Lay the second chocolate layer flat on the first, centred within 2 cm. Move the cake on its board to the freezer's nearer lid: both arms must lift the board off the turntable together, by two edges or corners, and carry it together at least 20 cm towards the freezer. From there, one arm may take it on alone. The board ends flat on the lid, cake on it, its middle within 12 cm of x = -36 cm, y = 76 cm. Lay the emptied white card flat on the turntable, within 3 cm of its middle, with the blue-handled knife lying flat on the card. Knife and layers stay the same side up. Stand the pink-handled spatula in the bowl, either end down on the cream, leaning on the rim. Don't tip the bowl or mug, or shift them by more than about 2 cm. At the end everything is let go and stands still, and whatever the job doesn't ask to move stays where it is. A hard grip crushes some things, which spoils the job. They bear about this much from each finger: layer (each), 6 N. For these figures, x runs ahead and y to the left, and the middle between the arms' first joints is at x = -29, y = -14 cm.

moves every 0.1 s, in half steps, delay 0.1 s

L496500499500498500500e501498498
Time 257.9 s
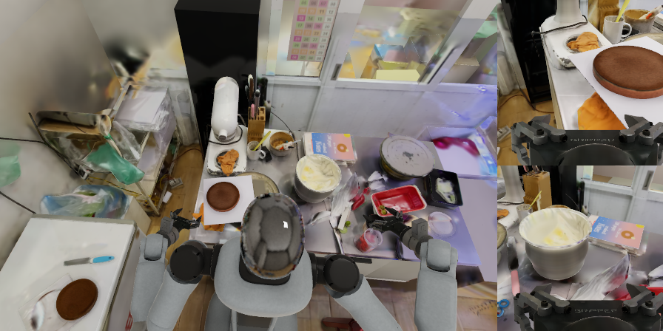C556 R634758372477559578595496531102e619725229 L438797388531558575593498463102e421749240

L480502498500492497500e502492494
L456504496499482494500e504484488
L429510494497474493500e506478485
L407514486496466492500e507470480
L384516478494458491500e510462475
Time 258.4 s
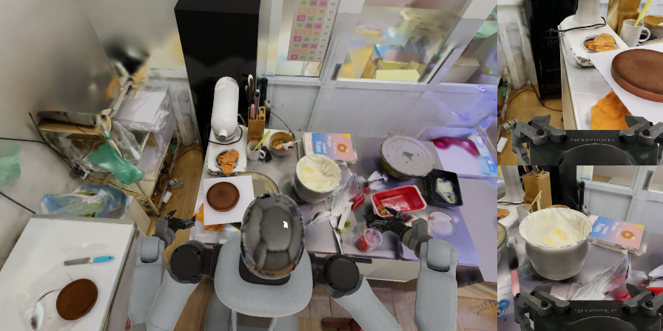C556 R634758372477559578595496531102e619725229 L428797387523557579597494477102e421746238

L364520461491452491500e511456474
L345522446491446491500e514452473
L331526428489440492500e515446471
L321526407487436494500e514444473
L320522384486434495500e516440474
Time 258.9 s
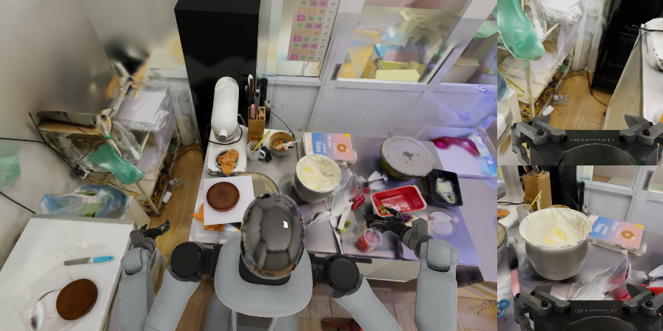C556 R634758372477559578595496531102e619725229 L392802376491562578596484524102e424734232

L322520361483432496500e517438475
L330514345481432496500e517438480
L345506334481434496500e514438483
L364498327482436497500e516438484
L386490325482440497500e516442487
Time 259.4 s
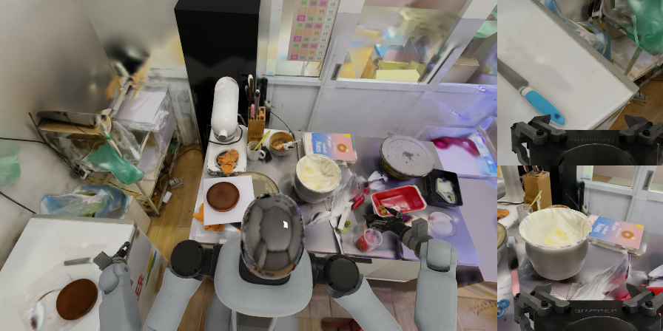C556 R634758372477559578595496531102e619725229 L351805340455573551564487575102e428719227

L407484333484444499500e517446490
L425478345486450500500e515452493
L446480367487458498500e511458495
L461478392490466498500e509466497
L475482421494476498500e508476499
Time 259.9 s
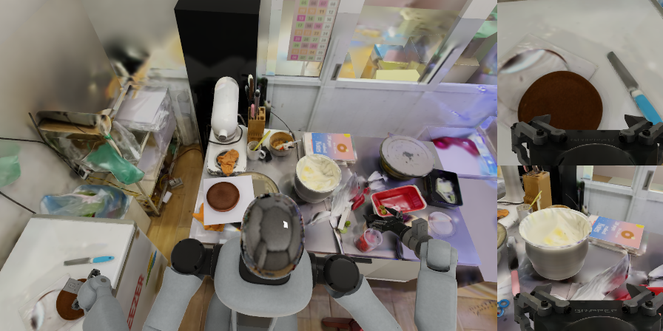C556 R634758372477559578595496531102e619725229 L332802303442579518525497597102e431708225

L484486450496486499500e506484499
L492494477497494500500e503492500
L496496492
L498498496
L498498496
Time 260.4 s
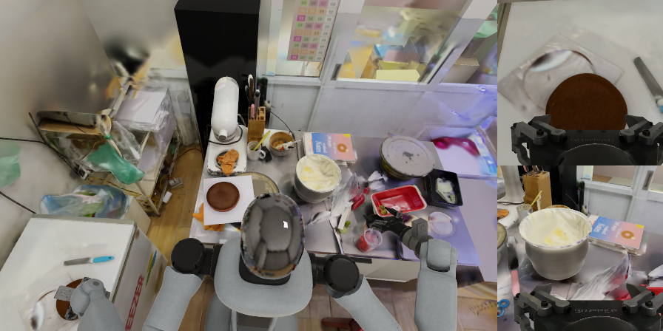C556 R634758372477559578595496531102e619725229 L329800294441580511517499599102e431705225

L498500496
L498500496
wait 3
L477506501500498500495
L454512507498496499495
L435516513500496497487
L428516513501498498490e445538523
L427516507501496498493e450540523
L427518510501494498488
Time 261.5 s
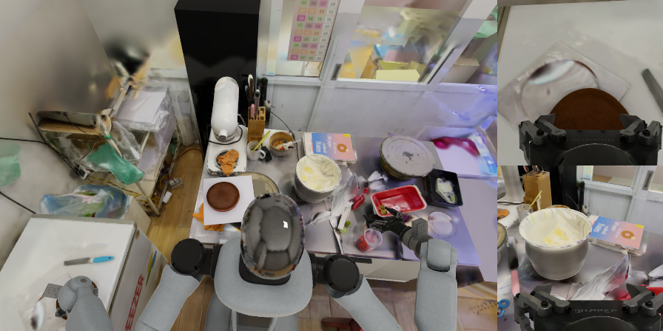C556 R634758372477559578595496531102e619725229 L317803296442581509514500599090e421709229

L426516512500496500490
L425518509500496497493
L453512504
L455516505500496500491
L445526508501496498492
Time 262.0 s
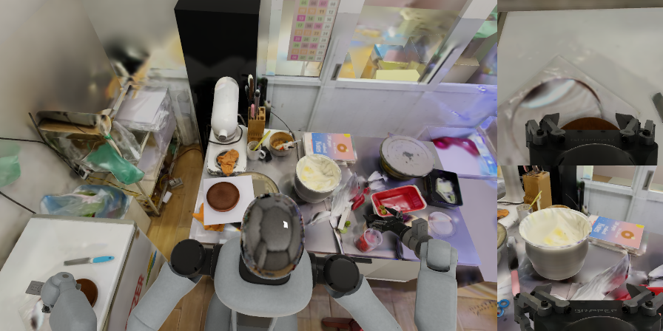C556 R634758372477559578595496531102e619725229 L301807297443582506511500599079e408714236

L442528513501498498494e448504539
L462540503e461502531
L478554497
L503552500
L518540503
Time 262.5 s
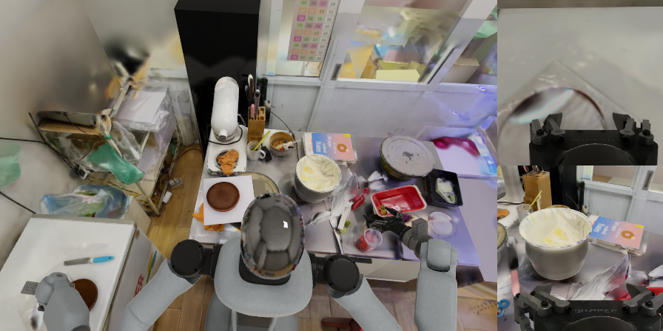C556 R634758372477559578595496531102e619725229 L292816299443582506510500600072e401717242

L532520500
L543510501
L544502504
L545502505
L547500503
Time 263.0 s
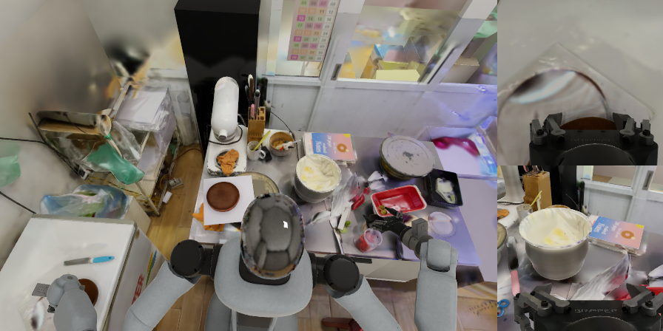C556 R634758372477559578595496531102e619725229 L299820298443582506509499600072e404718239

L547502503
L547502503
L547504503
L548504502
L548504502
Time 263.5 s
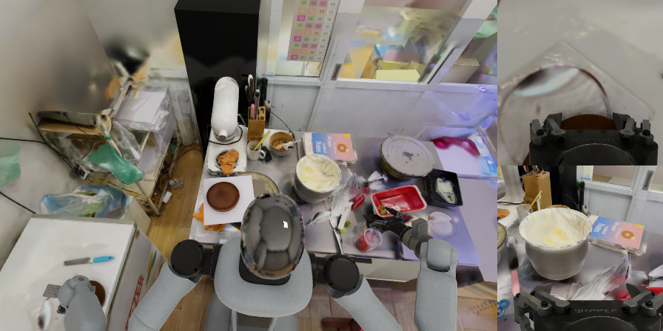C556 R634758372477559578595496531102e619725229 L309820297442582506509499600072e410717235

L532504503e524516487
L528504505e522518489
L530502506
L530502506
L521502505
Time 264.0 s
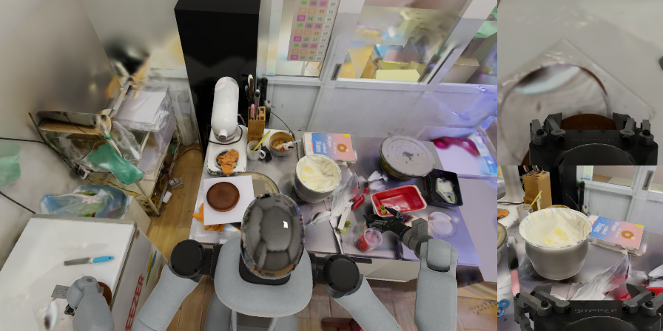C556 R634758372477559578595496531102e619725229 L316820296443582506509500600072e416719232

L519502504
L518502503
L518504503
L518504503
L519502501
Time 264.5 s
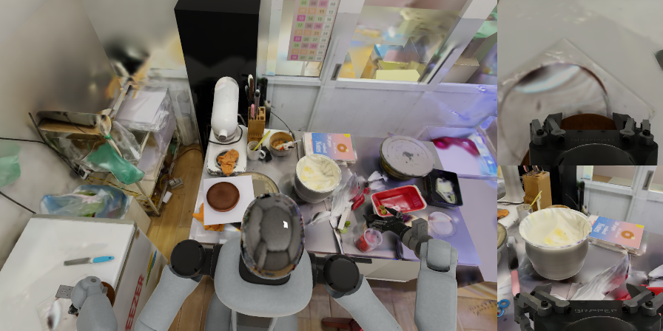C556 R634758372477559578595496531102e619725229 L319820296443582506509499600072e418718231

L519502501e513508495
L513502502e511510495
L508504506
L505502506
L505502506
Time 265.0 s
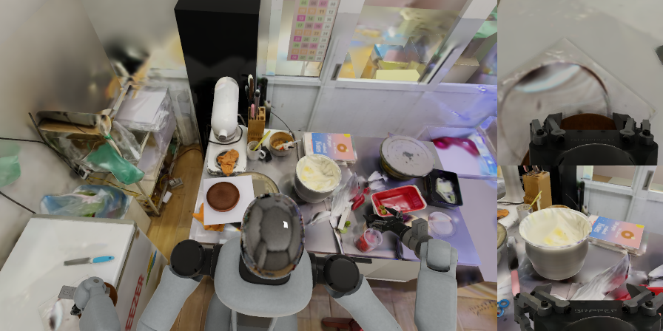C556 R634758372477559578595496531102e619725229 L321820296443582506509500600072e420719230

L505502506
L505502506
L504500505
L502500504
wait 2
L492478501
L483454503
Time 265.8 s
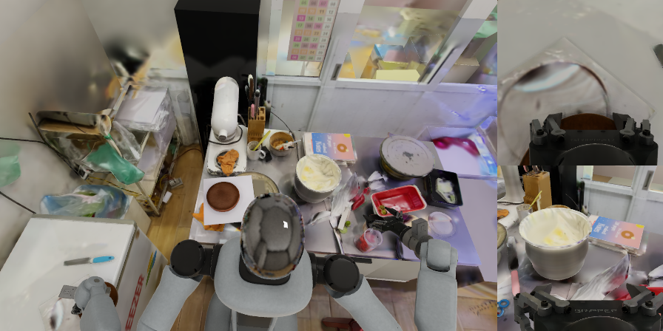C556 R634758372477559578595496531102e619725229 L322820296443582506510499600072e420718230

L484432499495506507500
L491424499489514512500
L513450495484522516500
L531476495482526519500
L546494493483526517494e548490480
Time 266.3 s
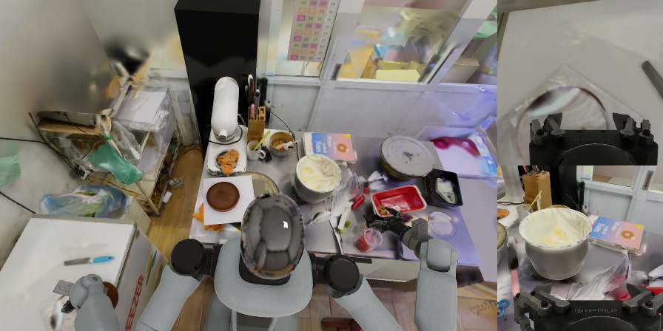C556 R634758372477559578595496531102e619725229 L322806296436576506522511597072e424710227

L545494495483526517494e550492481
L544494497483526517494
L546494498482526519500
L546492493482526519500
L546494493483526517500
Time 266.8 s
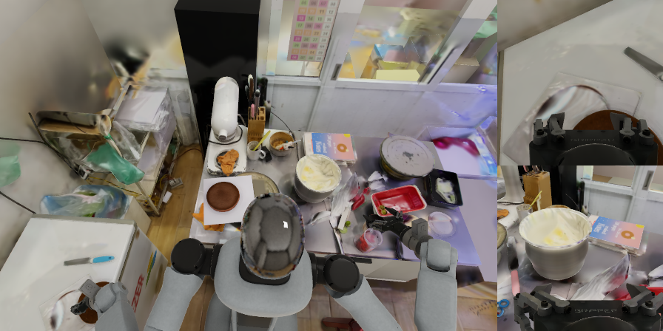C556 R634758372477559578595496531102e619725229 L332804294426566511539530587065e433705224

L543494491483526517500
L545494492482526519500
L545494492482526519495
L543496491483526517495
L542494488483526517495
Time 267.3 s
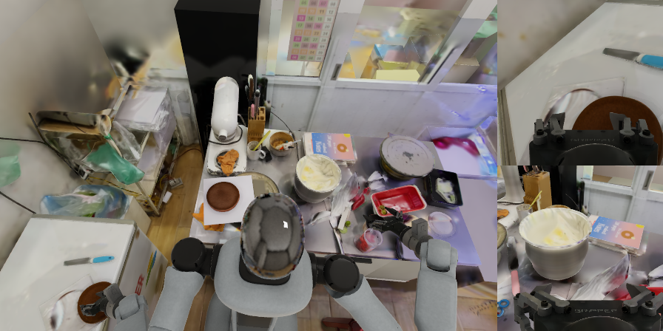C556 R634758372477559578595496531102e619725229 L342802294419555520551550570063e440697223

L542494485480524518500
L542496485480524518500e485460511
L541496490482526519500e472458515
L539502486481526521500
L538506480481522521500
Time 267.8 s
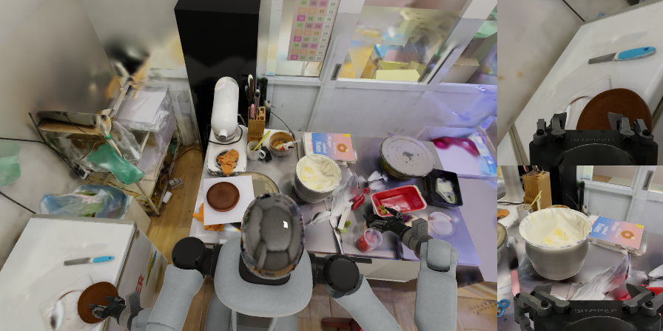C556 R634758372477559578595496531102e619725229 L353799292416544532554570547059e439690224

L533514477481518523500e469510505
L529518476480516525500e454522507
L527528479479516527500
L526530474481512528500
L524532473482512529500e470562501
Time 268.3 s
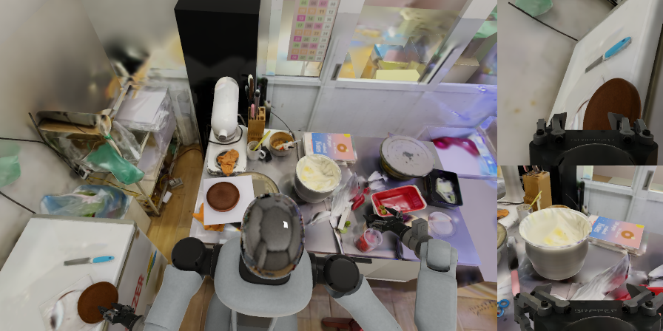C556 R634758372477559578595496531102e619725229 L361802289413529540541587526059e435696225

L523530470481512531500e465560505
L523532477479514530500
L523534474481512528500
L516538474483512527500
L509540477484510526500
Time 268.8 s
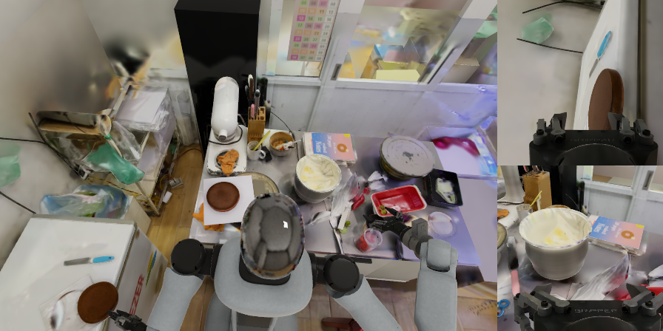C556 R634758372477559578595496531102e619725229 L367808284412512546518598509059e433712224

L505534482486506520500
L501528488492502511500
L496524492497502508500
L495520497498502506500
L496516495
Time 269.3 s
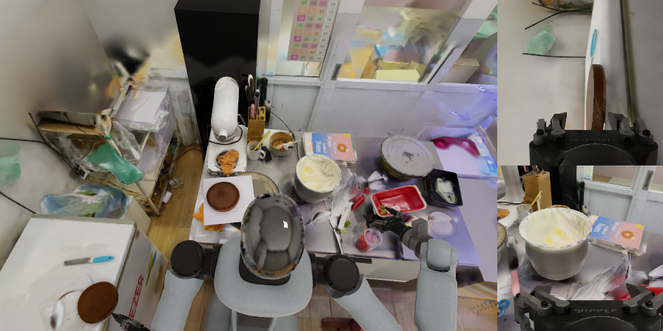C556 R634758372477559578595496531102e619725229 L367816282413503549505600502059e435724225

L497514498497502505500
L497512498497502505500e514520500
L497514498e517520500
L495512494499500504500
L495506497
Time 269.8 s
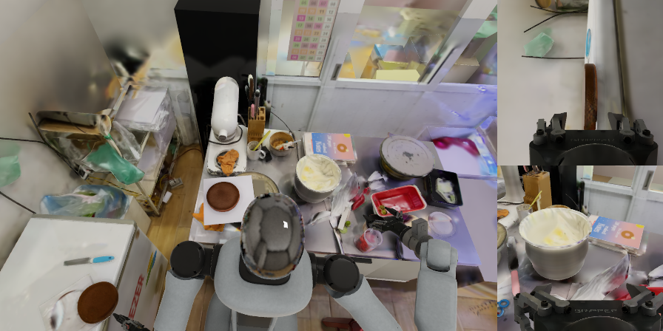C556 R634758372477559578595496531102e619725229 L367819282413501550502600500059e437729226

L498502496
L498498496
L498500496
L498500496
hold
hold
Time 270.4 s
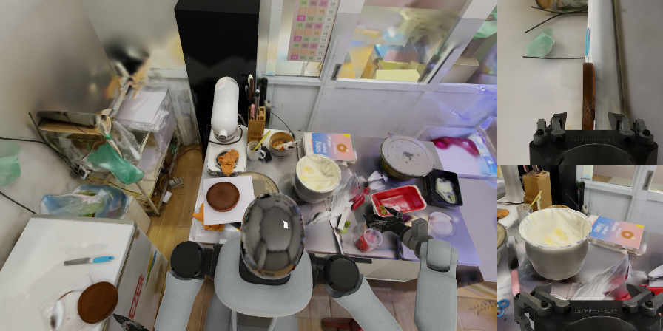C556 R634758372477559578595496531102e619725229 L366820282414500550501600500059e437731226

hold
L494500508500492500500
L489500516500486500500
L487500530501482498500
L483500532501478498500
L482500533503478500500
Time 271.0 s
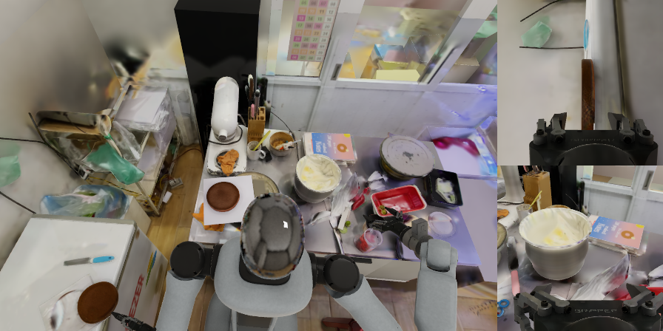C556 R634758372477559578595496531102e619725229 L363820284408501539501600498059e439734226

L483500535504478501500
L478500528502484501500
L477500523503490500500e480516511
L474498516e474508509
L485498519500498500500
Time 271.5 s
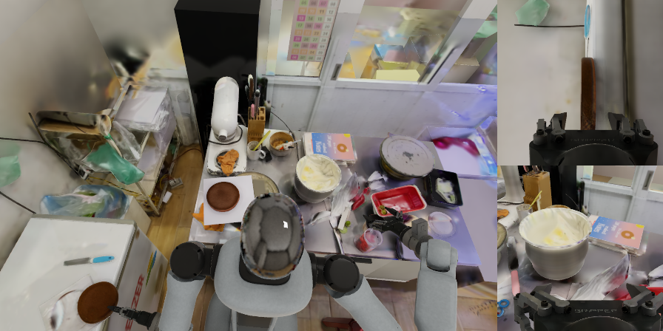C556 R634758372477559578595496531102e619725229 L358820289404500527500600500059e440739228

L488500511500498500475
L488500511500500500475
L487500508500500500482
L487500505500500500495
L485500507
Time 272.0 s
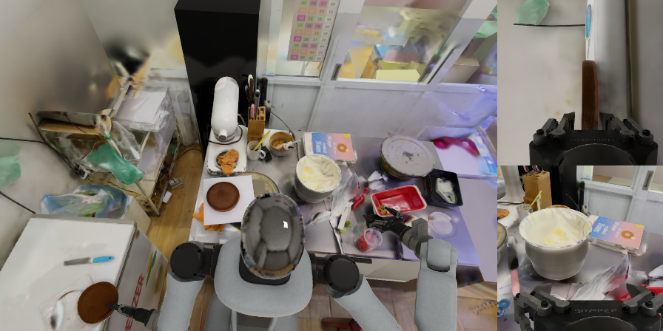C556 R634758372477559578595496531102e619725229 L355820291403500526500600500035e438740229

L485500507
L489502505
L495502504500500500482e486498502
L498502503501500498482e486498502
L501502506501502498487
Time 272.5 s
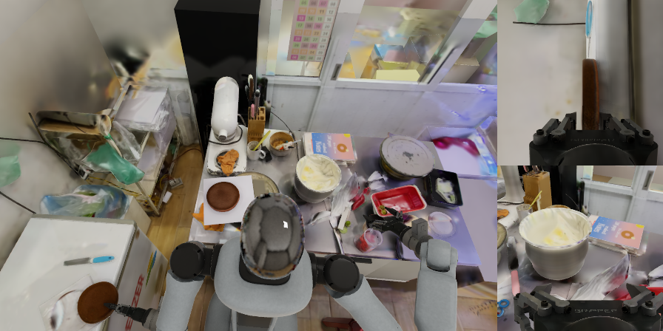C556 R634758372477559578595496531102e619725229 L352820292403500525500600500026e436740230

hold
hold
hold
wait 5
L503482500
L506464502
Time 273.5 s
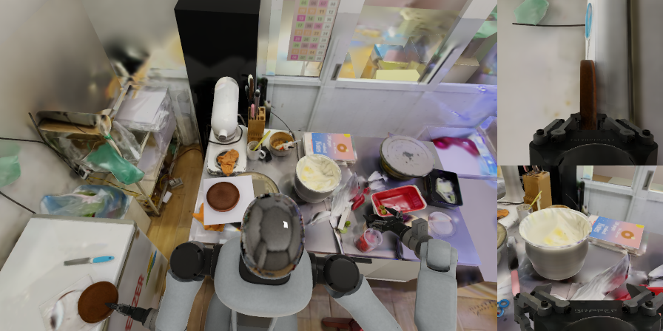C556 R634758372477559578595496531102e619725229 L353820292404501526501600501019e435739229

L510442502
L512428504
L512434501
L508446503
L504470501
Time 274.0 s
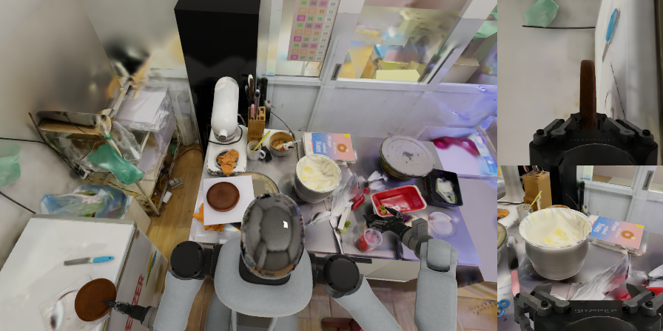C556 R634758372477559578595496531102e619725229 L356806293404501527501600500019e436729226

L500486500
L500496497
L498498496
L498498496
L498498496
L498498496
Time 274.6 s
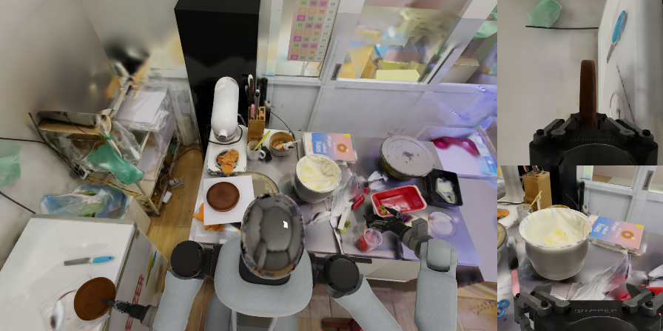C556 R634758372477559578595496531102e619725229 L356804293404501527501600501019e434726226

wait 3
L494494508499504502500e492496501
L479478537498514506500e467486506
L461454580500528510500e433472516
L452436625501542513500e402458529
L460426662499554512500e383446545
L484426694500564510500e370438563
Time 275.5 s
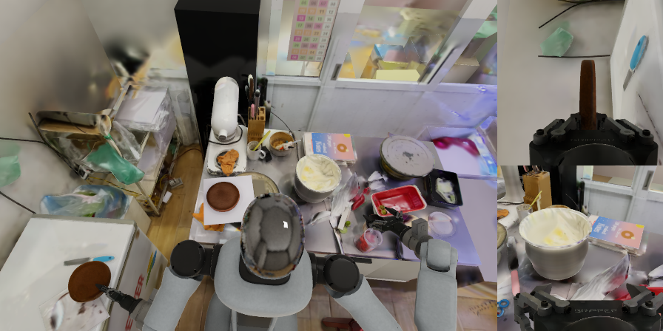C556 R634758372477559578595496531102e619725229 L348795311412495547494600500019e421720231

L518432715499572509500e366438584
L556450724497576505500e369440604
L592468718496576499500e379446618
L626486700493576495500e395456626
L648500672492572494500e412468629
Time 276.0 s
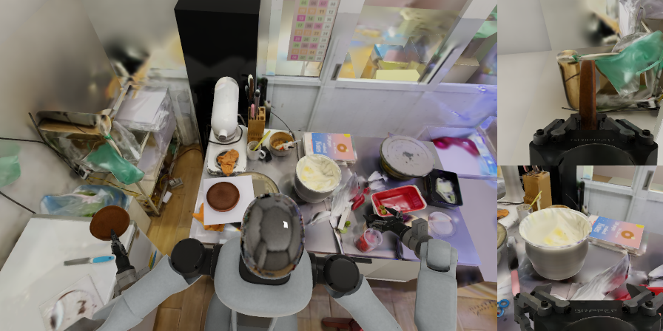C556 R634758372477559578595496531102e619725229 L360782364458494591491600503019e390706253

L652512635493564493500e431478623
L642518601491552491500e450490607
L614518567493540493500e467494582
L574510537496524495500e482498551
L531506515500510497500e492500521
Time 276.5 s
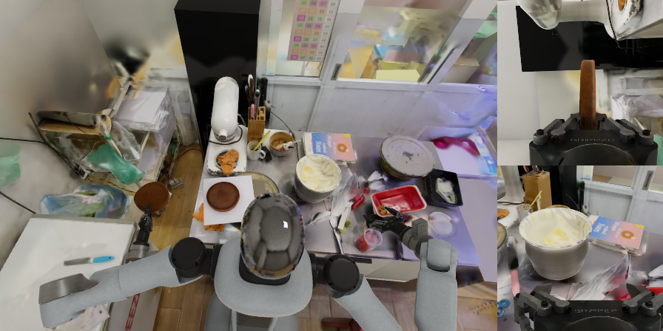C556 R634758372477559578595496531102e619725229 L392784391503500600497600500019e376702279

L508502503
hold
hold
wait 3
L517502507500506497500e497504508
L558506526502520494500e489516534
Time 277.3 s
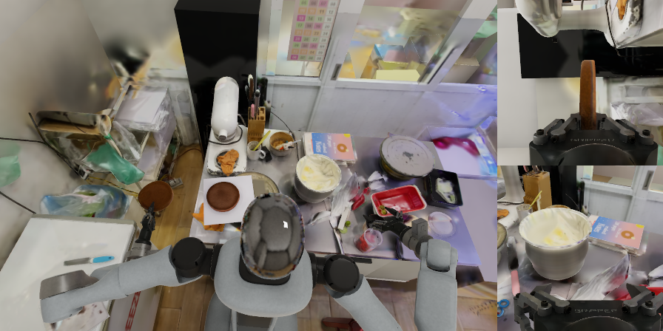C556 R634758372477559578595496531102e619725229 L395785392506501600498600500019e374703283

L609508547508538489500e481532569
L654504559510558485500e476542605
L676500555509572487500e482534631
L680492543509580491500e492520651
L670488526506584499500e506498663
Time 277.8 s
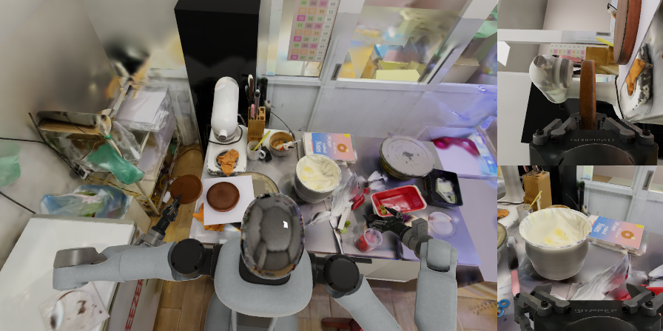C556 R634758372477559578595496531102e619725229 L430785403551491586510599504019e371708305

L640486512503582507500e520472660
L608488502500578514500e533454652
L573488497497574525500e545428639
L531482512501556527500e546426605
L509492504498538523500e537444565
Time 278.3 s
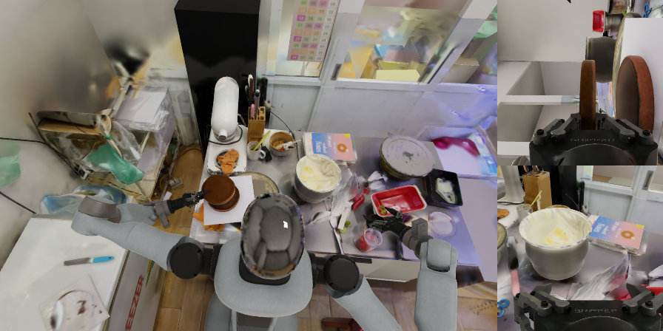C556 R634758372477559578595496531102e619725229 L459781405594499534502600499019e377700340

L499498504499522516500e524464536
L497498505500508507500e510486514
L496502499
hold
hold
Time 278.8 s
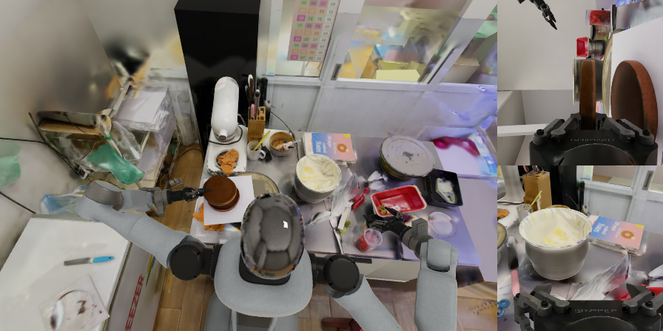C556 R634758372477559578595496531102e619725229 L460780405598508520492600498019e382693348

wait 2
L508516503499500504500
L514532505499500509500
L518538505499500509500e499518504
L519538504498500506500e496522502
L510528502
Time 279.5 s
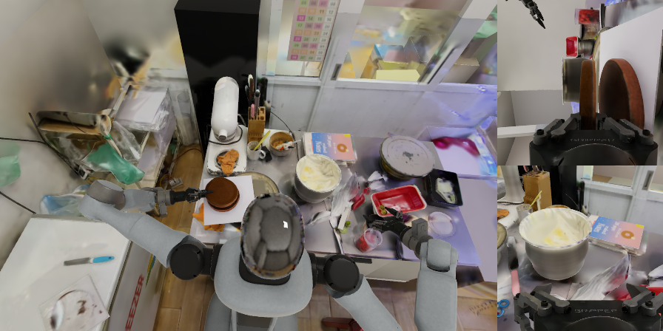C556 R634758372477559578595496531102e619725229 L462787406597514520486599497019e382694349

L503522502
L500510503499500512510
L503502502496500524510e486466461
L508492503496500524515e489452460
L511492498496500524510
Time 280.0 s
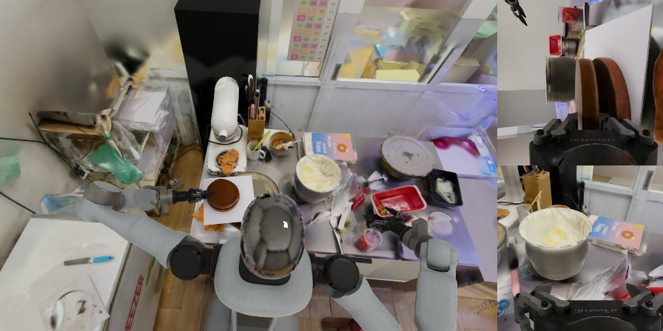C556 R634758372477559578595496531102e619725229 L463791407594528520473596494030e382691347

L511496495494500525510
L513496495494502525506
L499500492495502514500e524452514
L482498490e514476512
L466506489
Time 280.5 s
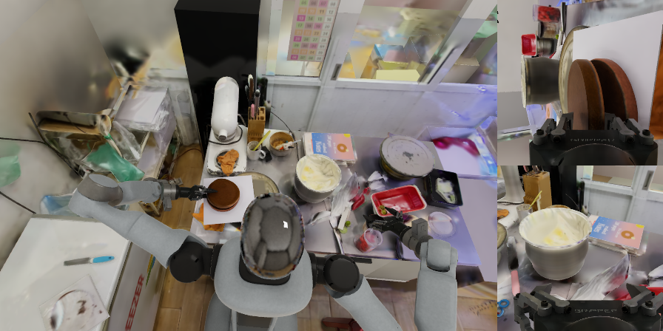C556 R634758372477559578595496531102e619725229 L463790406589542518459591491040e384680346

L463506494
L465502498
L465502498e505492506
L465502498e509490509
L465506495
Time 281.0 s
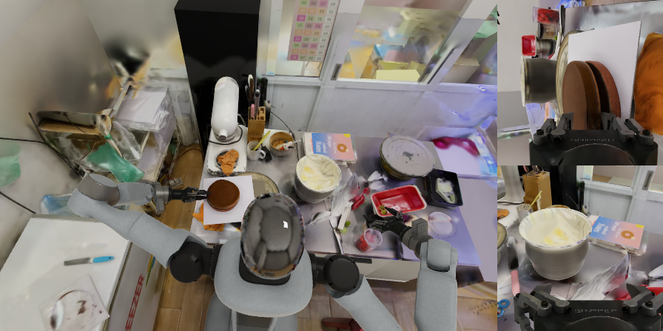C556 R634758372477559578595496531102e619725229 L455790404589542518459591491040e384679345

L469490493500500503511
L473470496502500501511
L473448496502500501527
L470438491500500500522e533438501
L473444493500500500525e534444507
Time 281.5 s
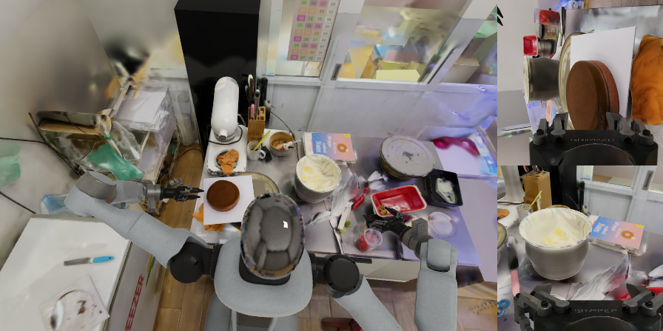C556 R634758372477559578595496531102e619725229 L448783403589542519458591491060e387673344

L477460494499500502515
L489480495499500502509
L497494498
hold
hold
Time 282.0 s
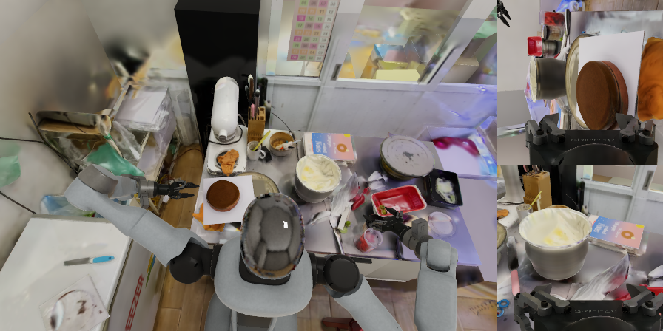C556 R634758372477559578595496531102e619725229 L444776403588543519458590491080e391664344

hold
L490502500500498503500e500498497
L462506510504496512500e499490484
L418510523507490525500e498480467
L373508536511484537500e497470452
L330502537514478546500e497464434
L296490533516472550500e495466421
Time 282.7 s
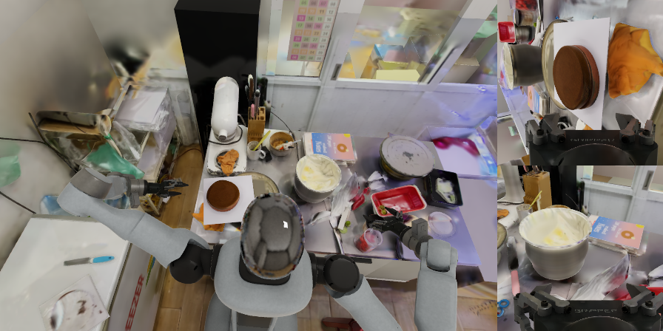C556 R634758372477559578595496531102e619725229 L425778407576558528441581491080e390660336

L268480521515464552500e494470411
L251472500512460552500e494478403
L247466477510458548500e492486399
L255464453506456543500e494498401
L274468432505456538500e495504406
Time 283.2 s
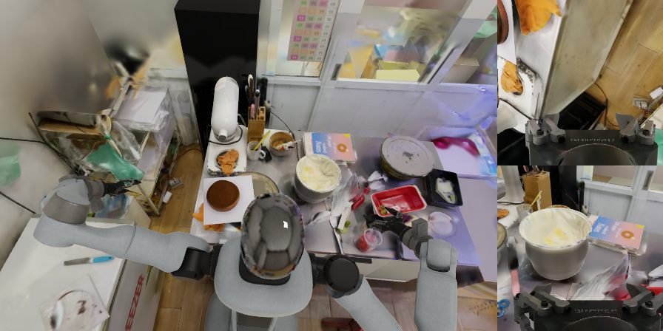C556 R634758372477559578595496531102e619725229 L366774406531579552417549474080e389655314

L304474421504460529500e495510416
L342486419501464523500e495514431
L385490434500472517500e498514447
L433492460500484510500e498508467
L473496486502494504500e498504489
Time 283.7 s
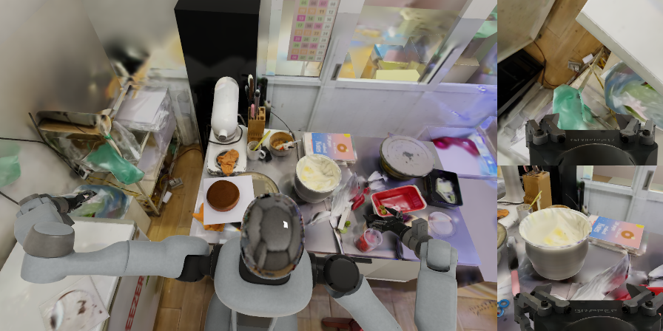C556 R634758372477559578595496531102e619725229 L326770388496582557420532449080e388657296

L492498497
hold
hold
hold
L487498494499498502500e500502497
L459500469499490504500e498508482
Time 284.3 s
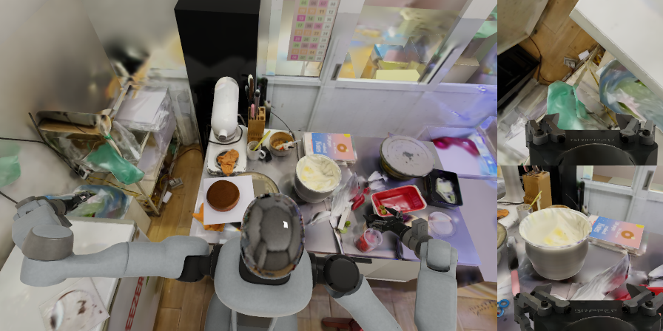C556 R634758372477559578595496531102e619725229 L324769387494582557421531448080e388658294

L416504432498478510500e497516462
L384510394495468514500e496526443
L368518361494460515500e496536429
L364538327492454514500e496548422
L376560304489450512500e497560420
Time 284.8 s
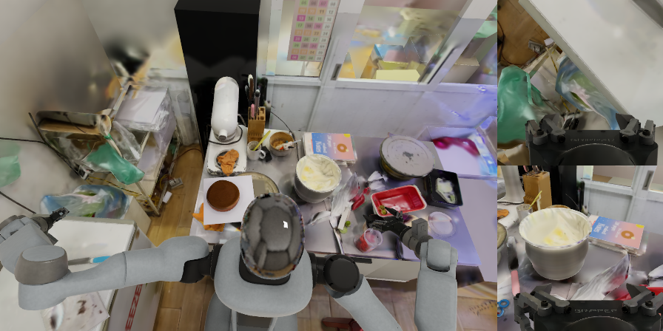C556 R634758372477559578595496531102e619725229 L300773363473582550433521428080e387664282

L398584290487448508500e497572420
L428604289486450502500e498582426
L458622298485454497500e499586436
L485628319485458494500e499586448
L506624345483464493500e500580458
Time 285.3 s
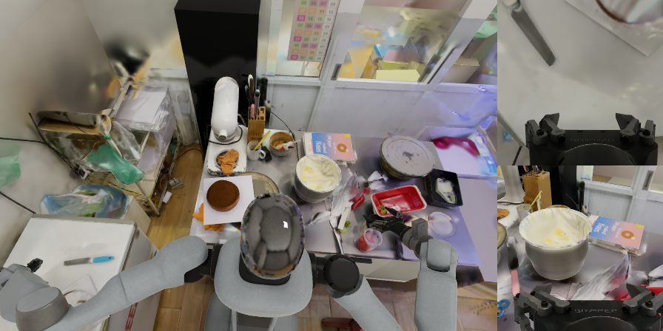C556 R634758372477559578595496531102e619725229 L281798312454586522469508405080e387682265

L519610379486472492500e502570470
L521584414490482493500e501554481
L512550448493488495500e501532488
L503518478496494499500e501514496
L499504494
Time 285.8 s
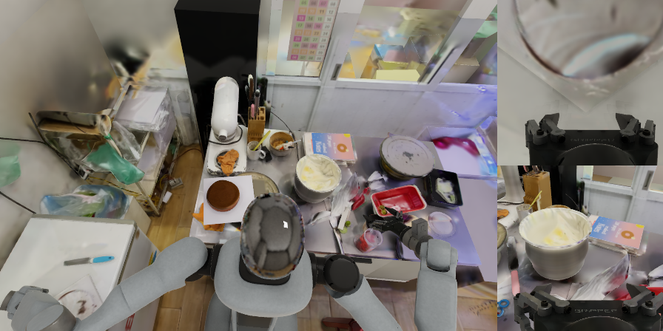C556 R634758372477559578595496531102e619725229 L285819288456590505488500401080e387696258

hold
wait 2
L500504500
L500508500
L500508500
L499508502
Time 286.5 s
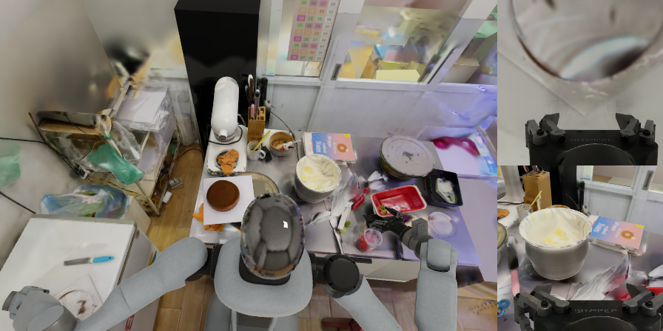C556 R634758372477559578595496531102e619725229 L286820288456590505488499401080e387697258

L499510502
L498508503
L499508502
L498510503
L499508502
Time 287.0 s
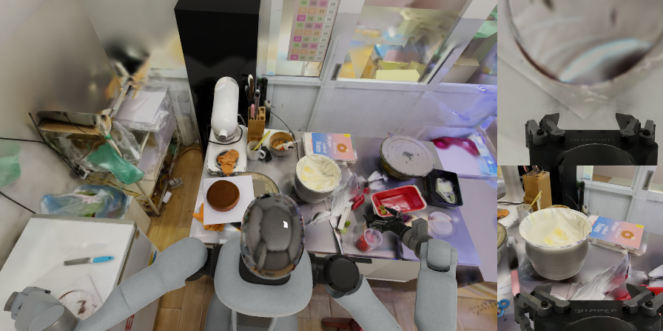C556 R634758372477559578595496531102e619725229 L286822288456590505488499401080e386698258

L498506503
L497508500
L499508502
L499508502
L500512503
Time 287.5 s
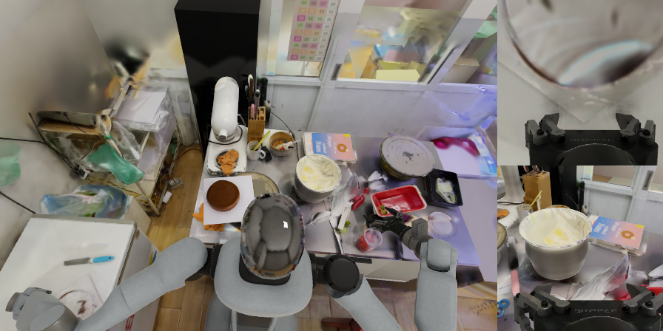C556 R634758372477559578595496531102e619725229 L285824288456589505489500401080e386699259

L500500500
L500500500500500500500
L500500500
hold
hold
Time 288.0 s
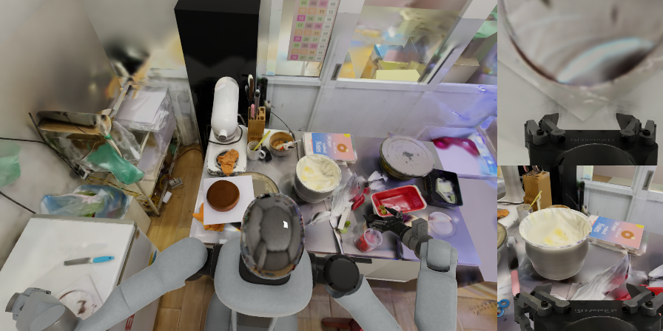C556 R634758372477559578595496531102e619725229 L285824287455589505489500401081e386700258

hold
L508502503
L512504504
L518504505
L523506506
L528506505499502494500
L533506506499504492500
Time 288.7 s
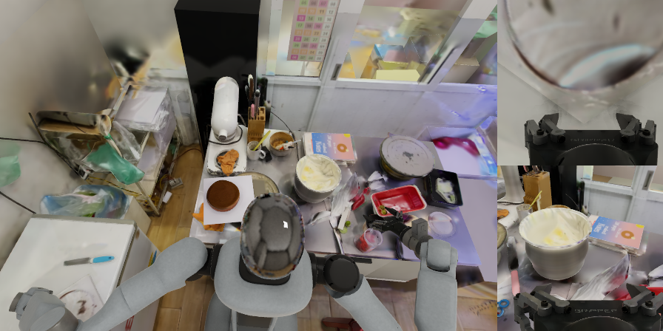C556 R634758372477559578595496531102e619725229 L287824288454589505489500401081e387699257

L537506504499504494500
L537506504
L539506503
L538506505
L538506505
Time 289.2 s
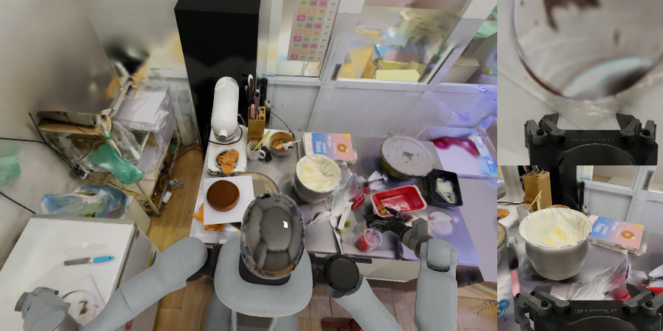C556 R634758372477559578595496531102e619725229 L293824288456590505488500401081e389696255

L538506505
L538506505
L538506505
L538506505
L538506505
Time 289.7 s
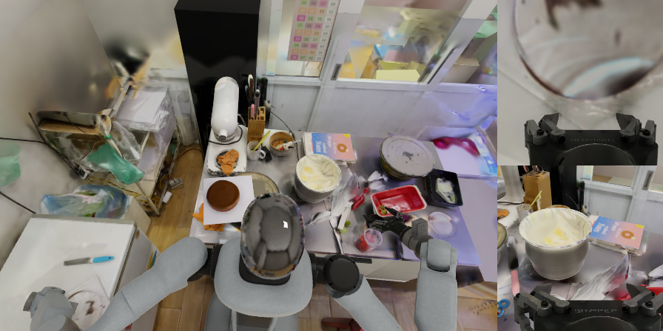C556 R634758372477559578595496531102e619725229 L300824288456590505488500401081e392694252

L538506505
L540506506499500494500
L539506503
L538506505
L520490502
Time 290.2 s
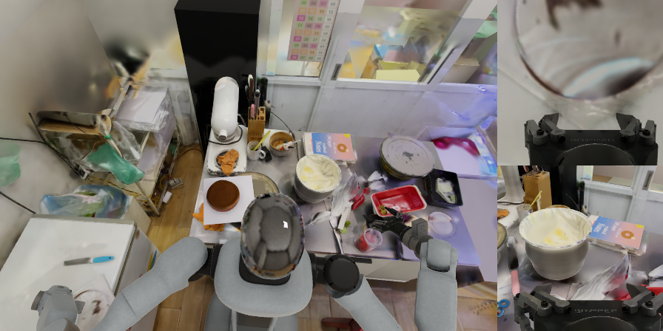C556 R634758372477559578595496531102e619725229 L307824288457590505489500401081e395692250

L500476503
L492444501500502500483
L493422500499500502483
L497426498499500502479
L501440506500502500487
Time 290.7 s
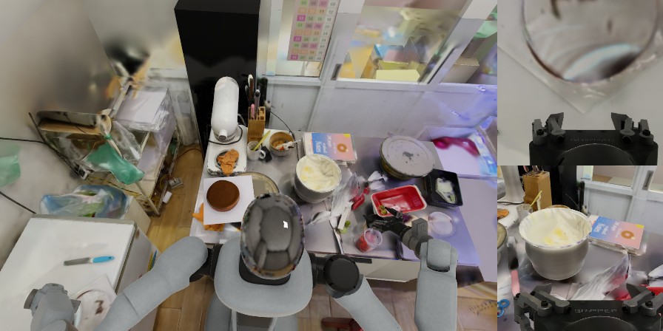C556 R634758372477559578595496531102e619725229 L307813288458590504488499401066e398686248

L503468502500500500492
L499488502
hold
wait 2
L500502510e497504500
L500512532499500504500e489516505
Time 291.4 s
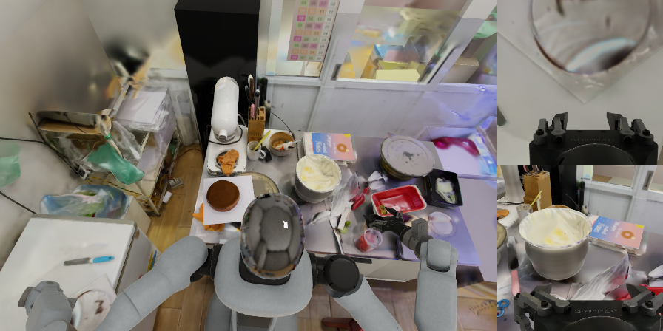C556 R634758372477559578595496531102e619725229 L308808288458590504488499401055e399683248

L504526568499500509500e476534510
L514534602498498510500e465548519
L527532622499496512500e458558525
L541524633502492514500e458562529
L554514633504488512500e459564535
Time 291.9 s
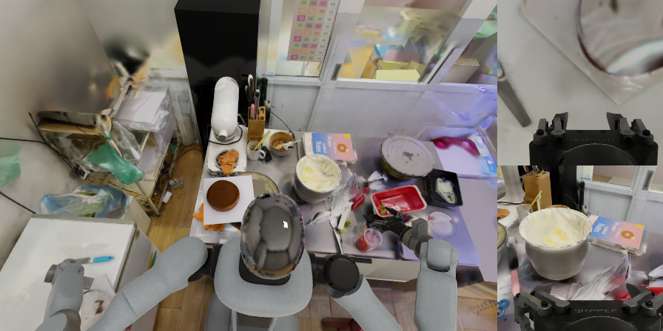C556 R634758372477559578595496531102e619725229 L309813307448585499494496400055e393692252

L567504627504488508500e460560540
L573494612505488506500e464552541
L571490591505488503500e471544538
L560492568504490501500e478534531
L539494542503494500500e486520520
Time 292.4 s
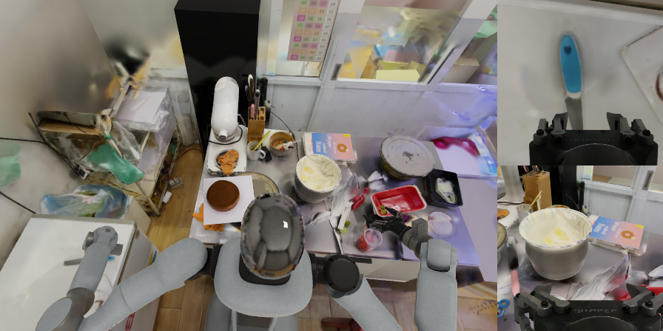C556 R634758372477559578595496531102e619725229 L324812333442581495507498400055e384705260

L517498517e494508508
L507500505
hold
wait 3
L505516503
L508530503
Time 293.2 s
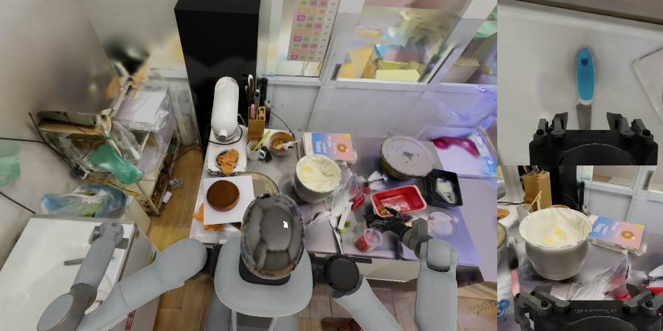C556 R634758372477559578595496531102e619725229 L328812337443582494509499400055e383707263

L504524501
L500518497500500500495
L497518500500500500495
L497520498
L496514499
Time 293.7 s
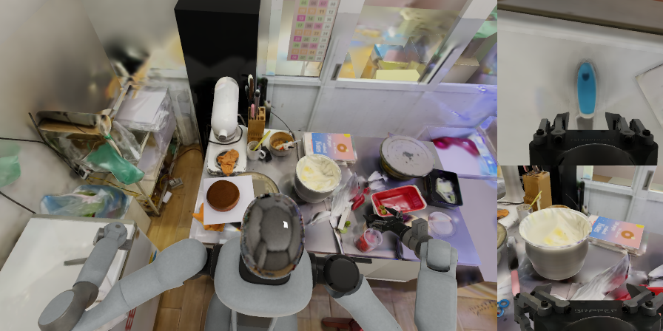C556 R634758372477559578595496531102e619725229 L329818337443582495508499400051e381708265

L497512498
L497512500
L497512498
L497512498
L496508499
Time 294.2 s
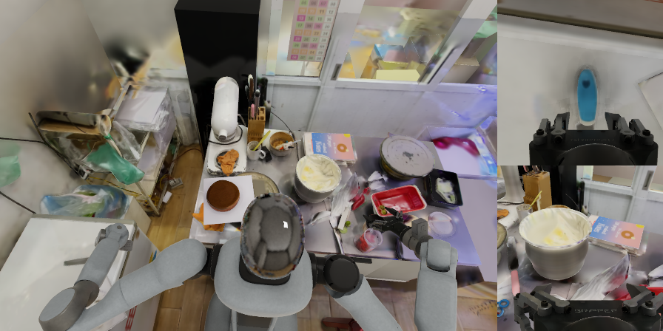C556 R634758372477559578595496531102e619725229 L329821337443582494509499400051e381709267

L496504499502500501460
L496500499502500501460
L498500496500500500460
L497500498500500500477
L497500498500500500477
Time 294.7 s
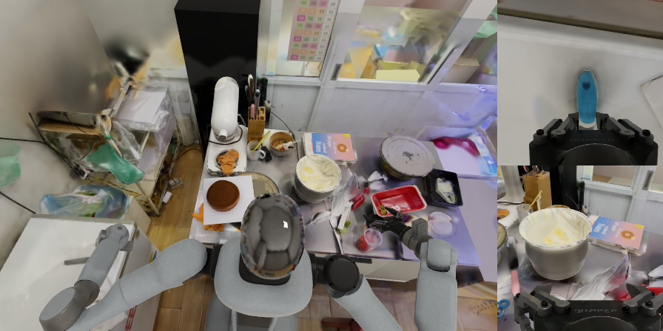C556 R634758372477559578595496531102e619725229 L329822337443582495508500400024e381709267

L498500496500500500477
hold
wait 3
L503478492
L505458486
L514456466
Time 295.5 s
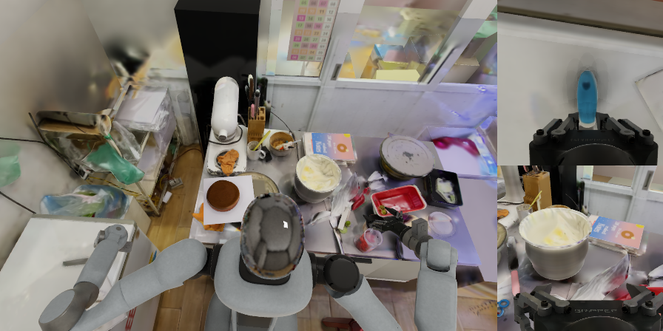C556 R634758372477559578595496531102e619725229 L329819335443582494509499400024e382708264

L523466450
L523478450
L524488456500504500490
L525496447
L530502433500504500490
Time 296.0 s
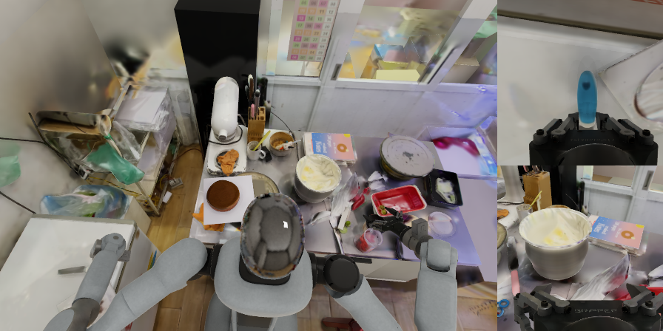C556 R634758372477559578595496531102e619725229 L332813323442582495508500400024e391703252

L530502436
L531502434498504499490
L529502437
L529502435500504500490
L529502435
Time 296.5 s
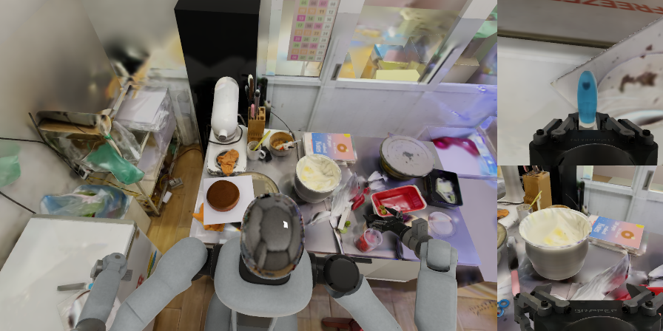C556 R634758372477559578595496531102e619725229 L338813306442581497505500400024e403695241

L531502431500504497490
L528506442
L523508446
L520508458
L513504470
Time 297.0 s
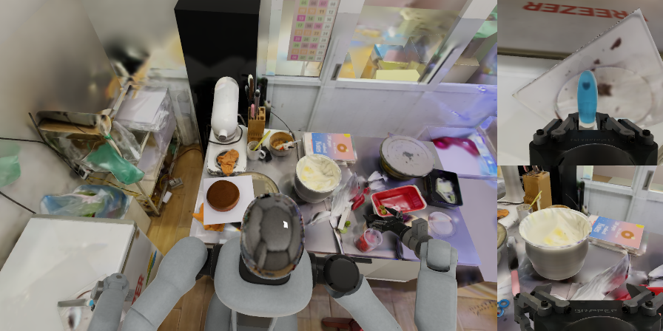C556 R634758372477559578595496531102e619725229 L344814291442582498503500400024e414688235

L511512481500502500490
L508520489
L505520489
L502514494
L502512497
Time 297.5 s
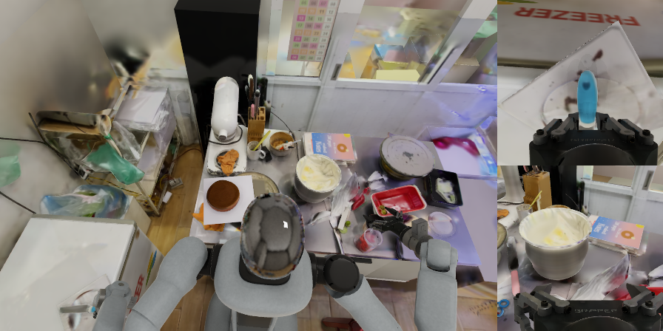C556 R634758372477559578595496531102e619725229 L346817286443582498502499400024e417688233

L501512498
L501512498e488500506
L500512500e488500506
L501512498
L501508498
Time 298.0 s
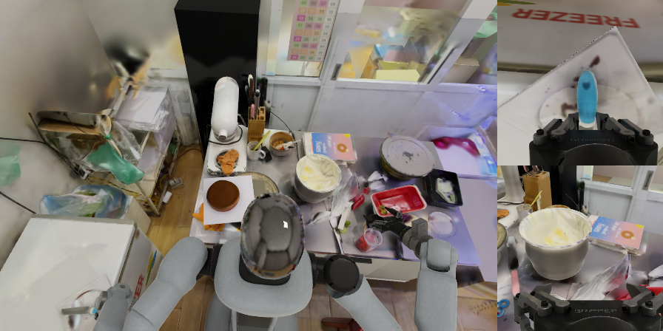C556 R634758372477559578595496531102e619725229 L346820285443582498502500400024e416689234

L501504506500502500519
L499500504500502500519
L499500504500500500517
L500500503500500500506
L499500504
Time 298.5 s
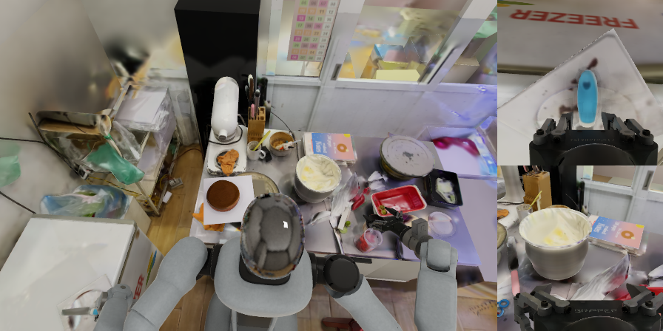C556 R634758372477559578595496531102e619725229 L346821284443582498502499400041e415689234

L499500504
hold
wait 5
L499478502
L500454500
L501424498
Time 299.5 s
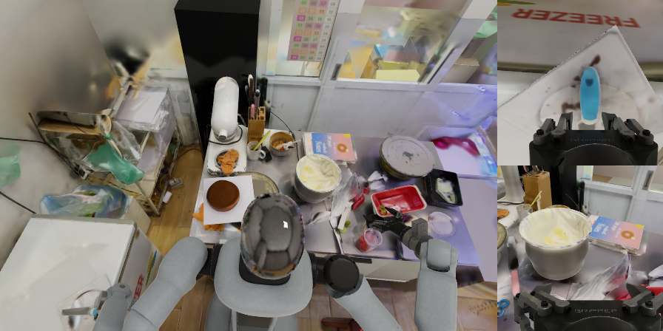C556 R634758372477559578595496531102e619725229 L346818285443582499502500400042e416687234

L503408500
L502416501
L503434502e526430518
L504466501e509454519
L501486498
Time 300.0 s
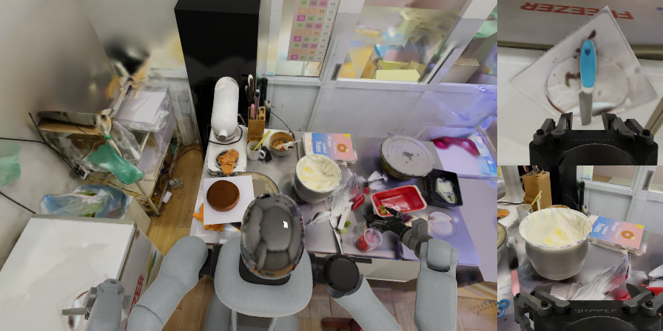C556 R634758372477559578595496531102e619725229 L346801285443582499502500400042e425673235

hold
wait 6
L503504509503502500500e501502498
L514512539511510495500e503508495
L531520578521522488500e504514491
L550524610529530483500e506520487
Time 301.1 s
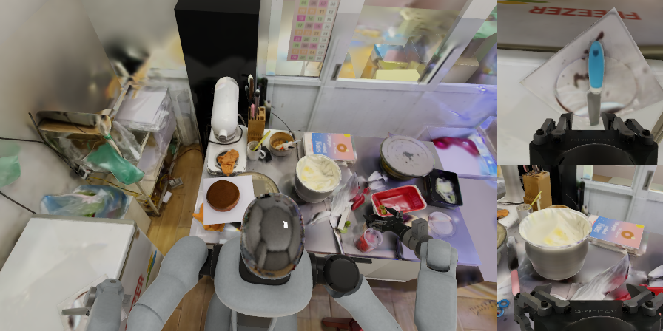C556 R634758372477559578595496531102e619725229 L348801291445583506496505400042e425672235

L566518629537534479500e508526486
L586508638542536475500e510528482
L597494634543536474500e510530482
L604480627543534474500e509530484
L601468610542530475500e508528486
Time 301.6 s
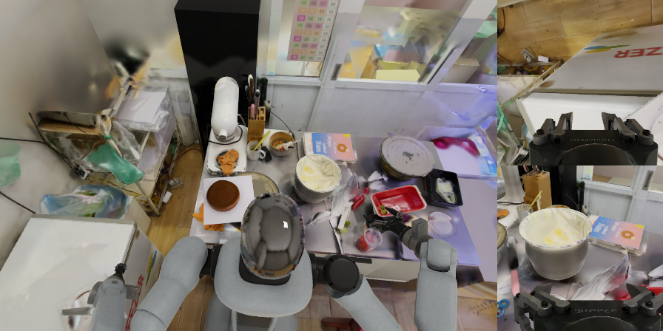C556 R634758372477559578595496531102e619725229 L372802328476581554469546417042e428678232

L590464585536524476500e508526489
L571468559527518482500e507520490
L538478534517510490500e505514493
L514492512506504495500e501506498
hold
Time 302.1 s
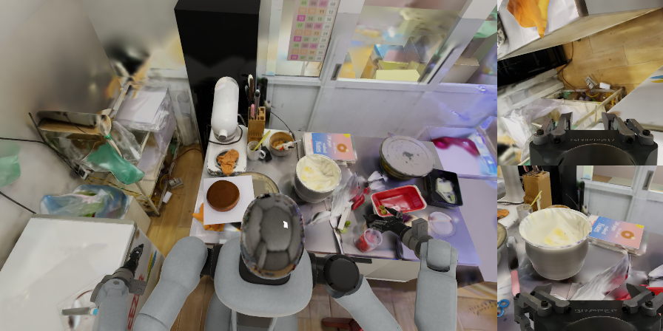C556 R634758372477559578595496531102e619725229 L388795342495570572466566433042e429682230

L496502499
hold
hold
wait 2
L507504505503502500500e500510497
L523514519512506494500e491536491
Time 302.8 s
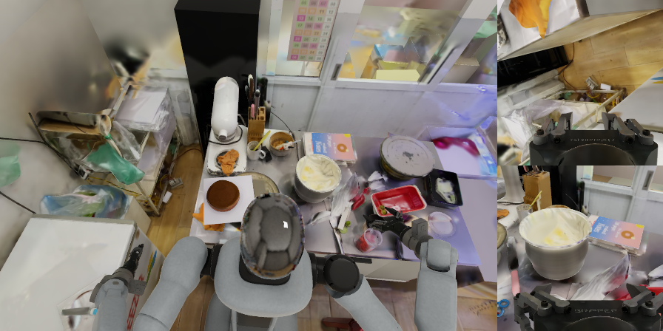C556 R634758372477559578595496531102e619725229 L387795342495569572466567434042e428684229

L552526537524512483500e481570489
L579536551533518474500e472600491
L605542559537522468500e469622495
L629538563542526464500e467638506
L646530560542530461500e467642519
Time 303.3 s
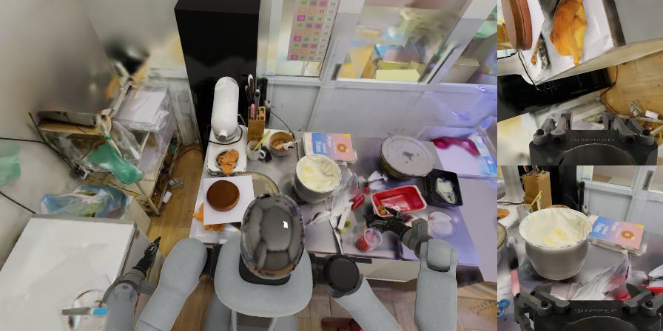C556 R634758372477559578595496531102e619725229 L407801355519546587472587460042e423705228

L651520552539534461500e469638530
L643508544535534464500e473628539
L623502530530530467500e479606541
L595500518523524474500e484580537
L558502508513514485500e490548525
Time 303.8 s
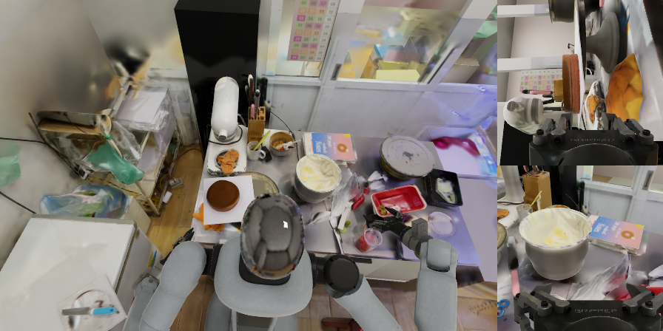C556 R634758372477559578595496531102e619725229 L442802366553506585495600496042e417734235

L522502503503506495500e496518509
L506502499
hold
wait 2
L512500514
L521500529
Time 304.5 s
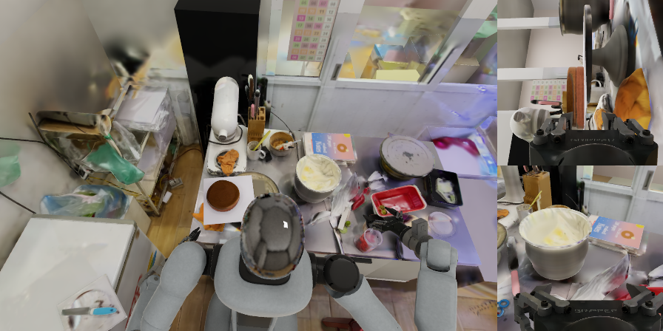C556 R634758372477559578595496531102e619725229 L447803367557501582499600499042e415740238

L529494539501500498495
L530496541501498498495e477514523
L520496524e470500518
L522498518501502498495
L518500520
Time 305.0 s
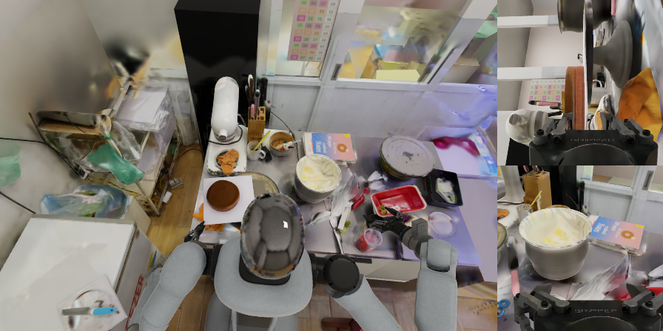C556 R634758372477559578595496531102e619725229 L453803375556501583499600499037e412743242

L519498525
L513496516
L511496512e489502509
L509498511e488502511
L511498512
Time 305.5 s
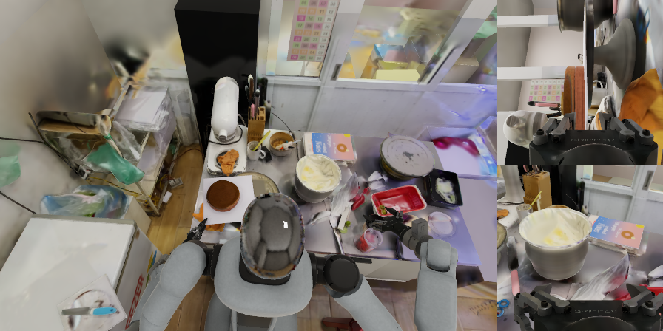C556 R634758372477559578595496531102e619725229 L456803379557501582500600499034e411746244

L511498512
L509498511
L509498511
L508498510
L505498506500500500467
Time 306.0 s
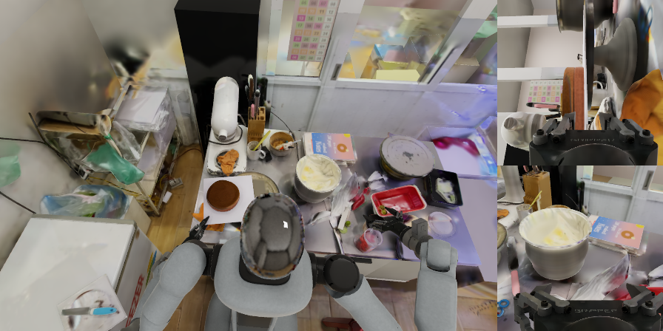C556 R634758372477559578595496531102e619725229 L457803381557501582500600499034e411747245

L502498504500500500467
L502498501500500500477
hold
hold
hold
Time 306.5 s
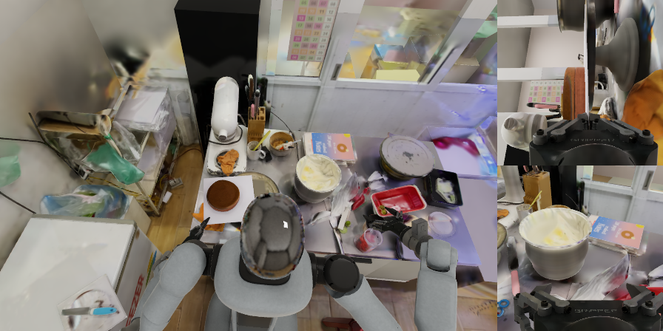C556 R634758372477559578595496531102e619725229 L458803382557501582500600499002e411748245

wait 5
L509500487
L517502473
L514502476
L515502479
L516500477
L517502475
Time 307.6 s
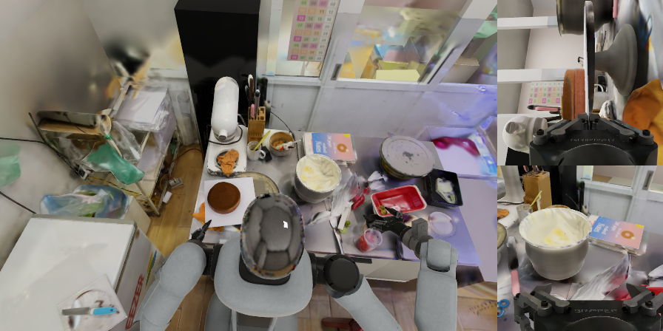C556 R634758372477559578595496531102e619725229 L460803378556501583499600500002e412746243

L511502484
L509502487
L508502486
L508502486
L509500487
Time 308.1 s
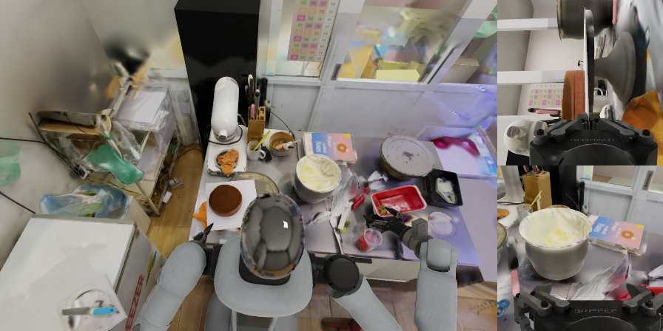C556 R634758372477559578595496531102e619725229 L463803374557501582499600499002e414744241

L509500487
L509502487
L507502490
L503502495
hold
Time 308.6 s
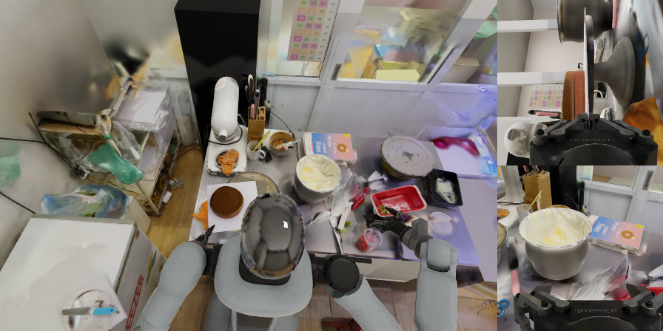C556 R634758372477559578595496531102e619725229 L464803372557501582500600499002e415743240

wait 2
R497502500e500502500
R491510503500500507500e500506503
R478522507500500514500e502512504
R466532510500500522500e503518507
R454540514499498529500e505524511
R444546517499498533500e507530515
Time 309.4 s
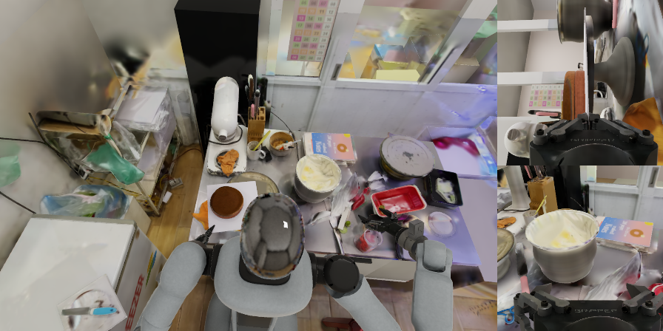C556 R629763373470555578595507532102e619728230 L464803372557501582500600499002e415742240

R433552519498498538500e507534517
R420554520497496542500e508536520
R410558520495496545500e510540524
R402556522494496547500e511542527
R391556519490494549500e511542530
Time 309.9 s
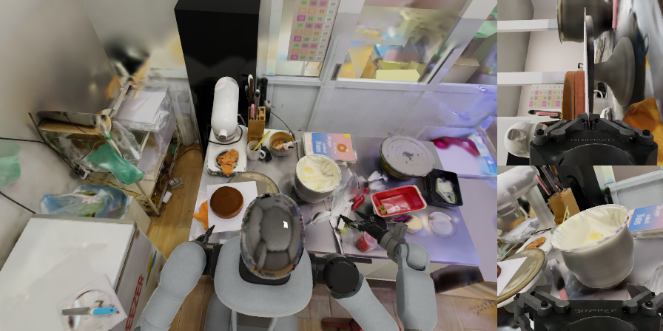C556 R610776378450543576585541533102e620736234 L464803372557501582500600499002e415742240

R385554515489492551500e513542534
R380552511487490550500e512542535
R378550507486490549500e512540535
R374544502482490546500e512538538
R373542497481488545500e512536538
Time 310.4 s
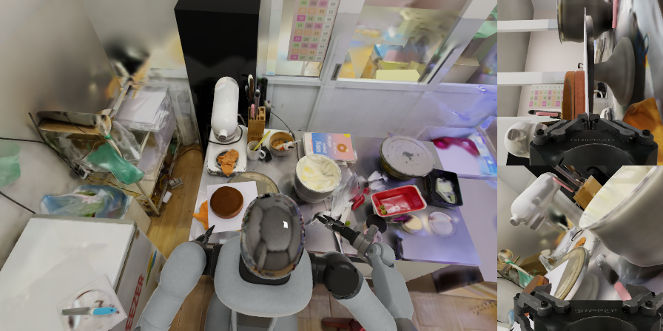C556 R580788381431524568557577531102e623746242 L464803372557501582500600499002e415742240

R373538489480486542500e511534540
R379538481478486538500e511530540
R385534476476486534500e511526537
R393530472477486530500e511524537
R400526469479486527500e510522534
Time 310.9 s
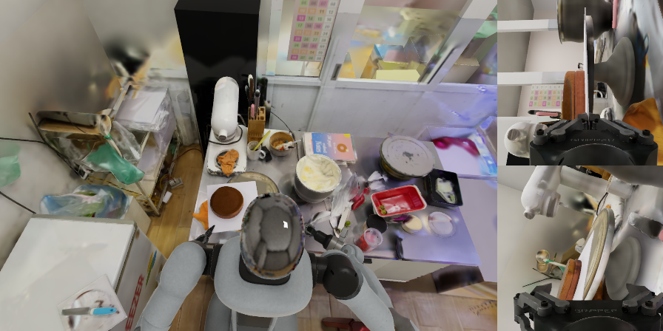C556 R547798377418507556520596517102e625755252 L464803372557501582500600499002e415742240

R411524467480488525500e509518533
R422522468482488519500e508514530
R437522468482488515500e509512526
R451516473486490512500e507508522
R465512480490494508500e506504516
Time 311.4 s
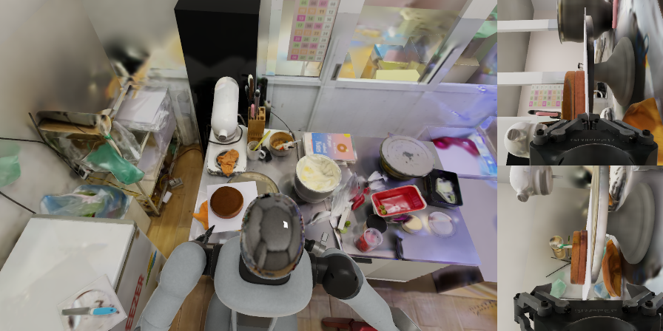C556 R530802370413501548503600504102e627759258 L464803372557501582500600499002e415742240

R479508488493496503500e506502509
R493504495e504500505
hold
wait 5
R493500503500500500492
R487500505500500500492
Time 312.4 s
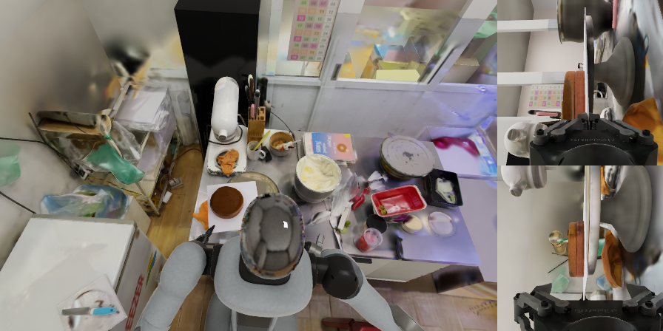C556 R526804368411501546501600500101e628759261 L464803372557501582500600499002e415742240

R483498507502500501484e516498526
R480494511500500503488e522498532
R483500507500498500483
R484500509500500500489
R481498509502502501483
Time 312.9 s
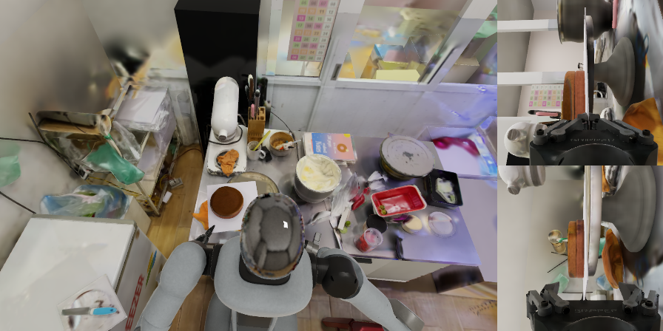C556 R523804369411501546501600500081e630760265 L464803372557501582500600499002e415742240

R479496512502502501488e507506525
R478496511502500501483e511504530
R481498509500498500489
R483500510500500500484
R481498509500502500489
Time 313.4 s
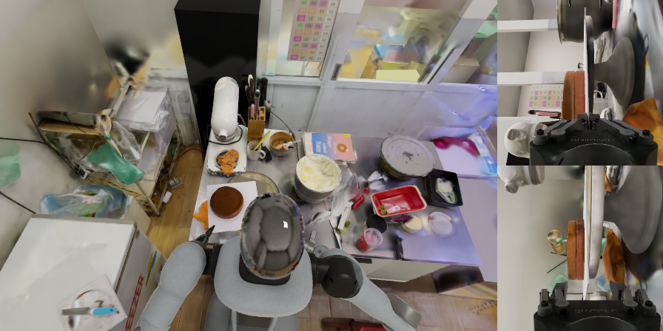C556 R518803372411501546501600500058e630762269 L464803372557501582500600499002e415742240

R485496507502500501492e504504515
R487494505500500503488e506502519
R491498506500500500490
R491502506500500500493
R494498505
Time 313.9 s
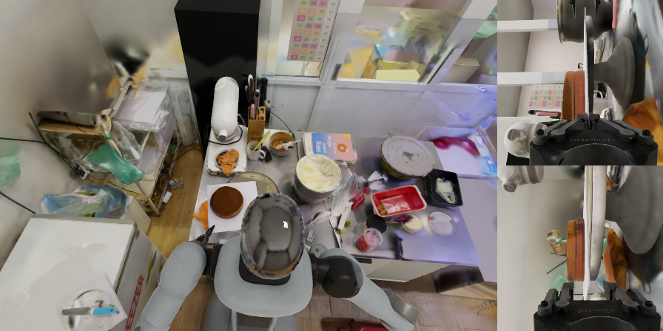C556 R516803373411501546501600500040e630763272 L464803372557501582500600499002e415742240

R491498506502502501491
R487498505500502500491e501504513
R485498507499500502493e503504517
R491496503
R499500502500500500469
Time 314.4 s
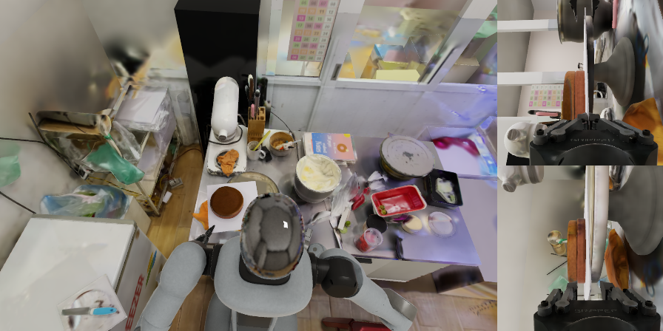C556 R513803374411500546500600500031e630764274 L464803372557501582500600499002e415742240

R500502500500500500470
R500502500500500500480
hold
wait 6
R500482500 L498482499
R500464500 L498464499
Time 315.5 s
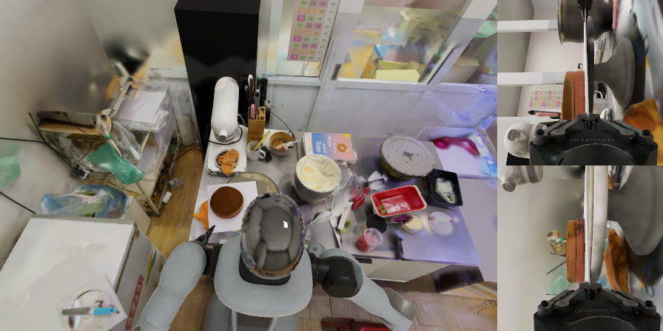C556 R513803374411501546501600500002e631764274 L465803371557501582500600499002e415742240

R500450500 L499452502
R502444504 L501444506
R502462504 L501462506
R500480503 L501480506
R500492503 L500492503
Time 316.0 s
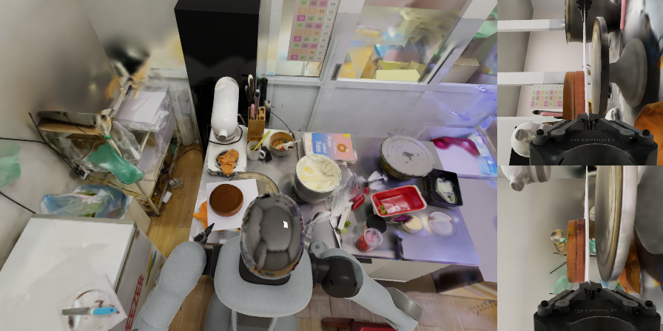C556 R513796374411501546501600499002e633760274 L465795371557502582499600498002e414736237

R500492503 L500492503
R500492503 L500490503
R500492503 L500492503
R500494503 L499494502
R500496500 L499496502
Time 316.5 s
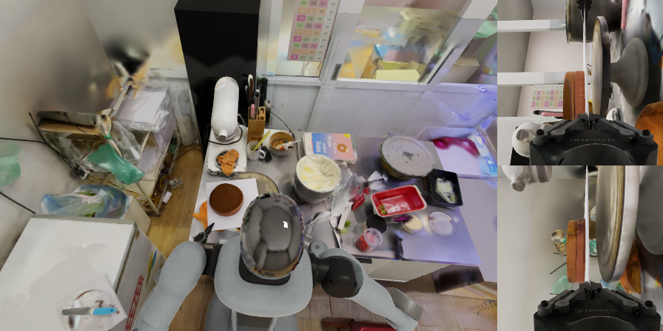C556 R513795374411501546501600500002e633761274 L464795371557501582499600499002e414736237

hold
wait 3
R482486505500498500499 L481486499500496500499
R463472511500494500499 L464472499500492500499
R447460517502490501499 L447460499502490501499
R439456518502488501499 L441456498502488501499
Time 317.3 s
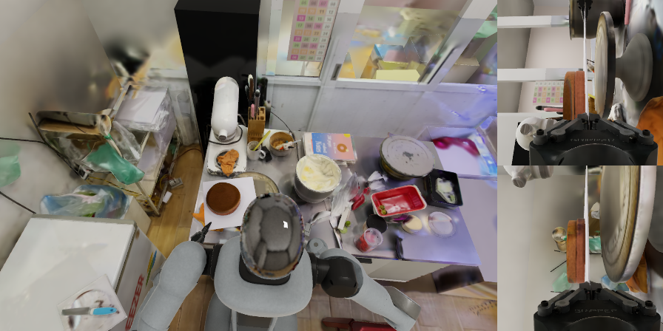C556 R509791375410501543501600499002e632763276 L460791371554501584500600499002e415733236

R435452520502488501499 L438454498500486500499
R435452520502488501499e484534562 L438454498500486500499
R435452520502488501499e485532570 L438454498502488501499
R435452520503488500499 L438454498502488501499
R434452522503488500499 L438454498502488501499
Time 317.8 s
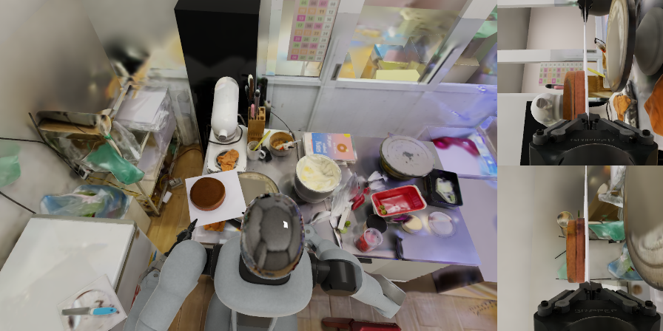C556 R493780380406501534501600499002e627771288 L445780370546501589500600499002e417722232

R434452522502488501499 L438454498500486500499
R432454521502488501499e472524583 L438454498500486500499e499446494
R432454521502488501499e473516591 L438456498502488501499e496444499
R434454522503488500499 L440456499502488501499
R434454522502488501499 L440456499499488502499
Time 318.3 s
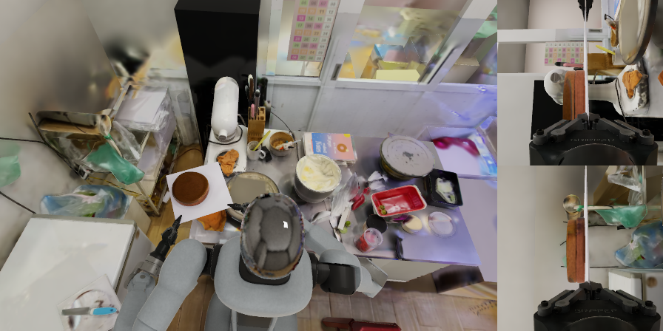C556 R476768385403501523501600500002e618778309 L429767370535500594500600500002e418709230

R432456521502488501499 L441456498499486502499
R431456522500488500499e458502595 L439456496500486500499
R429454521500488500499e460492599 L438456498500488500499e495444507
R429454521503488500499 L440456499502488501499e489440512
R431456522503488500499 L441458500500488503499
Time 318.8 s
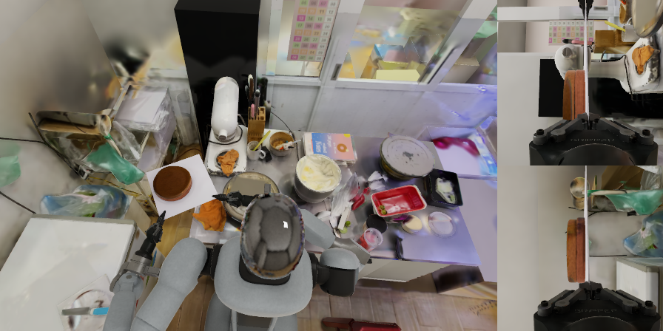C556 R461758389401500514500600500002e609780327 L416757370526500597501600499002e420699230

R430456524501488498499 L441458500499488502499
R435460520500490500499e455472586 L447460499499488502499
R441464518502490501499e466464581 L452464498499490502499
R466480510503494500499 L472482498e496468509
R485492504 L490494498e491478509
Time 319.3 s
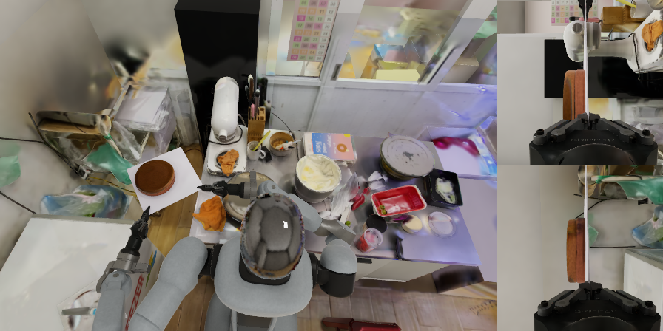C556 R447748393400500505500600500002e598776345 L403747371517501599500600499002e420690231

R494504501 L498506496
R494502501 L498504496
R494502501 L500504497
hold
hold
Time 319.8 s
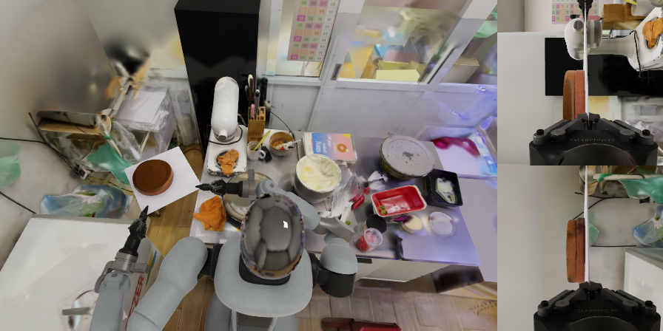C556 R446748394400500505500600501002e597775347 L403747371517501599500600499002e419688232

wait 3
R500500500500500500540
R500500500500500500540
R501500498500500500540
R501502498500500500538 L496494502
R501502498500500500526 L496494502
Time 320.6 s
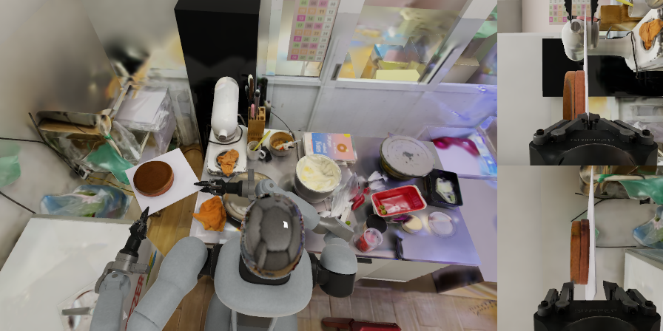C556 R445747394400500505500600501046e597775347 L403748370517502599500600498002e419687232

R501504498498500499515 L497496500
hold
hold
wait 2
R519492501
R534480500
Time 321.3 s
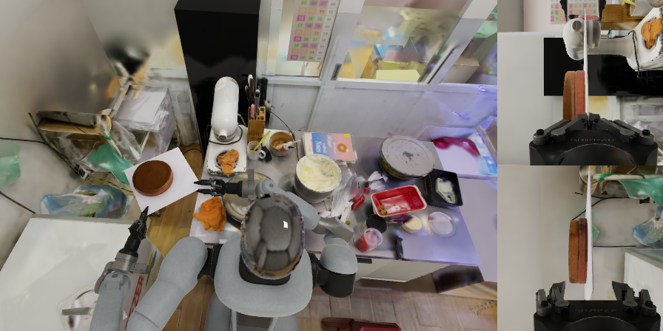C556 R446747393400500505500600500066e598774347 L403748370517501599500600499002e419687232

R550472501
R554466499e557466503
R552468499e557464503
R547474499
R526486498
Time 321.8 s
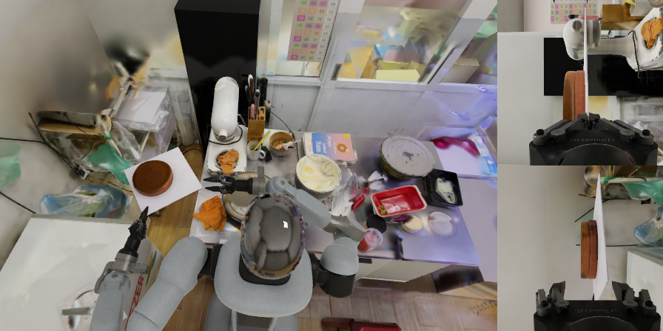C556 R457740393400500505500600500066e607770346 L403748370517501599500600499002e420688232

R510496502
hold
hold
L482510490500492500499
L466520479500482500499
L449532465500474500499
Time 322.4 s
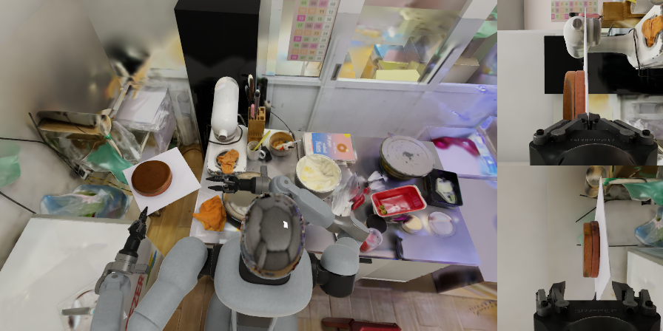C556 R459739393400500505500600500066e610768346 L401748369513501599500600499002e420688232

L444536461500474500499e513500495
L452532467500478500499e500492503
L454534465498478499499
L450536463498476499499
L449532465498476499499
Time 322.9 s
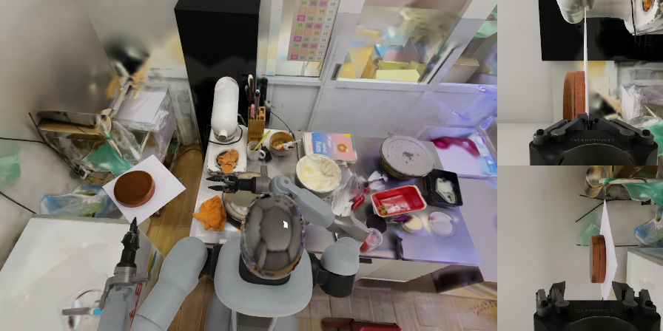C556 R459739393400501505501600500066e610768346 L388756361492500600500600500002e423689230

L451532466498476499499e492498504
L448534463500474500499e485498507
L458536466497478500499
L455536466498478499499
L449536465500476500499e493516500
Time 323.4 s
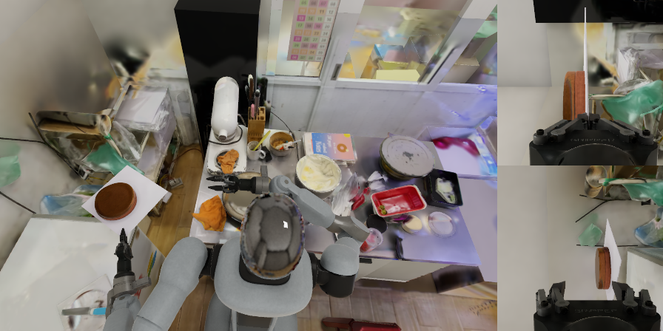C556 R459739393400501505501600500066e610768346 L375764352470500595500600500002e424693229

L452534464498476499499e484510506
L457534467498478499499
L451536466500476500499
L452534467499478502499e490524500
L452534467497478500499e485518504
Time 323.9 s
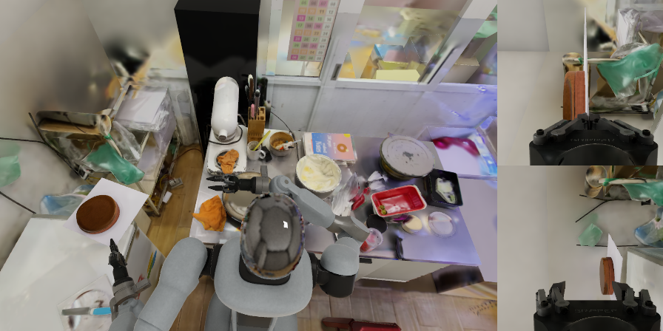C556 R459739393400501505501600500066e610768346 L362771344452500587501600500002e423698228

L451536468498476499499
L455534471498478499499
L454534468498478499499e492530501
L449536465497476500499e487532505
L455534471497478500499
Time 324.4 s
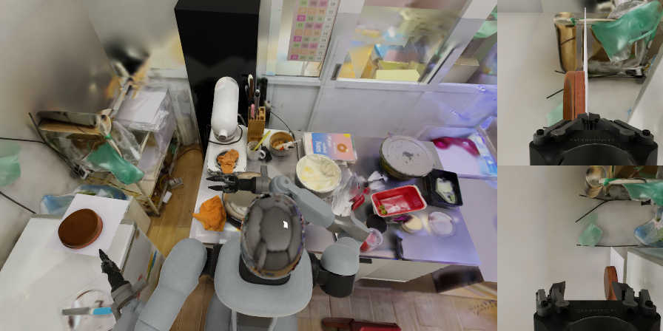C556 R459739393400501505501600500066e610768346 L350779336434501575501600500002e422706228

L455534474500478500499
L450536470500476500499
L452536467498478499499e490536508
L451534468497478500499e486532510
L449536472497478500499
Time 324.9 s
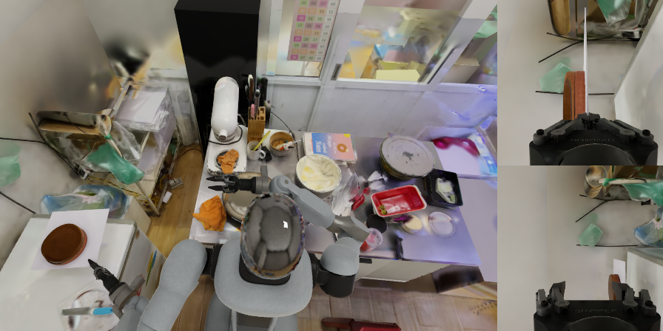C556 R459739393400501505501600500066e610768346 L336788328419501558502600500002e421718229

L454532475498478499499
L452532471497478500499
L447532471499476502499
L451532473499478502499
L454528475499480502499
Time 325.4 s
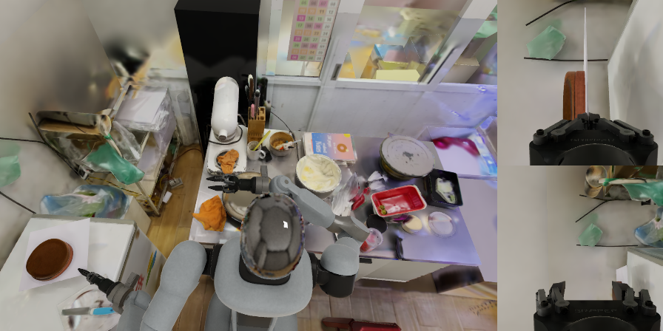C556 R459739393400501505501600500066e610768346 L324797321409502540502600500002e420730232

L456524476498482499499e489536516
L460522480498484499499e489528516
L469514485499488502499
L480510491499492502499
L481506492499494502499
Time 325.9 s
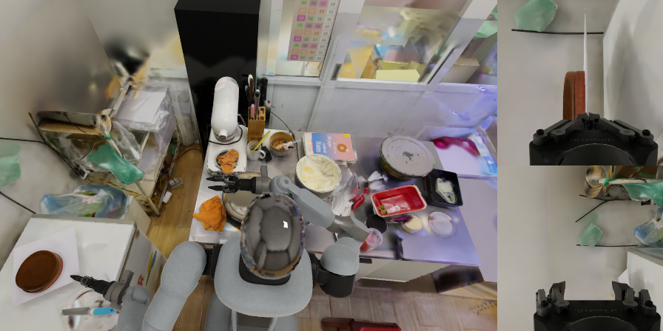C556 R459739393400501505501600500066e610768346 L316802316404503529503600500002e419738235

L483506493499494502499
L485506494497494500499
L486504495497496500499
L488502496499496502499
L488504496
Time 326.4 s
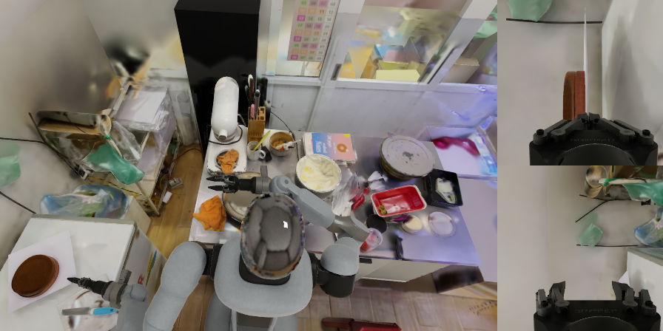C556 R459739393400501505501600500066e610768346 L312804314403503524503600500002e419741237

L490504498499496502499
L491502496
L493498500
L496496499
L498496503
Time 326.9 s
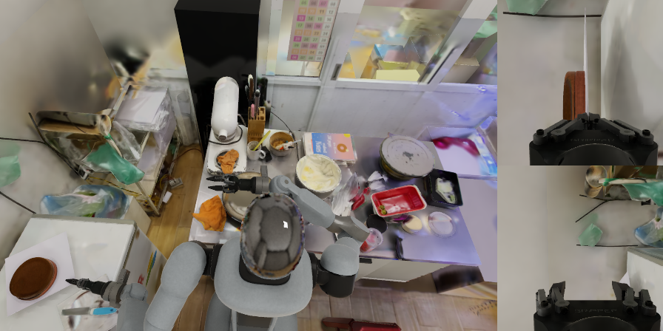C556 R459739393400501505501600500066e610768346 L311805313402503521503600500002e419743238

L498496503
L498496503
hold
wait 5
L496506499502498494499
L490512500506498487499
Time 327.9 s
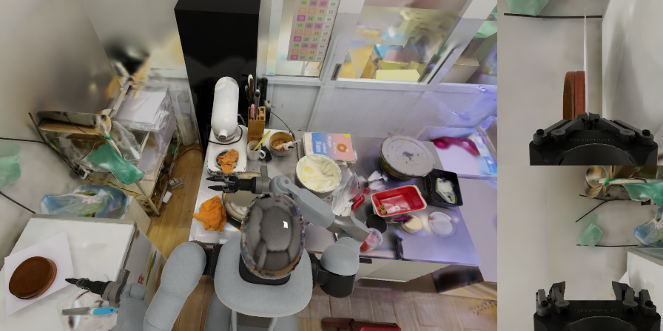C556 R459739393400501505501600500066e610768346 L310805313402503521503600500002e418743238

L486512502510500485499
L487510505513502485499
L488514504509500487499
L491518503508500489499
L495520504505500493499
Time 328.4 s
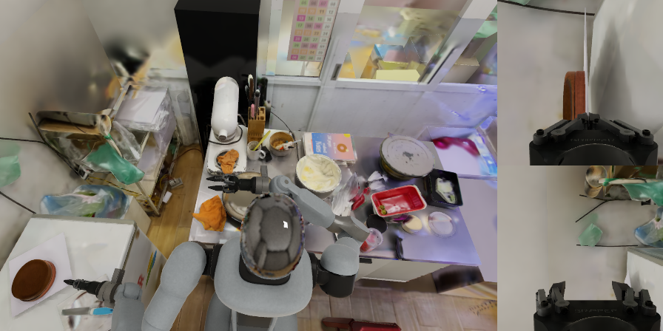C556 R459739393400501505501600500066e610768346 L307809313403514521515598508002e417740237

L498520499
L502518501495500489514
L505514503491502481513
L502508504488502479517
L504514505487502476510e464442502
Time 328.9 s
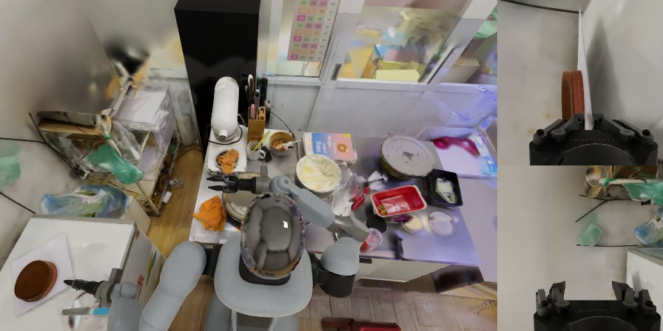C556 R459739393400501505501600500066e610768346 L306813313406526521527596503015e413735238

L504514505487504476513e459440506
L503512507488504479509
L502516504486502478513
L501518506486502478508
L513510502492502487505
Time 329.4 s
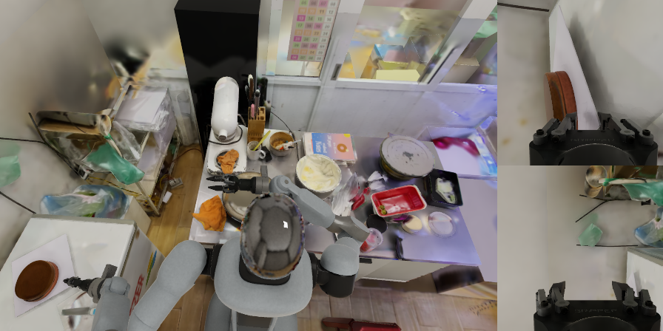C556 R459739393400501505501600500066e610768346 L306816314412544519543590492032e406724239

L528506495e492474501
L538508490e500480497
L542512493
L542510493
L541512487
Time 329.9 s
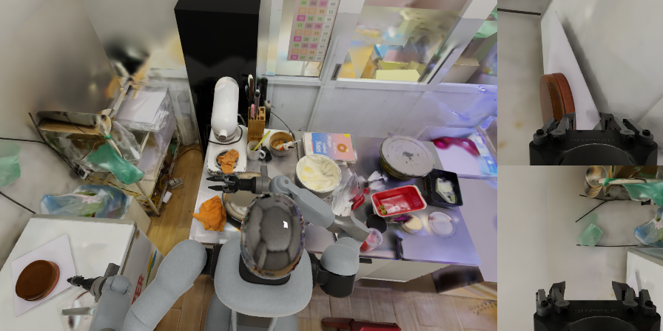C556 R459739393400501505501600500066e610768346 L311816314414547519545588490035e404718240

L541510487e502484497
L541510487e498482499
L535496492
L531482495
L527470489
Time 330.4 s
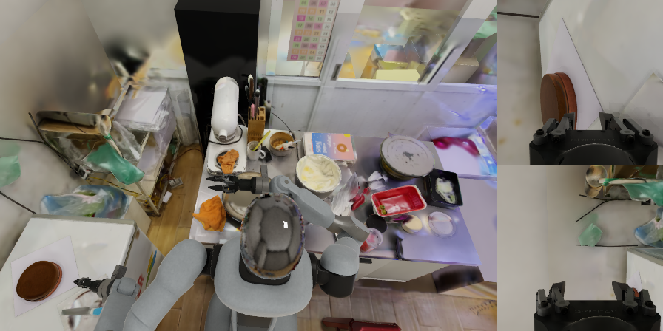C556 R459739393400501505501600500066e610768346 L319814312414547519545588489035e405714238

L527470492e500452497
L519486494e492466504
L512500501
L507506500
L508506499
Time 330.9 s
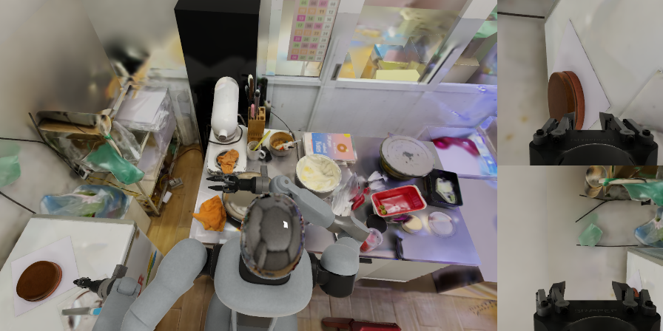C556 R459739393400501505501600500066e610768346 L321809311414547518545588489035e406708237

L507506497
L505506496
L502506497
L502504497
hold
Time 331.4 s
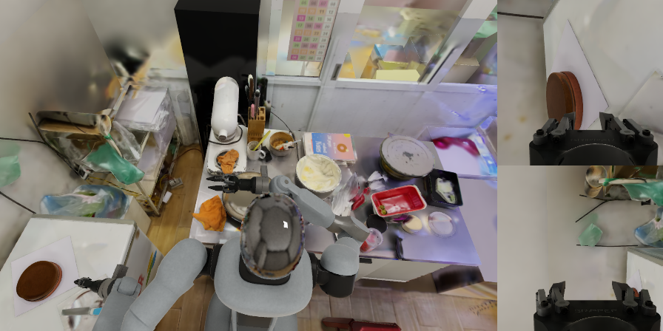C556 R459739393400501505501600500066e610768346 L322810311414547518546588490035e406708237

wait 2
R500504497503498500500e503496502
R500518490509496491500e512482511
R501538481518494481500e525464520
R507558473528492473500e537444528
R517578468533490467500e549424532
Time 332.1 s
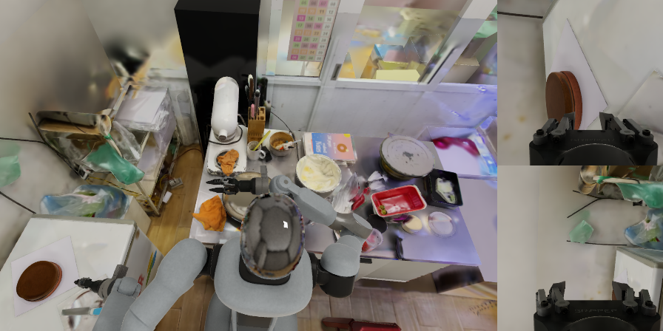C556 R460745391400509502509599510066e613762348 L322810311414548518546588490035e406708237

R536598474537488460500e556406532
R559610482542488454500e559390527
R586618496543488449500e562380516
R612618507544488448500e564370503
R640614522542490447500e562366487
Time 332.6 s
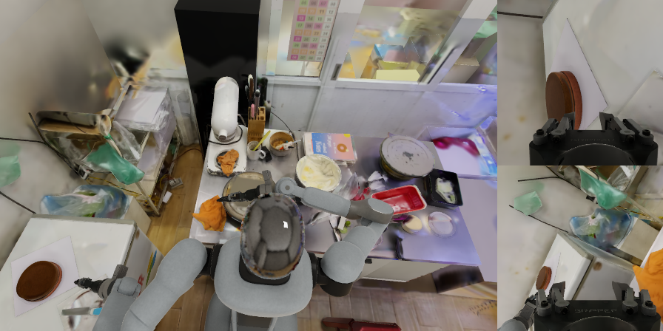C556 R474771388411545503542579545066e627738353 L322810311414548518546588490035e406708237

R664602531539492447500e561368469
R681584538537494448500e556374454
R689566537532496451500e551384441
R687546533526500455500e545398429
R681532524523502460500e539414423
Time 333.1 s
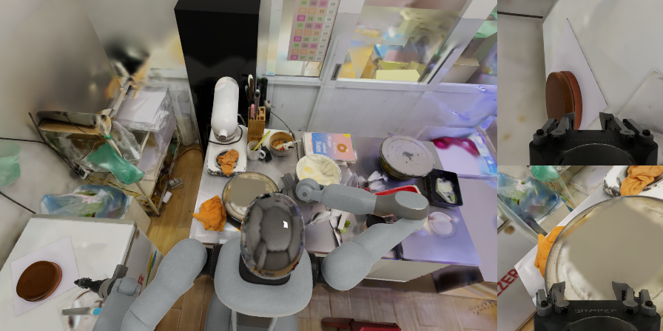C556 R517793398439577519565535567066e641708344 L322810311414548518546588490035e406708237

R663518514520502465500e533430418
R645512506515502471500e528446422
R619504500513502478500e522462427
R598502495510502482500e517474434
R573500490506502487500e513484446
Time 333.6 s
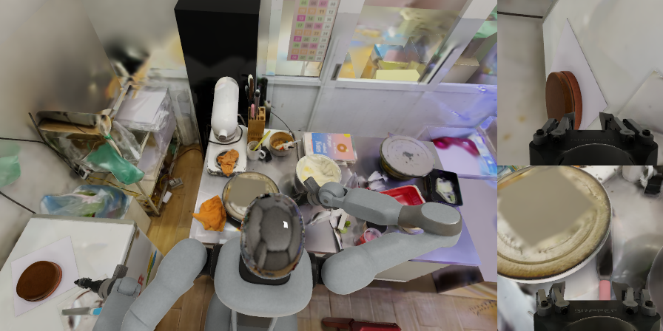C556 R555797401462586533572505569066e649693325 L322810311414548518547588490035e406708237

R550500491504502491500e507490461
R526500494e505496479
R508500496e501498491
hold
hold
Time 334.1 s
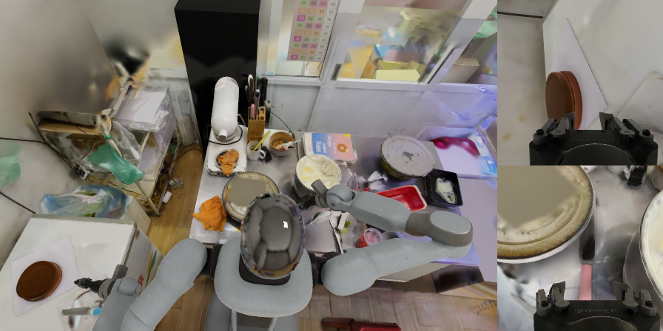C556 R564797400467587536573499568066e650691319 L322810311414548518547588490035e406708237

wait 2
R495520504500500497495
R489540509497502493495
R484560513495502489487e460470596
R480568518496502488489e449470611
R486562512496502488492
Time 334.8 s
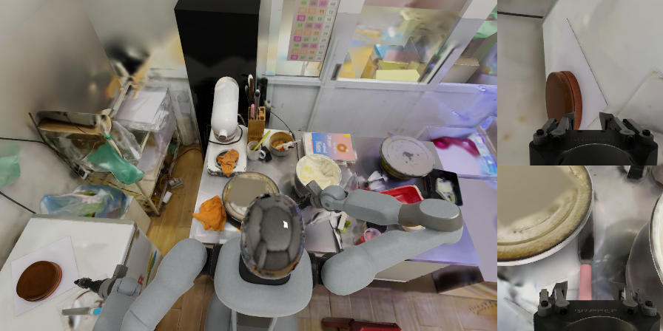C556 R562805403471589536575497566057e646689330 L322810311414548518547588490035e406708237

R481562513492500490490
R475560522492500490492
R475556529494500491494e436500592
R481534516496498495500e452490562
R490528515496498495500
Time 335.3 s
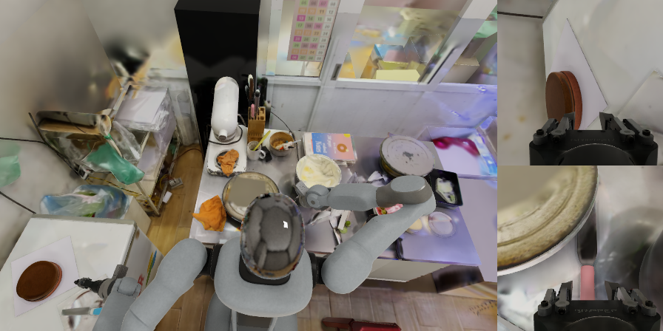C556 R558819407479593532575495565045e634689350 L322810311414548518547588490035e406708237

R488530511496500495500
R484530513
R485524511497498498500
R489518509e469496530
R490516508e472494527
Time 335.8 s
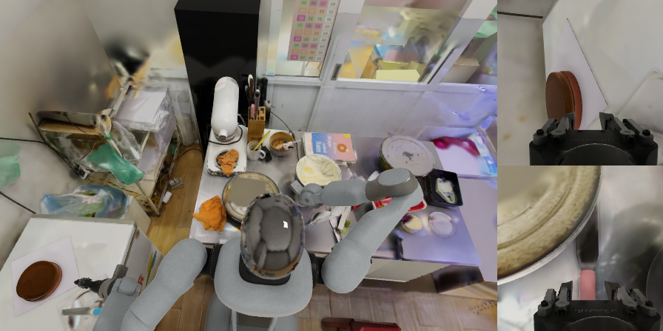C556 R556825410482594529575495565045e628690358 L322810311414548518547588490035e406708237

R496514502
R496512502
R494514498
R493514500
R494512501
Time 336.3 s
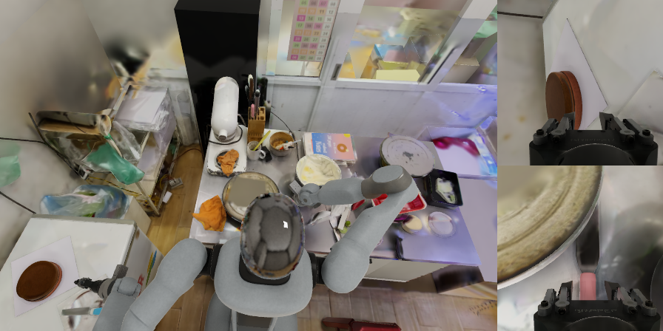C556 R555828411482594529575495566045e625690361 L322810311414548518547588490035e406708237

R494510501
R494506501498498499460
R494504498498498499460e488496511
R496502499500500500467
R496500499500500500478
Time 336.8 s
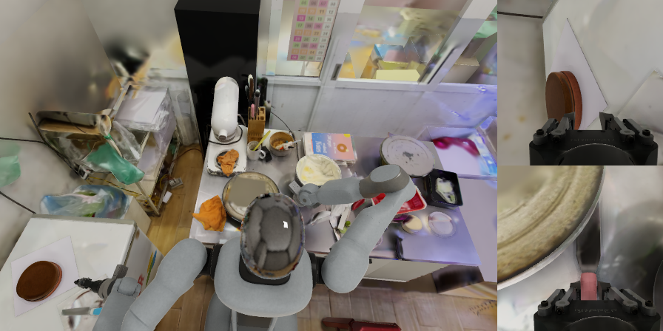C556 R555829411482594528575495566024e624691362 L322810311414548518547588490035e406708237

R496500499500498500478
R496500499501498498478
R496500499
hold
hold
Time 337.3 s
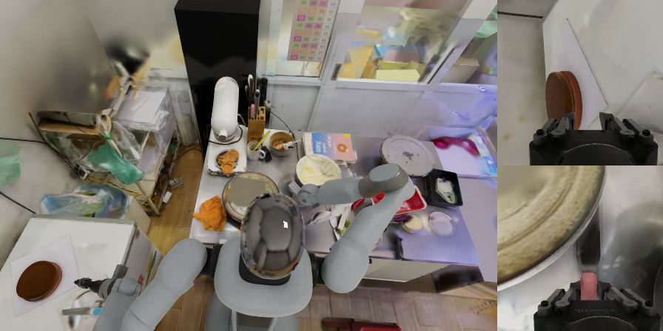C556 R555829411483594529575494566024e623690362 L322810311414548518547588490035e406708237

hold
R501480496500506500490
R505458493502514501490
R509446494503524502490
R515448493505532503490
R512448489507536505490
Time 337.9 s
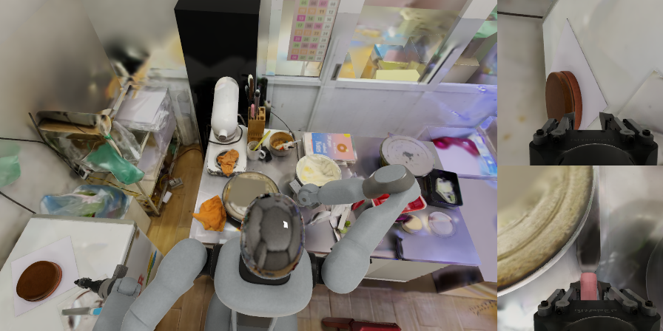C556 R556823409486594531583494556024e626687358 L322810311414548518547588490035e406708237

R514446488508536506490
R510420490511528508490
R507396493515520510490
R504380501521514512490
R506380499522510510490
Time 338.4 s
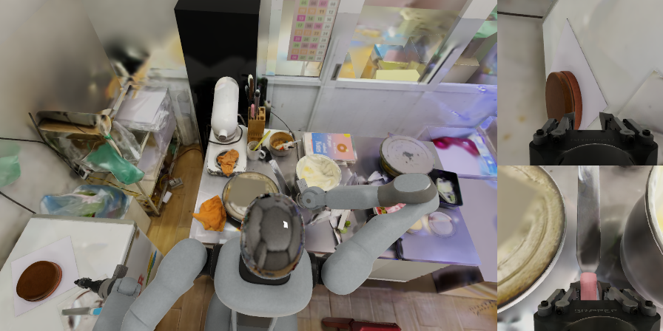C556 R559804406490590542594495534024e635682346 L322810311414548518547588490035e406708237

R506380499520508509490
R506380499519508511490
R517384514522510510490
R529388525525512510490
R541416539521512508490
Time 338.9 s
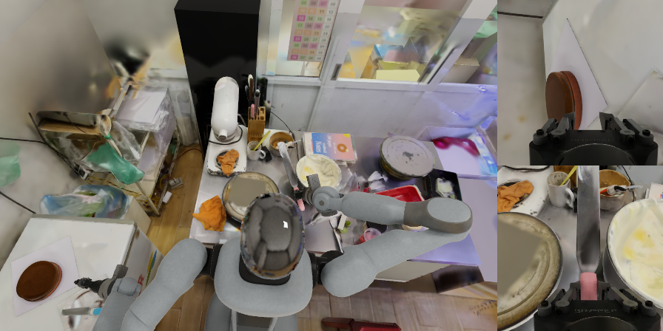C556 R563773408487579560597498525024e645679322 L322810311414548518547588490035e406708237

R546442546515512506490
R551458550512512504490
R554466555512512504490
R558476557512512504490
R560480557510512502490
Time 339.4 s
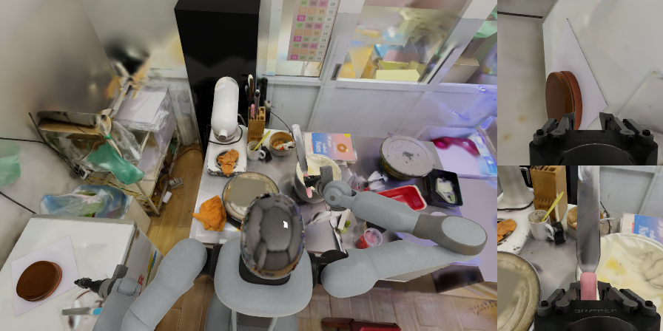C556 R574763420490571569599498516024e650683312 L322810311414548518547588490035e406708237

R539488535506508502490
R538490534506508502490
R540488537508508503490
R545486541509510501490
R536490532506508502490
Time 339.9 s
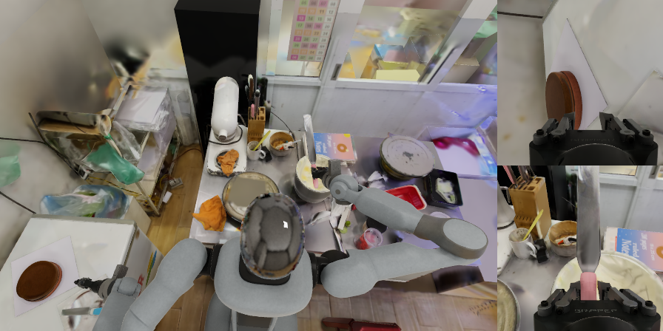C556 R582760428493567574599499511024e650685310 L322810311414548518547588490035e406708237

R527494524504506501490
R523494519504506501490
R520494517
R519494515
R517494514503502500490
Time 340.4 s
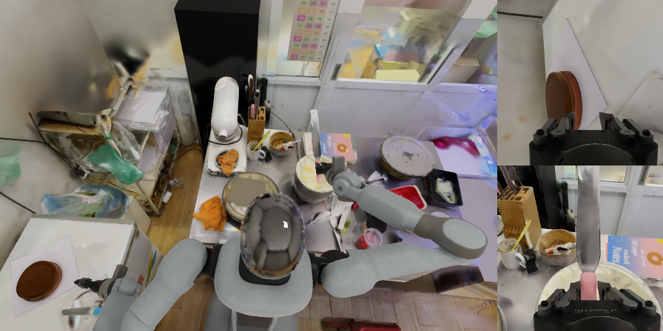C556 R587759433495565576600499507024e651686311 L322810311414548518547588490035e406708237

R514494512504504501490
R512496511
R513498509
R513496509
R511496508
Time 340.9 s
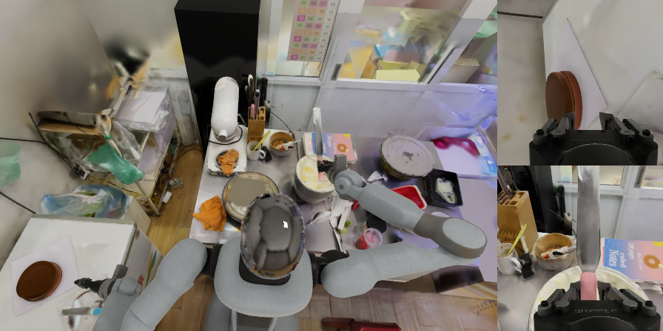C556 R589758435496564577600499506024e651686311 L322810311414548518547588490035e406708237

R510496507
R507496505
R505496503
R503496502
R503496502
R503498502
R503498502
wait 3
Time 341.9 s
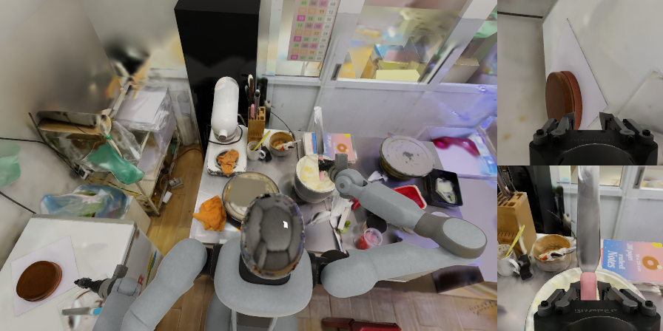C556 R590757436496564577600499506024e650686311 L322810311414548518547588490035e406708237

hold
R502520504
R503540509
R501566508
R498576506
R498570503
R497566498
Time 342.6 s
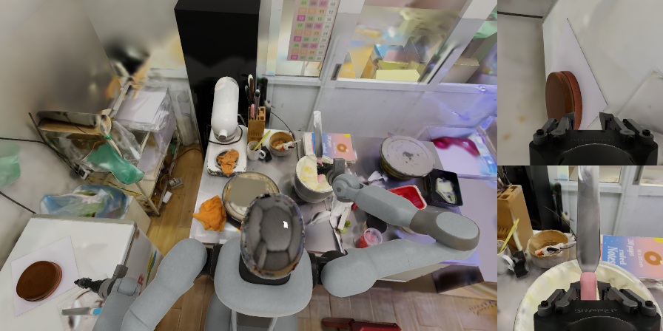C556 R591769439497563578600500505024e650687316 L322810311414548518547588490035e406708237

R496560495
R495558489
R496544492
R496534492
R496530495
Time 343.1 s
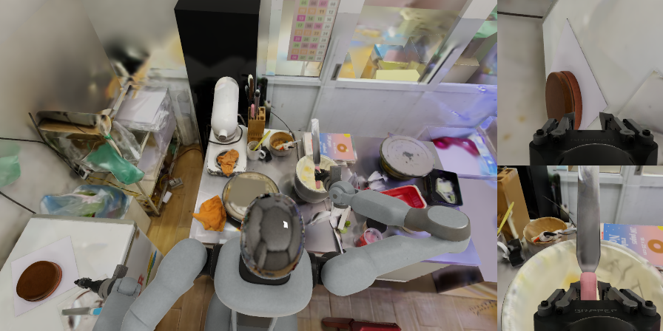C556 R592781438497563577600500505024e649689321 L322810311414548518547588490035e406708237

R495526494
R495522497
R495514497
R495512497
R494512498
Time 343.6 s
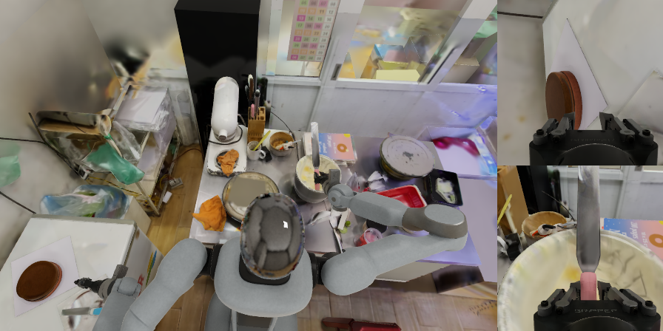C556 R592785437497563577600500505024e649690323 L322810311414548518547588490035e406708237

R495514497
R495512497
R495512497
R494510498
R494506498500500500532
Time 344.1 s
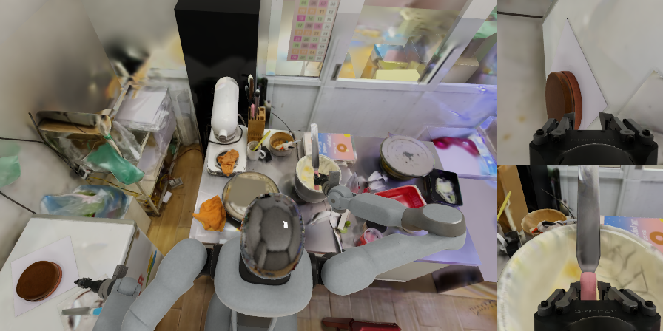C556 R592788436497563577600500505024e649691323 L322810311414548518547588490035e406708237

R494502501500500500533
R494502498500498500528
R494502498500498500510
R496504499
R497504498
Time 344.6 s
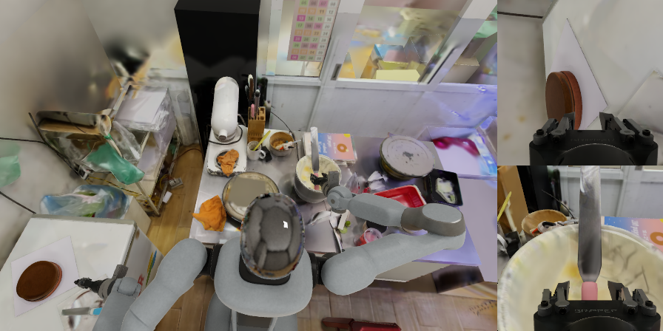C556 R591788437497563578600500505054e649691324 L322810311414548518547588490035e406708237

R497502498
hold
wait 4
R501482491
R501462481
R504434466
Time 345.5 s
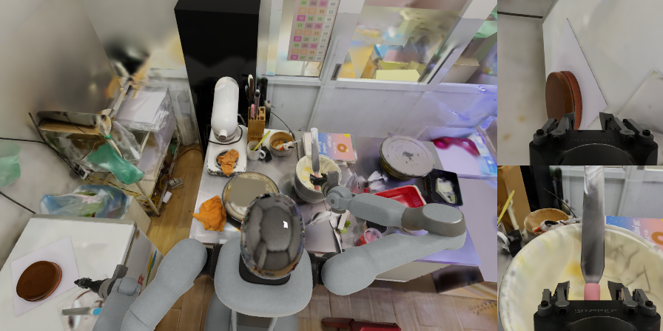C556 R591786435496563577600499506054e649691321 L322810311414548518547588490035e406708237

R505420455
R504410449
R503408446
R501406447
R499408448
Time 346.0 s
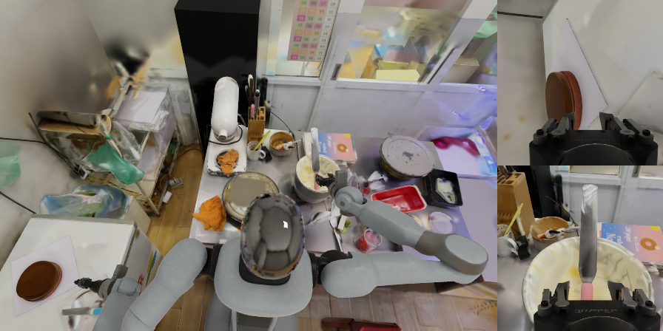C556 R592768423497565576600498505054e654697300 L322810311414548518547588490035e406708237

R499422460
R501436471
R500464486
R501482498
hold
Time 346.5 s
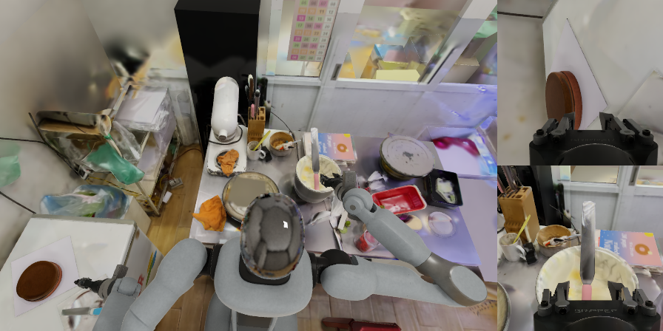C556 R592754415496563577600499505054e654712286 L322810311414548518547588490035e407708237

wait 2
L518500488500502503500
L537500475504504505500
L556504461504506505500
L561500457503506507500e522470486
L557502460501506506500e516470491
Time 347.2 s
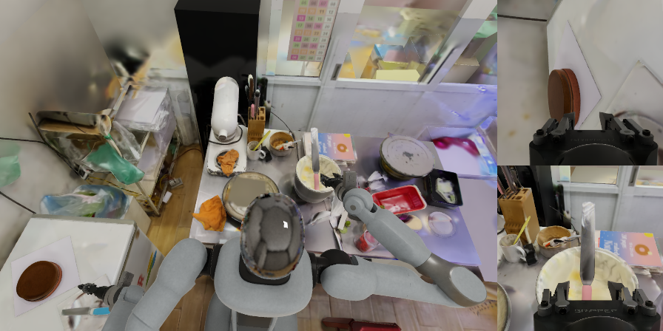C556 R592754415496563577600500505054e654712286 L329809305412543522542590490035e411706234

L558502462501508506500
L560500459501508506500
L561502455501506506500
L560500456503506507500
L561502455503506507500
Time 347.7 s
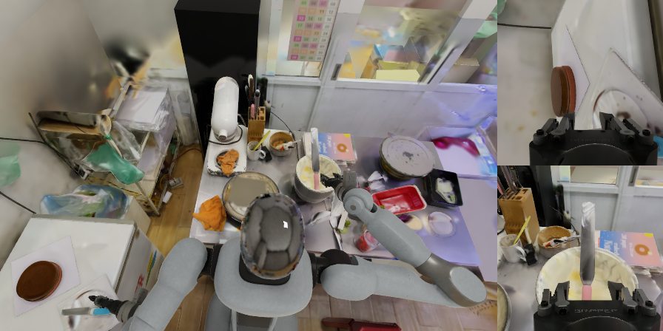C556 R592754415496563577600500505054e654712286 L344809296412537529535593490035e418701230

L558504452501506506500e511488495
L558502452501506506500e503490500
L558502455500508507500
L556502454500506507500
L556508451501504506500
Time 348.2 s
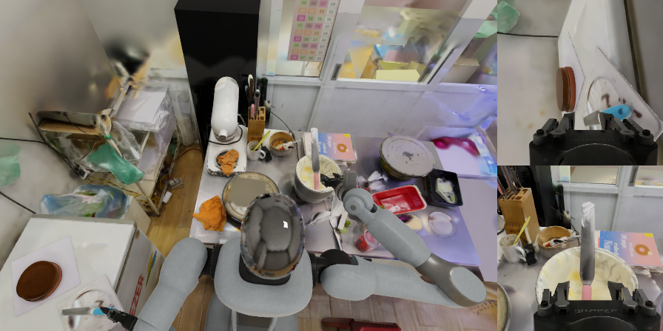C556 R592754415496563577600500505054e654712286 L359808285411530535528595490035e423700228

L556512454503504507500
L554516455501504508500
L544530462501500508500
L532542471501498506500
L525540481502498504500e545552488
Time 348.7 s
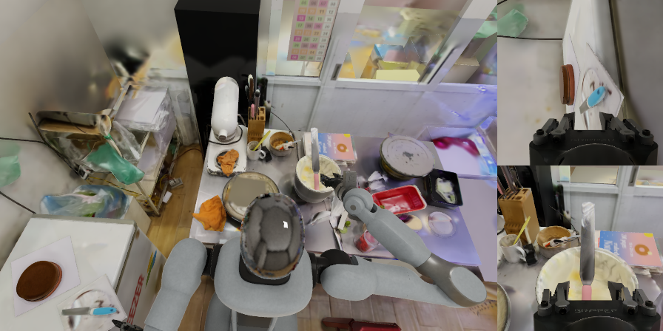C556 R592754415496563577600500505054e654712286 L371812275410523538521597491035e432706225

L520532482502498504500e544540489
L511522484
L507518493500498503500
L507516493
L508516496500500503500
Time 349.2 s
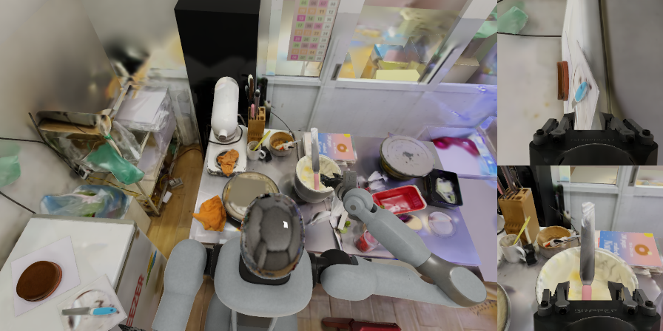C556 R592754415496563577600500505054e654712286 L375819272409520536519598493035e439715223

L506512495
L506514495500498503500
L505512496e518516498
L507512497
L502508494
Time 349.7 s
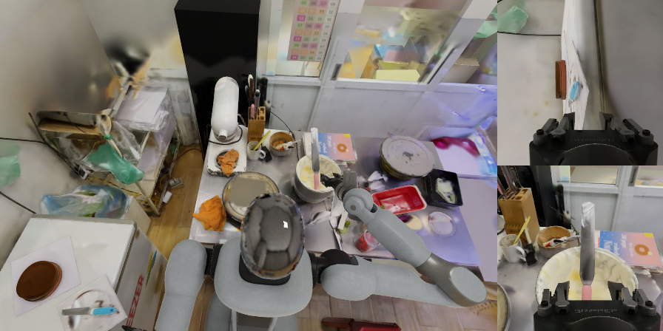C556 R592754415496563577600500505054e654712286 L377822271408519535517598493035e441720223

L500504497
hold
hold
hold
L485500507502500504500
L472500512504500508500
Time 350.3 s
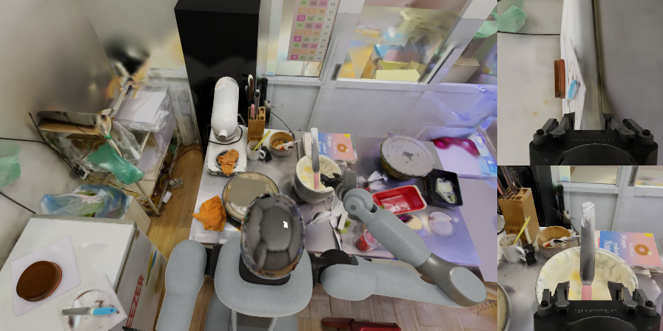C556 R592754415496563577600500505054e654712286 L377823271408518535517598493035e442721223

L461498517505500511500
L458498515503500509500
L458498515503500509500
L458498515503500509500
L473500511501500506500
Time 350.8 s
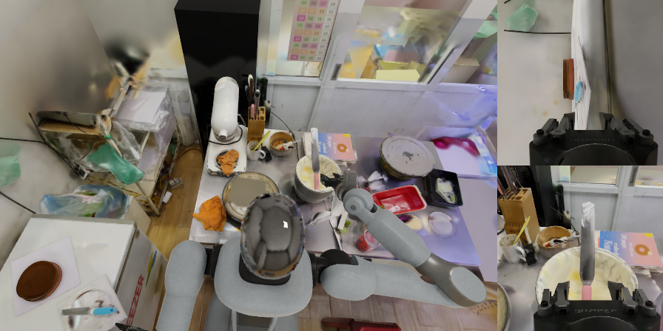C556 R592754415496563577600500505054e654712286 L368823274407510536509600497035e440727224

L477500508501500506500
L477500508501500506500
L473498511503502507500
L483498507
L487500505
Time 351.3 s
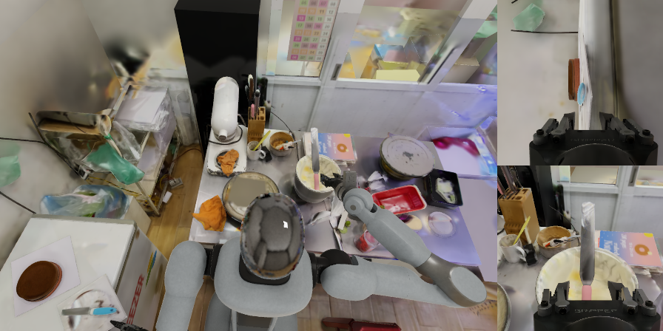C556 R592754415496563577600500505054e654712286 L363823276407505536504600499035e439731226

L485498507500500503500
L483498507
L485498507502500504500
L487500505
L485500507499500504500
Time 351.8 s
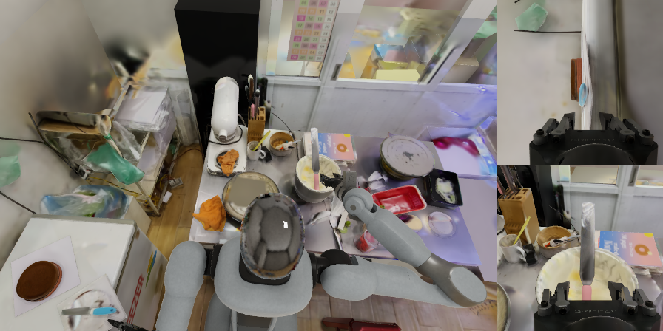C556 R592754415496563577600500505054e654712286 L360823277407502536502600500035e438733227

L488498504
L493498503500500503465
L497498500500500500465
L498500503500500500476
L499498502500500500495
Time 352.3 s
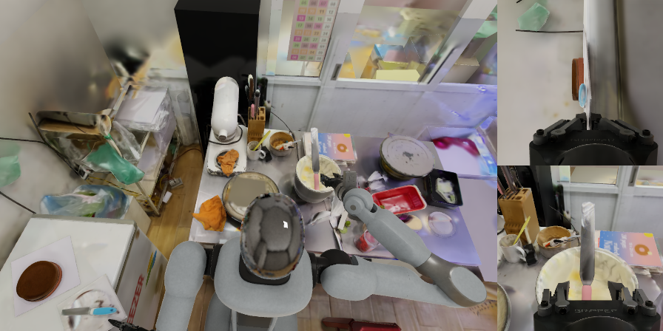C556 R592754415496563577600500505054e654712286 L358823278407501536501600500004e437734227

L497498500
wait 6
L503482502
L508464503
L510444502
L515432503
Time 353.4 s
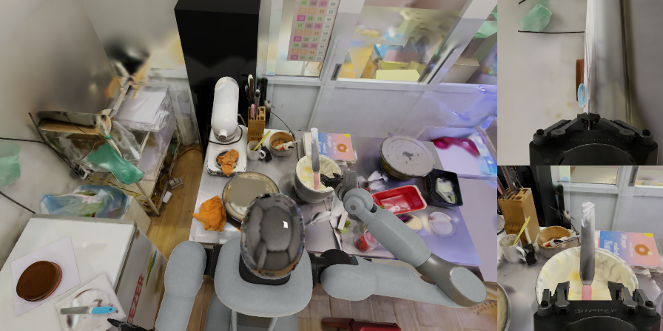C556 R592754415496563577600500505054e654712286 L359818278407501536501600499002e437730226

L515438503
L512450504
L508472503
L504490501
hold
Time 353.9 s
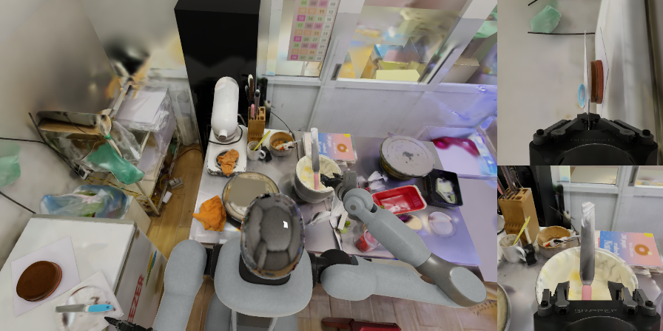C556 R592754415496563577600500505054e654712286 L361806279407501536501600500002e438720223

hold
hold
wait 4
L507496525500508500499
L513494548500516500499
L517490566500520500499
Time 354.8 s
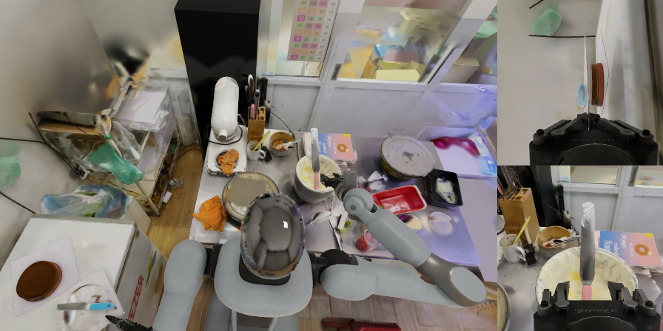C556 R592754415496563577600500505054e654712286 L362806281408501539500600500002e437719224

L520490570500522500499
L520490573501522498499
L518490571498522499499
L520490573498522499499e485492504
L521490571500524500499e488494504
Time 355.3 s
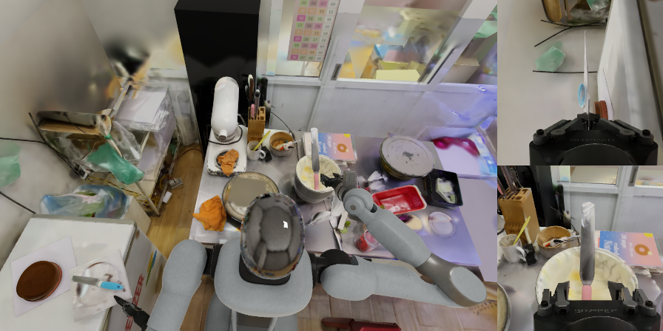C556 R592754415496563577600500505054e654712286 L367803299417501556500600499002e430718225

L510490541502514501499
L511492544500514500499
L516492560500518497499
L521488575501522498499
L512492545500514500499
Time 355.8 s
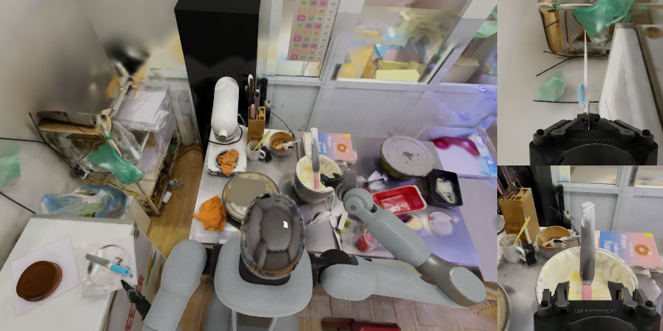C556 R592754415496563577600500505054e654712286 L372800316428500569501600500002e425717227

L512494545500514500499e491498503
L518494559498520499499e485496507
L518486571500522500499
L511490547500514500499
L517492546500516500499
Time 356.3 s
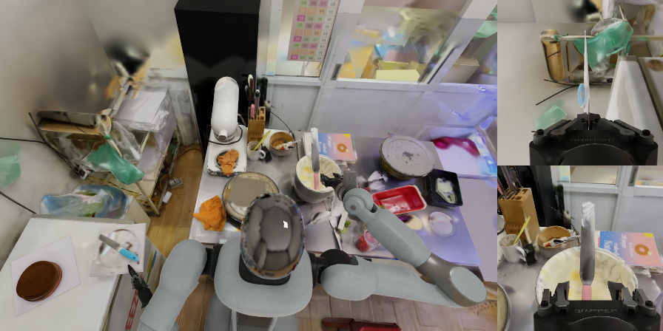C556 R592754415496563577600500505054e654712286 L375799328438501578501600500002e420716229

L523492558500522500499
L528488571500526500499e472498515
L517492546500516500499e492500504
L520492541500514500499
L530494555500522500499
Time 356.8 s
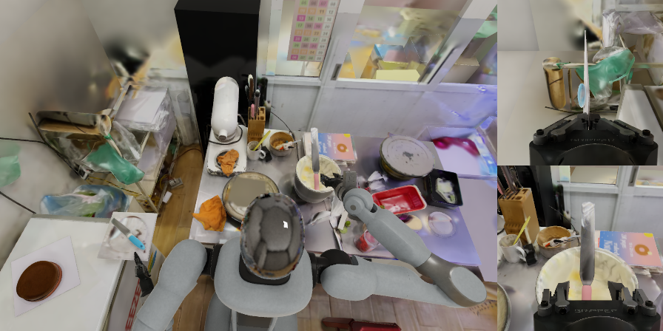C556 R592754415496563577600500505054e654712286 L381797340451501587500600499002e414715233

L538490568501528498499
L540490562500528500499
L544492560498528499499
L541492553498524499499
L547492552500526500499e468498524
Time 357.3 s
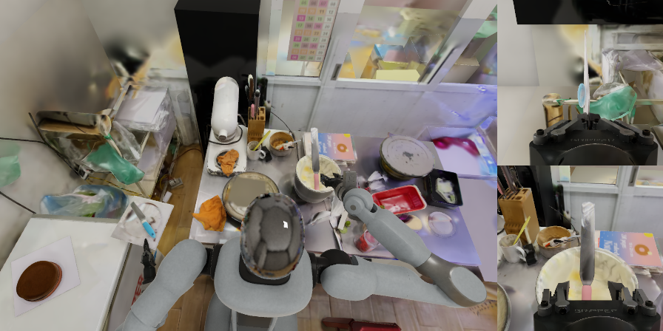C556 R592754415496563577600500505054e654712286 L390795355472501596500600499002e404714239

L554494552500530500499
L546494546500526500499
L549494542500526500499
L557496540498528499499
L551496535498524499499
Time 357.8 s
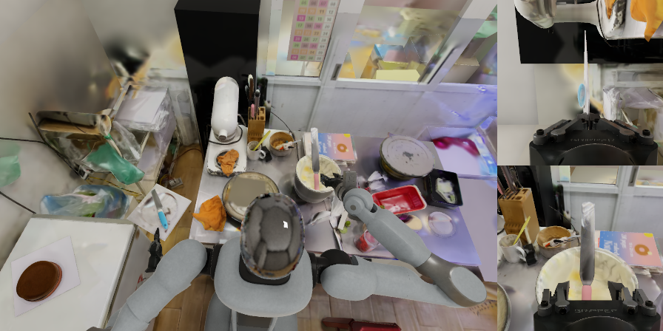C556 R592754415496563577600500505054e654712286 L403793366495501600500600499002e396714246

L555496533500526500499
L562498534500530500499
L553498532498526499499
L553500529498524499499e479504527
L563498532500526500499e478508531
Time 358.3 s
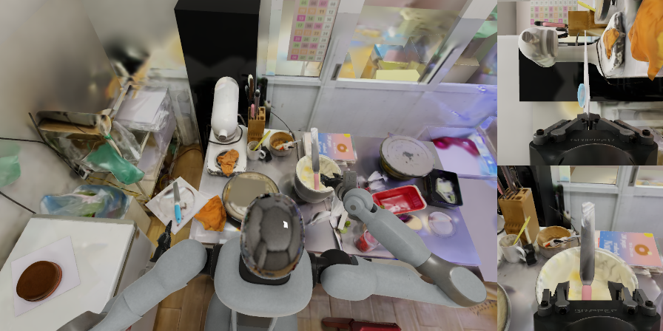C556 R592754415496563577600500505054e654712286 L417793374518502598500600498002e388713255

L560496532500524500499
L564496530500524500499
L568496528500526500499
L573496529500526500499
L546498518498516499499
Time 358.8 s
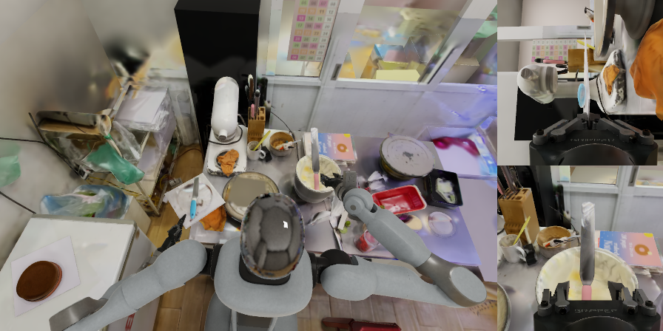C556 R592754415496563577600500505054e654712286 L433792382539502592499600498002e382715264

L547498516498514499499
L561502518498518499499
L576496524500522500499
L549498514500514500499e493514520
L550498513500512500499e495518518
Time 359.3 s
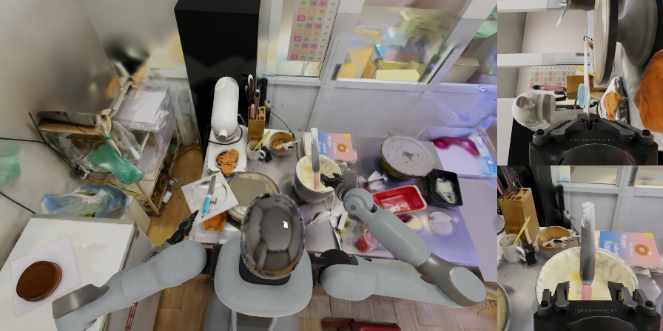C556 R592754415496563577600500505054e654712286 L446792387552503585498600498002e378718273

L561502514498514499499
L578496518498520499499
L551496511500514500499
L550498508500512500499
L564504510498514499499
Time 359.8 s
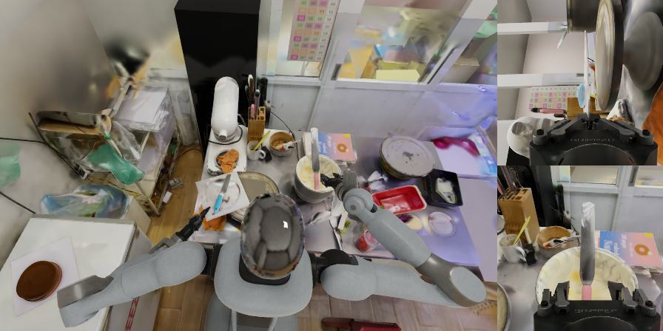C556 R592754415496563577600500505054e654712286 L460792390561503579498600498002e376722280

L576498517500516500499
L549498510500510500499e503528509
L546498508500510500499e507532500
L550500508498512499499
L552496512500512500499
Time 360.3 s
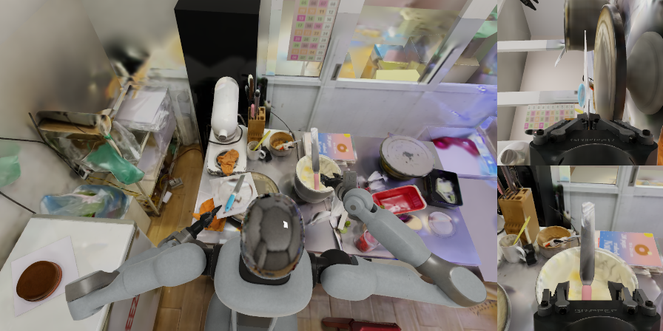C556 R592754415496563577600500505054e654712286 L475792393570504571497600497002e377731284

L546498508500510500499e516542491
L534498504498508499499e520542478
L523498506
L520496507500504500499
L522498503
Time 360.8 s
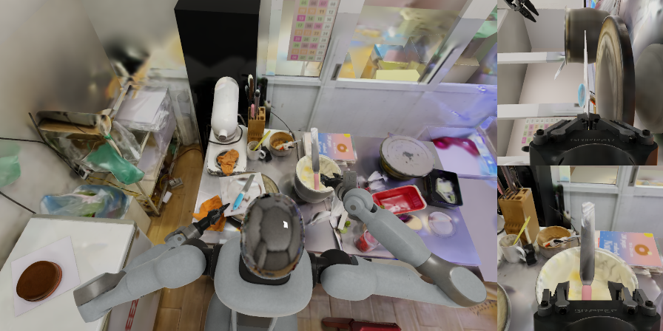C556 R592754415496563577600500505054e654712286 L483792395574504567497600497002e379738283

L518500503500504500499e523534474
L514500500e528538466
L508498506501502498499
L511498505
L512502504500504500499e518526485
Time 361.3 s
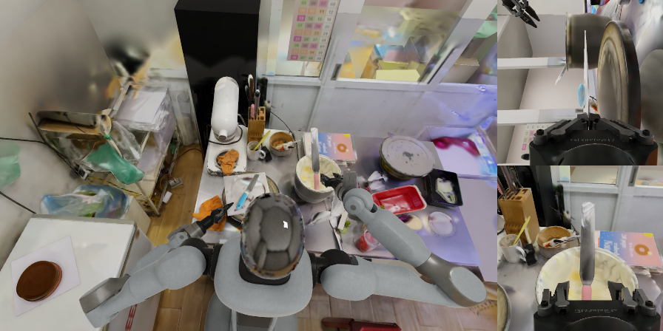C556 R592754415496563577600500505054e654712286 L487791395576504565497600498002e383744280

L508506499e522526476
L499502504
L498502503
hold
hold
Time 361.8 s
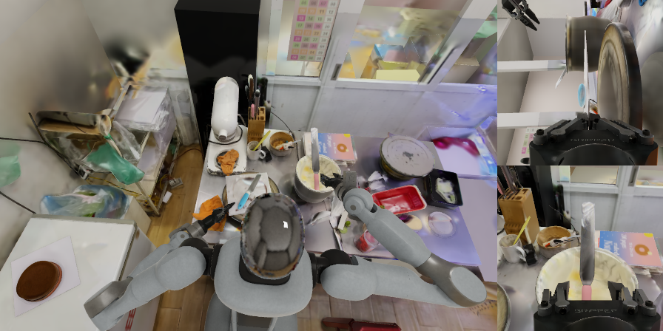C556 R592754415496563577600500505054e654712286 L488791395577504564497600498002e386748278

hold
L507516507495500504499
L516532516493500507499
L515530510497500505499e530540489
L505528503e537540475
L499514502493498507514
L496500502486498517512
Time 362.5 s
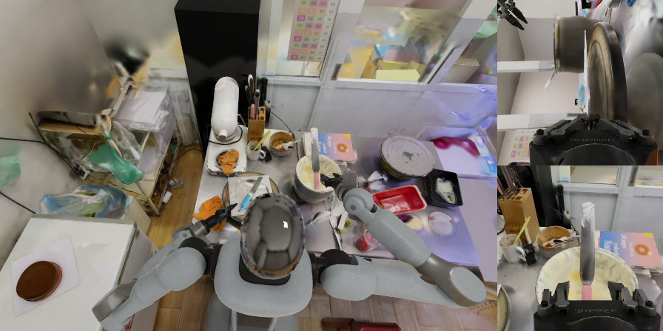C556 R592754415496563577600500505054e654712286 L490798397576510564493600494003e390753276

L501488498486502520516
L507486497487502518509e490484500
L507492500485500519513e493492503
L508490499486500517509
L510488500487502518512
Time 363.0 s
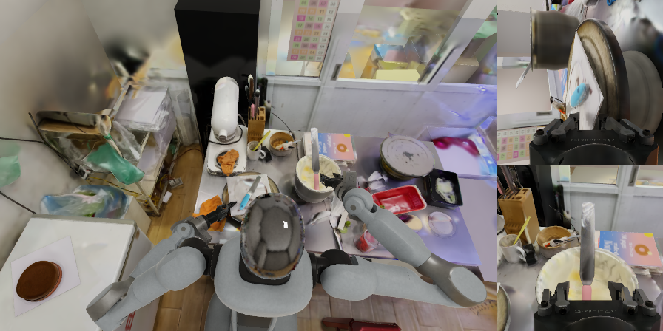C556 R592754415496563577600500505054e654712286 L490798398572531562476595479024e387750277

L510490502485502519508
L499490494493502510505
L486490485
L477504474
L476502476
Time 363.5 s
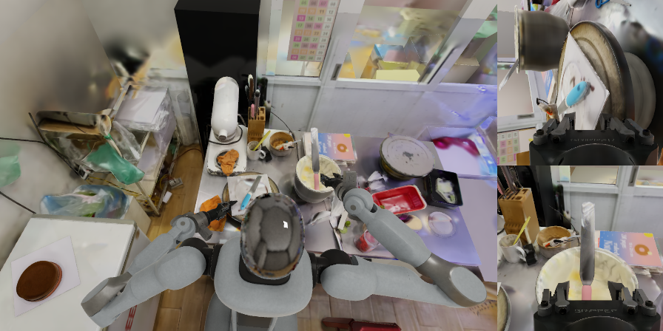C556 R592754415496563577600500505054e654712286 L488797396569542558468591473033e384746279

L477502477
L477504477
L477502477
L476502476
L474484474499500502505
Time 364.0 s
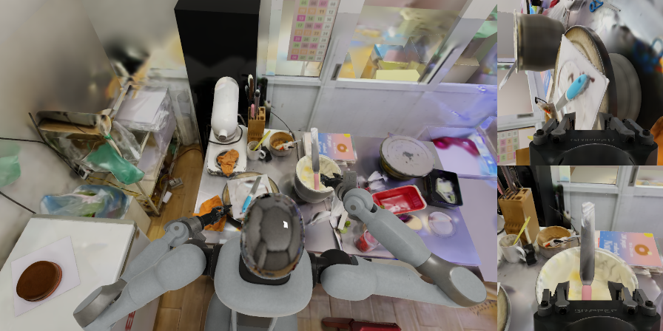C556 R592754415496563577600500505054e654712286 L482797391569542558468591473033e385739271

L471466472499500502505
L464438465500500500511
L454426458500500500509
L458432463500500500510
L467446470500500500506
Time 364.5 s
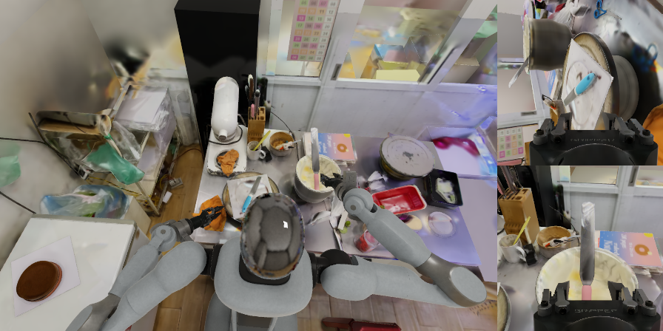C556 R592754415496563577600500505054e654712286 L472785383569542558468591472045e389728258

L484474484e505460482
L496492495e494474501
L502502497
hold
L502502497
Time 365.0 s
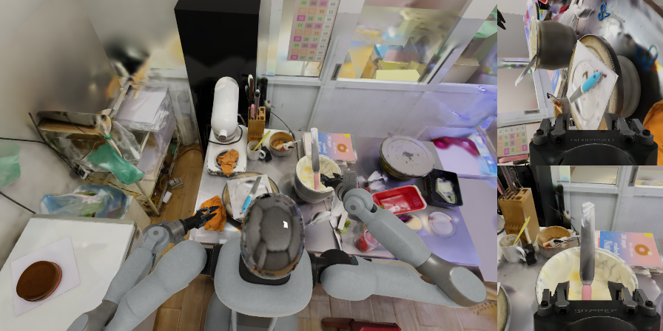C556 R592754415496563577600500505054e654712286 L469780380569542559468591472049e391721252

L502502497
hold
hold
hold
hold
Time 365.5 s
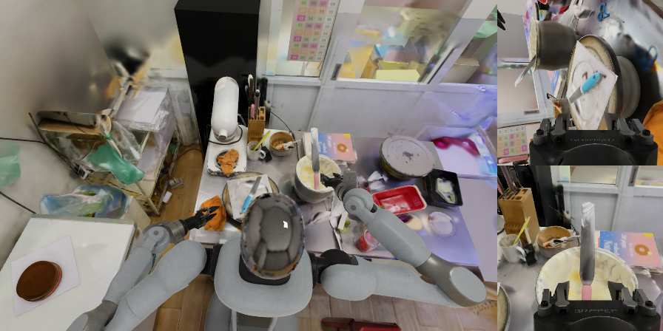C556 R592754415496563577600500505054e654712286 L469780380569542558468591472049e391721252

hold
hold
hold
hold
hold
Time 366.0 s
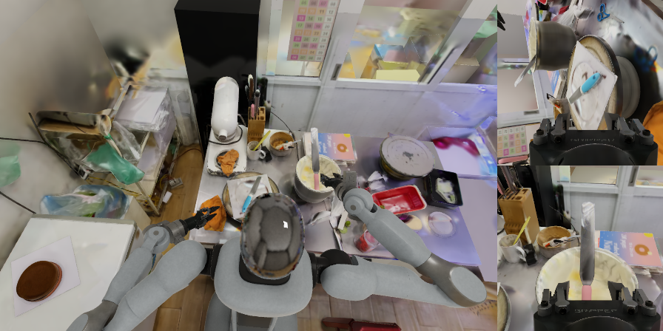C556 R592754415496563577600500505054e654712286 L469780380569542558468591472049e391721252

done
